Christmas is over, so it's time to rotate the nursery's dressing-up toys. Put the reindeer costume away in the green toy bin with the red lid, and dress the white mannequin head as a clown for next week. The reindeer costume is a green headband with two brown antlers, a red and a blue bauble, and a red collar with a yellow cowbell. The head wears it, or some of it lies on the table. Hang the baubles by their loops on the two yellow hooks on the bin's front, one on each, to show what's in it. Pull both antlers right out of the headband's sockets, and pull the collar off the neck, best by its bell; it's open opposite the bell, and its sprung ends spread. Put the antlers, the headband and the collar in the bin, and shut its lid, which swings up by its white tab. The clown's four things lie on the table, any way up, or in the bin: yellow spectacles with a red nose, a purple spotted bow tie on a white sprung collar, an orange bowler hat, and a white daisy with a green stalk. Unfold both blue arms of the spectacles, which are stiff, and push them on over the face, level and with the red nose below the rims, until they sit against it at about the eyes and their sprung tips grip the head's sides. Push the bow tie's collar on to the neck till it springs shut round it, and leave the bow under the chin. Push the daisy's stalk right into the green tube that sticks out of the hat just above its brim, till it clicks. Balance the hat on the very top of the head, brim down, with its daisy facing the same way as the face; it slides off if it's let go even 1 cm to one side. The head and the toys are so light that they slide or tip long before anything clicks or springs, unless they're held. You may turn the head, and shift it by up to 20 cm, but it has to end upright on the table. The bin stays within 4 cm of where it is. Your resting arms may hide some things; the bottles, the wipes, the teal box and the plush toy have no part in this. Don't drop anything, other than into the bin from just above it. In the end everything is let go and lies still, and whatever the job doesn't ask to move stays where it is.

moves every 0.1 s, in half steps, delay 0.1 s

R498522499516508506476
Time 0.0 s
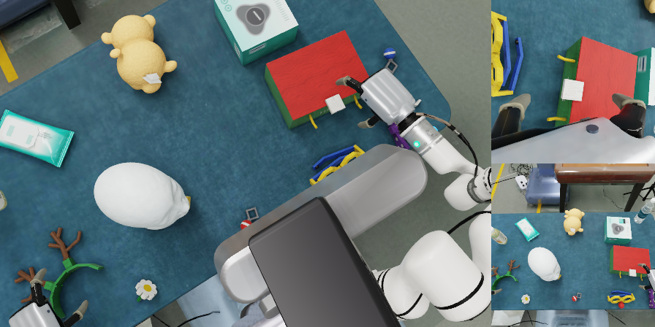C581 R555733325447585506449463577098e616663275 L399729222513574567437454562098e420665142

R495544497531516511476
R491562489537520517462
R491562492542524520472
R494548491533518515480
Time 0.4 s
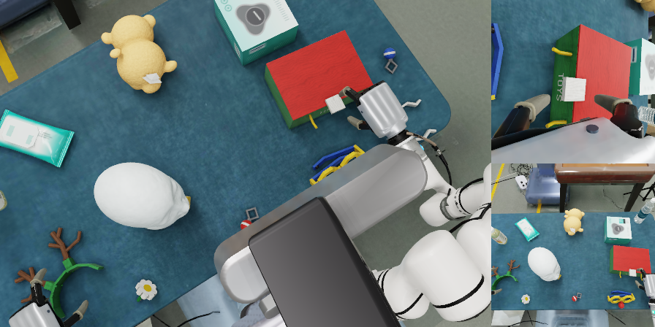C581 R555745325442574535464439570046e612685267 L399729222513574567437454562098e420665142

R493532493525512509490
R500512500514508504500
R498504499
R503496502
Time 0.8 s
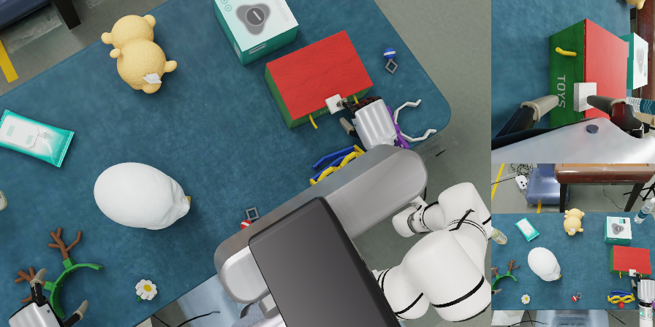C581 R554749323441567545470430565035e602701258 L399729222513574567437454562098e420665142

R503498502
R503498502
R503498502
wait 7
R484496521
R467492543
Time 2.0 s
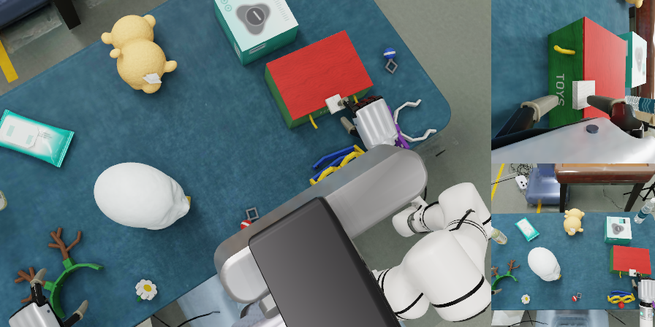C581 R554749324442567546470430565035e603701259 L399729222513574567437454562098e420665142

R468480534498498499500
R483470515
R491450511494500498500
R491438511491500499500
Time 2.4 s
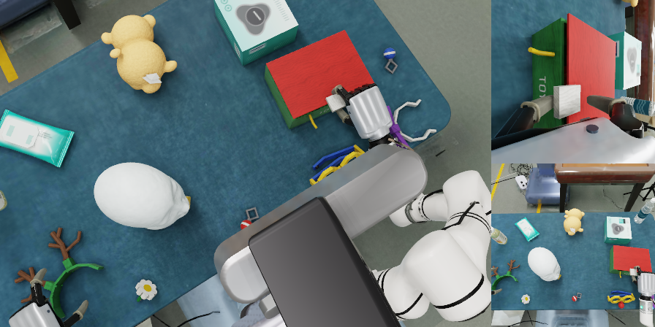C581 R549743330444569545469432567035e606693266 L399729222513574567437454562098e420665142

R488422518490498501500
R483418525489498498500
R479418534489498495500
R476422539489498495500
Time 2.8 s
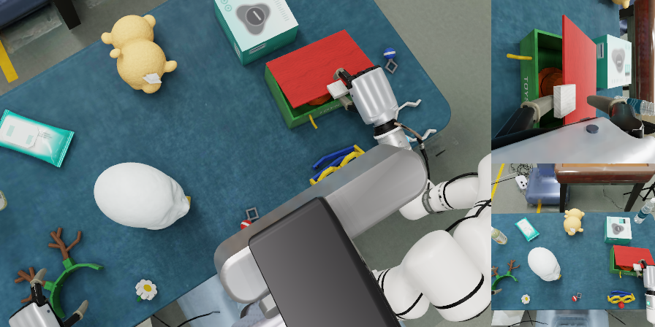C581 R547727335445574539467438571035e612676273 L399729222513574567437454562098e420665142

R473428547491498496500
R469432554491498496500
R466440562489500495500
R464444565489500495500
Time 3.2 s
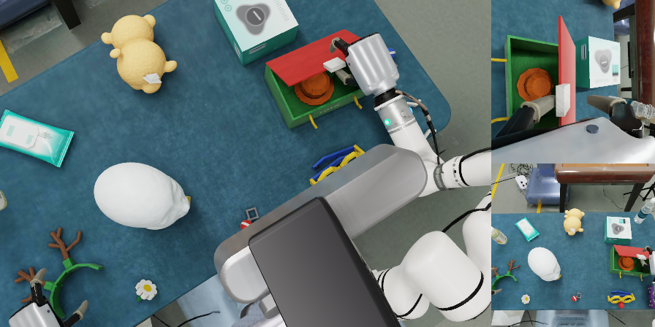C581 R543715345447578534466444575035e612661280 L399729222513574567437454562098e420665142

R462456568491498496500
R461462573491498496500
R459474576490498493500
R458480580489498495500
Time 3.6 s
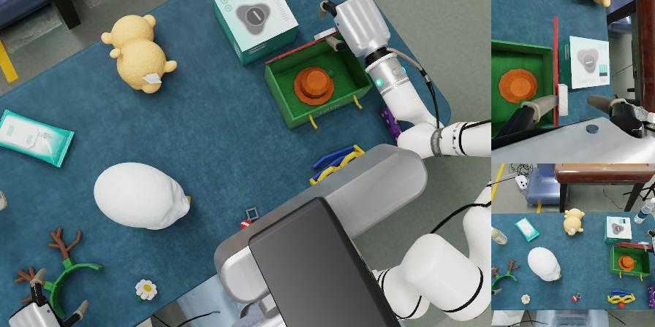C581 R536706360450582528464451580035e606649286 L399729222513574567437454562098e420665142

R458492580491498496500
R458500580492500494500
R473506544493500496500
R486504510
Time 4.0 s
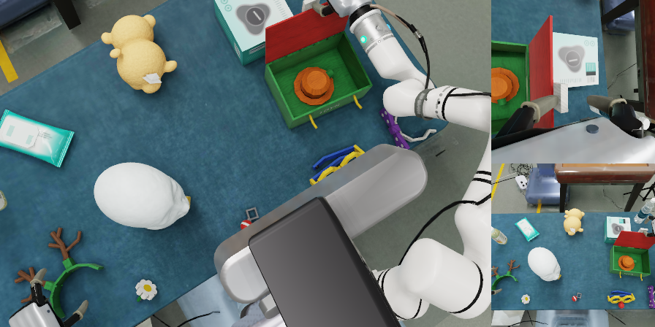C581 R529704376453585522463457582035e598645291 L399729222513574567437454562098e420665142

R495504497
R495504497
R495504497
R495504497
R495504497
R495504497
R497502498
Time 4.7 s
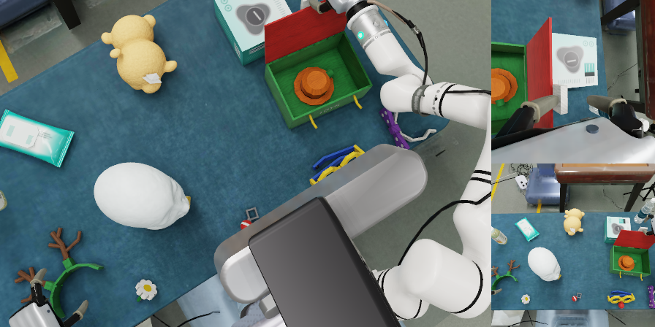C581 R528705377453585522463458583035e597645291 L399729222513574567437454562098e420665142

hold
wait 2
R506480499
R512460501
R548462496498510503506
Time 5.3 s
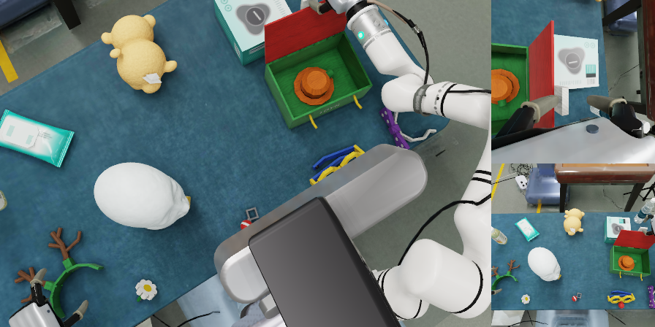C581 R528703376453586521462459583035e597643291 L399729222513574567437454562098e420665142

R579482486493518507506
R604516481489526509514
R610534479488532511514
R607558480482534512515
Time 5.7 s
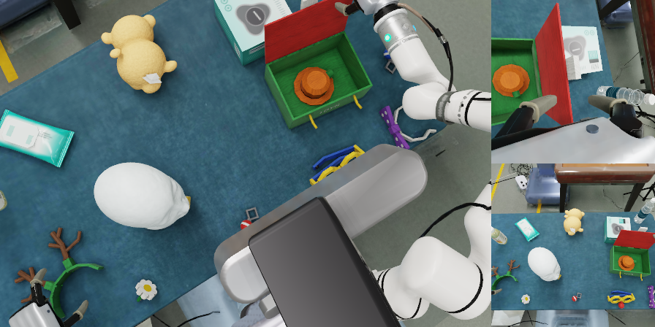C581 R544701373451584523476462589041e603638286 L399729222513574567437454562098e420665142

R602566484484534513511
R591580486484536513507
R583592488482538512500
R577596493482536512500
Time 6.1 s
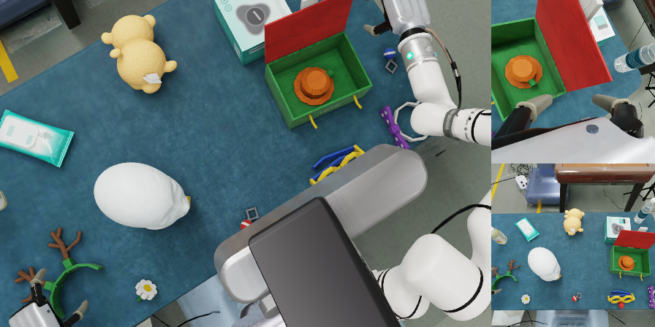C581 R565718370449582525507474596050e607645285 L399729222513574567437454562098e420665142

R575600495484536513500
R573600496484538513500
R571602494484538513500
R572600497484536513500
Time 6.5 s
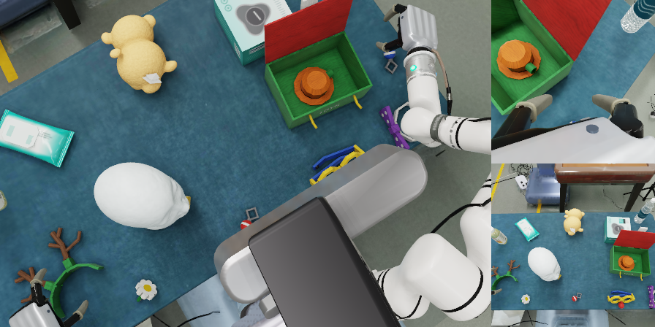C581 R578736369448580529531486594050e607656285 L399729222513574567437454562098e420665142

R573600496482536512500
R565590496484534513500
R555582496487530513500
R537560498490522508500
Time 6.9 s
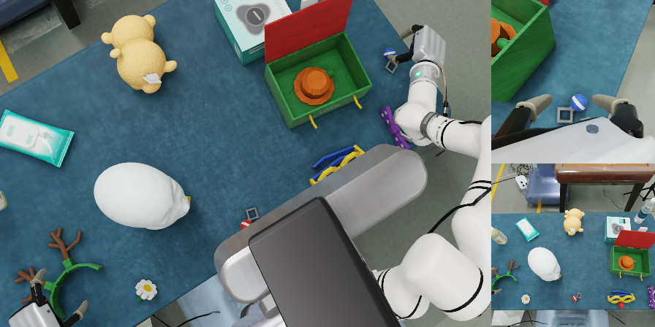C581 R594758368449579533556502583050e604668285 L399729222513574567437454562098e420665142

R524540499494514506500
R511518502498506503500
R503506499
hold
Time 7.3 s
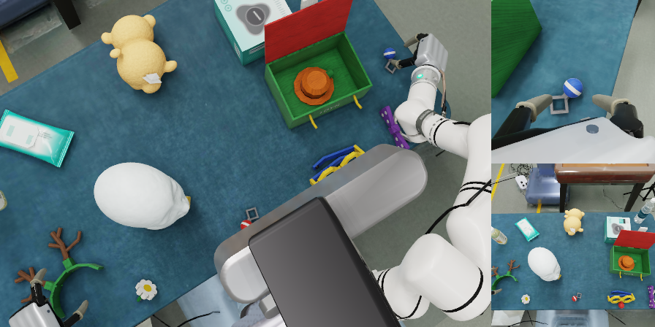C581 R597763368449579534561506579051e602673285 L399729222513574567437454562098e420665142

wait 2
R490512508
R482526512
R475536512
R475536512
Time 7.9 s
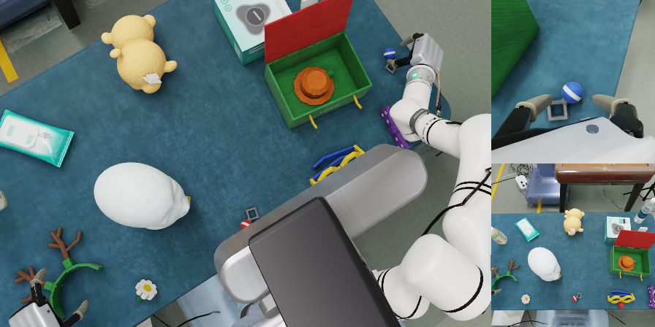C581 R594767370449579534561506579051e599676285 L399729222513574567437454562098e420665142

R486520507500500500464
R494506501499500502464
R503498502500502500488
R503498502500502500494
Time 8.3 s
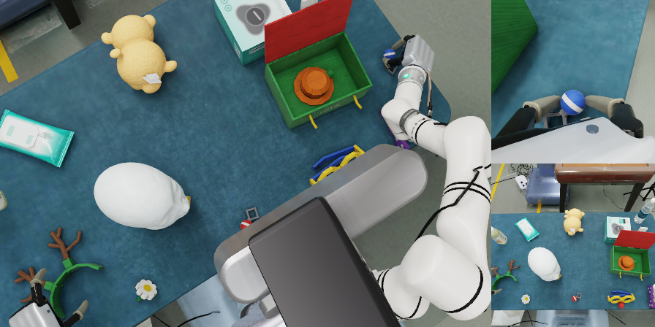C581 R592770371448579533561506579029e595680286 L399729222513574567437454562098e420665142

R503498502502500501494
R503498502500500500494
R504474501501500498504
R502448501
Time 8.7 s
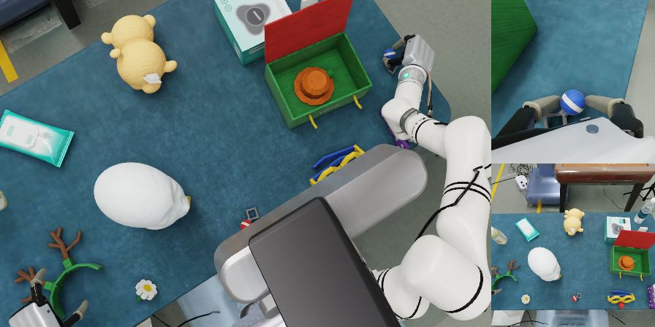C581 R591769370448579533561507579029e597677286 L399729222513574567437454562098e420665142

R511430495506488487500
R514428483506476477500
R515450467510458463500
R515470459514446454500
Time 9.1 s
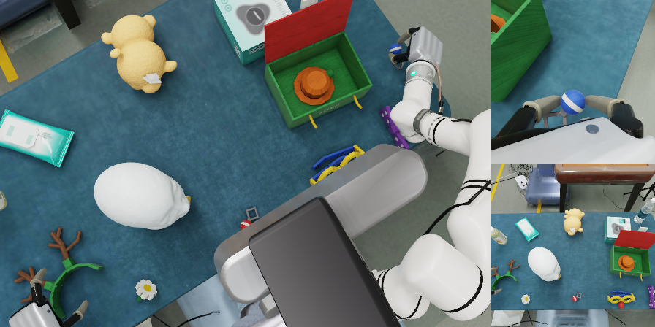C581 R592755368455584529546494589029e604668285 L399729222513574567437454562098e420665142

R513484451512444450500
R513480456513444451500
R514478457516442451500
R516480455513444451500
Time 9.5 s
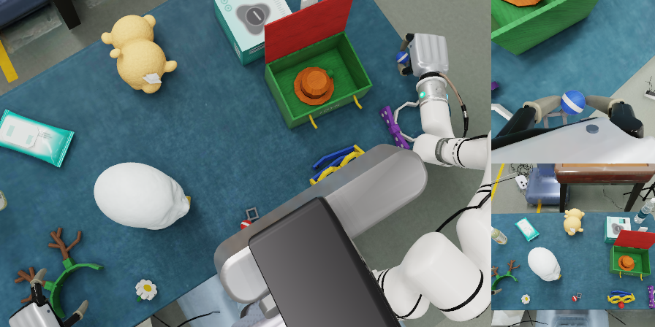C581 R594752358476594523500476597029e610665281 L399729222513574567437454562098e420665142

R513480456513444451500
R513480456514442450500
R509484453513442451500
R507484454513444451500
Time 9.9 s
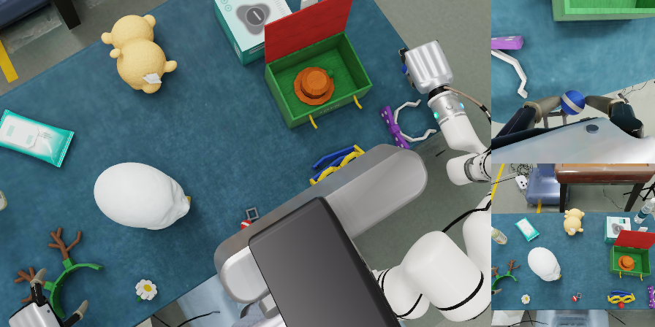C581 R595748349500596528452476584029e613661279 L399729222513574567437454562098e420665142

R502486453513444451500
R498490453512442453500
R492494454512442453500
R483498453512442453500
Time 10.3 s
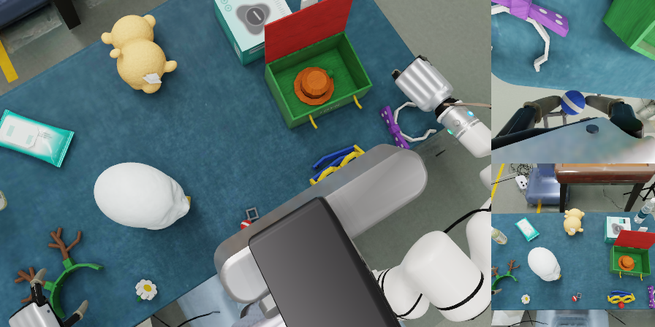C581 R595746340520589542416493554029e614657279 L399729222513574567437454562098e420665142

R471508450512442453500
R462516448512444453500
R438536445510446456500
R421550442509448458500
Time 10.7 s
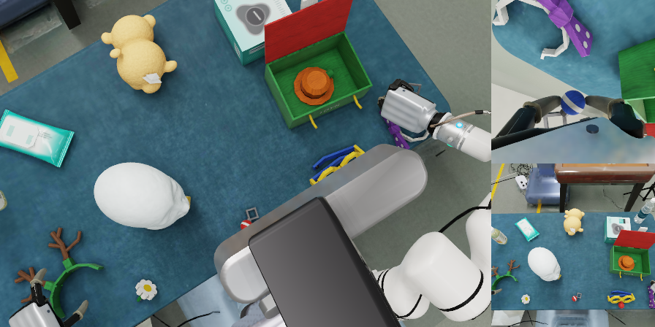C581 R586749330527574562404522516029e610653283 L399729222513574567437454562098e420665142

R416556446506456463500
R421556452504464469500
R444542465501474477500
R461528476500484486500
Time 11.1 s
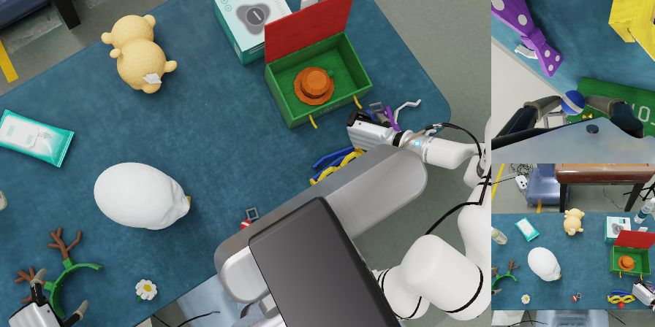C581 R572758322525565572410542493029e604653288 L399729222513574567437454562098e420665142

R484512492502494494500
R496506495
hold
hold
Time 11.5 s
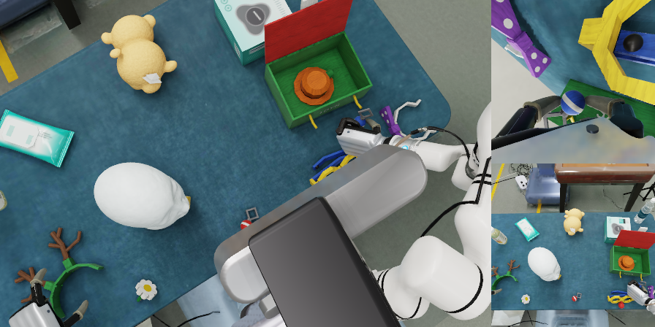C581 R568761320524563574412546489029e602654289 L399729222513574567437454562098e420665142

R498504503508496498500
R494504508517492497500
R492508516510496499500
R491508525
R488508526
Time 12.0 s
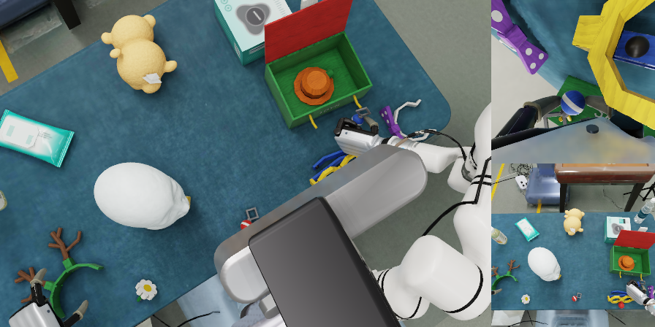C581 R567762323522558579413548489029e602657289 L399729222513574567437454562098e420665142

R489510519
R493512514
R493510514
R492508512
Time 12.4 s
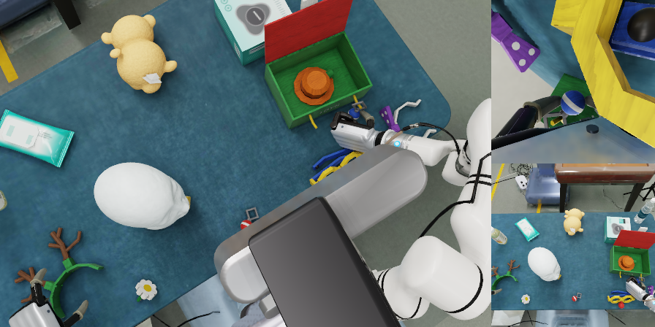C581 R565764326522557579413548489029e600659290 L399729222513574567437454562098e420665142

R497506508
R498510503
R499512502
R500512500
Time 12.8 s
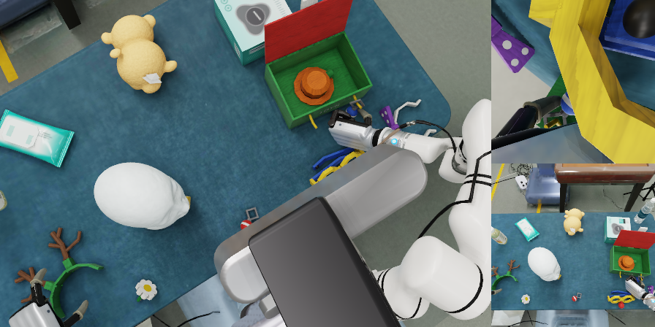C581 R564765328522557579413548489029e599660290 L399729222513574567437454562098e420665142

R503506499500500500524
R501502498500502500524
R501500498500500500512
R501500498498500499505
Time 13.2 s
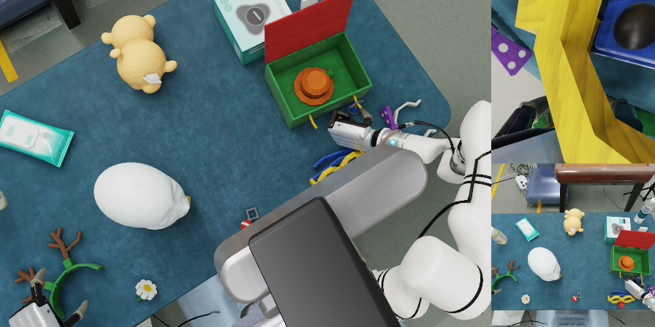C581 R564766328522557579413548490040e599661290 L399729222513574567437454562098e420665142

hold
hold
hold
hold
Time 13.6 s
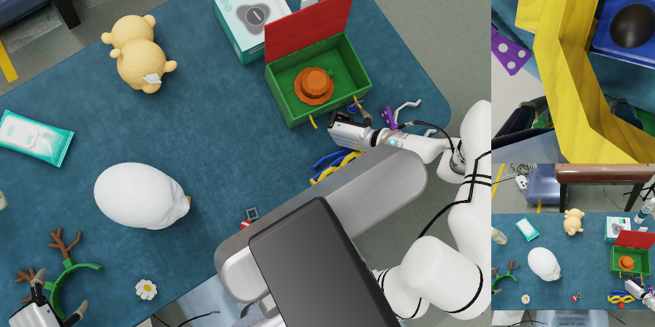C581 R564766327522557579413548489041e599661290 L399729222513574567437454562098e420665142

hold
hold
hold
hold
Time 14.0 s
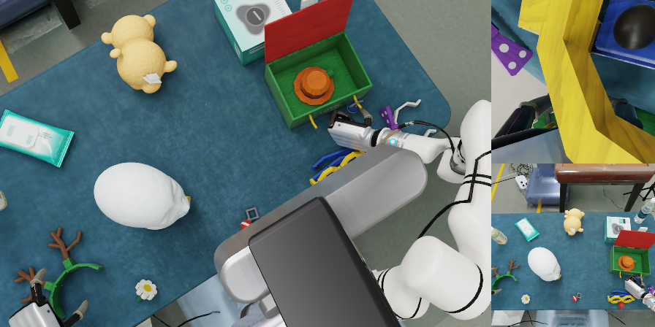C581 R564766327522557579413548489041e599661290 L399729222513574567437454562098e420665142

hold
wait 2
R498484492
R495466482
R484452470496502502500
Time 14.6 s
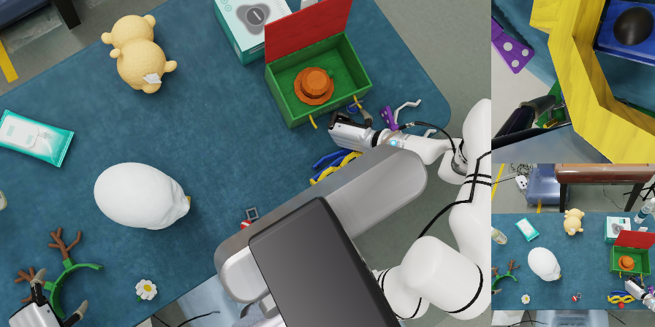C581 R564763325522557579413548489041e599657290 L399729222513574567437454562098e420665142

R474448459489504505500
R445468442473510511506
R422490429458514516506
R408498422455512518507
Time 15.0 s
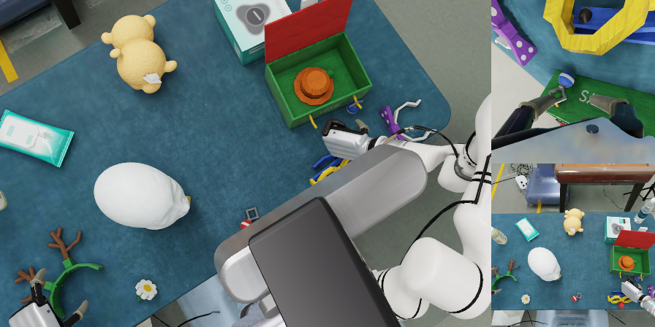C581 R554757313522574564409539487043e597649291 L399729222513574567437454562098e420665142

R411498424457512517506
R411498421455512518508
R409500420455512518507
R411502421456510519506
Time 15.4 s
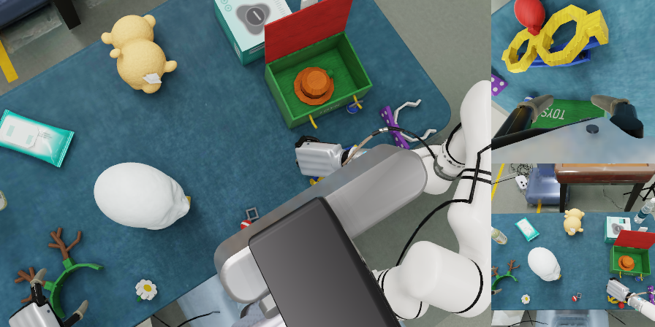C581 R538757298518591537404525486048e592648294 L399729222513574567437454562098e420665142

R413506418455512518505
R413508418457510517505
R411508417456512519500
R413512418456512516500
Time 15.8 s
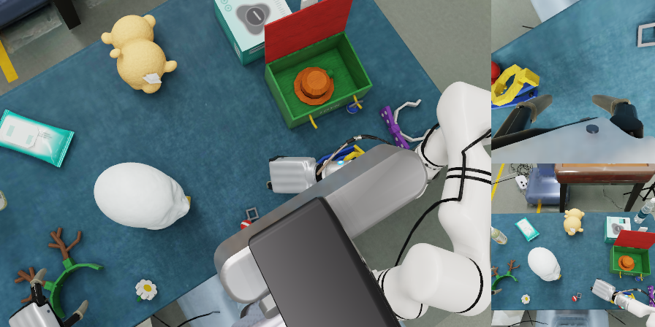C581 R520758281507600503401508490050e585655296 L399729222513574567437454562098e420665142

R413512418457512517500
R418512424460512517500
R428510431464512514500
R447506453475508512500
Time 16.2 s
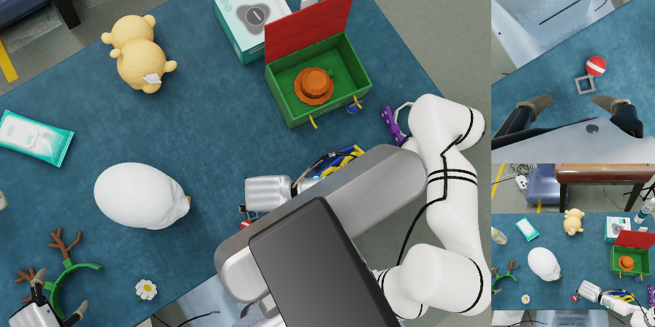C581 R504761264496596472400495498051e580668296 L399729222513574567437454562098e420665142

R463504468483506508500
R481502489494504506500
R492498497
R496498502
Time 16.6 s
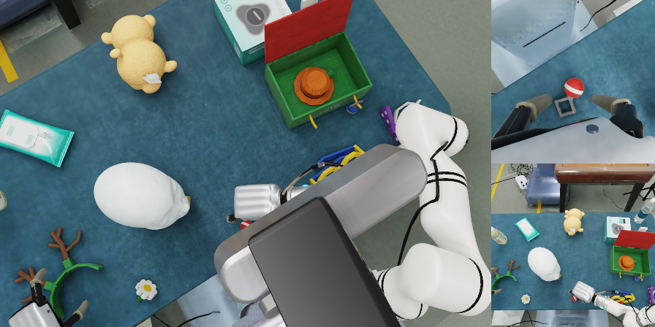C581 R498762258490592462401490502051e577675294 L399729222513574567437454562098e420665142

hold
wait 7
R498516492
R497532486
R497540479
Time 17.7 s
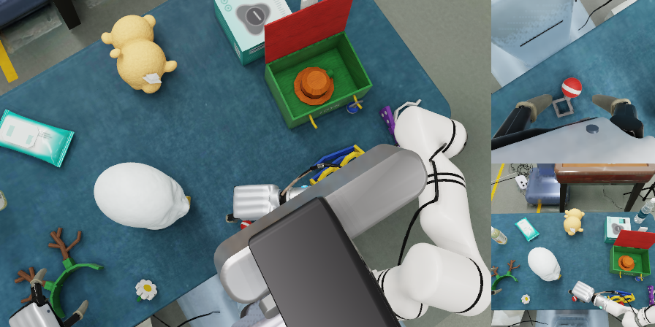C581 R497765257489592463401489503051e577678293 L399729222513574567437454562098e420665142

R499540480
R500524486498498499464
R502508494498498499464
R502502501501500498487
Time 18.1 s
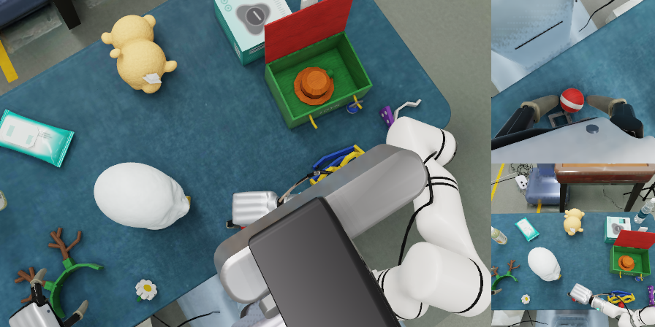C581 R496770255489592462401489503029e576683290 L399729222513574567437454562098e420665142

R503500499501500498494
R501500498498500499494
R502502501498500499494
R502478501500500500504
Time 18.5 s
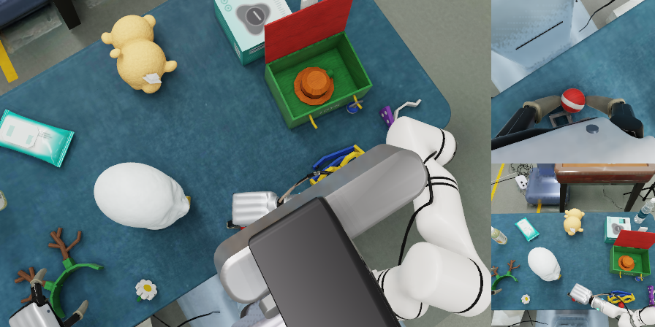C581 R496770255489592462401490503029e576682291 L399729222513574567437454562098e420665142

R503454499
R513440516510496499500
R527438532520492499500
R549460559534486499500
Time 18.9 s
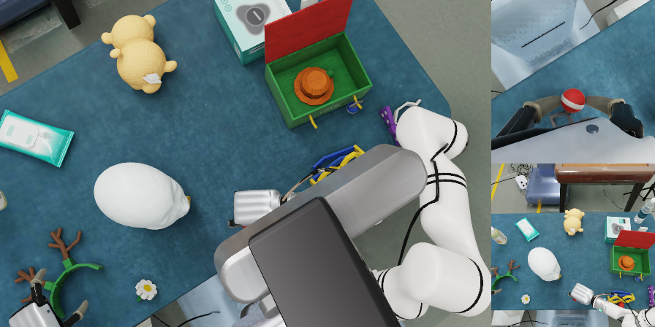C581 R498760257490594467401489500029e579675293 L399729222513574567437454562098e420665142

R569486580548480501500
R581498588553480499500
R581500588555480501500
R579502586555478501500
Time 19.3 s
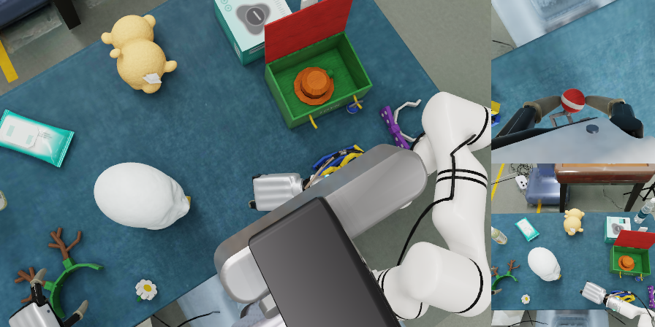C581 R512757273491600500402491482029e586663295 L399729222513574567437454562098e420665142

R582504586556478499500
R583506584558478500500
R583510581558478500500
R575512574550482500500
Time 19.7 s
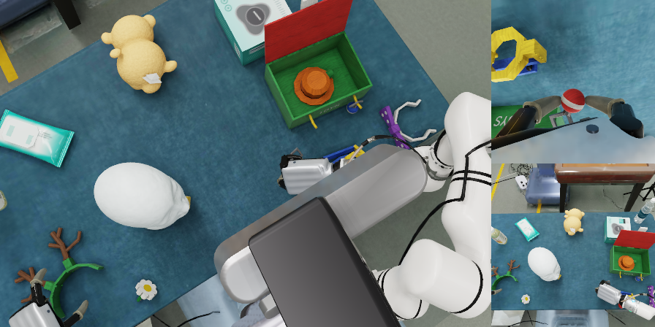C581 R528757291487590541407502465029e593660293 L399729222513574567437454562098e420665142

R571512567546482499500
R551510546533486501500
R534508528522492500500
R514504512510496499500
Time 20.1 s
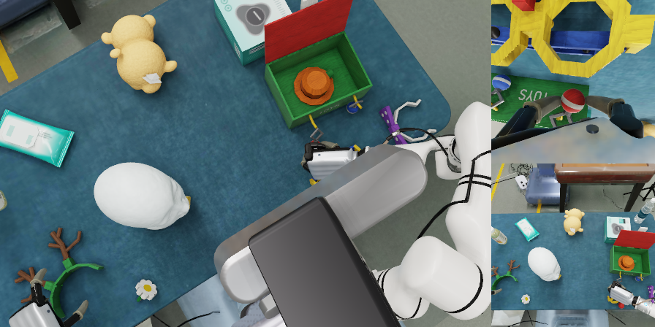C581 R540759304481575564411514457029e598664290 L399729222513574567437454562098e420665142

R505502503
hold
hold
R502502497495488511500
R504502493492476523500
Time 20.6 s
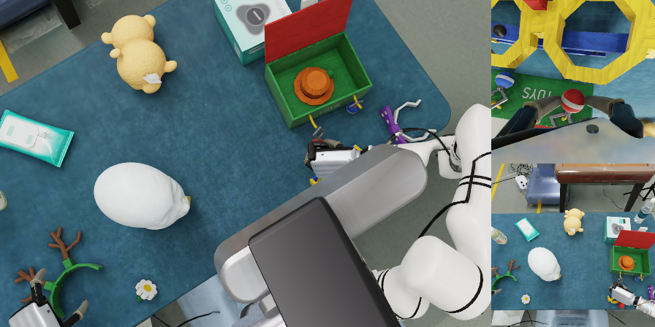C581 R541760305476574563412511454029e598668289 L399729222513574567437454562098e420665142

R498506506496482517500
R489508519499490509500
R489504519
R490506515
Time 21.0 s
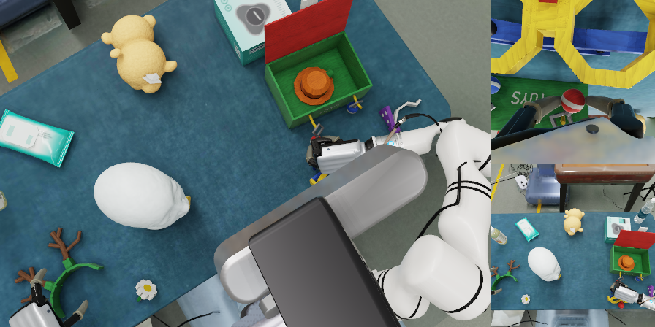C581 R541761308464572559416503446029e596679286 L399729222513574567437454562098e420665142

R492510516
R491510518
R491508513
R492506512
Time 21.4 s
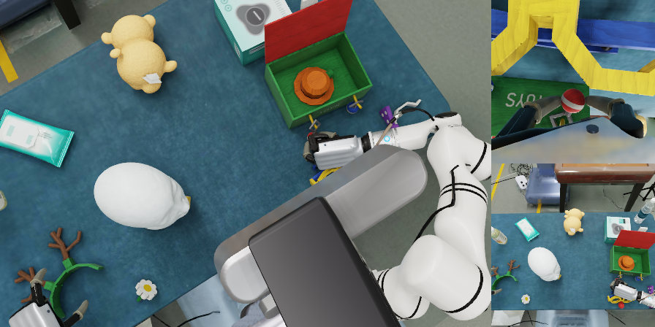C581 R539763310464573559416503445029e594683285 L399729222513574567437454562098e420665142

R496504509
R498506506
R499512502
R500510500
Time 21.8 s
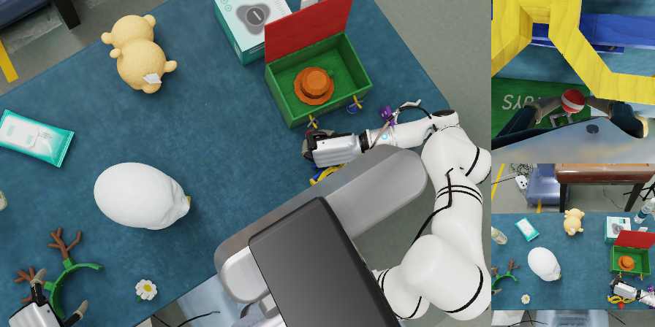C581 R539764312464572559416503445029e593686283 L399729222513574567437454562098e420665142

R500506500500502500525
R503506499499502497525
R502504501499500497513
hold
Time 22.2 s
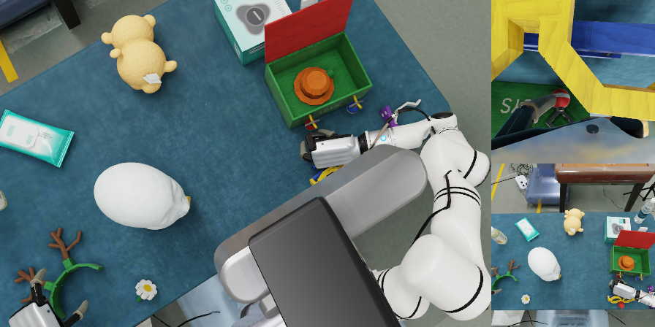C581 R538765311465573559416503446041e592687282 L399729222513574567437454562098e420665142

hold
hold
hold
hold
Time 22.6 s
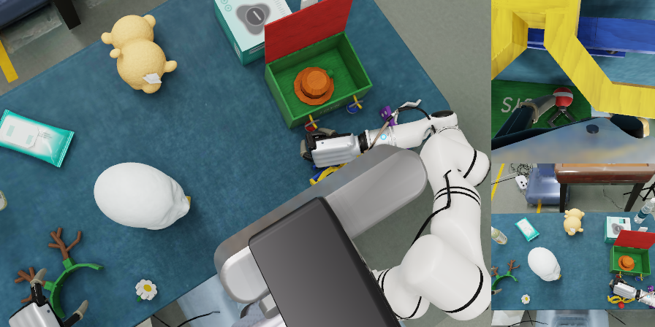C581 R538765312465572559416503446041e592687283 L399729222513574567437454562098e420665142

hold
hold
hold
hold
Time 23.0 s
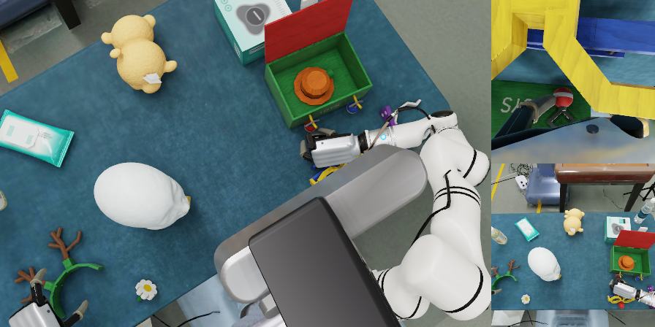C581 R538765312465573559416503446041e593686283 L399729222513574567437454562098e420665142

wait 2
R508486488
R517470475
R524448485497506498507
R526434498493510496507
R514426550484522492536
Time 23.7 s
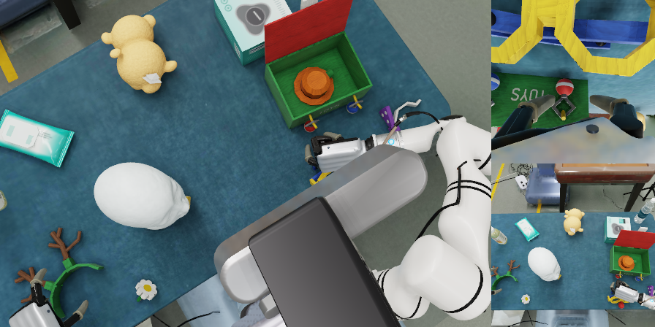C581 R542756308466574558415502448045e596672288 L399729222513574567437454562098e420665142

R504426592477534487535
R494436614474548485524
R491454612466556482512
R489476603464558478506
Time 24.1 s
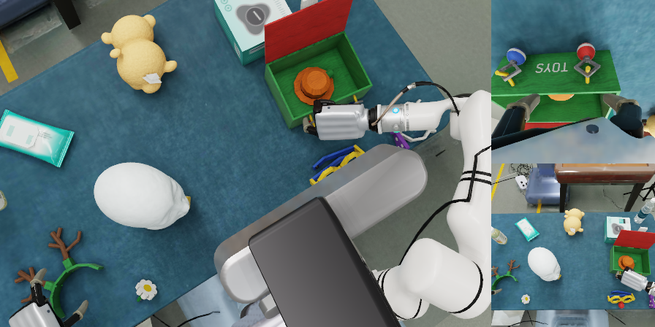C581 R542745324489588547404502472083e594654293 L399729222513574567437454562098e420665142

R487490595464558478500
R490510584462558477500
R491520585464558478500
R496546557481534485500
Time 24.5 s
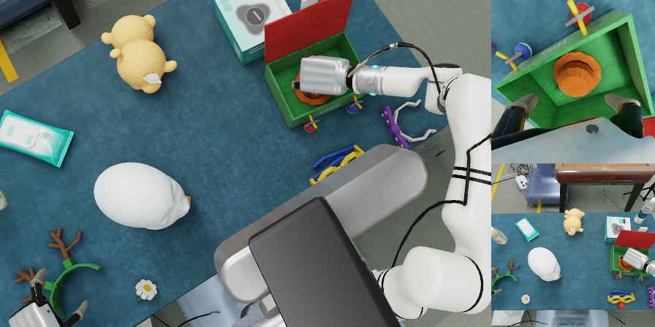C581 R539745344519598511403517519085e583644296 L399729222513574567437454562098e420665142

R499566526496510492500
R506564499495504497500
R506542502
R503518502
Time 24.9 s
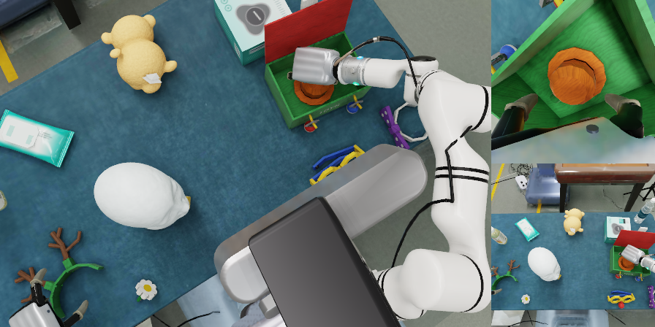C581 R538756348523597508405521522085e578650298 L399729222513574567437454562098e420665142

R502506501
R502500504
hold
hold
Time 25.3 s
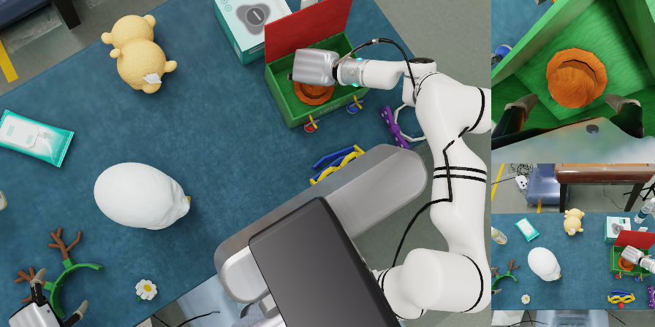C581 R539757348523597509405521522085e578652298 L399729222513574567437454562098e420665142

hold
R505516503
R508534506
R511544502
R511544502
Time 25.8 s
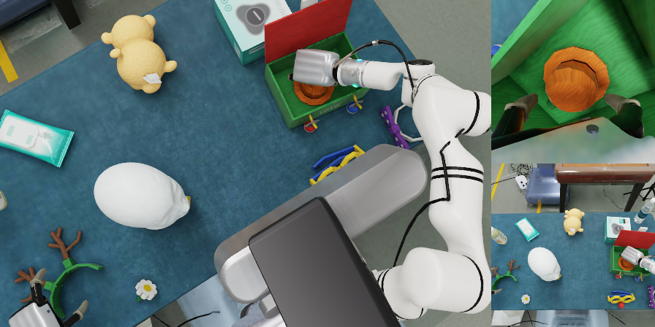C581 R540762349523597508405521523085e578657298 L399729222513574567437454562098e420665142

R509526501500498500471
R504508498500498500471
R503500499500500500488
R500500500500500500488
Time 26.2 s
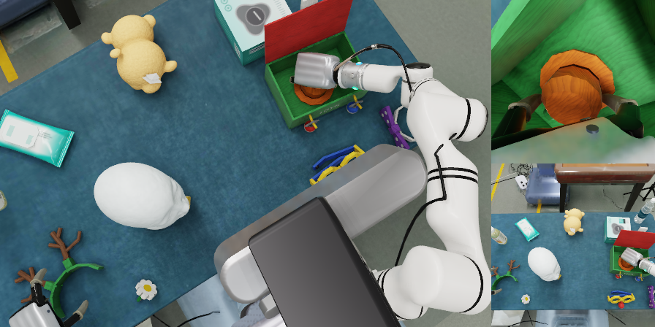C581 R540765349523597508405520522076e578661297 L399729222513574567437454562098e420665142

R502498501501500498488
R502474501
R502450501
R498420506
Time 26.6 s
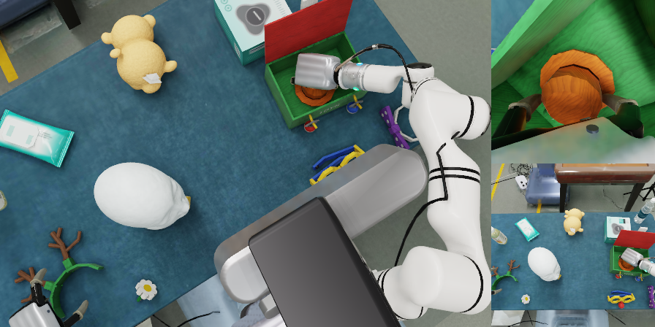C581 R541761348524597508405521522076e578655297 L399729222513574567437454562098e420665142

R498408506
R498402506
R499406502502500501490
R458422484502506526490
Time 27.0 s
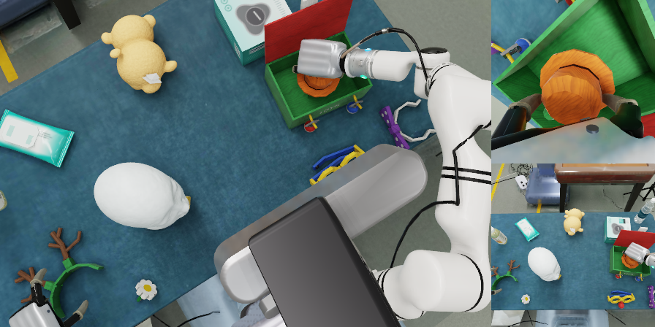C581 R540744349523597508405521522076e579642297 L399729222513574567437454562098e420665142

R418438467503512550490
R395452452498518561490
R393456458499520562490
R390468448497530563490
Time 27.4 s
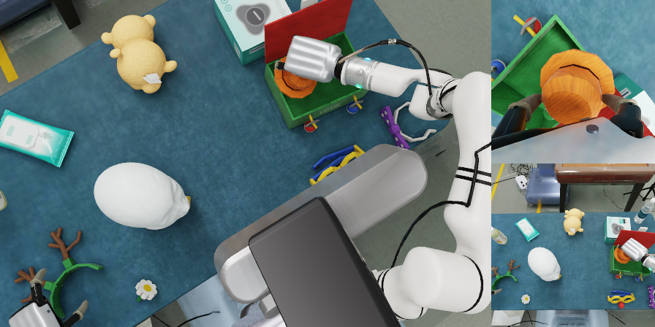C581 R524732342491599511405488530076e585641295 L399729222513574567437454562098e420665142

R393478443493540560490
R417502437484554545490
R442524440476566529490
R472552426468564501490
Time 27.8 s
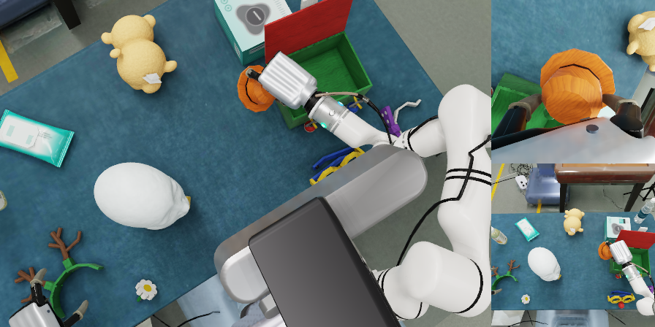C581 R505730331463591517429460558076e586661295 L399729222513574567437454562098e420665142

R494570415464558478490
R510576408462546463490
R520580408461536450490
R524572420466528451490
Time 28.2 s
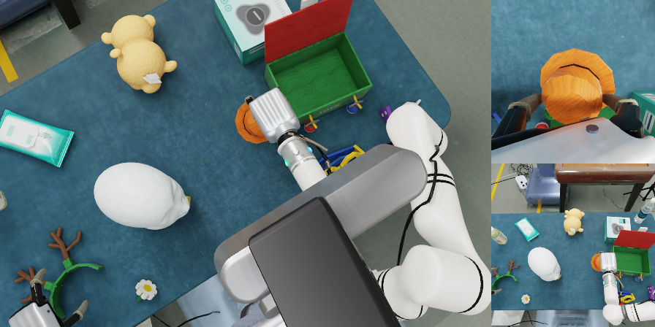C581 R505745315489599506453489587076e570680292 L399729222513574567437454562098e420665142

R523564426469524456490
R518546447479518467490
R511532462486510478490
R506514484493504488490
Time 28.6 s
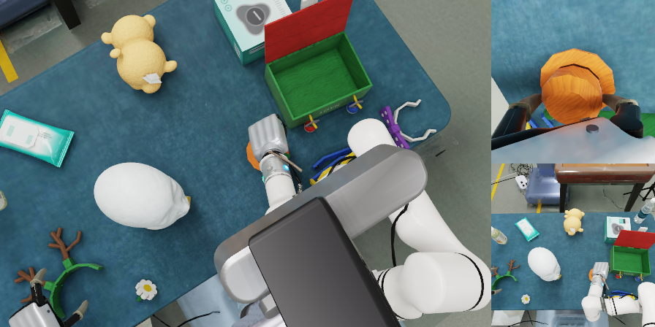C581 R510757301517598486467519593076e554685287 L399729222513574567437454562098e420665142

R501502496
hold
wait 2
R499510502
R499520502
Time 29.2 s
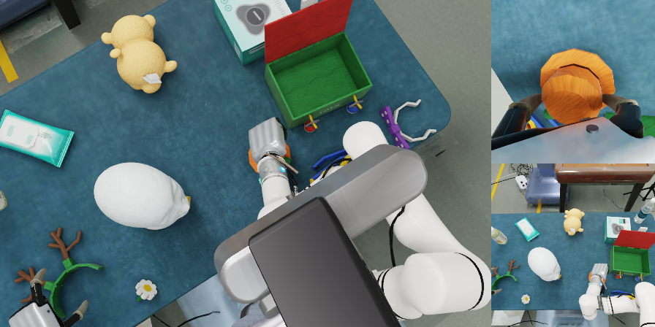C581 R510759300520597484469522593076e552686286 L399729222513574567437454562098e420665142

R498524499
R501514498
R501512498
R500514500
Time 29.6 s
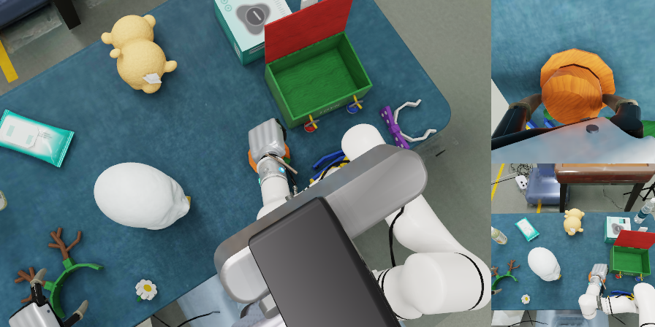C581 R510762300520597485469521593076e552687285 L399729222513574567437454562098e420665142

R499516497
R498516499e494494501
R498516499499500502490e495494504
R500508500500498500517
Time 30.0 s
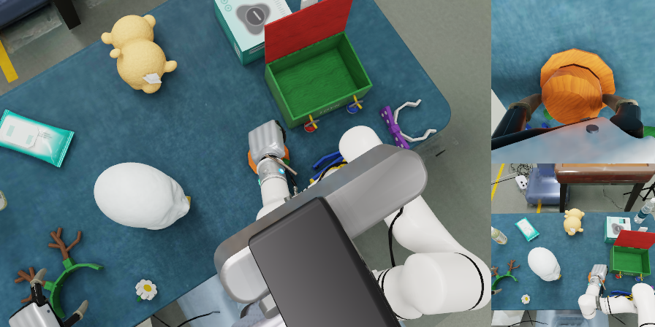C581 R510765300519597484469522593076e552688285 L399729222513574567437454562098e420665142

R502502501500498500517
R502500501500500500507
hold
hold
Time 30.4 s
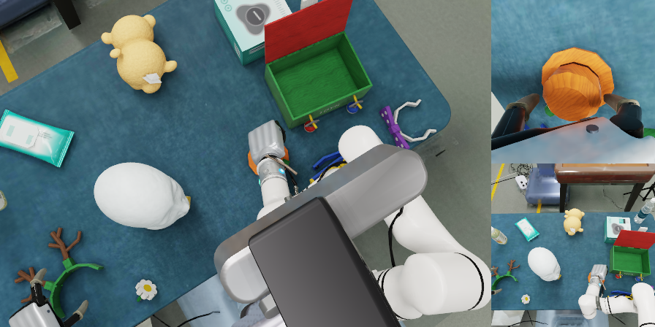C581 R510765300520597484469522593082e551687285 L399729222513574567437454562098e419665143

hold
R497482505 L486530500484500509484
R493462507 L471558500468498515484
R463444519504484512500 L458586501456496519470
R440438529508470524500 L451602501448496523476
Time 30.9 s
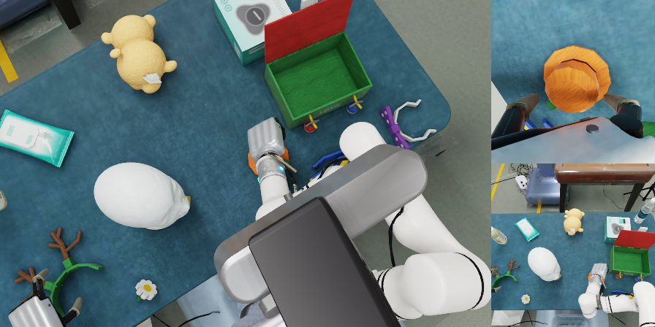C581 R507759302517597485465520591082e554683288 L393740221502587550440461570068e418666146

R436440524513454535500 L455598503450498522474
R442446512516444542500 L460588507453498519482
R460450492516440542500 L471562504468498512486
R473448479516440542500 L484542506481498507493
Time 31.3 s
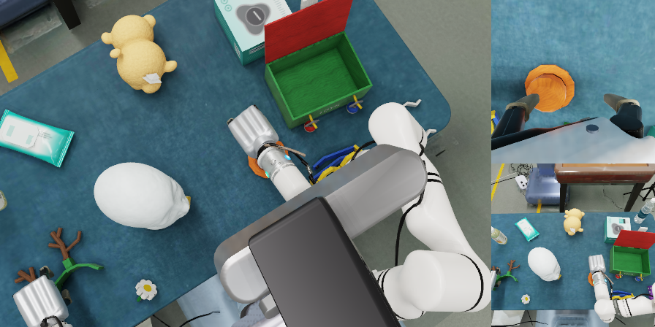C581 R495748305494600496436499577082e565676293 L385756221489597521444476579038e416669153

R489460476512452532500 L489520502491498506500
R499470480512464522500 L499506504
R499472483511470519500
R499472483511470519500
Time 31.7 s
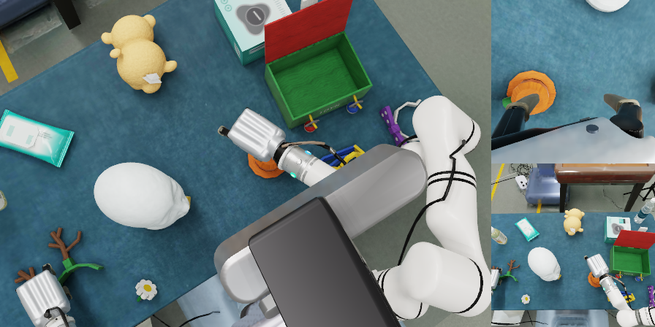C581 R492738301469595499418473550082e584670294 L384760222486598515444480580032e415671156

R513456473511464524500
R529440464514458529500
R532452471516466520500
R528470480512478511500
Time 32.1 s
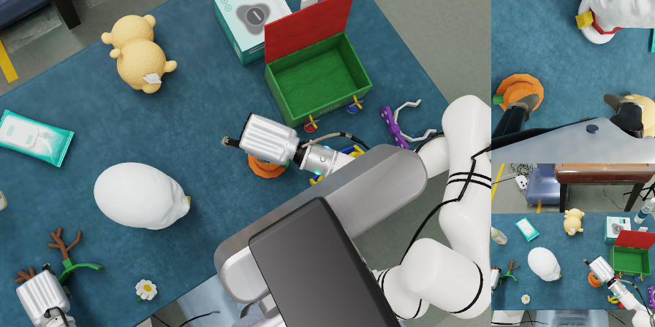C581 R495727295452587495415455526083e593665292 L384760222485598515444480580032e415671156

R514484490506490506500
R506498499
hold
R502502497
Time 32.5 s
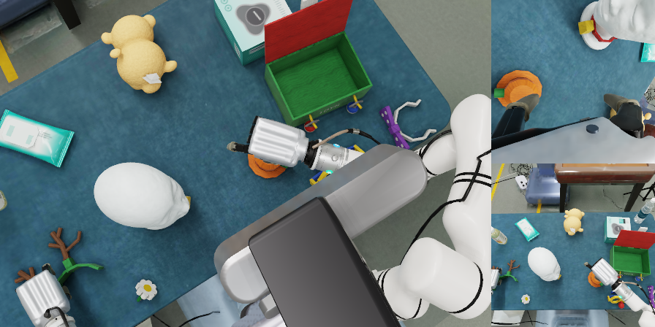C581 R497725294450586495415452521083e595663292 L384760222485598515444480580032e416672156

R502502497
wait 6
L499518502
L497536505498500499500
L499544504
L499544504497500498500
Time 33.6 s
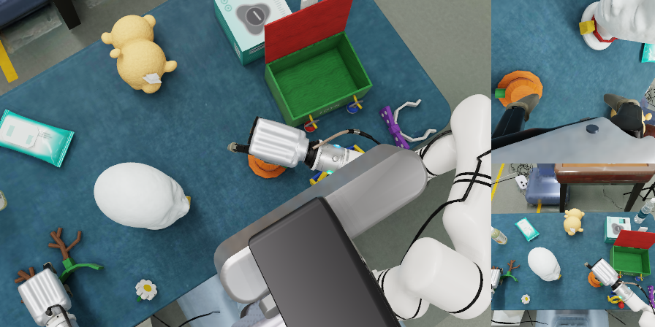C581 R497725293450586495415452521083e595663292 L383765222485598515443480580032e416675157

L502528501497500498470
L502508501499500497470
hold
hold
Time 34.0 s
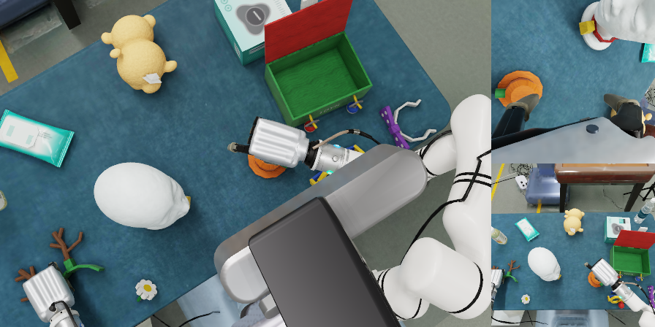C581 R497725293450586495415452521083e595663292 L383769223487598514443481580006e417678159

hold
R517464499503496499468 L498474499
R534426499507492500468 L498450499
R536422504511492502466 L515422496506508502498
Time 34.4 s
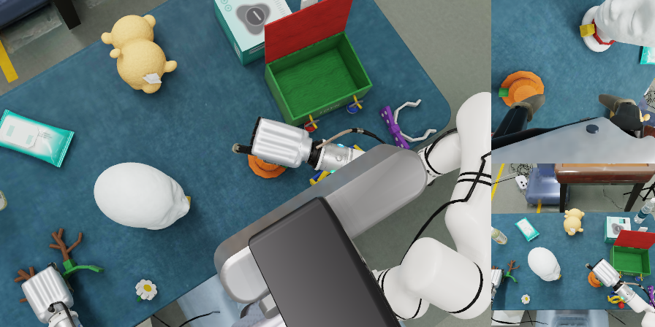C581 R500720293450586494415452519062e596659292 L383766223487598513443482580006e417675158

R529438503509494501480 L535408490511514502498
R517468504506496499494 L566414477516524501498
R505490503 L588422469521532502498
L598428462522536503498
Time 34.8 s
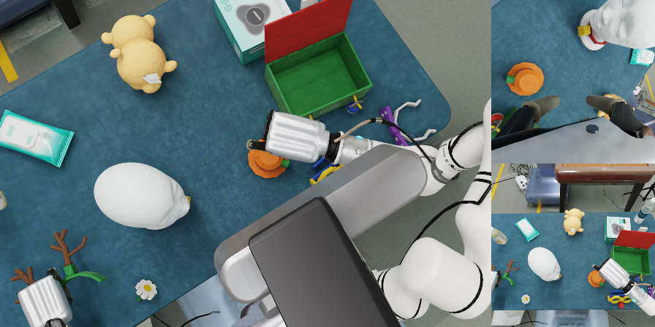C581 R504710293449586496414450514032e599647290 L395747220489596527458471586006e416663150

L595424465522536503498
L595424465521536504498
L594422467522536503498
L596426468523538501498
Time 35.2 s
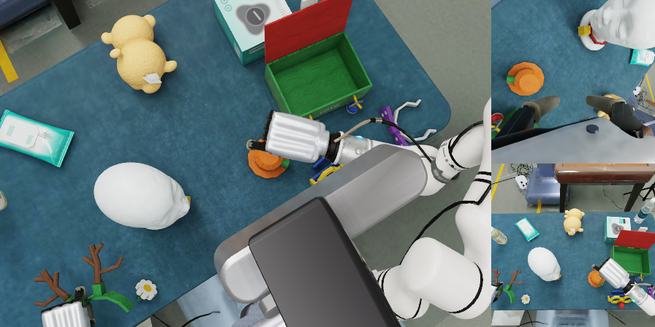C581 R504710293449586496414450514032e599646290 L413733214496591542479458588006e418658143

L597426471524538504498
L602436491521536504498
L609444510520536506498
L609464542516532508498
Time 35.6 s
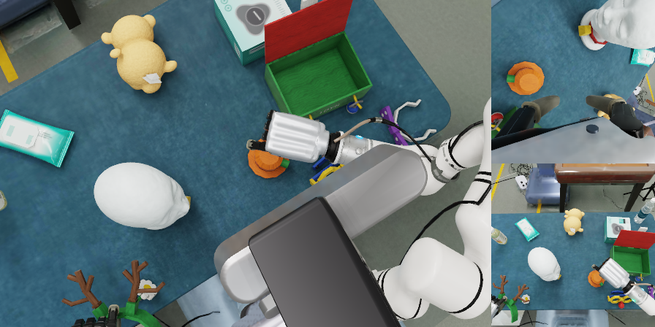C581 R504710293449586496414450514032e599646290 L434719210507583556504444583006e419656141

L604482564511528509498
L600496581506524509498
L594502589505522511498
L592506593504522512498
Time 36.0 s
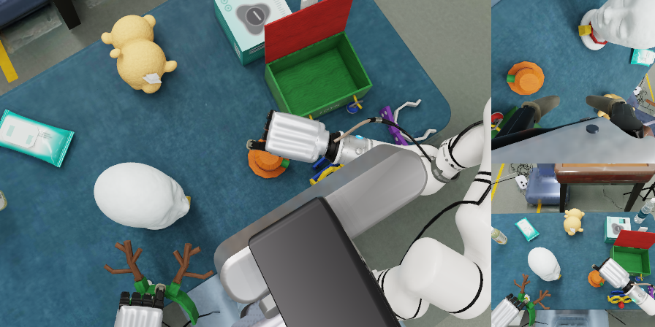C581 R504710293450586496414450514032e599646290 L457716226510580559528440575006e417661148

L592508593504520512498
L592508593503520509498
L594508594503520509498
L592506593504520512498
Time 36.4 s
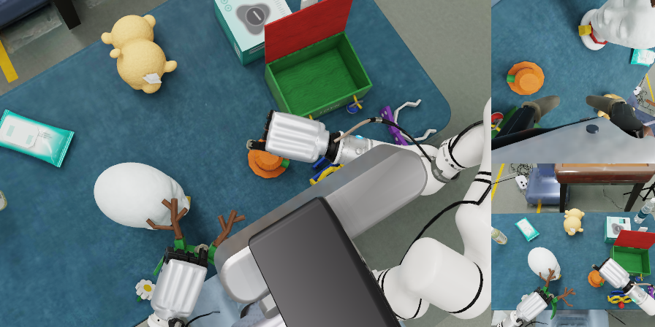C581 R504710293450586496414450514032e599646290 L473719243510580560542442570006e415670159

L593506591504520512498
L593506591502520511498
L593508591502522511498
L585506585504520512498
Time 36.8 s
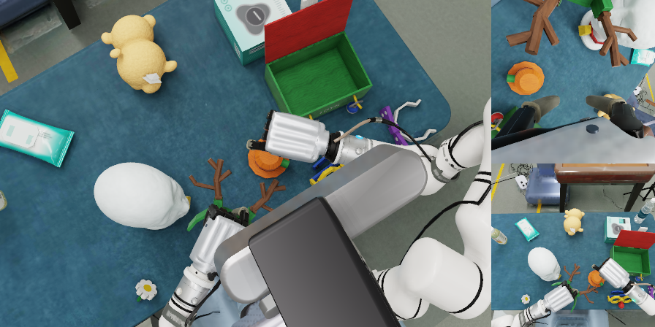C581 R504710293450586496414450514032e599646290 L493721265511580559559447561006e418681178

L576506577504516512498
L557504555503512507498
L539502538502508504498
L518502519
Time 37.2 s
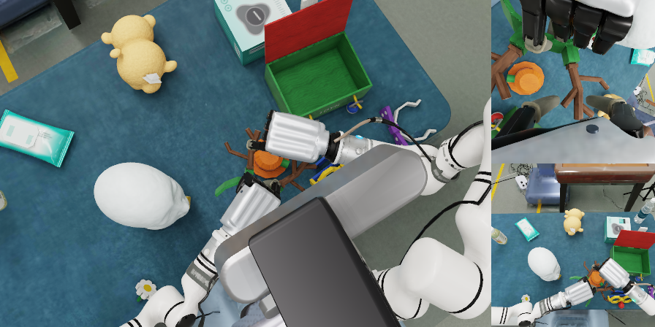C581 R504710293450586496414450514032e599646290 L505723277511579560568450554006e422685192

L507498504
hold
hold
R495516504508506506500
R489530505517512511500
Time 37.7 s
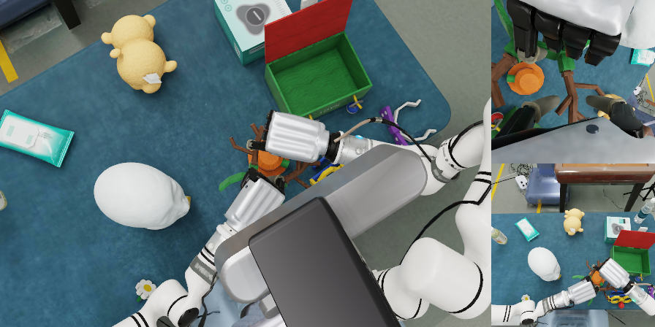C581 R504711294449586501415449512032e599650290 L506723277511579560568450553006e423685194

R483536501506510509500
R477532502499504504500
R485518504499502502470
R493504500499500502470
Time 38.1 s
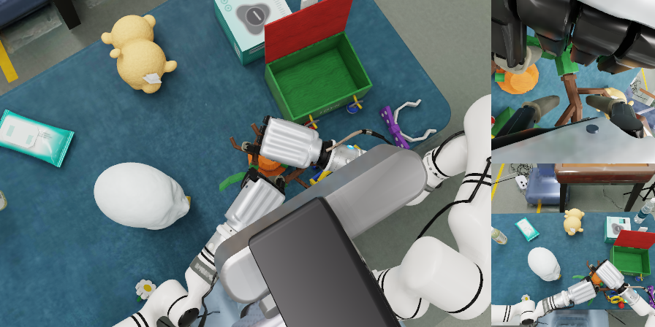C581 R501718294446584506417446514022e598660291 L506723277511579560568450553006e423685194

R497498501499500502492
R497498501499500502492
R497496501499500502492
R501490513
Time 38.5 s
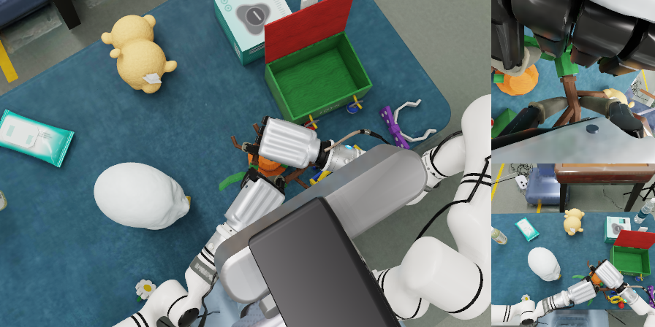C581 R501718294446584505417446514012e598660291 L506723277511579560568450554006e423685194

R502486526
R505484532
R504484534 L502504497
R502482530 L502504497
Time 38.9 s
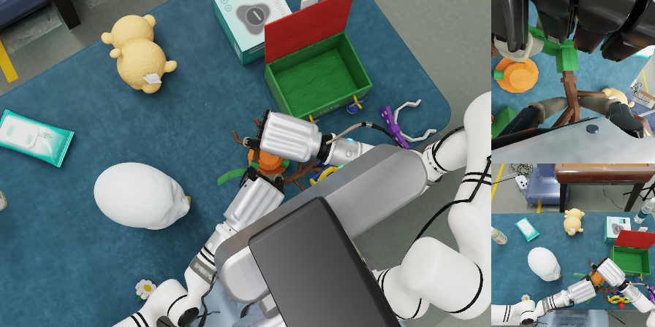C581 R502717298447584504417447514012e598657291 L505722278511578561568449554006e423685194

R499486519 L502504497
R499486516 L502504497
R499486516 L504504498
R499484519 L504504498
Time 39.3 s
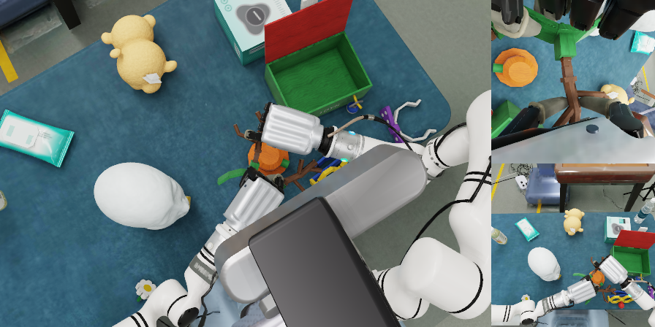C581 R502716301446584505417446514012e597655292 L506722278511579560568450554006e423685194

R502488516
R500490514 L498496503
R499494509 L498496503
R498496503 L498498503
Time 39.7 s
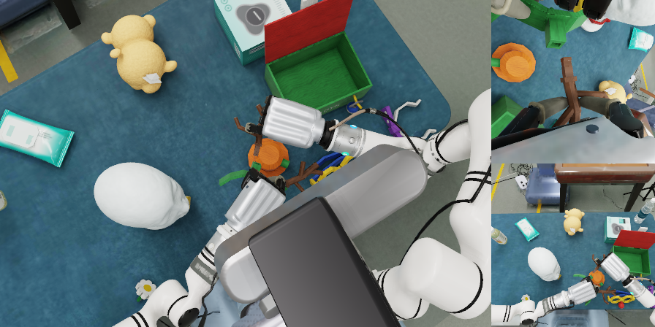C581 R503714303446584505417446514012e597654292 L506723277511579560568450553006e423685194

R499496502 L498496503
R499496502 L498496503
R500496500 L498498503
R499496502 L496498502
L496498502
L496498502
L498498503
L498498503
L496498502
L496498502
L496498502
L498498503
R519514525505502489493 L498498503
R538528552510502478493 L496498502
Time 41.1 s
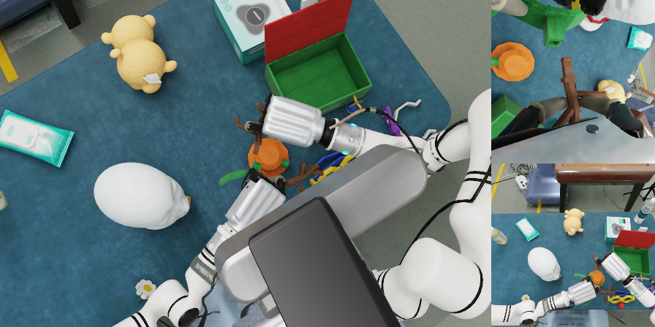C581 R503714306447585506416447514012e597651292 L506723277511579560568450553006e423685194

R561546579516504465493
R570554590519504457493
R574556595518504455493
R573554596520502456493
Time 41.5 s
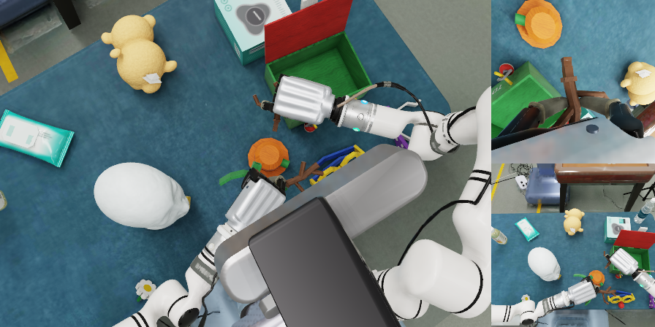C581 R515722321469594516406467512012e595645292 L506723277511579560568450553005e423685194

R575554596520502456493
R577556594517502456493
R573558592517502456493
R569562587518502459493
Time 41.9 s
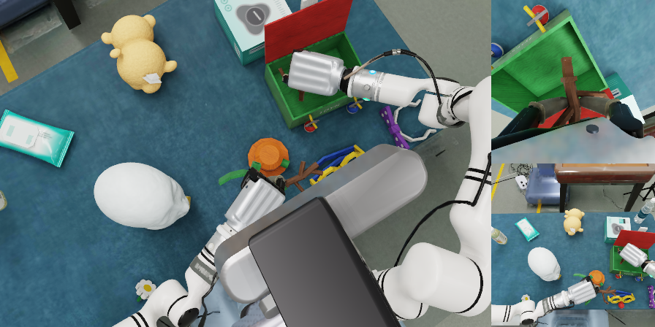C581 R531734344502595531401499511012e590643294 L506723277511579560568450553005e423685194

R546572554511502473493e489546509
R525582524506502484493
R511588502502500494493
R506584499
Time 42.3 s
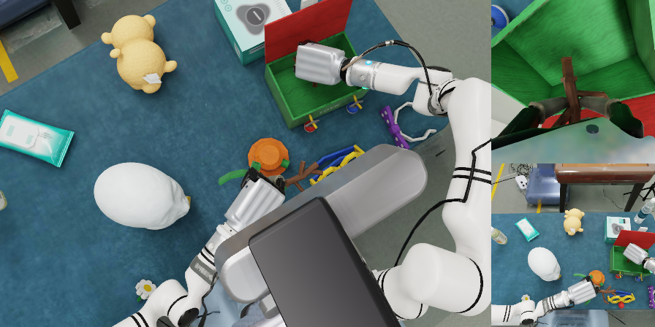C581 R538749352515592537401511513012e587652295 L506723277511579560568450553005e423685194

R502576497
R502570494
R504552493
R504538493
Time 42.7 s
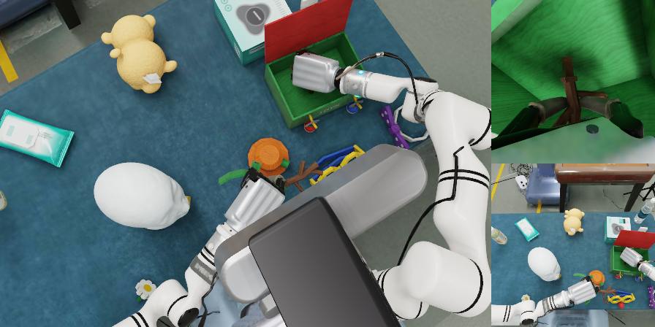C581 R537761352515592537401510513012e586664295 L506723277511579560568450553005e423685194

R504518498498500499520
R503510495498500499520
R504504498499498497511
R504504498499498497505
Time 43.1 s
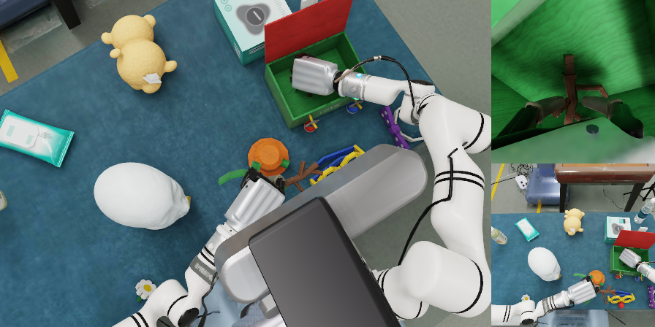C581 R537764352515592536401511513020e585668294 L506723277511579560568450553005e423685194

R502504497
R502502497
R502504497
R504502498
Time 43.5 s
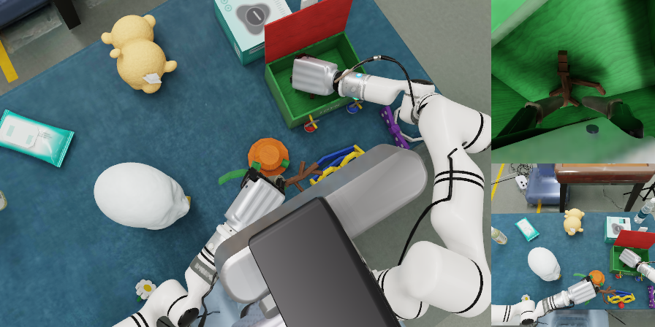C581 R537764352515592536401511512021e585668294 L506723277511579560568450553005e423685194

R502502497
R502504497
R503504499
R503504499
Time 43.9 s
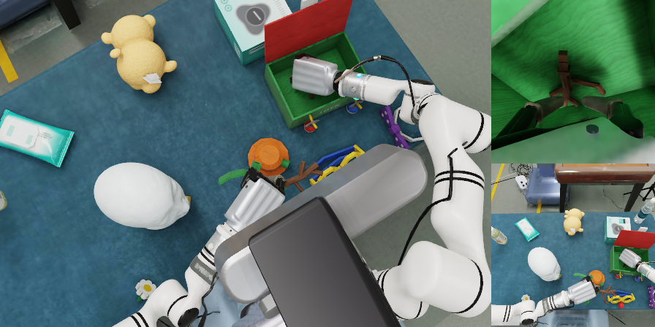C581 R538764352515592537401511512021e585668294 L506723277511579560568450553005e423685194

R501504496
R501504496
R502504497
R504504498
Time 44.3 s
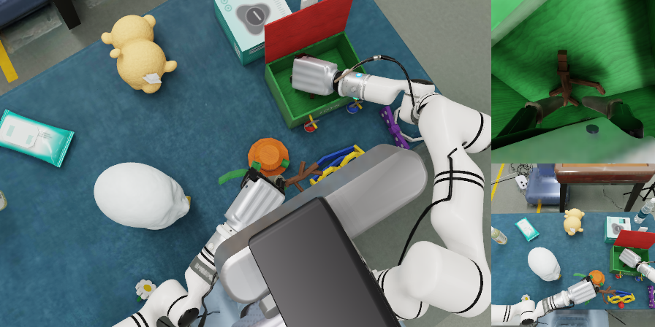C581 R537764352515592537401511512022e585667294 L506723277511579560568450553005e423685193

R504504498
R502504497
R502504497
R502504497
R502504497
R502476497 L487498484491494484499
R502450497 L472496467483486467499
R501416506 L456498451477480451499
R499402504 L451496441473478443499
R482406476489496512500 L444494439474476445499
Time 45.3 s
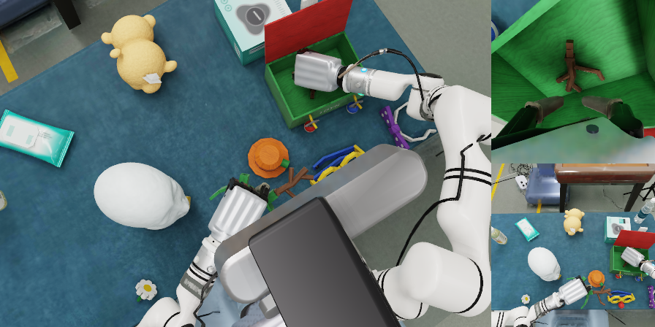C581 R538753351515592536401512512022e587656295 L499721270528581551546442567005e421686184

R469418446478492522500 L447494438474476442499
R456436418473484526505 L446496437473474443499
R450446409468482529505 L446494437473474443499
R446450401465480532505 L451494443473478446499
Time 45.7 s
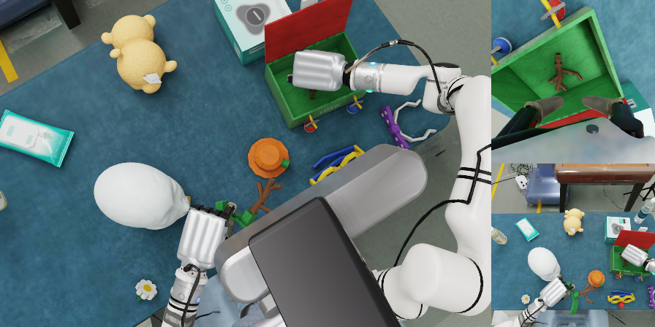C581 R530737339498598520400497505023e589644295 L488719257554572543506445584005e419684168

R448450405466480533500 L455498448476480453499
R448450405466482533505 L468498462484486466499
R447452402466482533505 L479500474488490478499
R444450403466482533505 L492500487495496489499
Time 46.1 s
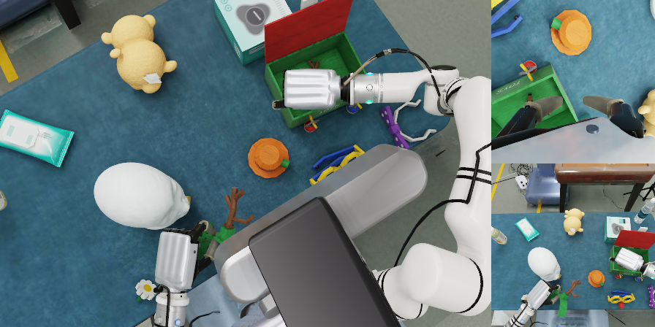C581 R519726319474596492404473495025e589646295 L480718248569559542480460590005e418679158

R446452401463482533505 L499502494
R446450401463482533505
R446452401463482533505
R446450401463482533505
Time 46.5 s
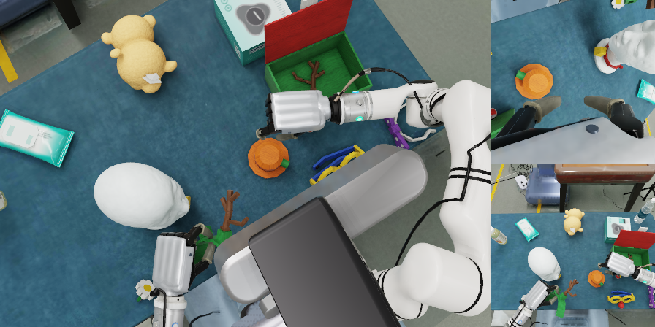C581 R506715296453579460415447494028e586655296 L479718247570558542478462590005e418678156

R444450400463482533505
R448452408467484531505
R452456417468486529500
R465468441477490521500
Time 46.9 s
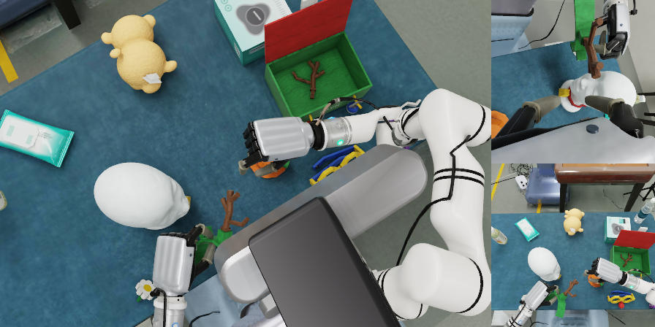C581 R496705277445554437430429501030e581665296 L479719247570558542478462590005e418678156

R476478460486494514500
R488486482493498507500
R496494495
hold
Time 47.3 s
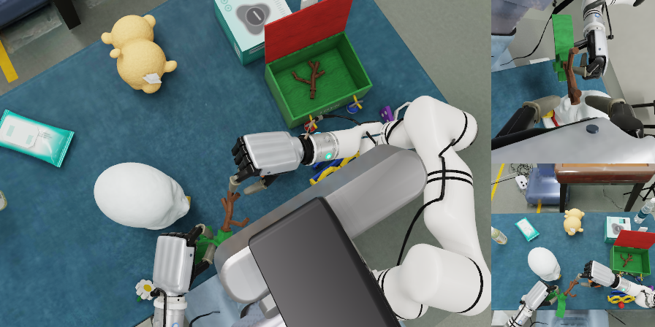C581 R493703271444547432434425503030e579670295 L479719247570558541478462590005e418678156

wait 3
R489506491502502501500
R479514477503502502500
R477520466502502501500
R477520466
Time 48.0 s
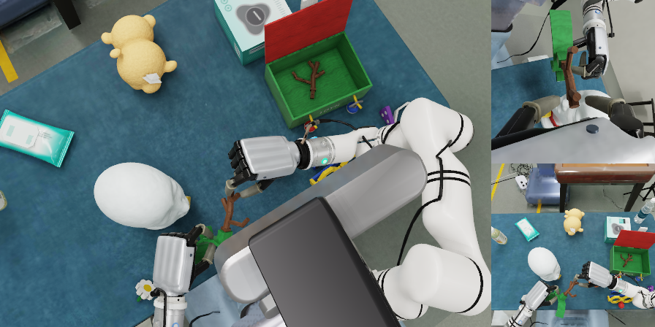C581 R490705268441548435435424503030e577672295 L479719247570558541478462590005e418678156

R487512479500500500467
R496504492500500500467
R499500497500500500493
R499500497500500500492
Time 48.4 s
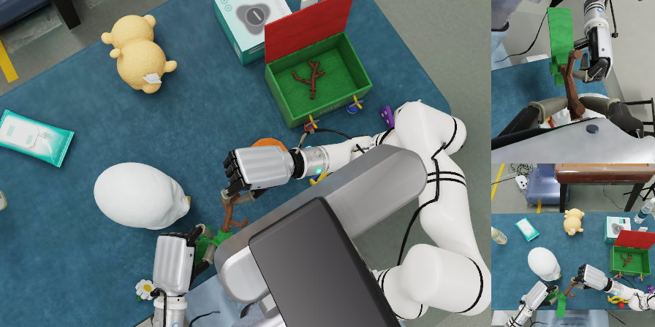C581 R488707266441548435435424503012e576674294 L479719247570558542478462590005e418678156

R499500497500500500492
R502494511
R504488522
R504490519
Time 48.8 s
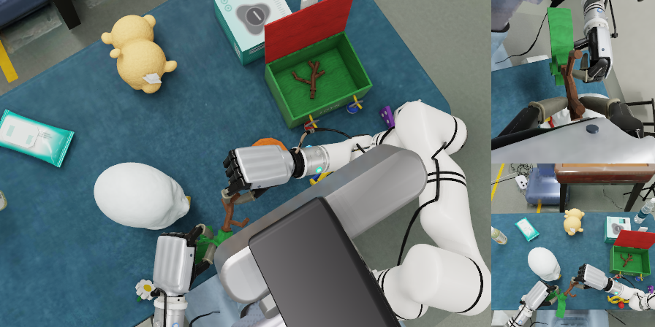C581 R489706266443548434434425503012e577673294 L480718247571557542478462590005e418678156

R502488526
R502488523
R502488523
R501492513
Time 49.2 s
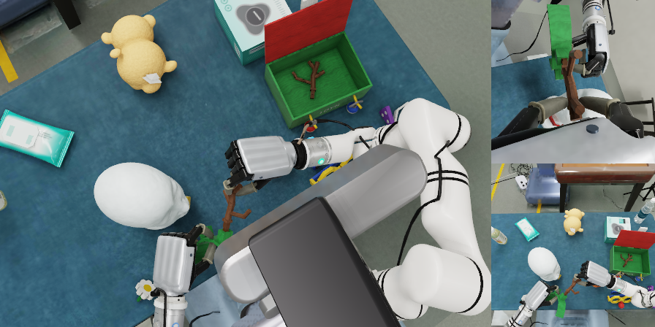C581 R489704270442548434435424503012e577671295 L479718247571557542478462590005e418678156

R501494510
R502494511
R503492514
R503492514
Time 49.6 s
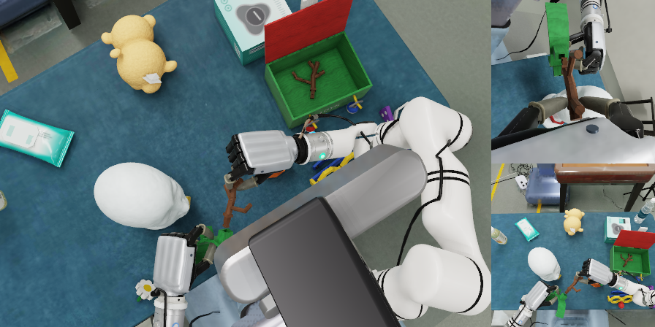C581 R490703273441548435435424503012e577671295 L479719247571558541478462590005e418678156

R501494510
R500496507
R499498502
hold
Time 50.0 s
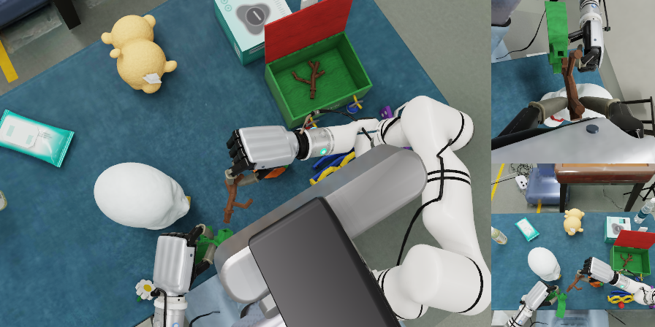C581 R490702275441548435435424503012e577669296 L479719247571558541478462590005e418678156

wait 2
R516510527516498491492
R533522555532496481492
R547532584549496470492
R557540595557494466492
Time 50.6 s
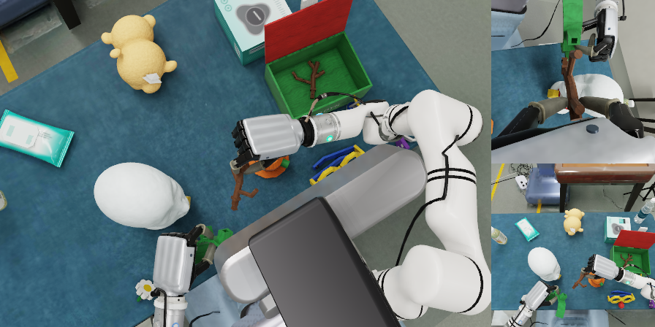C581 R496706285449567445426433487012e578661297 L479719247571557541478462590005e418678156

R560542605559494465492
R559542602560494463492
R559540602560494463492
R561542603560494463492
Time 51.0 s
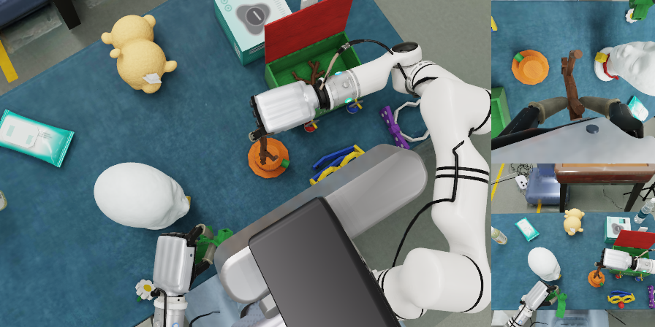C581 R506713304468591474416461463012e578649298 L479719247571557541478462590005e418678156

R562542601560494463492
R562540601559496462492
R561540603559496462492
R562542601559496462492
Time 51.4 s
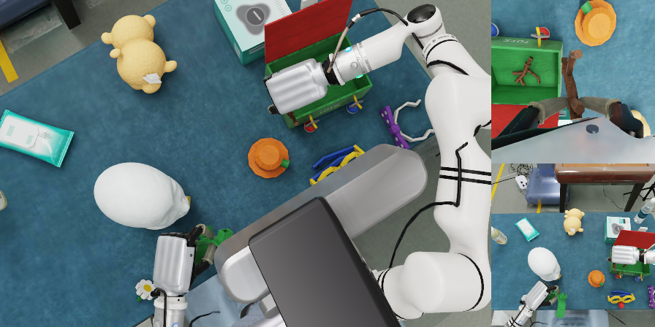C581 R519722328496597523413508451012e576639297 L479719247571557541478462590005e418678156

R563542600557496461492
R565540601556496463492
R562542599555496464492
R562546594555498464492
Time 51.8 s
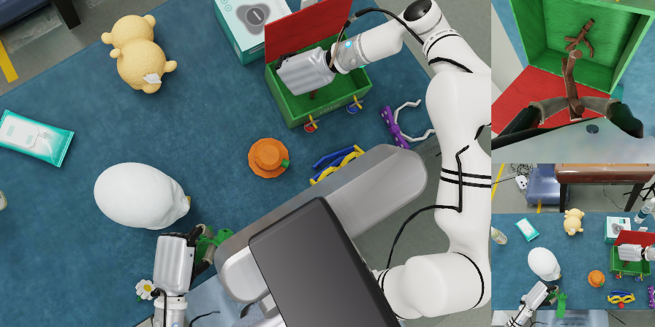C581 R531730349517577561423549460012e573634296 L479719247571557541478462590005e418678156

R543560562535500476492
R526574529515502488492
R510580507
R506578502
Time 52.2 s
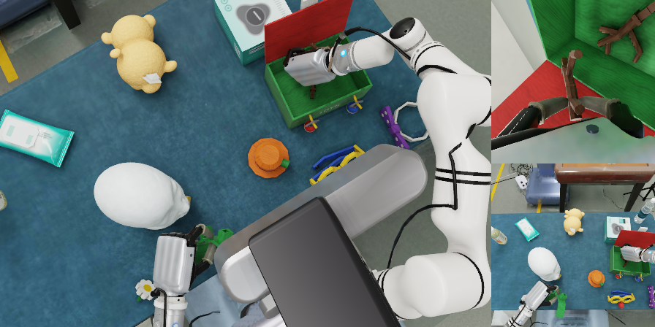C581 R537741358524563574429564469012e572639297 L479719247571557541478462590005e418678156

R503570499
R504566498
R503546499
R503532499
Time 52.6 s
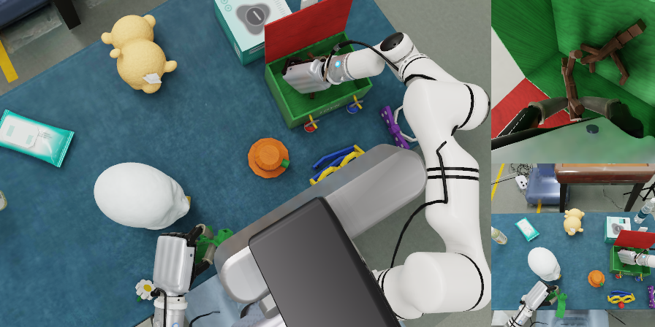C581 R537755357525563573429564469012e572650298 L479719247571557541478462590005e418678156

R502516501500500500520
R503508499500500500520
R503502499500500500511
R503502499500502500505
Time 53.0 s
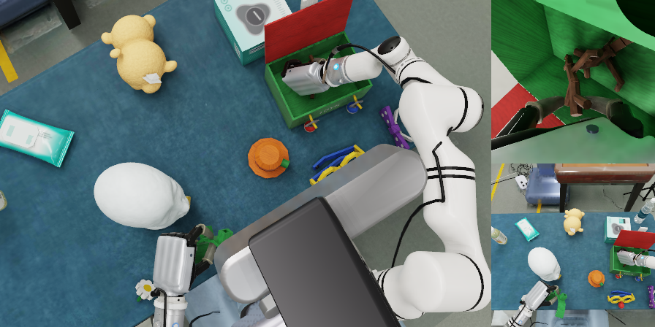C581 R537757358525563574429564469021e572653298 L479719247571558541478462590005e418678156

hold
hold
R503500502
hold
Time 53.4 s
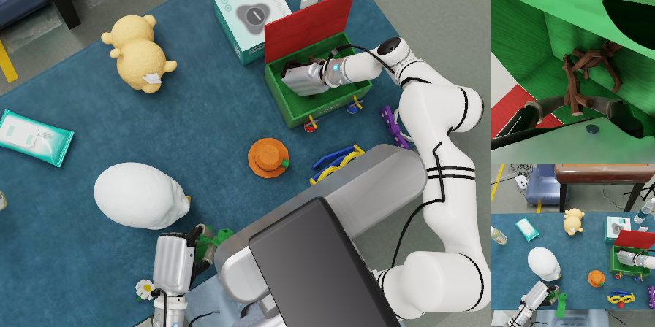C581 R537758357525563573429563470022e572653298 L479719247571558541478462590005e418678157

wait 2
R503472499 L503496502512510511500
R503444499 L506494506524520521500
R491422489489506502500 L509492508537530532500
R482418469475512505500 L511490509543536536500
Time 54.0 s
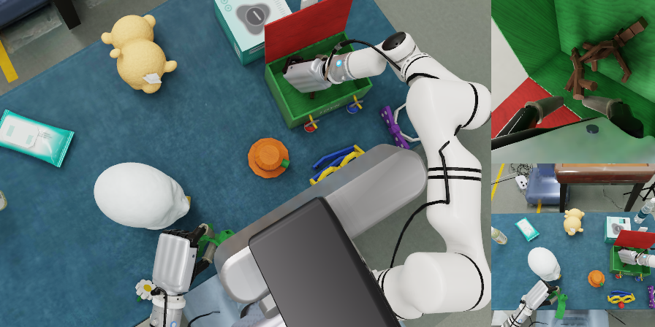C581 R537748356527566570427562470022e572645298 L480717248568560542495447584005e417678162

R464438445459520511500 L512490511547538538500
R458462426444530516500 L512490511547538538500
R453472418438530517505 L512488511545536537500
R453474418438530517505 L512488511545536537500
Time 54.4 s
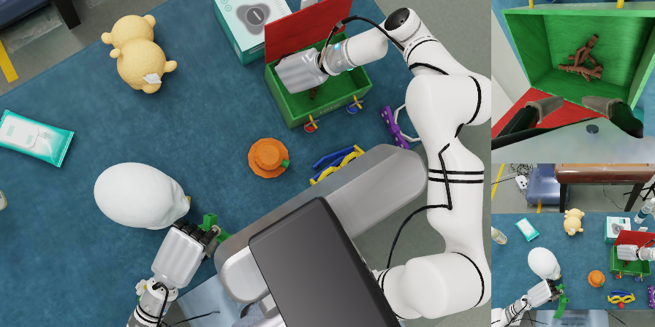C581 R531739345531587538416544468022e569639297 L482716250563564544529428563005e415677173

R453476418440530518505 L511490509542536535500
R455476420438532517500 L511490509539532531500
R458476419437532518500 L507492507529524522500
R455476420439532519500 L507496504517516514500
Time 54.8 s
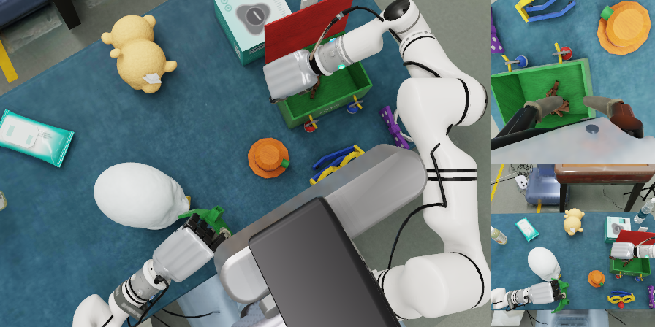C581 R520732326520596481403516479024e568644298 L484713251559565549560425528005e416675185

R456476418437534518505 L506498502507508507500
R454476417437534518505 L504498501
R457476416437534518500
R456476418437536518500
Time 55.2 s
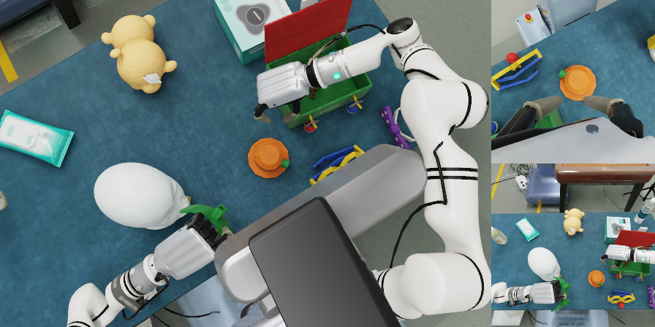C581 R512728311500581441400500499026e571648298 L484713252558565549563426524005e416675188

R456476418437536518505
R458476419436536517505
R456476418434536516505
R454476417434536516500
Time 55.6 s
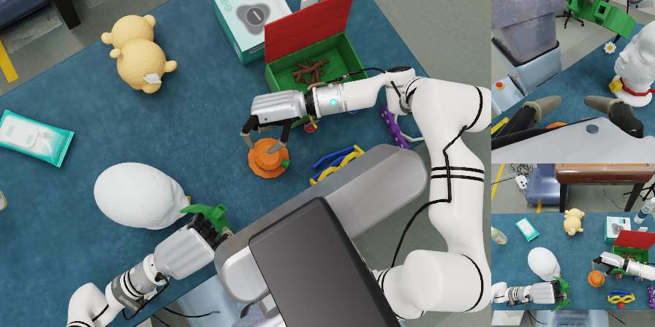C581 R503722294472545415404493528028e576651298 L484713252558565549563426524005e416675188

R456474415436536517500
R457474416436538517500
R460476423437534516500
R463478430442530514500
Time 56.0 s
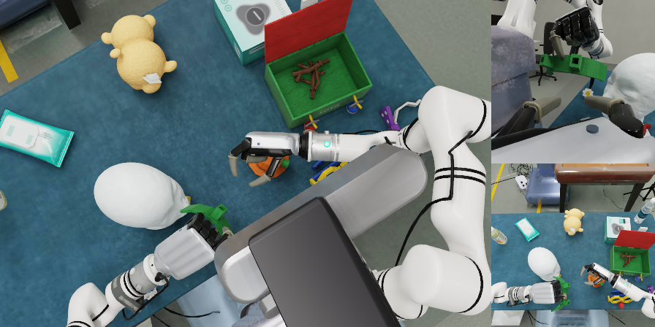C581 R494717277446500416416501554028e582661296 L484713252558565549563426524005e416675188

R473484451459522511505
R482486466470516509505
R491492489488508504500
R496494495
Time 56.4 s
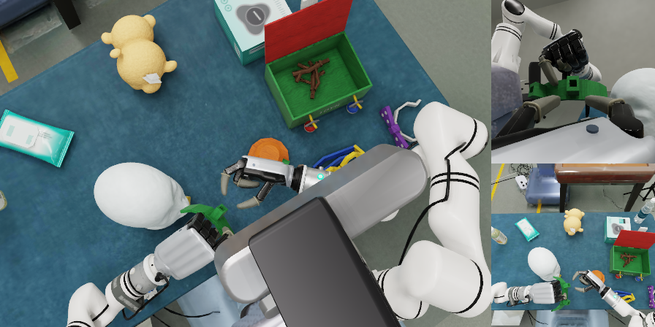C581 R489714267436475428424511564030e584673293 L484713252558565549563426524005e416675188

hold
hold
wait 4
R491496489499502502500
R483494482
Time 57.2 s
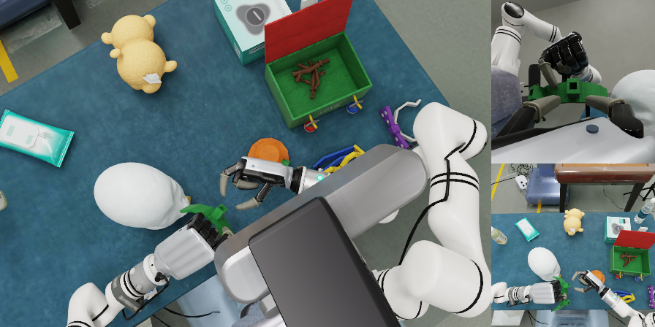C581 R488714267435475428424511564030e584674293 L484713252558565549563426524005e416675188

R483492479498502503500
R492496490
R494496491
R493496493
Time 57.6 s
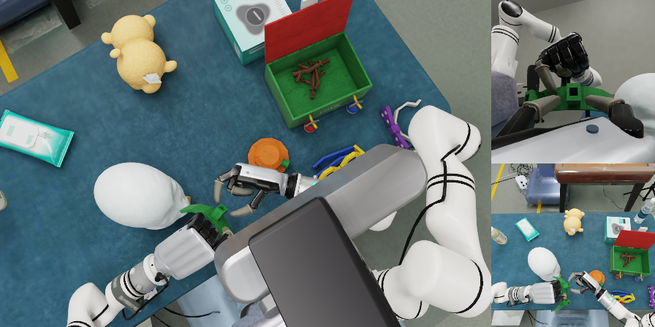C581 R485713264435474428424510565030e583676292 L484713252558565549563426524005e416675188

R489494491501502503500
R491496489
R491494489
R493494493
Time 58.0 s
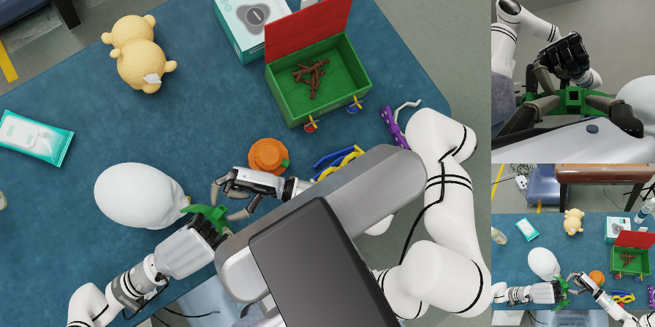C581 R484712262435474428425509565030e582677292 L484713252558565549563426524005e416675188

R495496497499502502474
R498500499499500502474
R500500500499500502492
R500500500500500500495
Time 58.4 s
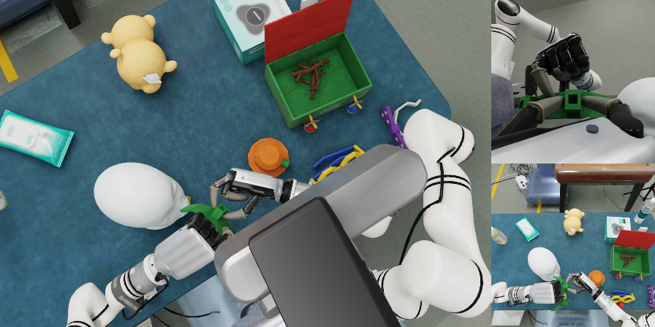C581 R483712261435474429425509565017e582678291 L484713252558565549563426523005e416675188

R500500500500500500495
R500500500500500500495
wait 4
L501500498500500500514
L501500498500500500514
L500500500500500500521
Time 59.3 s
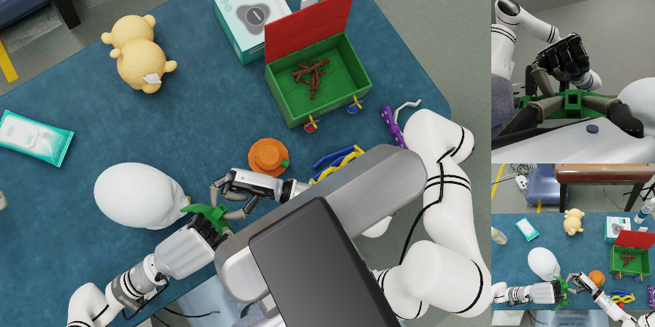C581 R483712261435474429425509565017e582678291 L484713252558565549563426523007e416675188

L498500499500500500517
L486486488500500500509
L474474478
R517500526519500493490 L469470477
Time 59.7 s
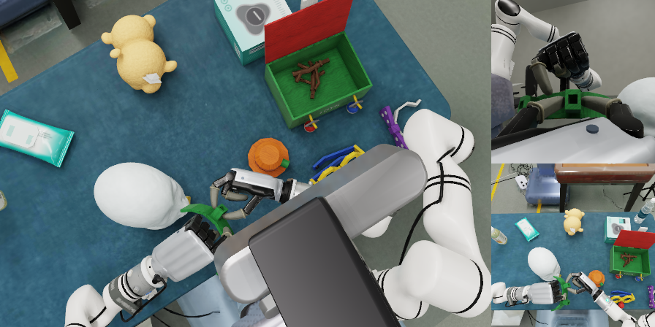C581 R483712261435474429425509565017e583675292 L482710250558565549563426523021e415672186

R533498551537498484490 L474474481498498499500
R551496579554498476490 L464462500487478494500
R559498588564496473490 L450450517474460488500
R562496594568496471490 L447452525473458487500
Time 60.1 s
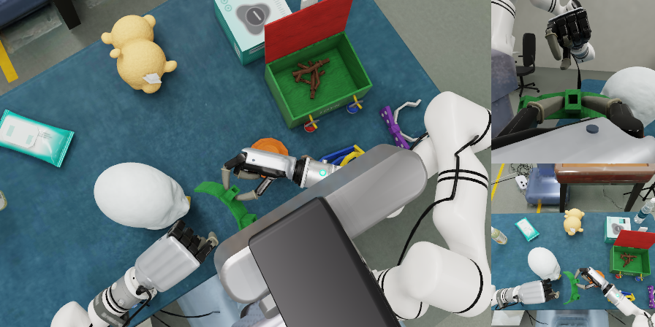C581 R492712276435511425424496565017e587658295 L474702249554567551555426539021e412663179

R562496591568494471490 L455458525476462486500
R563498593566496469490 L469470518482472491500
R564502595568496471490 L479478510487482494500
R564506598568496471490 L489490505493492496500
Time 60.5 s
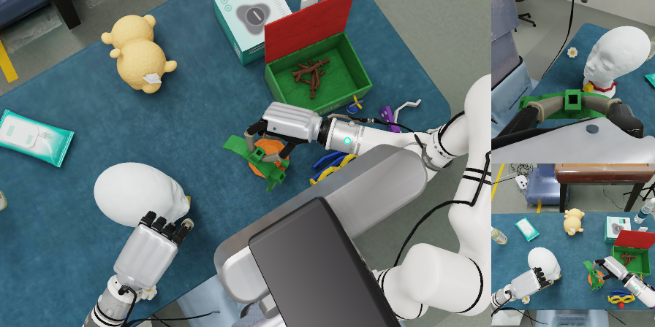C581 R505711295445559441420482557017e591638293 L467695253548570553539429558021e410654171

R568512600566496469490 L496498502
R569520599562496472490
R566526599561496473490
R567532598558498474490
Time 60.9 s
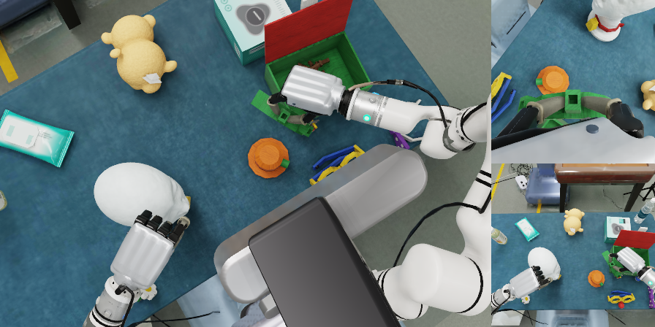C581 R519715317463590477413475543017e593632290 L467695254548570553538429559022e410653170

R567534595555498474490
R562544584549498477490
R554552577544498481490
R532564543524498489490
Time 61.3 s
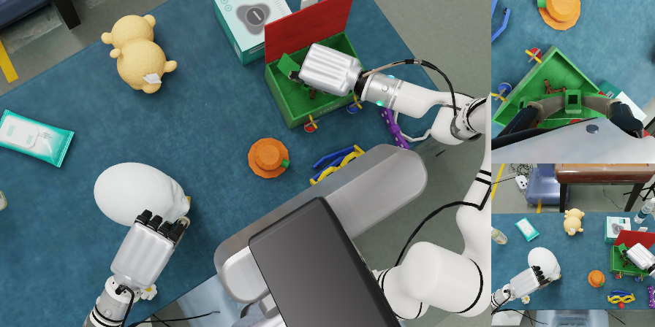C581 R530722334477597510409475533017e594637291 L467695254548570553538429559022e410653170

R513574513508498496490
R503576499
R501574498
R501568498
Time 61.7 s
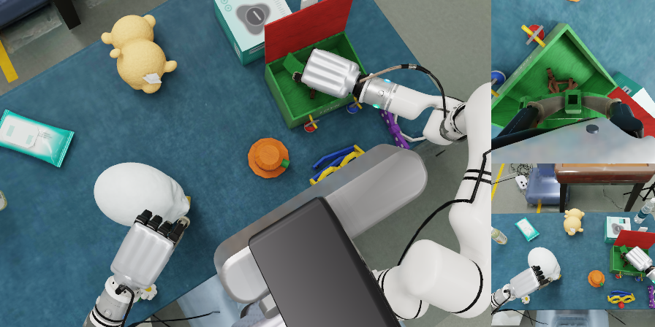C581 R533737338481597517407477530017e594651293 L467695254548570553538429559022e410653170

R499562497
R499544497
R499530497
R500514500501502503520
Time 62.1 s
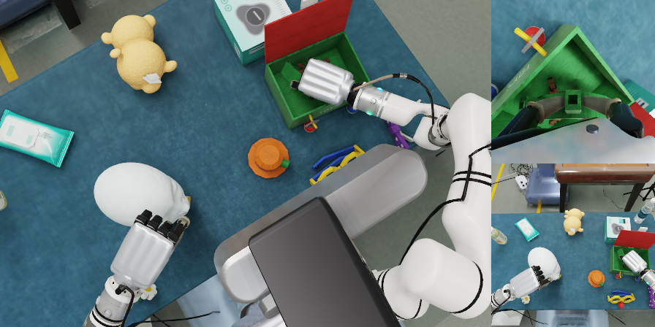C581 R533748338481597517407477530016e593662293 L467695254548570553538429559022e410653170

R501504498501500503520
R502498501500500500511
R502500501500500500505
hold
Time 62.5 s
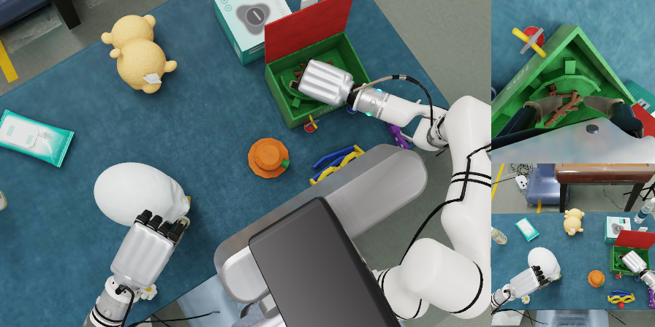C581 R533749338480596517408476530026e593663292 L467695254548570553538429559022e410653170

hold
hold
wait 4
R493472496497502501500 L473506516484496513511
R488444492497504501500 L446512531468494527511
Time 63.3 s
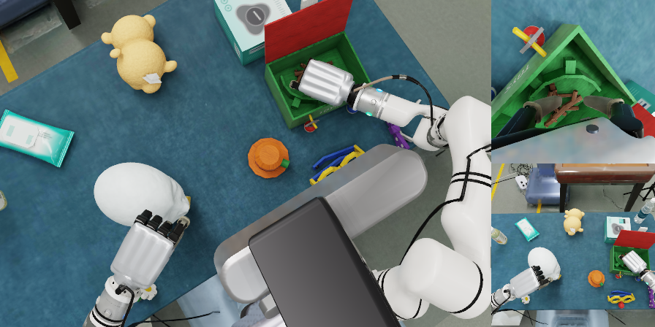C581 R533748337480597516408476530026e593662293 L466695254547572551538431561024e411650170

R449450468482516505515 L420512545455494542517
R414476438466526511515 L408518552446494548514
R395502416458528513512 L399518558446492553519
R398514418458530513507 L396520558446492556515
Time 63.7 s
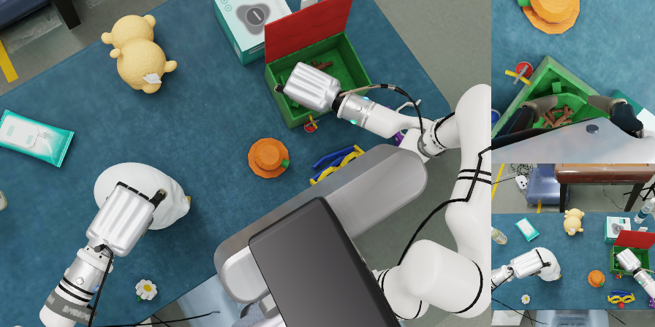C581 R518741327476597503415478549039e591656294 L448700265519597517549475583045e417625178

R397526412458530513505 L423526543462496542511
R399532414460530514500 L448532528480498530507
R398532415460530514500 L478536507489500512505
R398530415461528512500 L493524503
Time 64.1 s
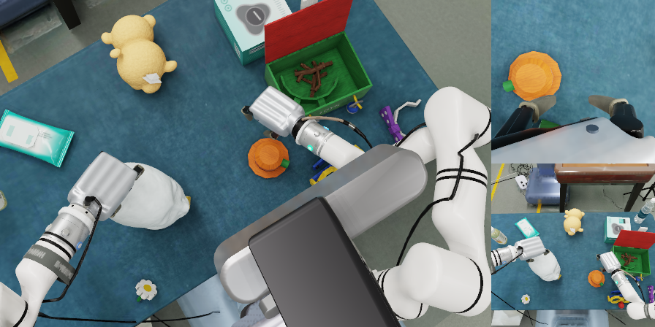C581 R500747312467593484428486568040e582664295 L437705271499600499549502587053e423616187

R400528412461528512500 L499512497
R404530410461530512500
R411528407461530512500
R414526402461530512500
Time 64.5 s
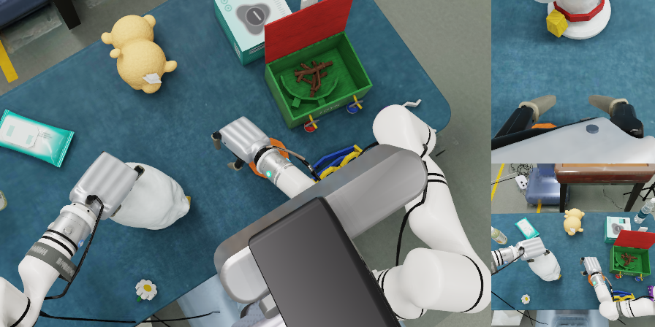C581 R480753294454583468445502584040e564680292 L436707271499600498549502587053e423617188

R425522407463528512500
R434520411467526509500
R454516436477518506500
R468510455482512505500
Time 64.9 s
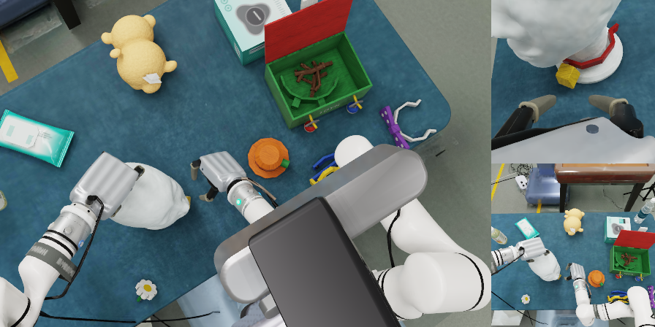C581 R465757276441569459462520590040e551692281 L436707271498600498550503587053e423617188

R487504484492508502500e474494492
R496500492e482488502
hold
hold
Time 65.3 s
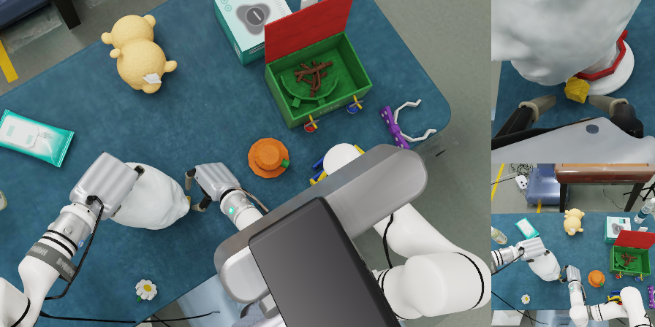C581 R462758272438566458466525590040e546693278 L436707271498600498550503587053e423617188

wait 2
R490512493 L500508500
R478524486 L499514497
R471528476 L500520493
R469526477e458494480 L500520493
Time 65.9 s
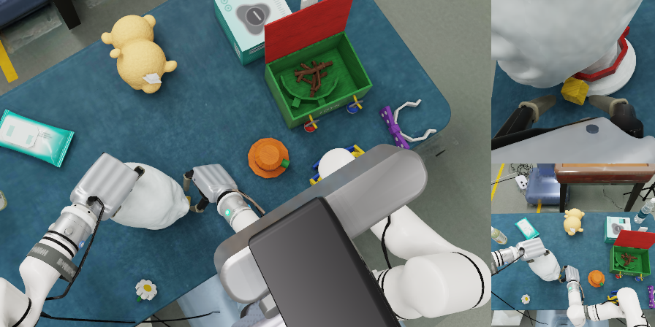C581 R459762271438567458466525591040e543694276 L436709270498600499550502587053e422618188

R483514486502498501469e468488491 L501514496
R496508492503496499469 L501512496
R499502497500500500488 L499512494
R499502497498500499488 L499510494
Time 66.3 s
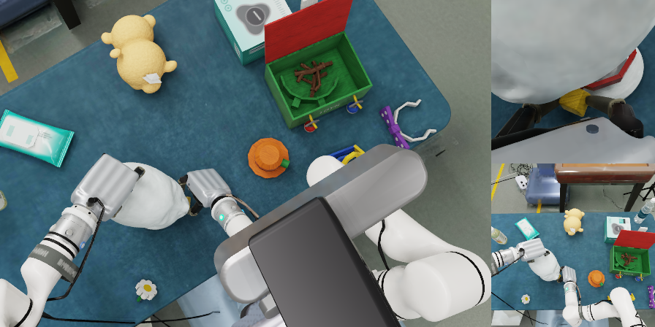C581 R457763269438567459465524591030e539693274 L436709271499600500550501587053e422619188

R499502497498500499488 L500510493
R522500507500484500490 L500510493
R541498518500468500490 L500510493
R551498532500468500490 L500510493
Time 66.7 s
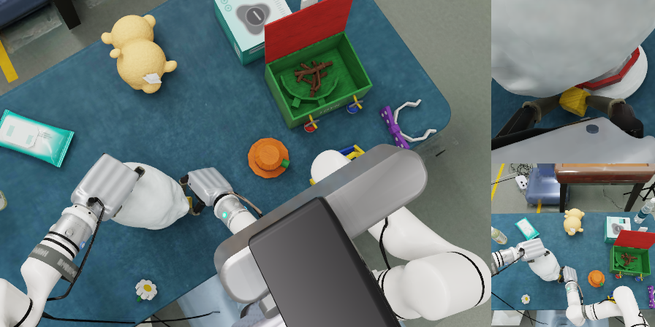C581 R461763271443567452455524586030e544690279 L436709271499600500550501587053e422619188

R549498530498470499490 L500510493
R548496529498474499490e556448549 L499510494
R547494531500478500490 L499510494
R546496528500482500490 L499510494
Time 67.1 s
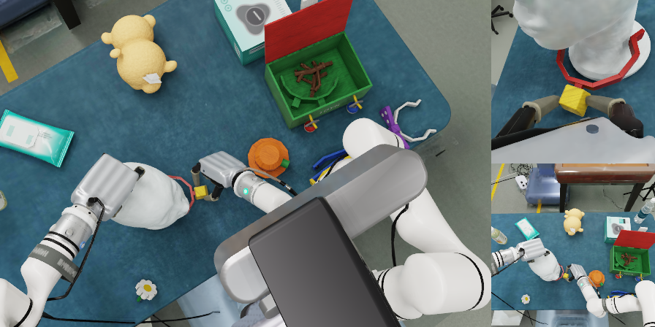C581 R469762277452566443442524578030e555681290 L436709271499600500550501587053e422619188

R546496528500486500490 L499510494
R545496523500490500490 L499510494
R547496519500494500490 L499510494
R529498507 L500510493
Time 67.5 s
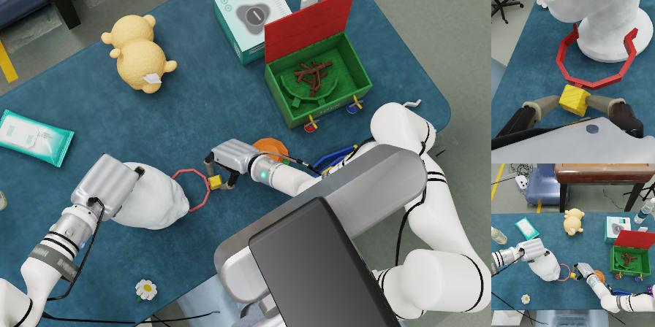C581 R480761283457567439435524572030e566675294 L436709271499600500550501587053e422619188

R510500499 L499510494
R499500494 L499510494
R501500496 L500510493
L500510493
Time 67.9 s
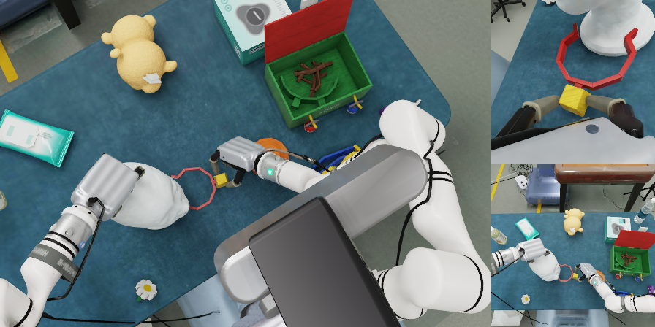C581 R481761284457567439435524572030e570674295 L436709271499600500550501587053e422619188

L499510494
L499510494
L499510494
L499510494
L500510493
L500510493
L499510494
L499510494
R520488521506498499490 L501492496
R542476542511496498490 L502474497
R562464570518496498490 L488466482513492494500
R573456575521496497490 L475464469528484487500
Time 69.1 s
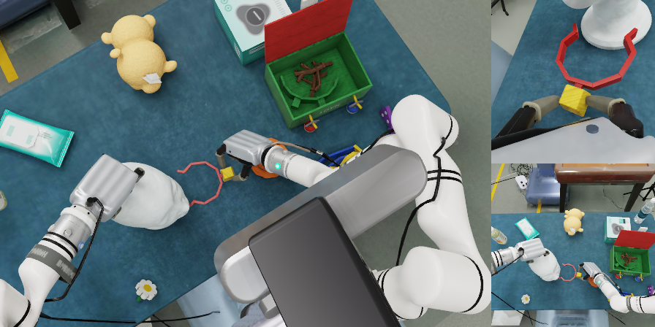C581 R487758289459570442433520572030e574669296 L436707270499600500549500587054e422619185

R578452581524496497490 L458498436540470476500
R578452578524494497490 L453520423552466472500
R578454578524494497490 L459544417545466468500
R575452579524494497490 L466546429542472473500
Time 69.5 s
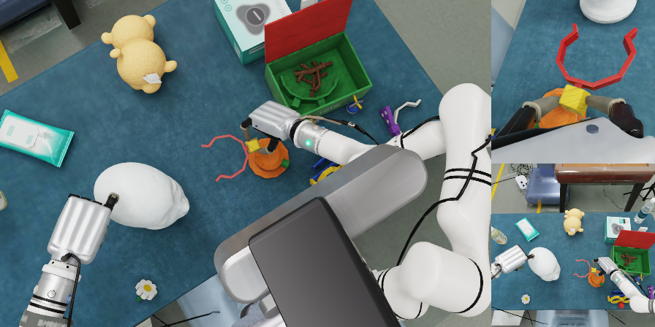C581 R503748305462579452431510572030e589657295 L427708257508595531531468590054e415630168

R577452580524494497490 L476538450531482482500
R577452583524494497490 L482530466519488489500
R580456582525494495490 L492510487511496495500
R582458583525494495490 L496504495
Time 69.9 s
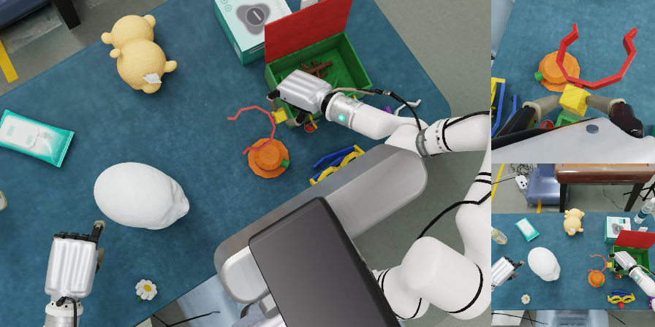C581 R518738321465586463429500570030e601648289 L423715247514586550515448584054e412650158

R584464583527494496490
R586468584528494494490
R587474582528494494490
R588478580528492494490
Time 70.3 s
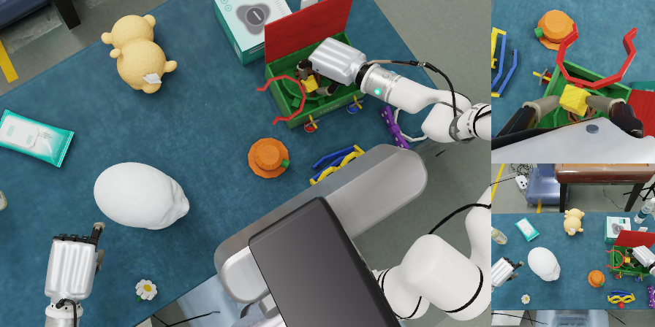C581 R538731340468592479426489566030e606645285 L423715247514585550515448584054e412651158

R567512559519494496490
R542546538514496497490
R515560510
R503556502
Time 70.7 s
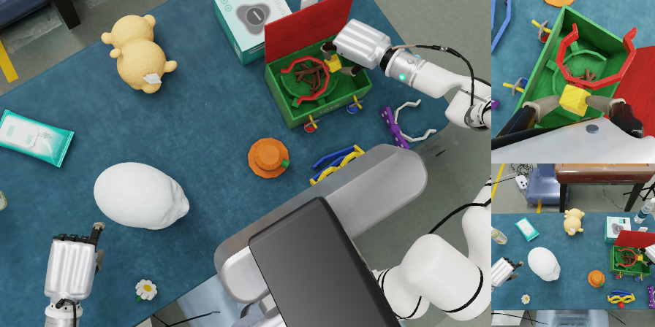C581 R549737349471595488424484563030e606651286 L423715247514585551515448584054e412651158

R496540499
R497528501
R496510502500500500520
R497502501500498500520
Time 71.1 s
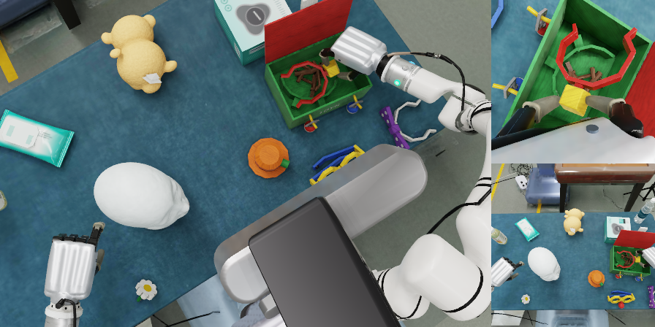C581 R548743349470595488424484563030e605658287 L423715247514585551515448584054e412651158

R497498501500498500510
R499498502502500501505
R496498499
R497498501
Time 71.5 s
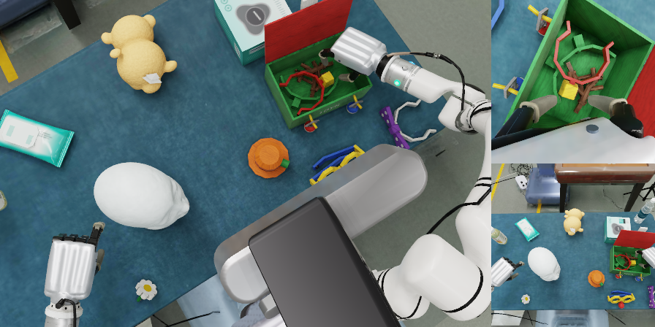C581 R549743349471595488424485563038e605658287 L423715247514585551515448584054e412651158

R496498502
R496498502
R496498502
R498498503
R498498503
R496496502
R497496501
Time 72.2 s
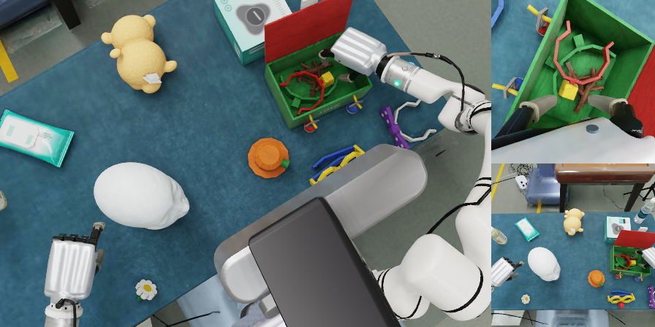C581 R548744349471595488424484563038e605658287 L423715247514585551515448584054e412651158

R496498502
R498496503
R498496503
R498468506
R500438507
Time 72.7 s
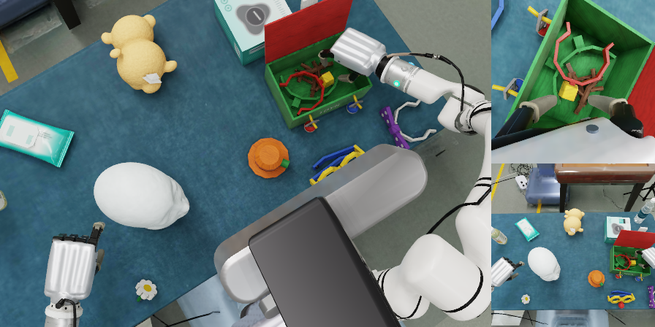C581 R548743348470595487424484563038e605657287 L423715247514585551515448584054e412651158

R511410538498504499496
R520398564497506498500
R516388578499508494494
R504388570496510495495
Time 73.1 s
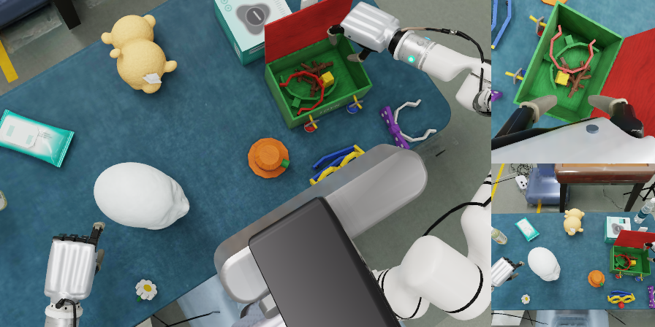C581 R551722358470594485427488567038e601641288 L423715247514585551515448584054e412651158

R473390562493512493500
R455394557492516490500
R430430552496512492500
R420472552497508493500
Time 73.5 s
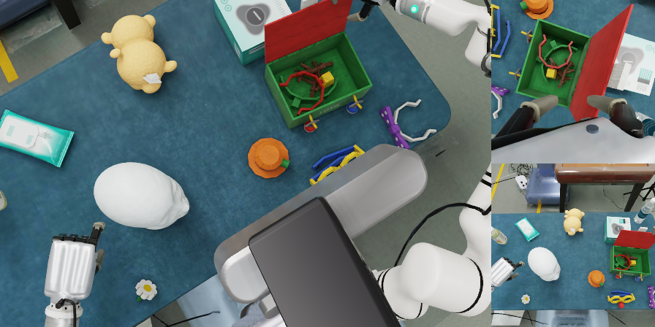C581 R542702370471594482435494576036e591629289 L423715247514585551515448584054e412651158

R433502535498504496500
R452506526
R479506513
R491500503
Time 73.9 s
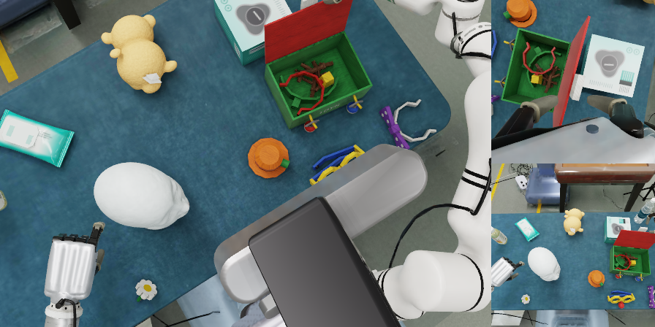C581 R533702375472594481436496577036e584629292 L423715247514585551515448584054e412651158

hold
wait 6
R497528493
R493556486
R503544463
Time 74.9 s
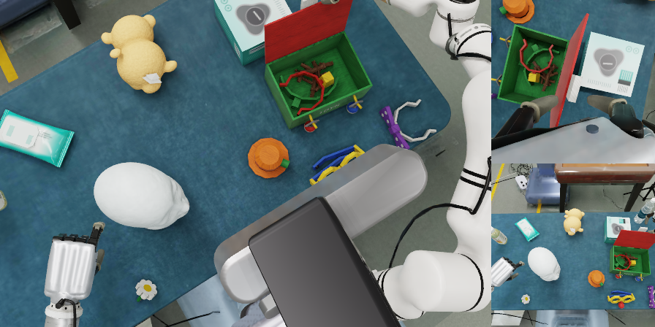C581 R532708375474595483435496576036e585630292 L423715247514585551515448584054e412651158

R515510452499502504500
R521490454504502505500
R520494451503504507500
R527502434504502508500
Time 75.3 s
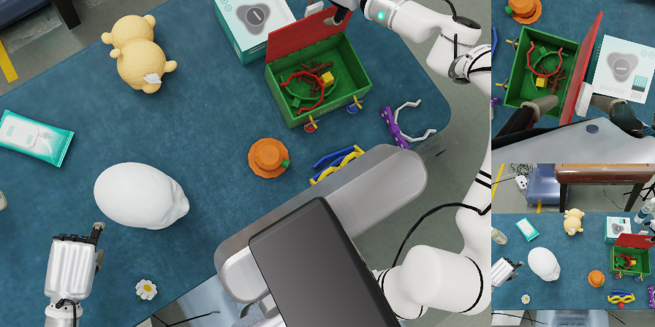C581 R535709366473595485435494576036e592628289 L423715247514585551515448584054e412651158

R535506418506502509500
R538518415507504512500
R534524420508504513500
R532536423508504510500
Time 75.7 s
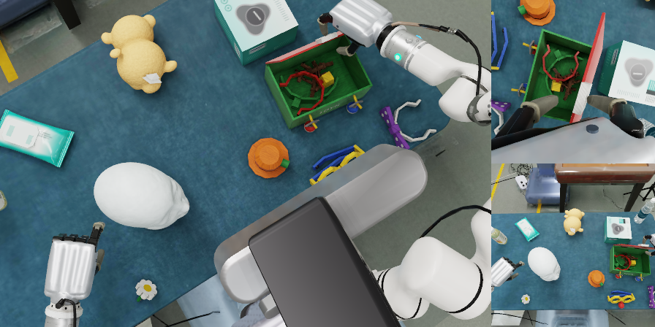C581 R542712350470595492435486575035e604628282 L423715247514585551515448584054e412651158

R531544425508502510500
R530558429506502509500
R529566435509502508500
R523574443509502508500e544594481
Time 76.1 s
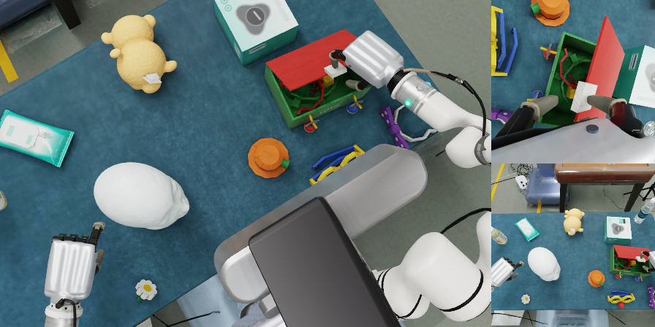C581 R550724334465594500437476574035e613640278 L423715247514585551515448584054e412651158

R522580450509502508500
R517582461510502507500
R514588468510500507500
R509566479508500506500
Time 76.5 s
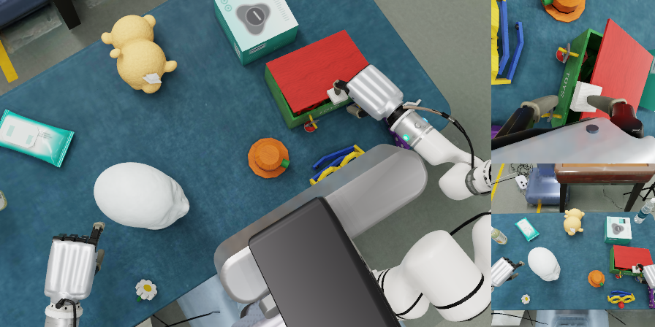C581 R553742326460592507438468572035e618658274 L423715247514585551515448584054e412651158

R504540491505500503500
R501524498
R502528497503502502500
R501516496
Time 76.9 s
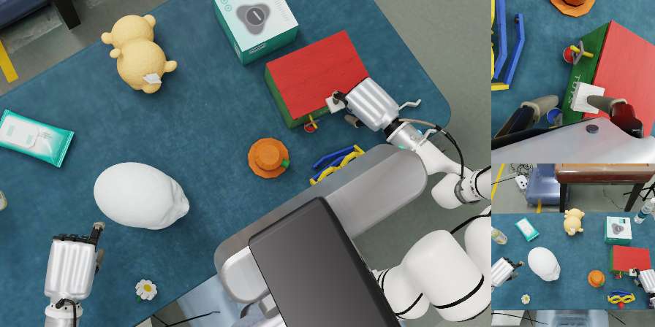C581 R554748325459591509439465571035e617669272 L423715247514585551515448584054e412651158

R501508496
R502508497
R502506497
R502506497
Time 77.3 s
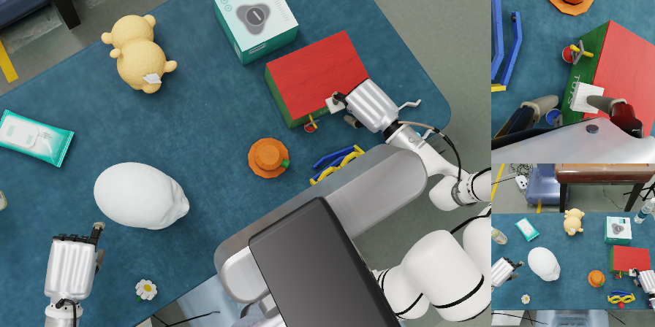C581 R554749325458590511440463571035e617671271 L423715247514585551515448584054e412651158

R502506497
R502506497
R502508497
R502506497
R502506497
R502506497
R502506497
R502506497
R517498482
R532490466
R557486458496518507500
R570482460493538514500
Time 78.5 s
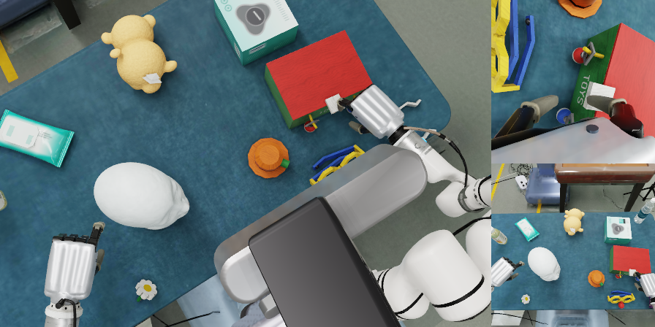C581 R560748318458590510443465574035e621670266 L423715247514585551515448584054e412651158

R572484468489558524500
R570488474487568530500
R570490477489570531500
R574492479490572529500
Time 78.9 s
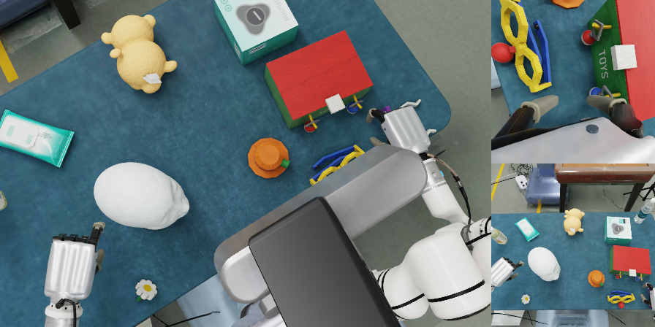C581 R573748312451585519480468593035e626673253 L423715247514585551515448584054e412651158

R574494479490572529500
R572496478490572529500
R569502479488572528500
R567508479488572528500
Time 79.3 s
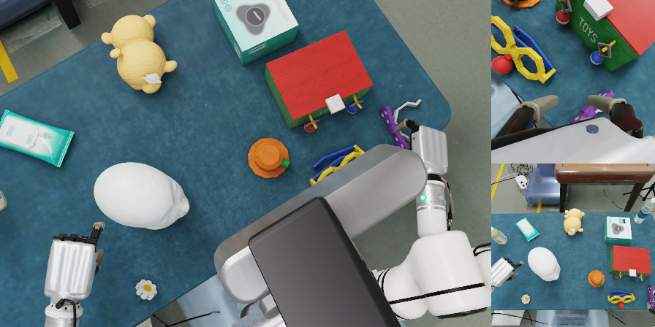C581 R588749305449576539540481590035e625682237 L423715247514585551515448584054e412651158

R560520482488572528500
R553532485488572528500
R538544489489566527500
R528554490490562522500
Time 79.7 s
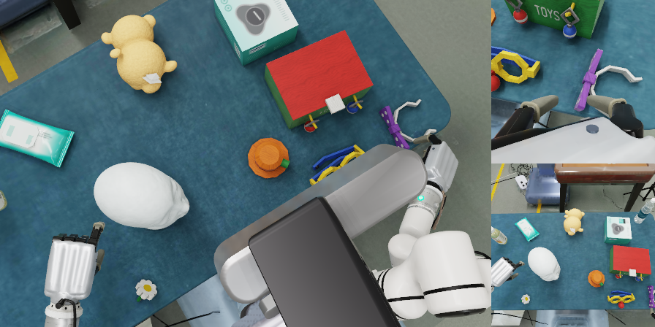C581 R597756302457571555579502561035e618692230 L423715247514585551515448584054e412651158

R518544495493546514500
R514528497496532509500
R513510499498516503500e491510518
R511500498498506499500e502500516
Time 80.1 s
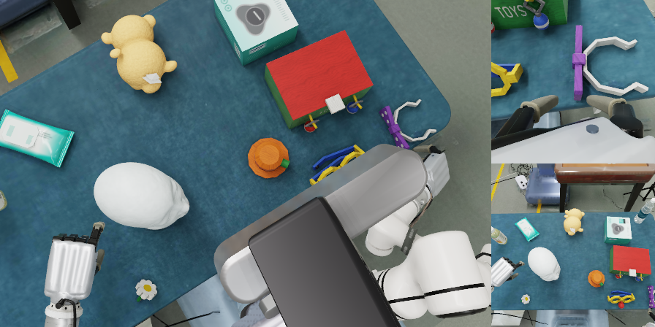C581 R598763301463570561590511542035e610700230 L423715247514585551515448584054e412651158

R512496501
R508496498
R508496498
R508496498
R508496498
R508496498
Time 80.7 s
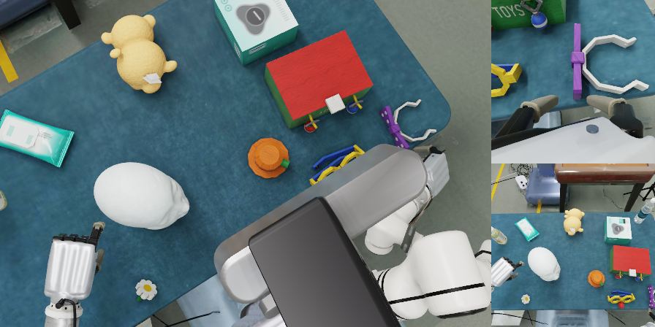C581 R599764301464571561591511541035e611700231 L423715247514585551515448584054e412651158

R504498501
hold
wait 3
R498512511
R490524522
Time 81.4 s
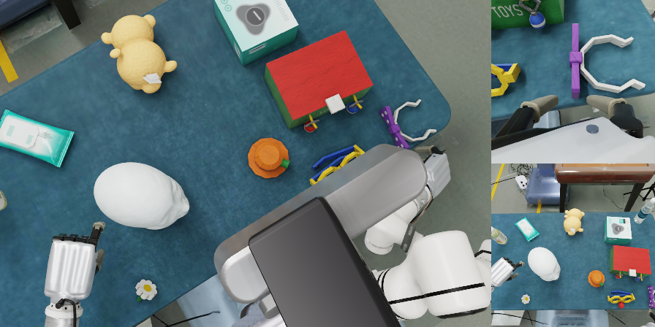C581 R600764301465571561591510540035e610701232 L423715247514585551515448584054e412651158

R482530527
R482530527
R490518515501500503468e494504530
R496506507501500503468e503496521
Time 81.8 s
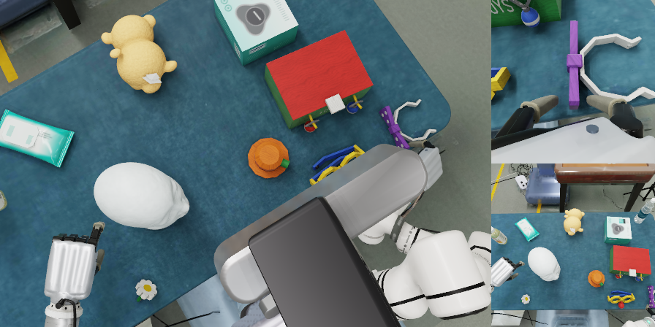C581 R597769306465571561591511540022e607704235 L423715247514585551515448584054e412651158

R503500499499498497495
R501500498498500499495
R501500498500500500495
R501474498 L511478517489506505500
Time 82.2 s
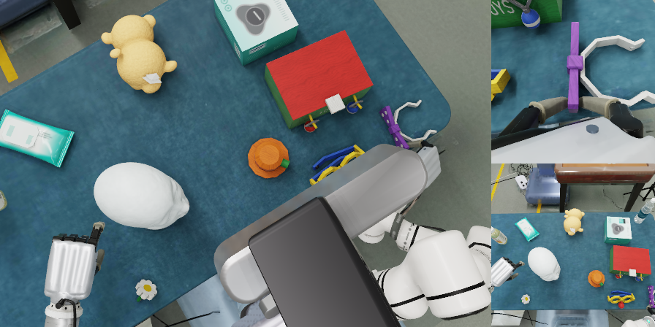C581 R597769306464571561591511540010e607703238 L423715247514585551515448584054e412649159

R501448498 L522456532479512510500
R527424496 L536444558465522517500
R550414490500500500495e560442492 L544454575451528523500
R565416471501482498495e594392464 L546460586450532529500
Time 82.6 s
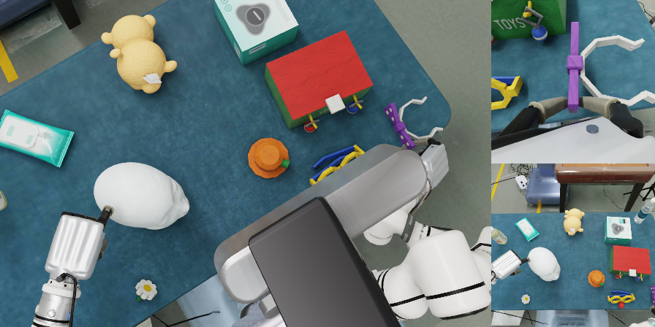C581 R599758306463571560590512541010e613697236 L429708256513594530528467590055e415632167

R564424454503462499495 L542472585451532530500
R497456443501442498495 L521498559469524525500
R425480443501426498495 L503518538484516521500
R380498446501420503495 L501530510490504508500
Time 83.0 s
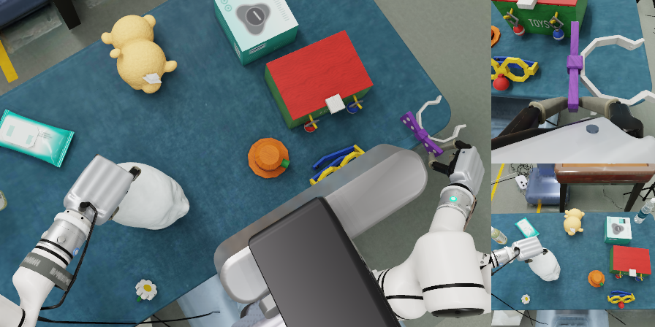C581 R603745297446569549573509567010e629672228 L437704270501600500548499588055e423616184

R383504448502424497495 L499518504
R377506450503426499495 L498512499
R378504452503426499495 L500504500
R377502454503424499495e503490567
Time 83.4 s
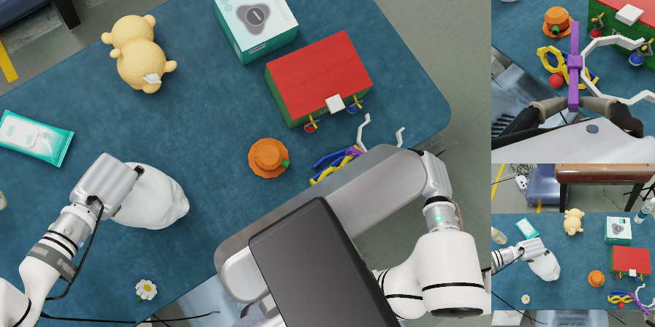C581 R578745287428568515528508596010e631664230 L436708271499600498549502587055e422618188

R377502454504424501495e498496578
R377502454504424501495
R378502452503426499495
R376504458503428499495
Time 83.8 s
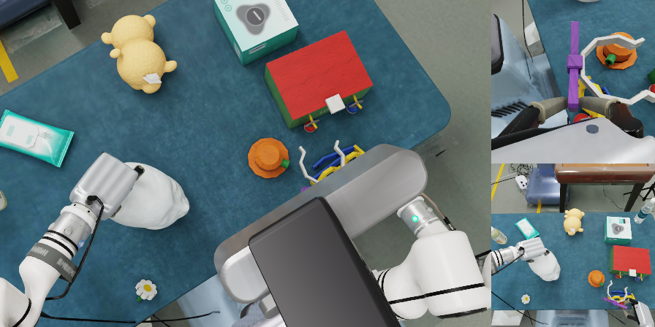C581 R550746277432569473467504594010e629664249 L436708271499600498549502587055e422618188

R374508462502430501495
R374514473503436502495
R373520478503440502495
R372526490502448501495
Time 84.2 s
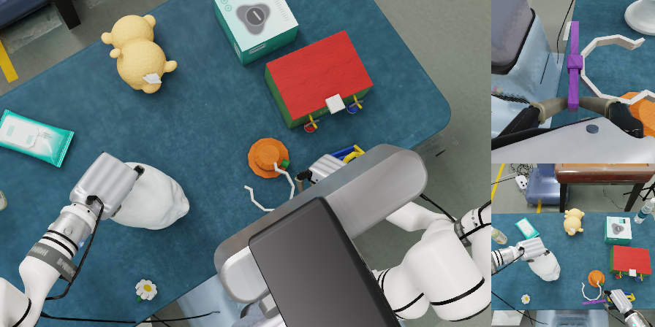C581 R524749271451569447428502569010e618669269 L436707271499600498549502587055e422618188

R372532497502454501495
R374536502502456501495
R375540503503458499495
R386538506506462499495
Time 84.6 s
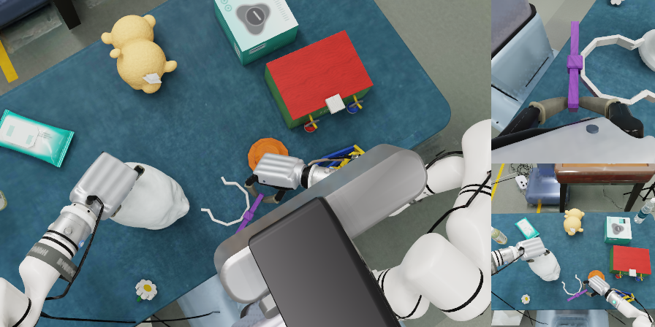C581 R501755271467569435412502547010e600676284 L436707271499600498549502587055e422618188

R397534503506464502495
R426526503507472500495
R452520499507480500495
R479510498503490499495
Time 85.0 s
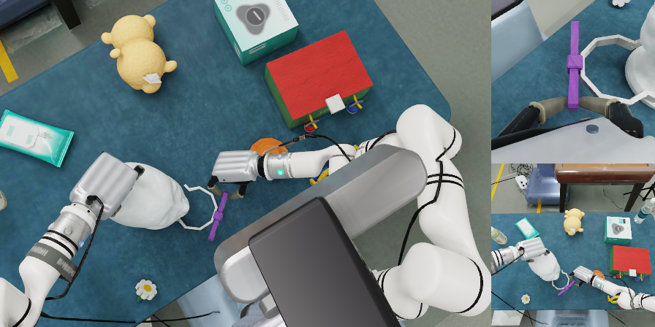C581 R481761273482570431404501527010e576678293 L436707271499600498549502587055e422618188

R496504499
hold
hold
hold
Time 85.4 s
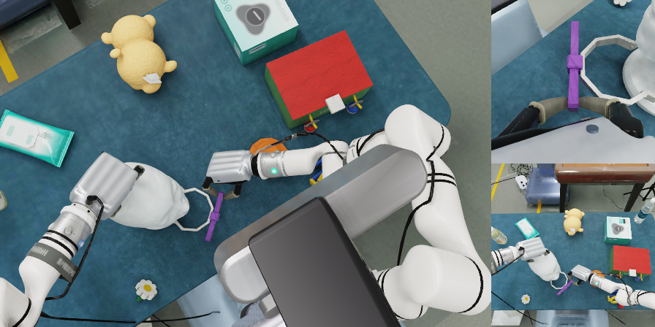C581 R480762273483571431403501524010e572678293 L436707271499600498549502587055e422618188

R496498502499496497495 L499508497
R491496503499494494495 L498514496
R492498504 L499520494
L501518496
R485502504 L501514496
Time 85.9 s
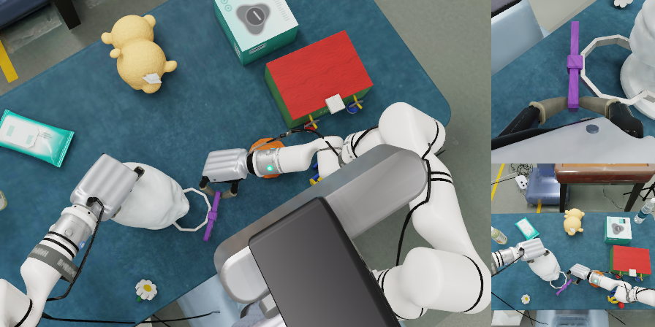C581 R479761273486570430402503522010e568676294 L436709271499600499549501587055e421619187

R466502508 L500512493
R456500509 L498512492
R454500508 L498512492
R455500511 L500512493
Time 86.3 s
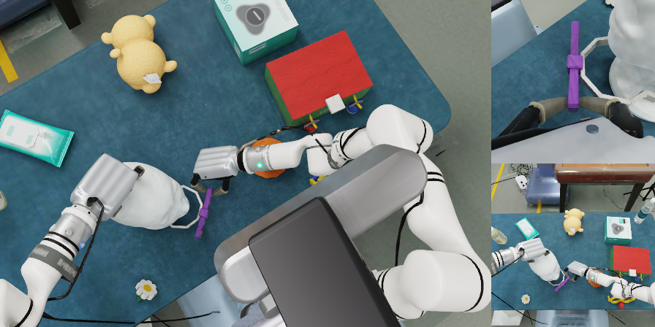C581 R472761275487571430403504522010e563676294 L436709271499600500549501587055e421620187

R456500509 L500512493
R460502509 L500510493
R465502506 L500510493
R473502504 L500510493
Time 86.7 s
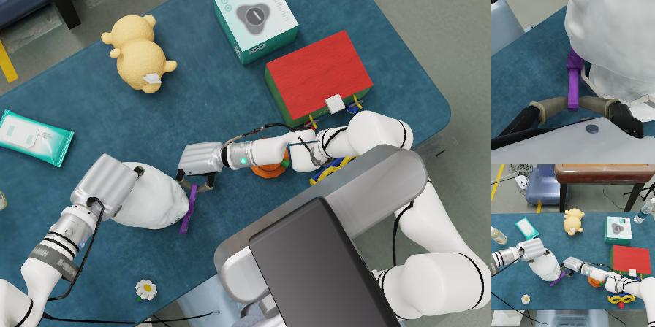C581 R463761277487570430403504522010e554676292 L436709271499600500549501587055e421620187

R486502500 L500510493
R488500499 L500510493
R487500501 L500510493
R486500503 L500510493
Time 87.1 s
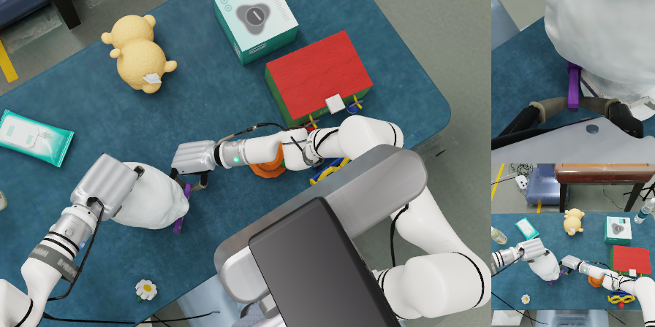C581 R460761278487571430403503522010e551677291 L436709271499600500549501587055e421620187

R487502501 L500510493
R486502500 L500510493
R486502500 L500510493
R491502499 L500510493
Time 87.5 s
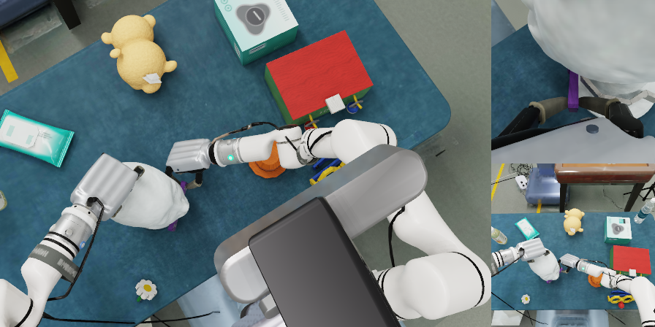C581 R457761279487571430403503522010e548677290 L436709271499600500549501587055e421620187

L500510493
L500510493
L500510493
L500510493
L500510493
L500510493
L500510493
L500510493
L500510493
L500510493
L500510493
L500510493
L500510493
R502500501500500500514 L500510493
R502500501500500500508 L500510493
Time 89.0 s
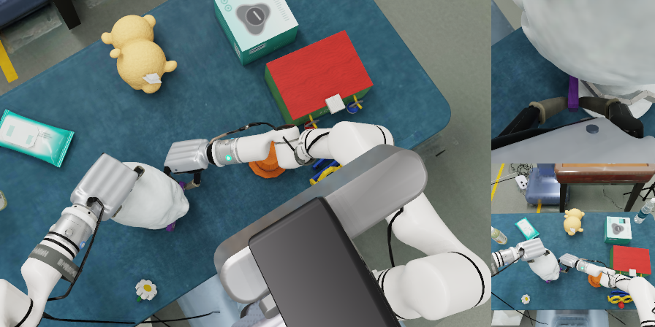C581 R456761279487571430402503522010e547677289 L436709271499600500549501587055e421620187

R502500501500500500517 L500510493
R501500503500500500514 L500510493
R503486517500500500508 L501494496
R506470531 L502476497
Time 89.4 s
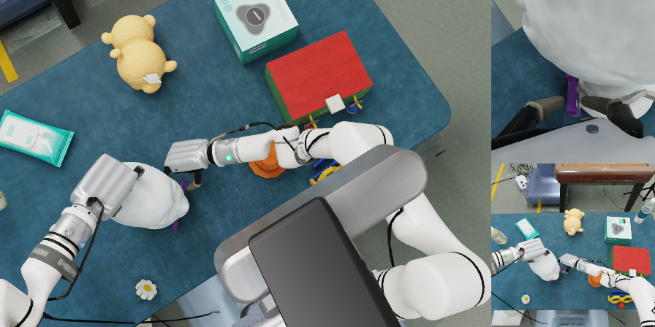C581 R457760279487570430402504522020e549675291 L436709271500600498548502588055e421619185

R544464534513492502506 L489466481512492496500
R583468524524486504506 L477466466527484489500
R612478509527482503510 L461500433539472478500
R622482497531480504509 L456522418552468472500
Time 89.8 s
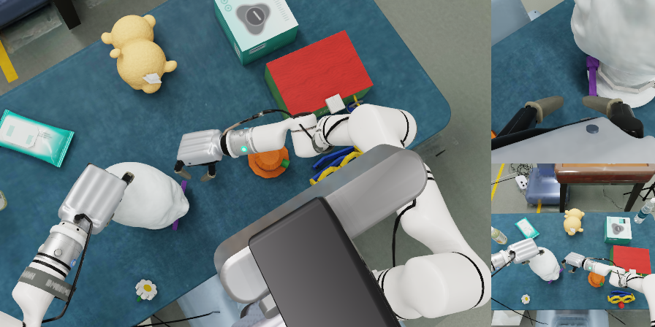C581 R471754284492580441401499511025e559667295 L431704264503598518541482590055e418624175

R628484492532478502511 L459546413545468468500
R628484492529480503509 L468548428541474474500
R630486493534478503512 L478542450528484483500
R633490492534478503509 L488532463518490488500
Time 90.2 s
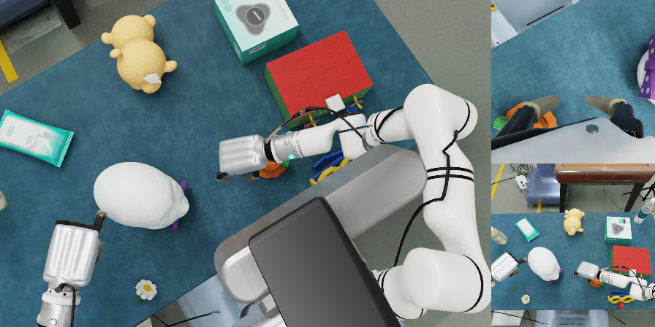C581 R498752282498593463400495493036e579658297 L423713249513588546518452586055e412644160

R631488491532478502511 L496512485511496495500
R633488492532478502510 L502506494
R633492492534478503513
R633498492537478503510
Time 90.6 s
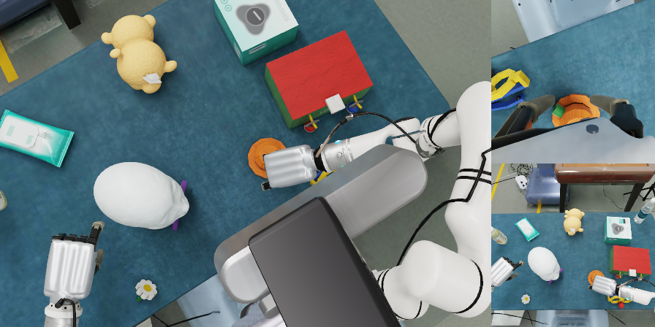C581 R525750281499599489404496474047e595651292 L422715247514585551515448584055e412651157

R630514493539476502508
R628528496541474503505
R615544500538474501500
R598550500535476502500
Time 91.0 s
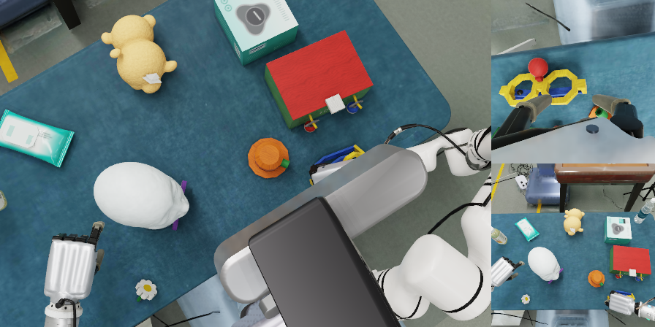C581 R550755281496598519411505455051e607651285 L423715247514585551515448584055e412651157

R566540498525482502500
R547530498514490500500
R521512502506496502500
R508504498
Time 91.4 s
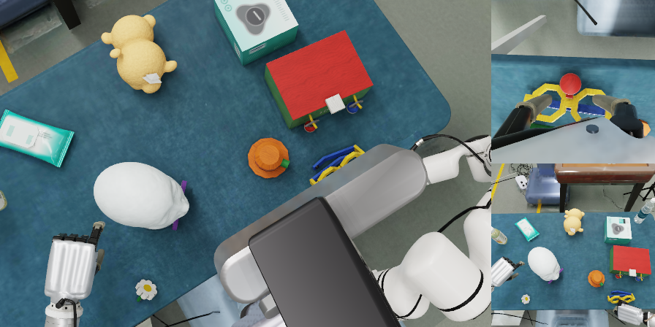C581 R560761281493595531415511448051e611656282 L423715247514585551515448584055e412651157

hold
hold
hold
R499518504
R498534511
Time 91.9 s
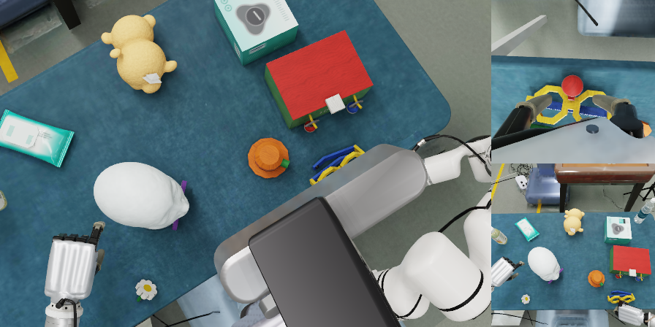C581 R560762281492595531415510448051e611659282 L423715247514585551515448584055e412651157

R497542515
R494540516501498498500
R496522509501498498467
R498506503502500501467
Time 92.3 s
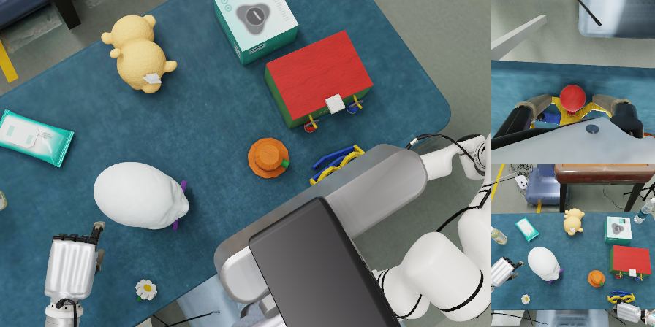C581 R560769283493595531416511448044e609665282 L423715247514585551515448584055e412651157

R501500503500500500488
R500500500500500500494
R499500502501500498494
R502500501501500498494
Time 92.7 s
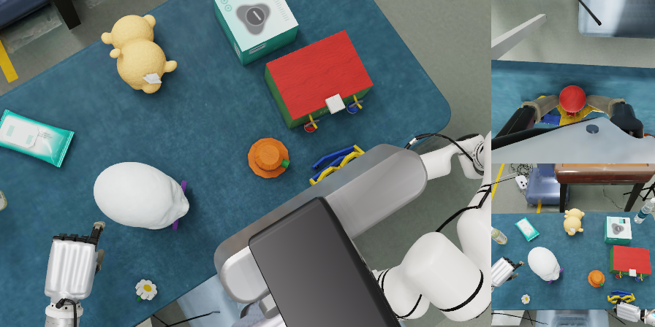C581 R560769283493595532416511447032e609664282 L423715247514585551515448584055e412650157

R502476504500500500504 L514498497491496482500
R502450504 L528494494481492463500
R485426497492500502500 L539488492472490448496
R469414489483500501500 L547486491468490440500
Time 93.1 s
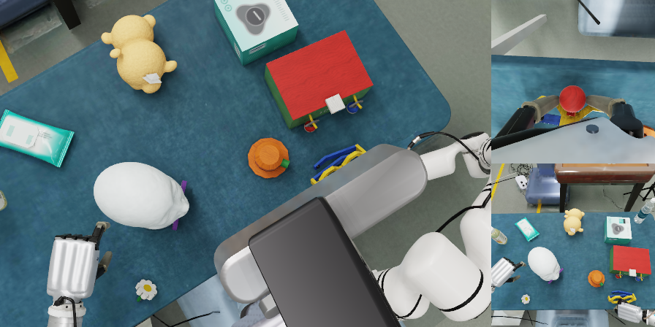C581 R559761282493596528416509447032e608657284 L428713246534584541498456590055e413645157

R440414479467500502500 L548488489466488439495
R418420467453500505500 L549488487466488436500
R406422464451498508500 L549488487466488436495
R409422463452498507500 L548488489466490439500
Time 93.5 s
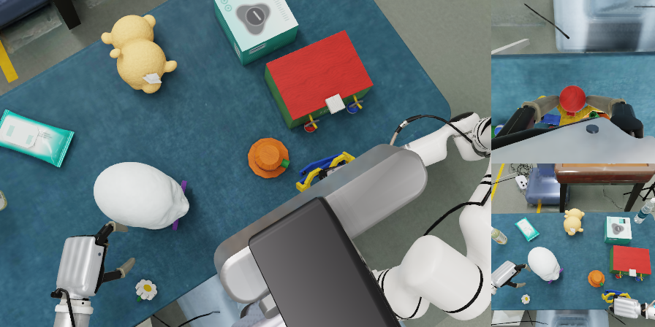C581 R544744275491600497415490448032e601648289 L440710244570566527476487596051e415634160

R409424463451498506500 L548490489466490439495
R408424461450498507500 L548490489465490441500
R407426462451500508500 L549490487466490439495
R406424461451500508500 L549490487468490440500
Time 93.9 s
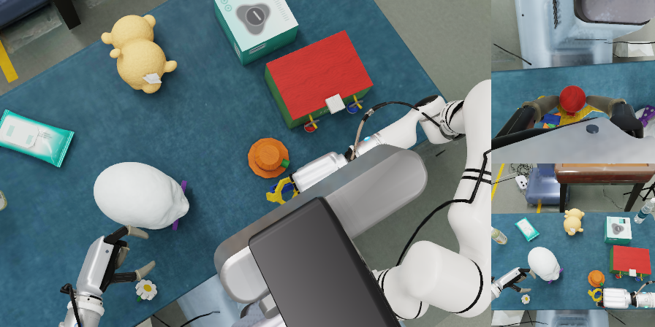C581 R528730268489592463415472455032e591648294 L449708242591536522470520593044e416627164

R406424461448500509500 L545494487469492446500
R407424462448500509500 L541494489473494451500
R407424462450500507500 L530496491480496465500
R406424461450500507500 L521498494487498479500
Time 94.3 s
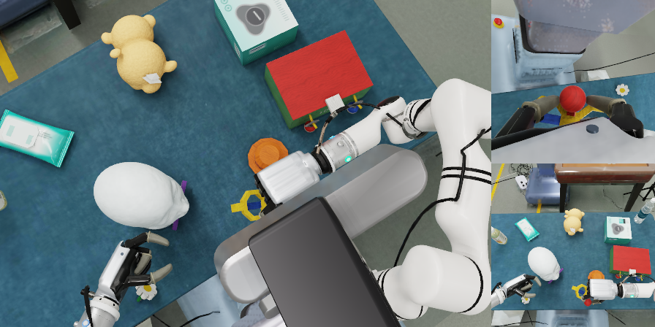C581 R509715259485571431417453470032e582653297 L458705240597502524478550584041e417625168

R407424460448500509500 L510500499493498488500
R408424458450500507500 L504502501
R415430462455500506500 L500500500
R421436467458500506500
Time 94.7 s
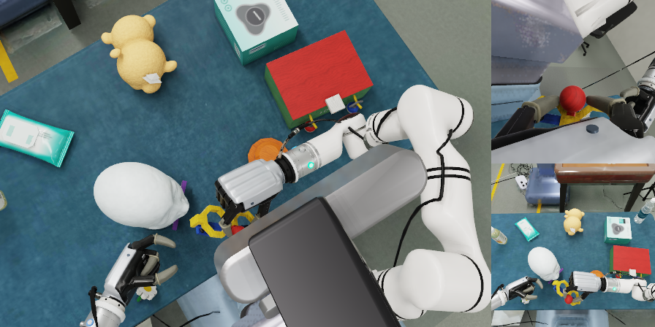C581 R491699250483540410419442490032e572661298 L460705240597495525482555581041e416625169

R443454477468500505500
R461468483479500503500
R480484494490502501500
R494494498
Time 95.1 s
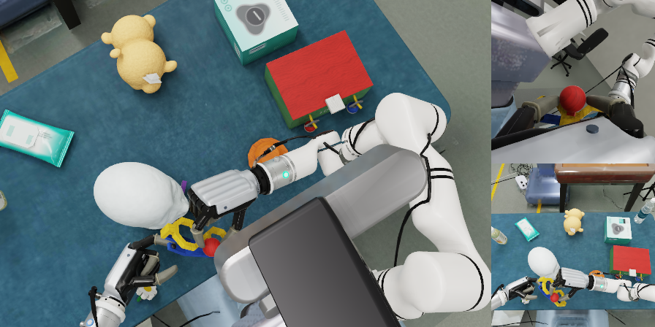C581 R481691246482520404420440502032e565666297 L460705240597495525482555581041e416625169

hold
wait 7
L516504501
L535506502499502497500
L546500507
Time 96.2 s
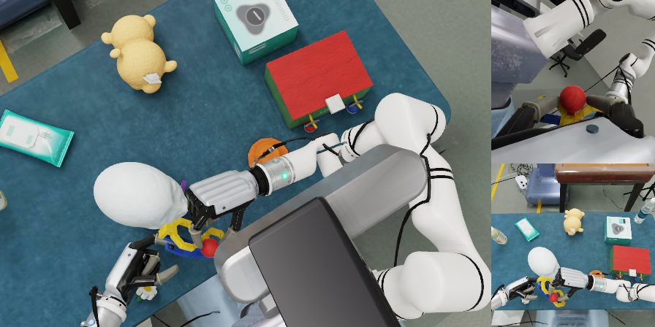C581 R480691246482519404420439503032e565667297 L462706240597496525481555581041e416626169

L545496511
L529496507499498497462
L511496502499498497462
L502500501501500498491
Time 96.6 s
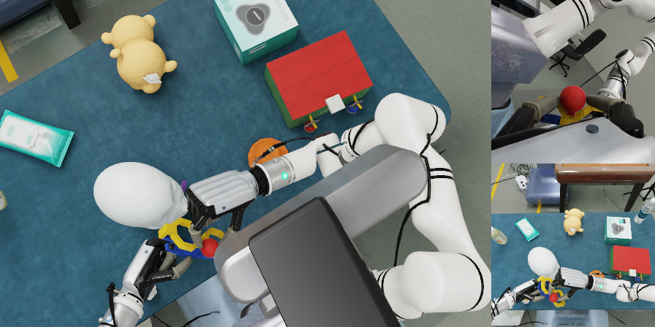C581 R480691246482519404420439503032e565667297 L469706241597495524482555581013e415628170

L502500501501500498491
L502500501500500500491
L497512491504488483491
L492524480507478468491
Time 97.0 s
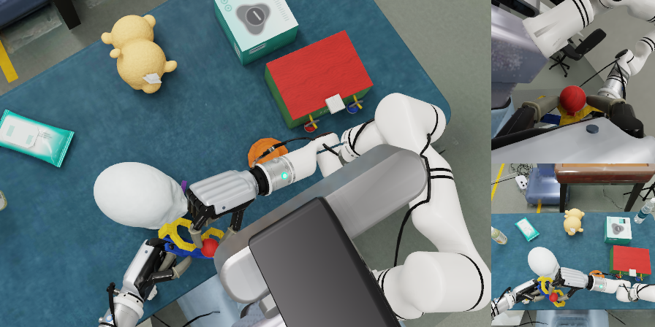C581 R480691246482519404420439503032e565667297 L468706241596490527482555582013e414634168

L494542469509468453491
L497552465512464446491
L509560461512462443491
L520562463511462445491
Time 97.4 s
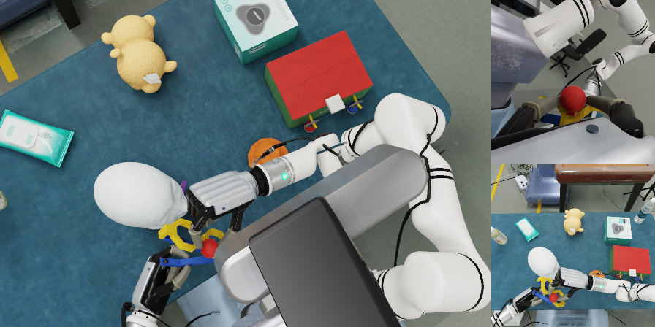C581 R480691245482520404420440503032e565667297 L467713236579458544483554582013e413657160

R499496502 L530556469507466450491
R498496503 L537550477507470454491
R499496502 L534536484505478467491
R499494502 L529526488502486479491
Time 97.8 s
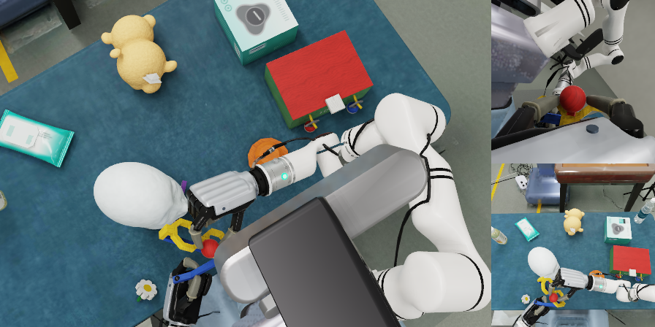C581 R480691245482520404420440502032e565667297 L472723230543430557482555582013e425686150

R499494502 L519514493501494488525
R499496502 L511508498499500497525
R499496502 L506504499499502502514
L502500501500500500505
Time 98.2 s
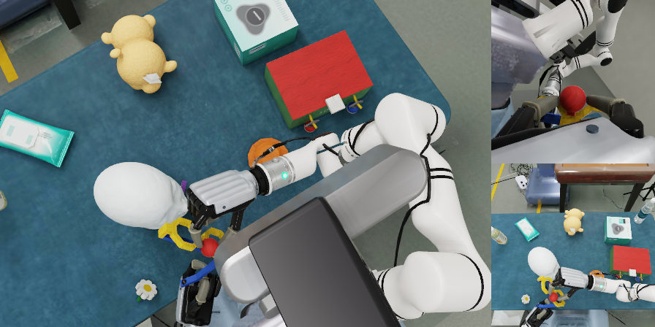C581 R480690246482519404421439503032e565667297 L474725229539428558482556581027e429691148

L502498501
L500498500
hold
hold
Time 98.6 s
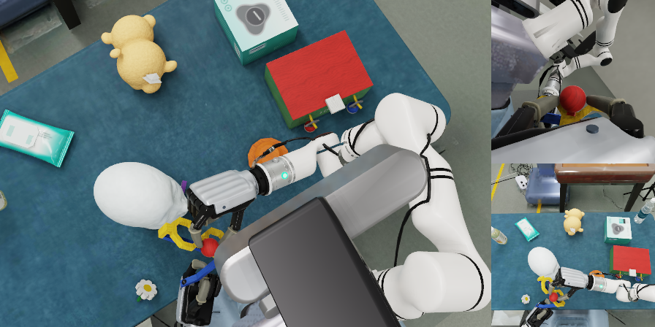C581 R480690246482519404421439503032e565666297 L474725229539428558482556581028e430691148

hold
L493514488
L486528478
R509502526507502497500 L491522484
R521504552513504494500 L501504496
R540516577522508493500 L507504504503504509500
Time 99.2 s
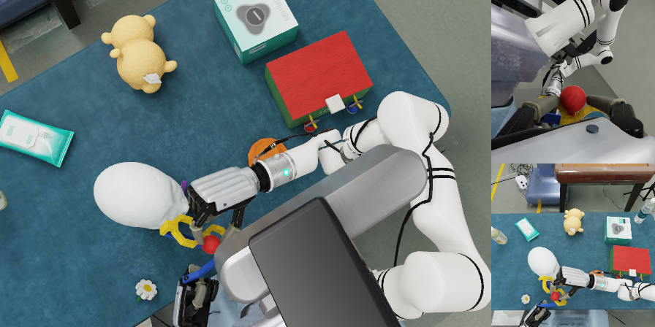C581 R481691249481522404420440502032e567664297 L472729226539429558482556581028e430692148

R556528583527508489500 L512512508505506518500
R565538579528510487500 L536494548508512539500
R569542573527510489500 L563472583510520557500
R573546568526508486500 L561460603511520555500
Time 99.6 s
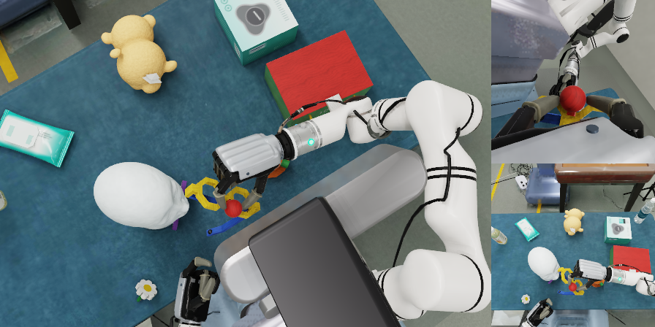C581 R494698267478543413415448496032e576655298 L480728235564441549475545586028e428692153

R573548568528508487500 L554470606509518554500
R568544560524508489500 L549474610507518550500
R563542554521508490500 L546476615508518546500
R546530540516506494500 L541478619509518544500
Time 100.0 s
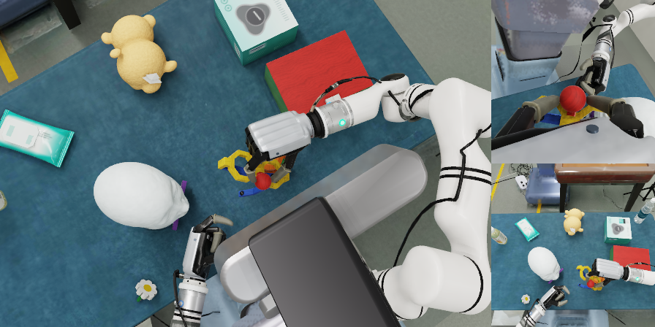C581 R507707280477560423411456492032e583652297 L491724257589472536472528592028e425691165

R531520525511504495500 L538482619508516542500
R517508511 L535484610507514536500
R508502503 L532488600506514535500
L522490575503510524500
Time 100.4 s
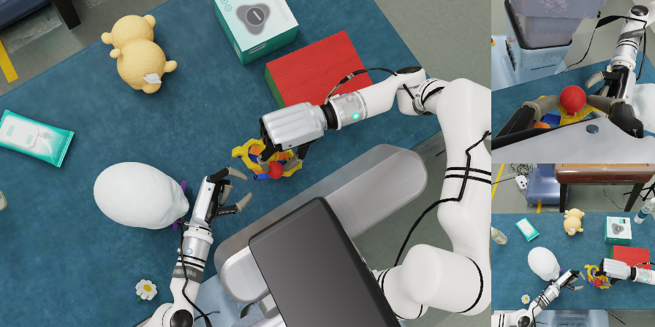C581 R511709283477564427410458491032e585652296 L498722280597501525476515596028e424690184

L517490550503506514500
L509498523502504508500
L503498507
hold
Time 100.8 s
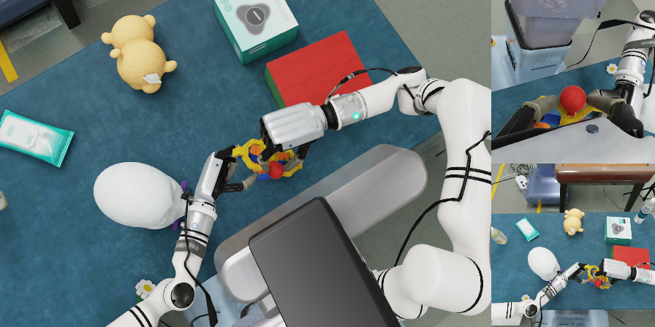C581 R511709283477564427410458492032e585652296 L500721286597507522478512597028e424687194

hold
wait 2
L517500504
L535500509
L545500508
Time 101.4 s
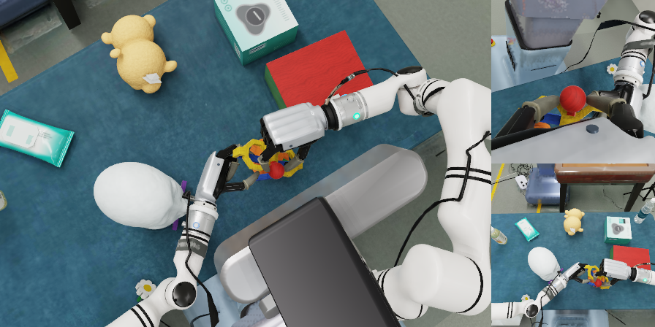C581 R511709283477564427410458492032e585652296 L503721287597508522477511597028e426688195

L543502507498498499500
L526502505498498499469
L512498501499500497469
L500500500500500500491
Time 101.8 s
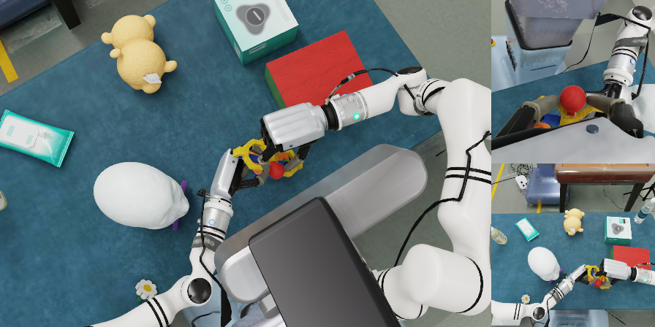C581 R511709283477564427410458492032e585652296 L508721288597507522477512597014e429689199

L500500500500500500491
L500500500500500500491
L484518499500502522491
L467534495500506543491
L442540497501508560491
L422542498502508573491
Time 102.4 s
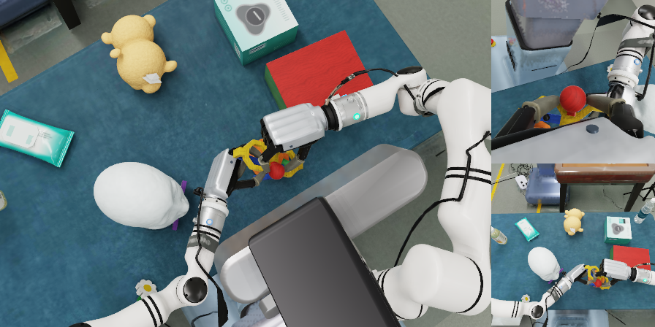C581 R512709283478564427409458491032e585652296 L504726287594528518479506598014e426683202

L408526501501508578491
L403510505502506576491
L411492508502506569491
L418480508503504564491
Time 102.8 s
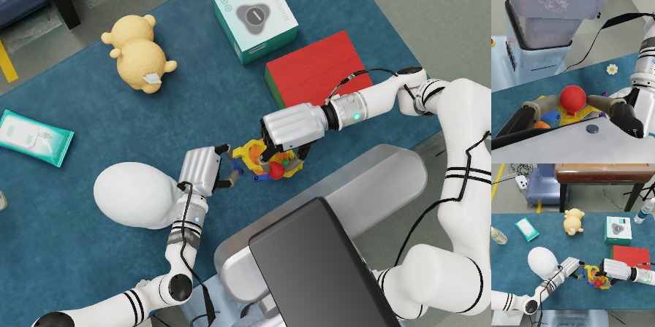C581 R511709283477564427410458492032e585652296 L488730287566574513488494599014e423663210

L440478508502502547491
L458482506501500532491
R500504500 L475490505502498516525
L485494504502496504525
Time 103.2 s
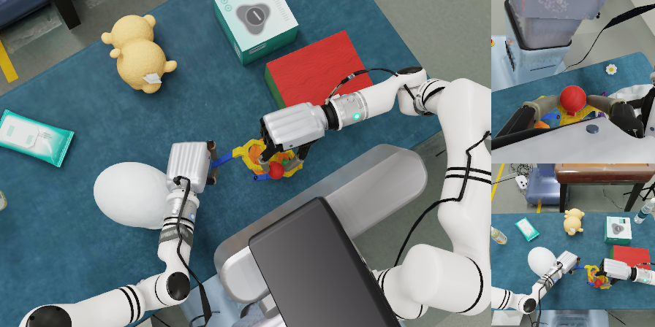C581 R511709283477564427410458492032e585652296 L479727288541590512494490599015e426649215

L489498502502498501514
L497502498499500502505
hold
hold
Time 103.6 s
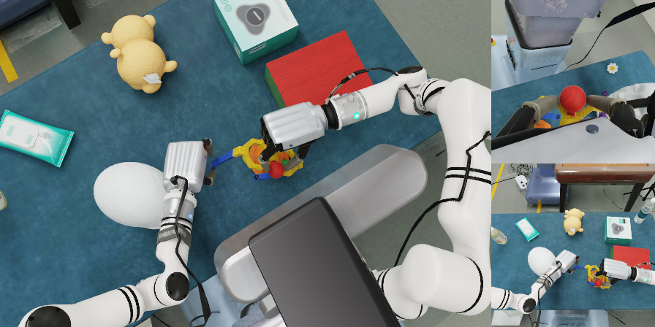C581 R511709283477564427409458492032e585652296 L477727288540591513492490599028e426648215

hold
hold
L491482499
L483464496
R509488501519494508500 L477456494
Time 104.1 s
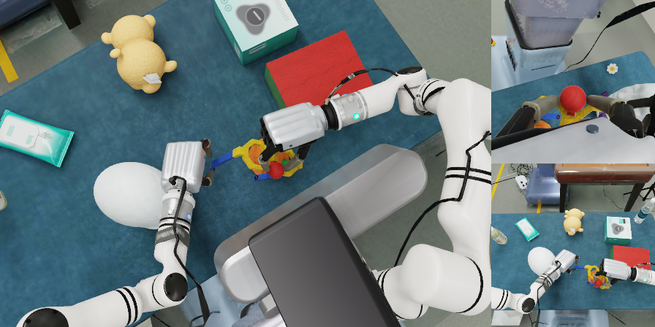C581 R511709283477564427409458492032e585651296 L476725288539591512493490599028e425646214

R515476503536486514500 L475456491501500498500
R512470496550480522500 L446450476505496496500
R509476487563478525500 L419444463511492495500
R501488467563476525500 L405446458512490496500
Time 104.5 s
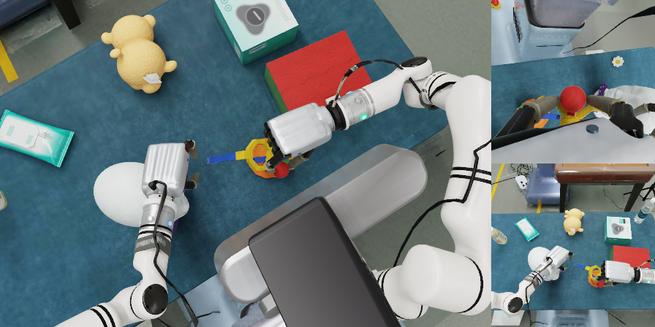C581 R514706282474583451419454464032e586645295 L464713283541590517489486598028e420636201

R490500457564476523500 L408446458512492496500
R484510448562476522500 L405448456511492498500
R481514446564476523500 L402454452513492499500
R477520441564476523500 L406474440514490497500
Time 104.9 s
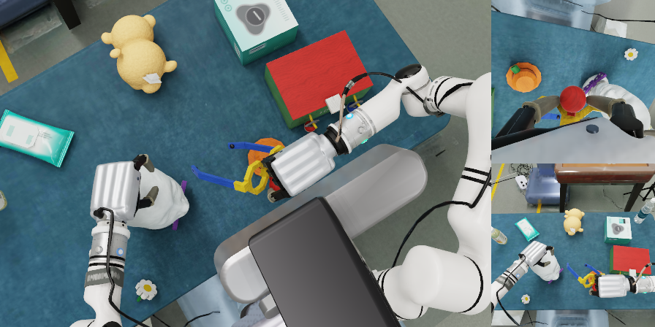C581 R511707272462592490437466430032e588636293 L446702274544585528483477596028e414632179

R473524439564476523500 L404492431516488498500
R466530443564478523500 L420524422517488497500
R461534447562478522500 L432546418518486498500
R447542465554480519500 L452562420515488496500
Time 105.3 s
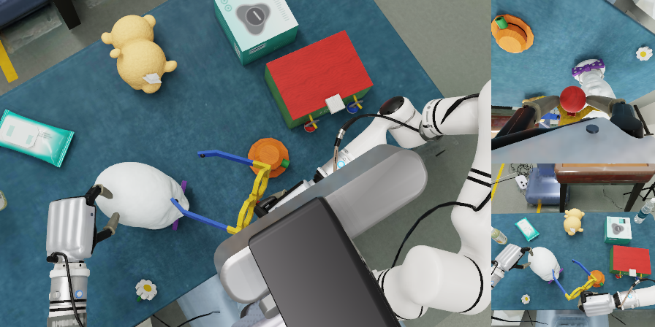C581 R504713260444579524455495411032e588635293 L429705259543580542474466590028e414638160

R432548479548484518500 L462560431513490494500
R441538492536490512500 L474546452511492495500
R458526494520492506500 L482532466507494497500
R478512500509496504500 L494512484
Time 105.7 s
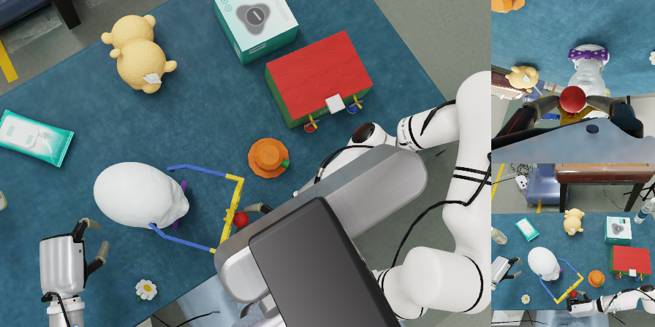C581 R493721257435567537462514408032e584641295 L423714249543575550468461586028e414649152

R493502503 L497506493
R498498503
R498498503
R498500503
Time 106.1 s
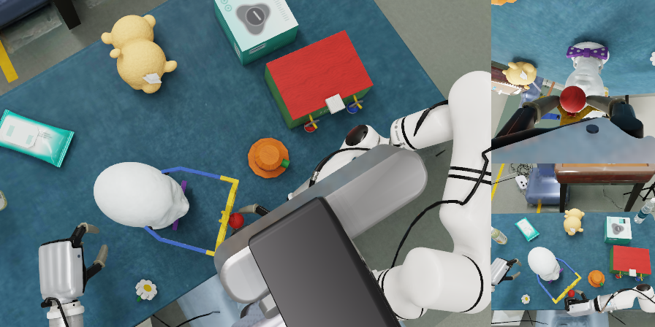C581 R492722257434565537463516408032e582643296 L422715247543575551467460586028e414651151

R498500503
R498498503
R498498503
R498500503
R498500503
R498498503
R498498503
R498500503
R472498510
R446494517503498502500
R432494519
R430498518
R430500516
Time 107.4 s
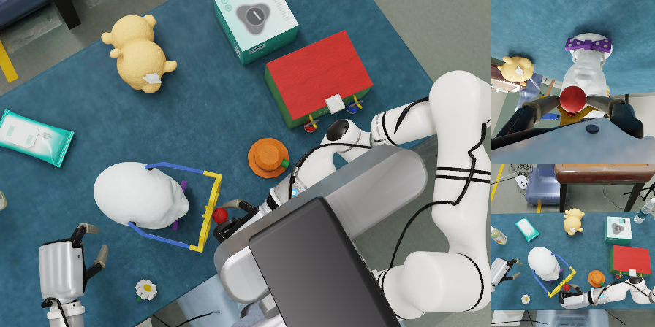C581 R480722260434565538464517408032e573644298 L423715247543574551467460586028e414651151

R430500516
R457498510
R483514503
R493532500
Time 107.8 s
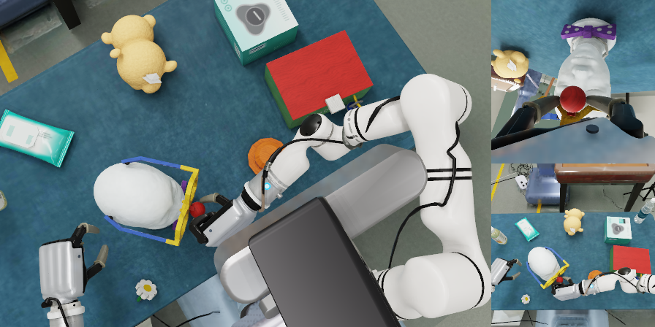C581 R471722262433564538464517408032e566647298 L423715247543574551467460586028e414651151

R496542502
R498536503
R497530501
R501526503
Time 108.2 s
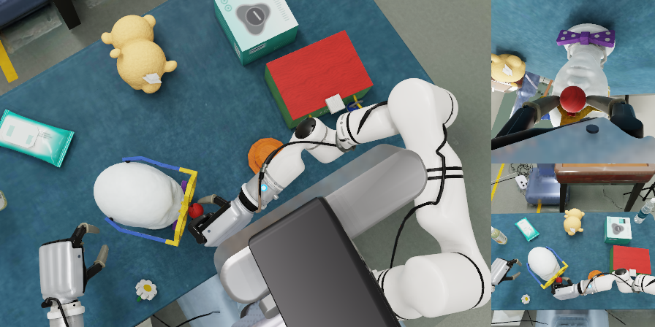C581 R470729262433564537464516408032e564653298 L423715247543574551467460586028e414651151

R502522504
R503520502
R501518503
R501518503
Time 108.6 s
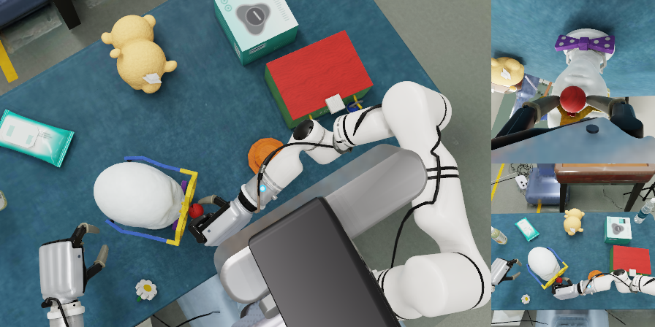C581 R470733262433564538464516408032e563656298 L423715247543574551467460586028e414651151

R502518504
R503514502
R503508502
R502504501
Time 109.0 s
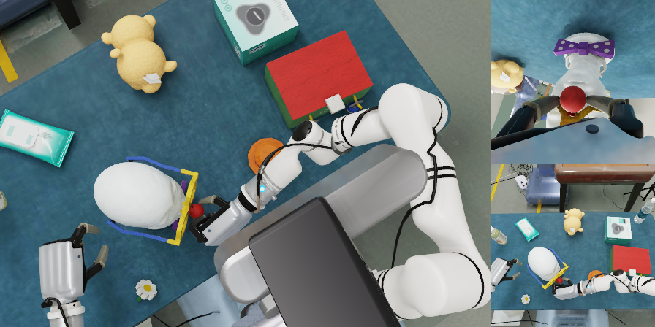C581 R470735262433564538464516408032e562658298 L423715247543574551467460586028e414651151

R501504503
R501504503
R502502504
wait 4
R502502501500500500514
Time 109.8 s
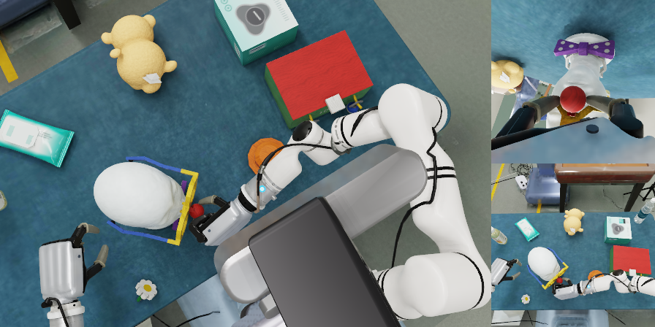C581 R470735262433564538464516408032e562658298 L423715247543574551467460586028e414651151

R502502501500500500510
R502500501500500500517
R500498500500500500518
R512486493500502500511 L505524482493492500508
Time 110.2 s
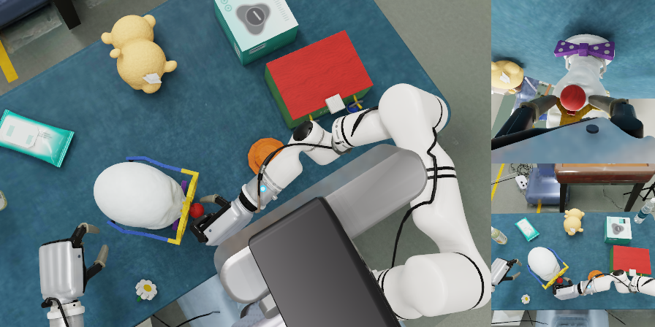C581 R470735262433564537464516408045e564657298 L423715247543574551467460586028e415652150

R525474488500502500505 L510546463487484498508
R549484506489514495511 L519570446479474491513
R569500529479526488511 L522582435477470492511
R582526557469538482525 L527588431475468491515
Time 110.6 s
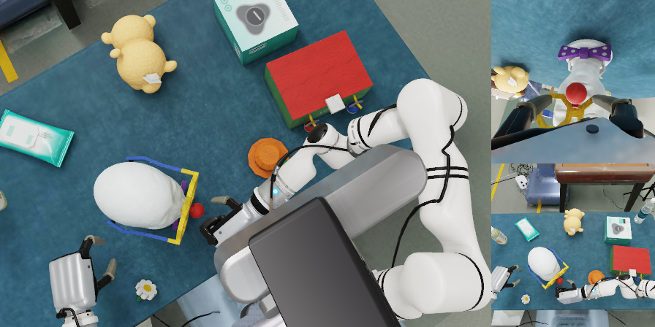C581 R480733263439570538457511411053e572655298 L425728237535581547453472584040e417657145

R583540570461544479523 L523586433475468491512
R581552580462546477523 L524584435476468489514
R575552581463544480515 L523584433477468492511
R569556584463544483507 L524578439479470491513
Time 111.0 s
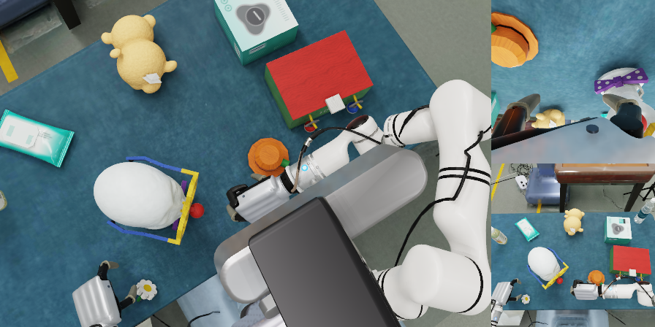C581 R495742275461586532434498425082e583657297 L428744224529587539436487576054e423668138

R563562585466542487500 L520572444481472492511
R553558579469536489500 L512552460486480496509
R548554573473532489500 L509536472491486496507
R532536553482522495500 L503516488496494499505
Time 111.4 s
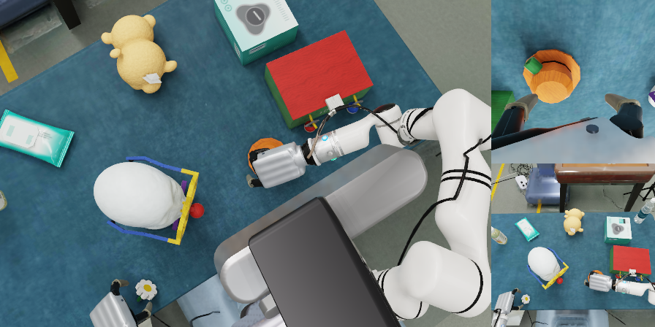C581 R510755294480597515413489451085e587664294 L432758214526591533423499564064e430678135

R522526536489516498500 L502506497
R506510516496508499500
R501504506
hold
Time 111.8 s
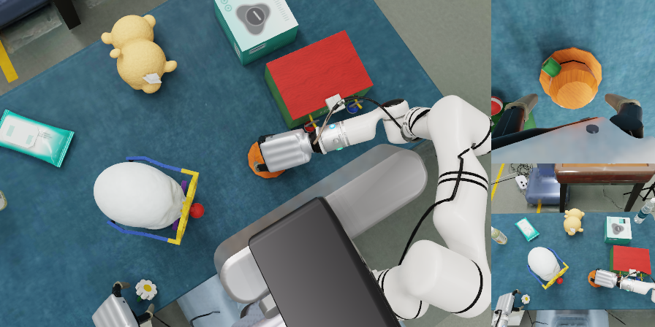C581 R513758298482598512410489458085e587669293 L432759213526591532423500564065e431680135

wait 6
R495516504 L504516505
R492534504 L511532509
R492540502 L514540512
R492540502 L514540514
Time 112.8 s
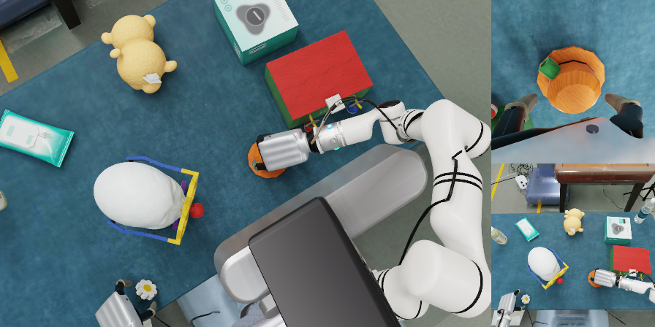C581 R511764299482598512410489459085e585673293 L433764215526591532423499564065e433684136

R496522499499498502471 L509522508498500499464
R496506495499498502471 L505506503498500499464
R499500497500498500489 L499498502500500500487
R499500497500498500489 L500498500500500500491
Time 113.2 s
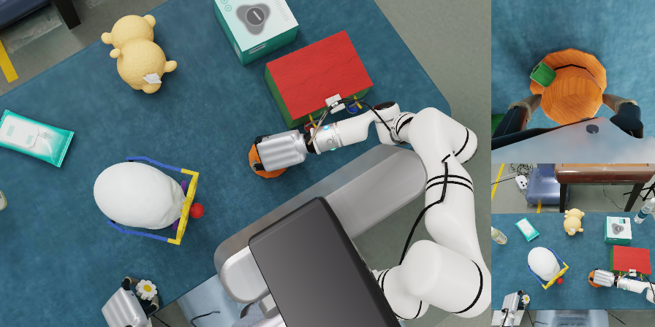C581 R511767300482598512410488458074e583678291 L434767216526591531423500564046e434687138

R499498497500498500489 L502498501500500500491
L500500500500500500491
L500474500
L500450500
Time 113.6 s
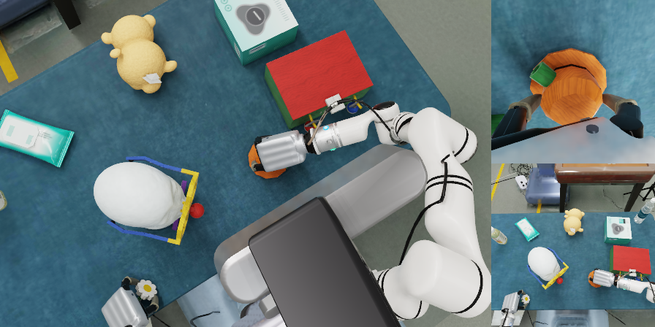C581 R511767299481598512410488458074e583678291 L435766216526592531423500564046e433686137

L513422506507508504490
L528408512511516509490
R500476500 L558408522521532519490
R500452500 L578412528527542528490
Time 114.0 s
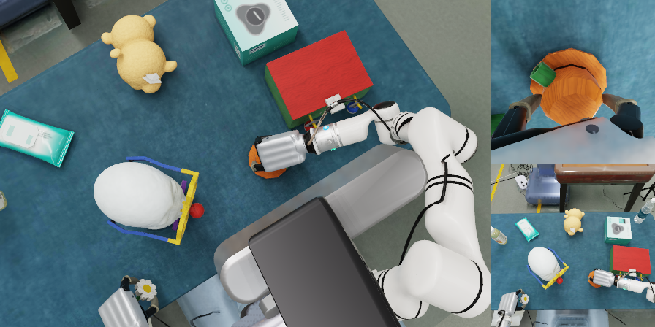C581 R511766299482598512410488457074e583676292 L439750218523591535430491571046e431680135

R492424504496502502490 L585418530526548529490
R483406503494504506490 L581418537526548529490
R464394500487504513490 L577420547528550530490
R451392494478504514490 L579422555529550532490
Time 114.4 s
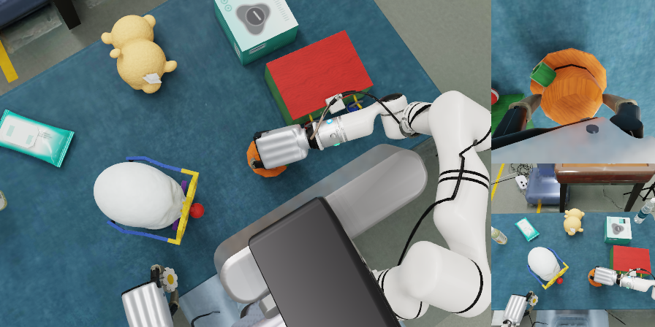C581 R509750299480598507410484459074e586663295 L456732226518587546462463585046e430679136

R442390490478504519490 L575428564529550532490
R437392487478504519490 L572430572529550529490
R432402476478504519490 L567430580528550530490
R426406470478504519490 L567430583528550530490
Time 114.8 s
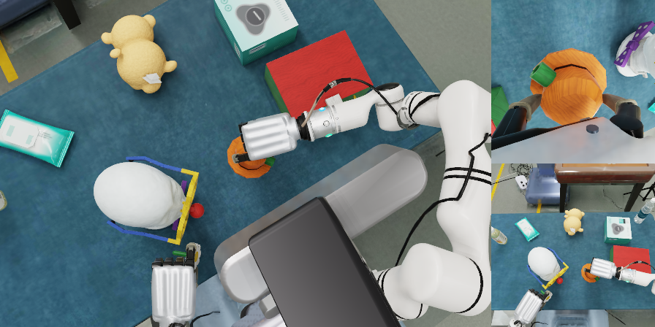C581 R497729295468594492412467466074e585655296 L471717240517580557504442581046e422678148

R421418460476504518490 L559436578526544529490
R416424456479506517490 L553444569524540526490
R413432450477504516490 L539460550517530518490
R412436444477504516490 L524474535512520515490
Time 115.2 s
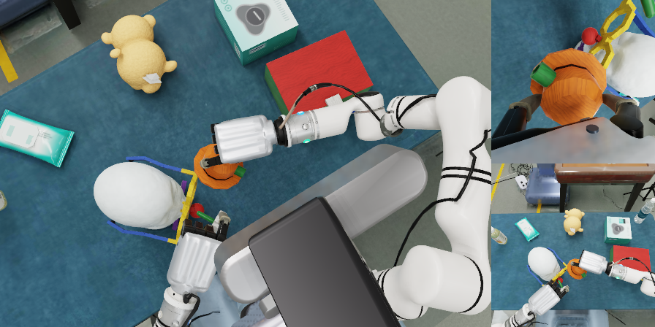C581 R479711286455586476416450477074e581653297 L484704256522572566540432561046e414673167

R419444448478504514490 L511490517504510508490
R425448450479502513490 L502498504
R446462466486502510490
R463472476488502507490
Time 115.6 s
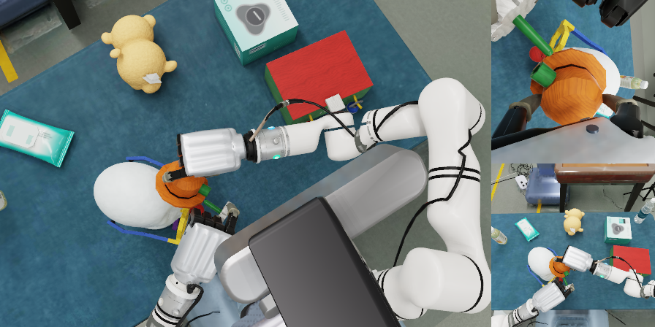C581 R465702277448579468421441484074e576657298 L485702258522571566545432558046e413671172

R482488491493502503490
R493494496
hold
hold
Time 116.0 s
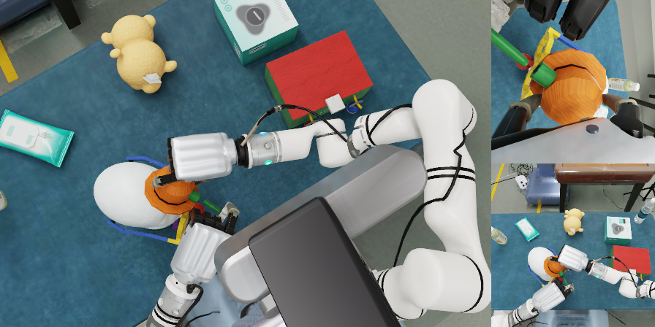C581 R462699275446577465422439487074e575659298 L485702258522572566545432558046e413671172

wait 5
L493500503500496500490
L488500504501492498490
L492498504501492498490
L494496506
L493496507
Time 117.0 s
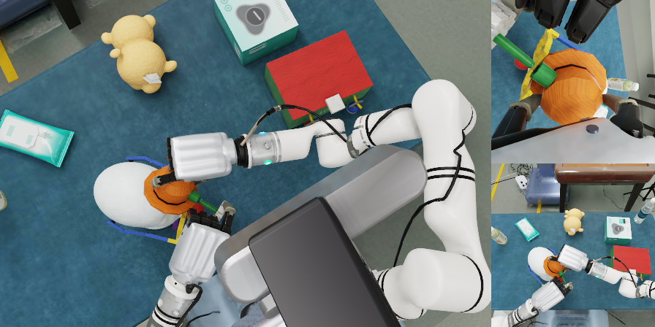C581 R462699275446577465422439487074e575659298 L483703259520571567543432560046e413672171

L487496508
L486496510
L491496506
L496498502
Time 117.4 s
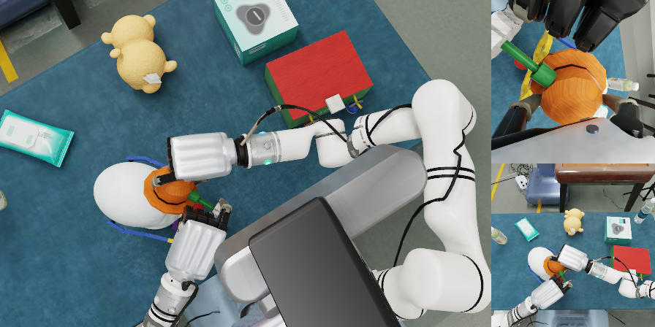C581 R462699275446577465422439487074e575659298 L482702260520571567543432560046e413671171

hold
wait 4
L488498507
L479498513
L473498516
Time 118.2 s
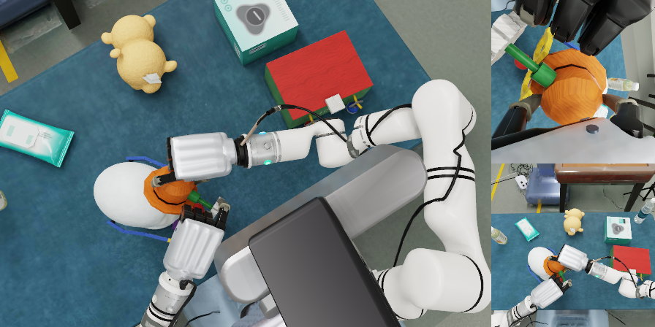C581 R462699275446577465422439487074e575659298 L479702261520571567542432560046e413670172

L476498515
L484500509
L487500508
L487500508
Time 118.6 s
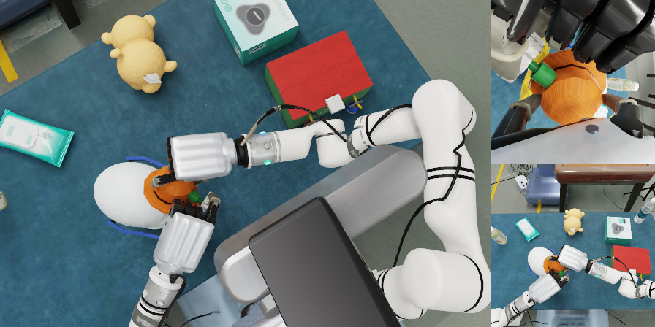C581 R462699275446577465422439487074e575659298 L476701263520571567542432560046e412667173

L484500509
L489500505
R501500498 L493500503
R501502496 L493500503
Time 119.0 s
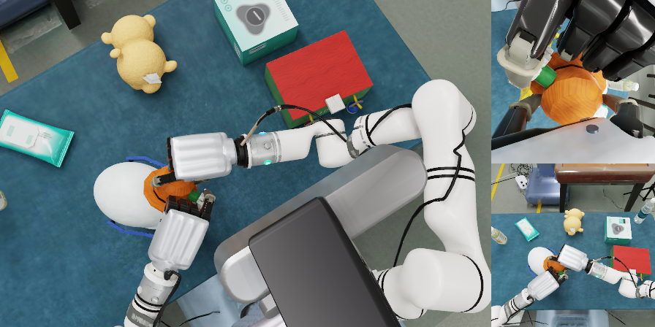C581 R462699275446577466422439487074e575659298 L474701264520571567542432560046e412666173

R502502494 L491500503
R503504492 L488498504
R504504491 L484498506
R503506488 L483498508
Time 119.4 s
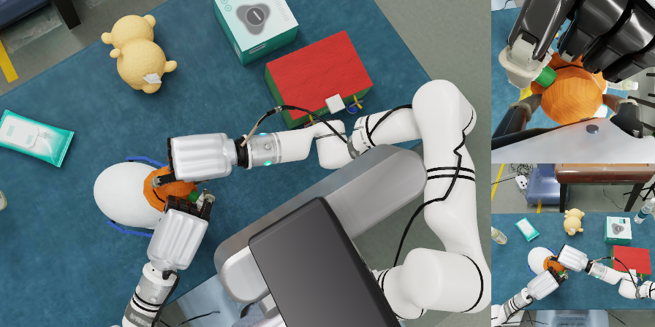C581 R462699275445577466422439488074e575659298 L474701264521572567543432559046e411665174

R503506488 L483498508
R503506488 L483498508
R503506488 L483498508
R503506488 L483498508
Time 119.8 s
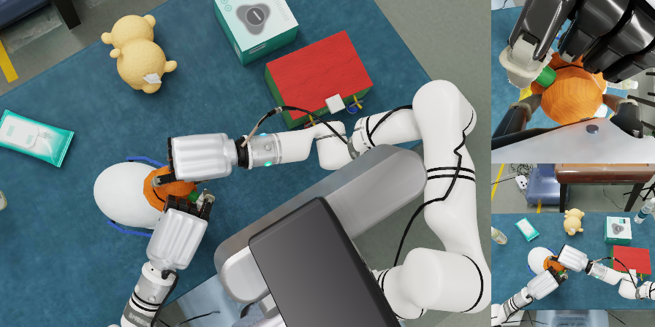C581 R462699275445576467422439488074e575660298 L474701264522572566543432559046e411665174

R503506488 L483498508
R503506488 L483498508
R503506488 L483498508
R503506488 L483498508
R503506488 L483498508
R503506488 L484498506
R503506488 L484498506
R503506488 L483498508
R503506488 L483498508
R503504492 L491500503500498500490
R499500497500500500490 L497500501
L497500501500500500514
R501502496 L497500501500500500508
R502502497 L497500501500500500518
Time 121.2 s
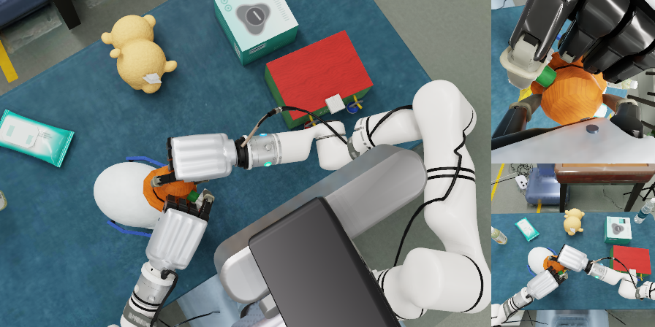C581 R462699275445576467422438488074e575660298 L474701264522572566543432559047e411664174

R502502497 L497500501500498500518
L494488487500500500510
L493474474
R476504496514492490490 L494478462
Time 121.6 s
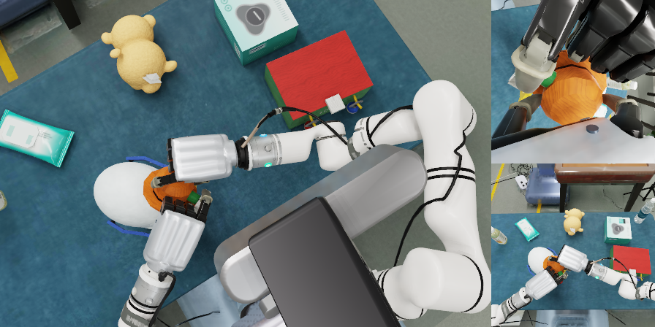C581 R462699274445576466422438488074e573657298 L472698262521571567543432559059e411663171

R452502492530486479490 L499488454
R427496490548480474490 L513530434
R413494490554476469490 L525566418
R415496491554476469490 L530580419
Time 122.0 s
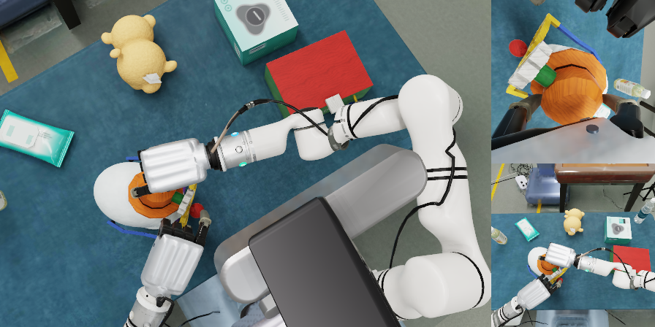C581 R451700272461590480416457466074e562647297 L473701252521571567543432559059e412662165

R421498496552478472490 L527570427
R443500498539484481490 L519550446
R461498501531488489490 L514534464
R483502503516494494490 L508514484
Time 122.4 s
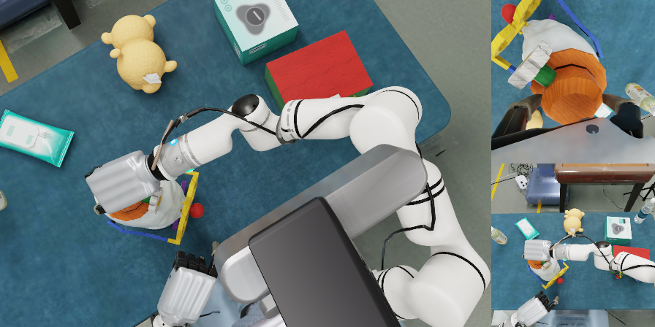C581 R436699271480598507418487445074e541630288 L478714238521572567543432559059e415672158

R494500501 L506504494
hold
hold
hold
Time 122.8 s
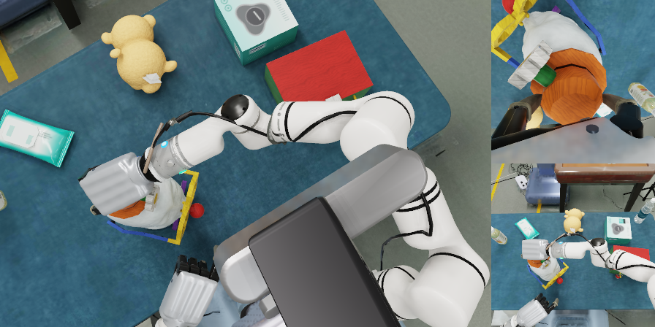C581 R436699271480598509418489444074e539629286 L478715237521572566543432559059e416673157

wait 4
R500508500
R500514500
R501516503498504499490
R499508504
R499508502
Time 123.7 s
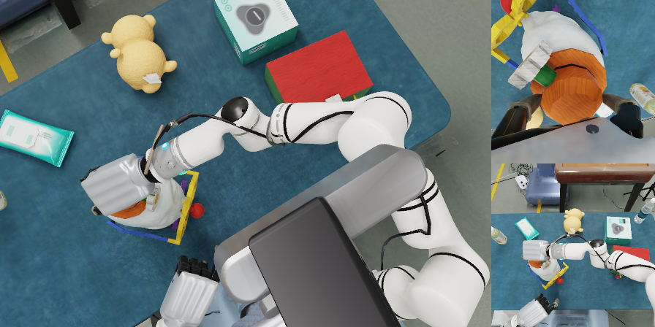C581 R436702271481598509418489444074e538630286 L478715237522572566543432559059e416674157

R500512500
R499512502
R499506502500500500514
R499502502500500500506
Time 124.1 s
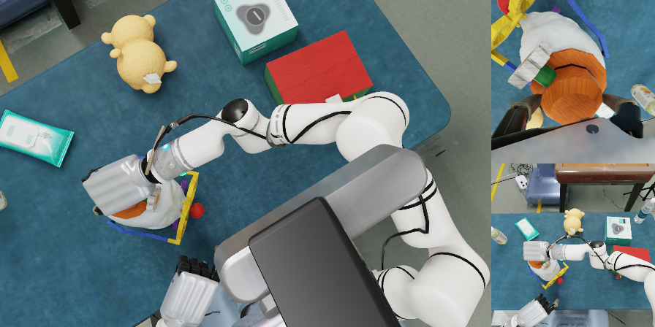C581 R435703271481598509418489444074e538631287 L478715237522572566543432559059e416674157

R502502501500500500518
R502500501500500500517
R502500501500500500509
hold
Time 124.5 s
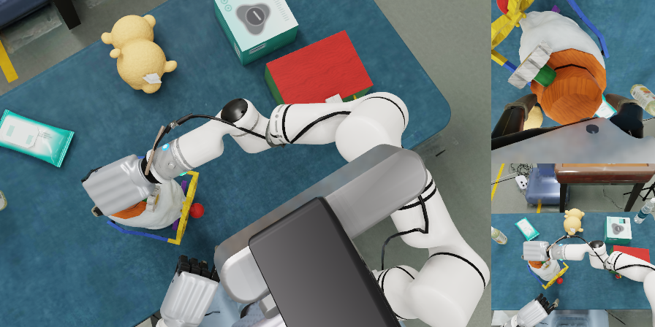C581 R435703271481598509418489444087e538631287 L478715237522572566543432559059e416673157

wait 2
R504482501 L471500483
R508464498 L443500467
R509444497 L412502451
R513436494 L399502442
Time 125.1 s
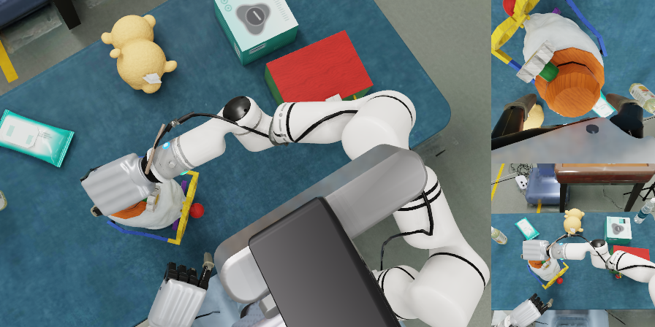C581 R437698271481598508418489445087e540627286 L471715233523571566542431559060e415670155

R513430494 L401502443
R513432494 L409500449
R540452512501506503500 L435500461
R567472530497512505500 L454500475
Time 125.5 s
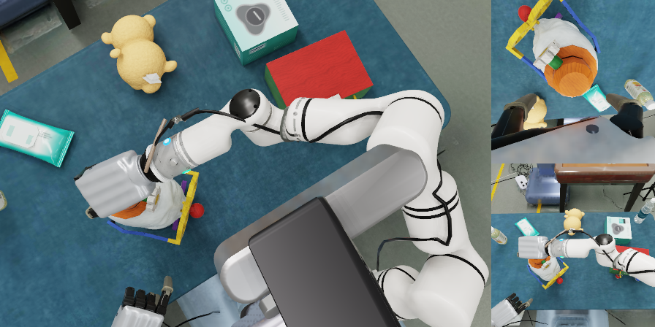C581 R442684270480597509418488445087e548618283 L451715221522571566543432559060e415664152

R590496548491520503500 L477500487
R598508555491522506500 L491500496
R602516556488524507500
R603516554488524507500
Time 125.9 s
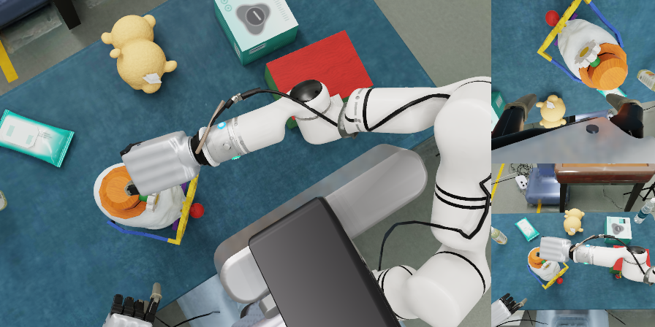C581 R459685279477597508412483456087e564616286 L449715220522571566543432559060e415664151

R593512548488520507500
R584510544489518505500
R560506533495512504500
R544506524496510502500
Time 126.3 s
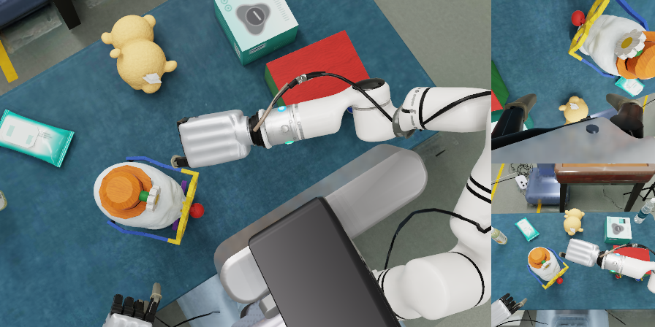C581 R478688290474596505407477470087e581617286 L449715219522571566543432559060e415664151

R521502509
R507502504
hold
hold
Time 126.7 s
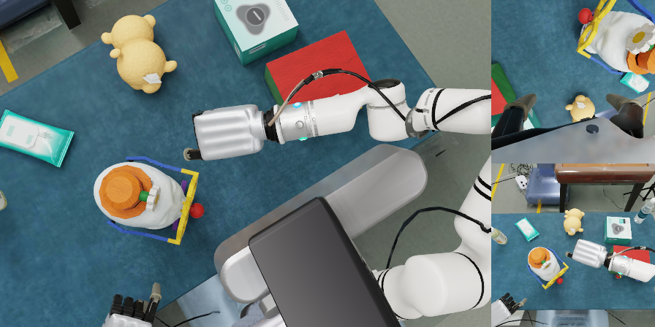C581 R481688291473596505407476472087e584617285 L449715219522571566543432559060e415664151

hold
hold
hold
hold
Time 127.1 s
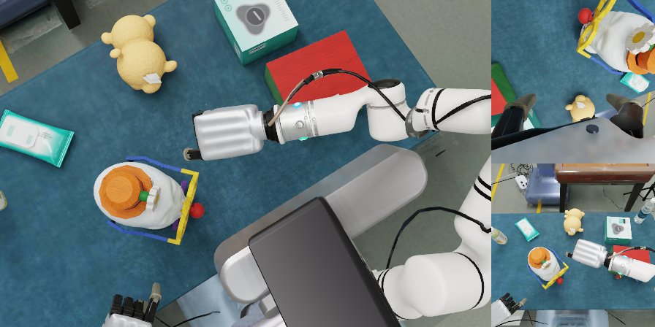C581 R481688291473596505407476472087e584617285 L449715219522571566543432559060e415664151

hold
hold
hold
hold
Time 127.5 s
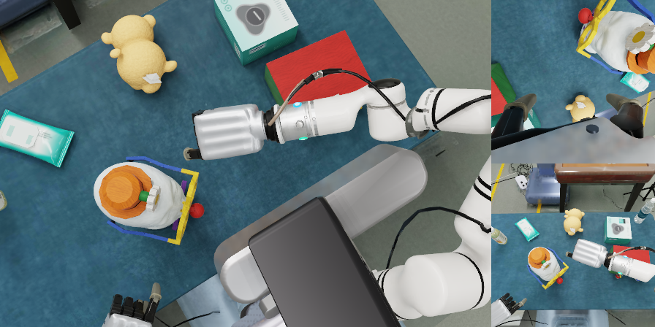C581 R481688291473596505407476472087e584617285 L449715219522571566543432559060e415664151

hold
hold
hold
hold
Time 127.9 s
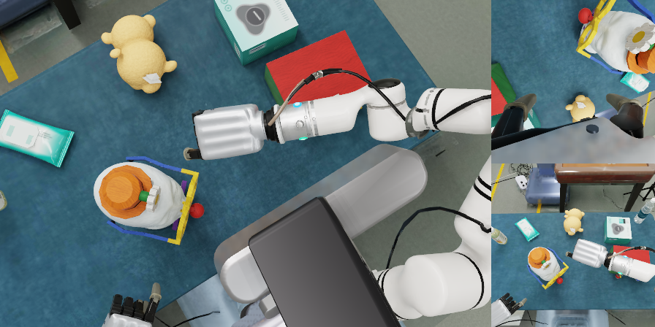C581 R481688291473596505407476472087e584617285 L449715219522571566543432559060e415664151

done
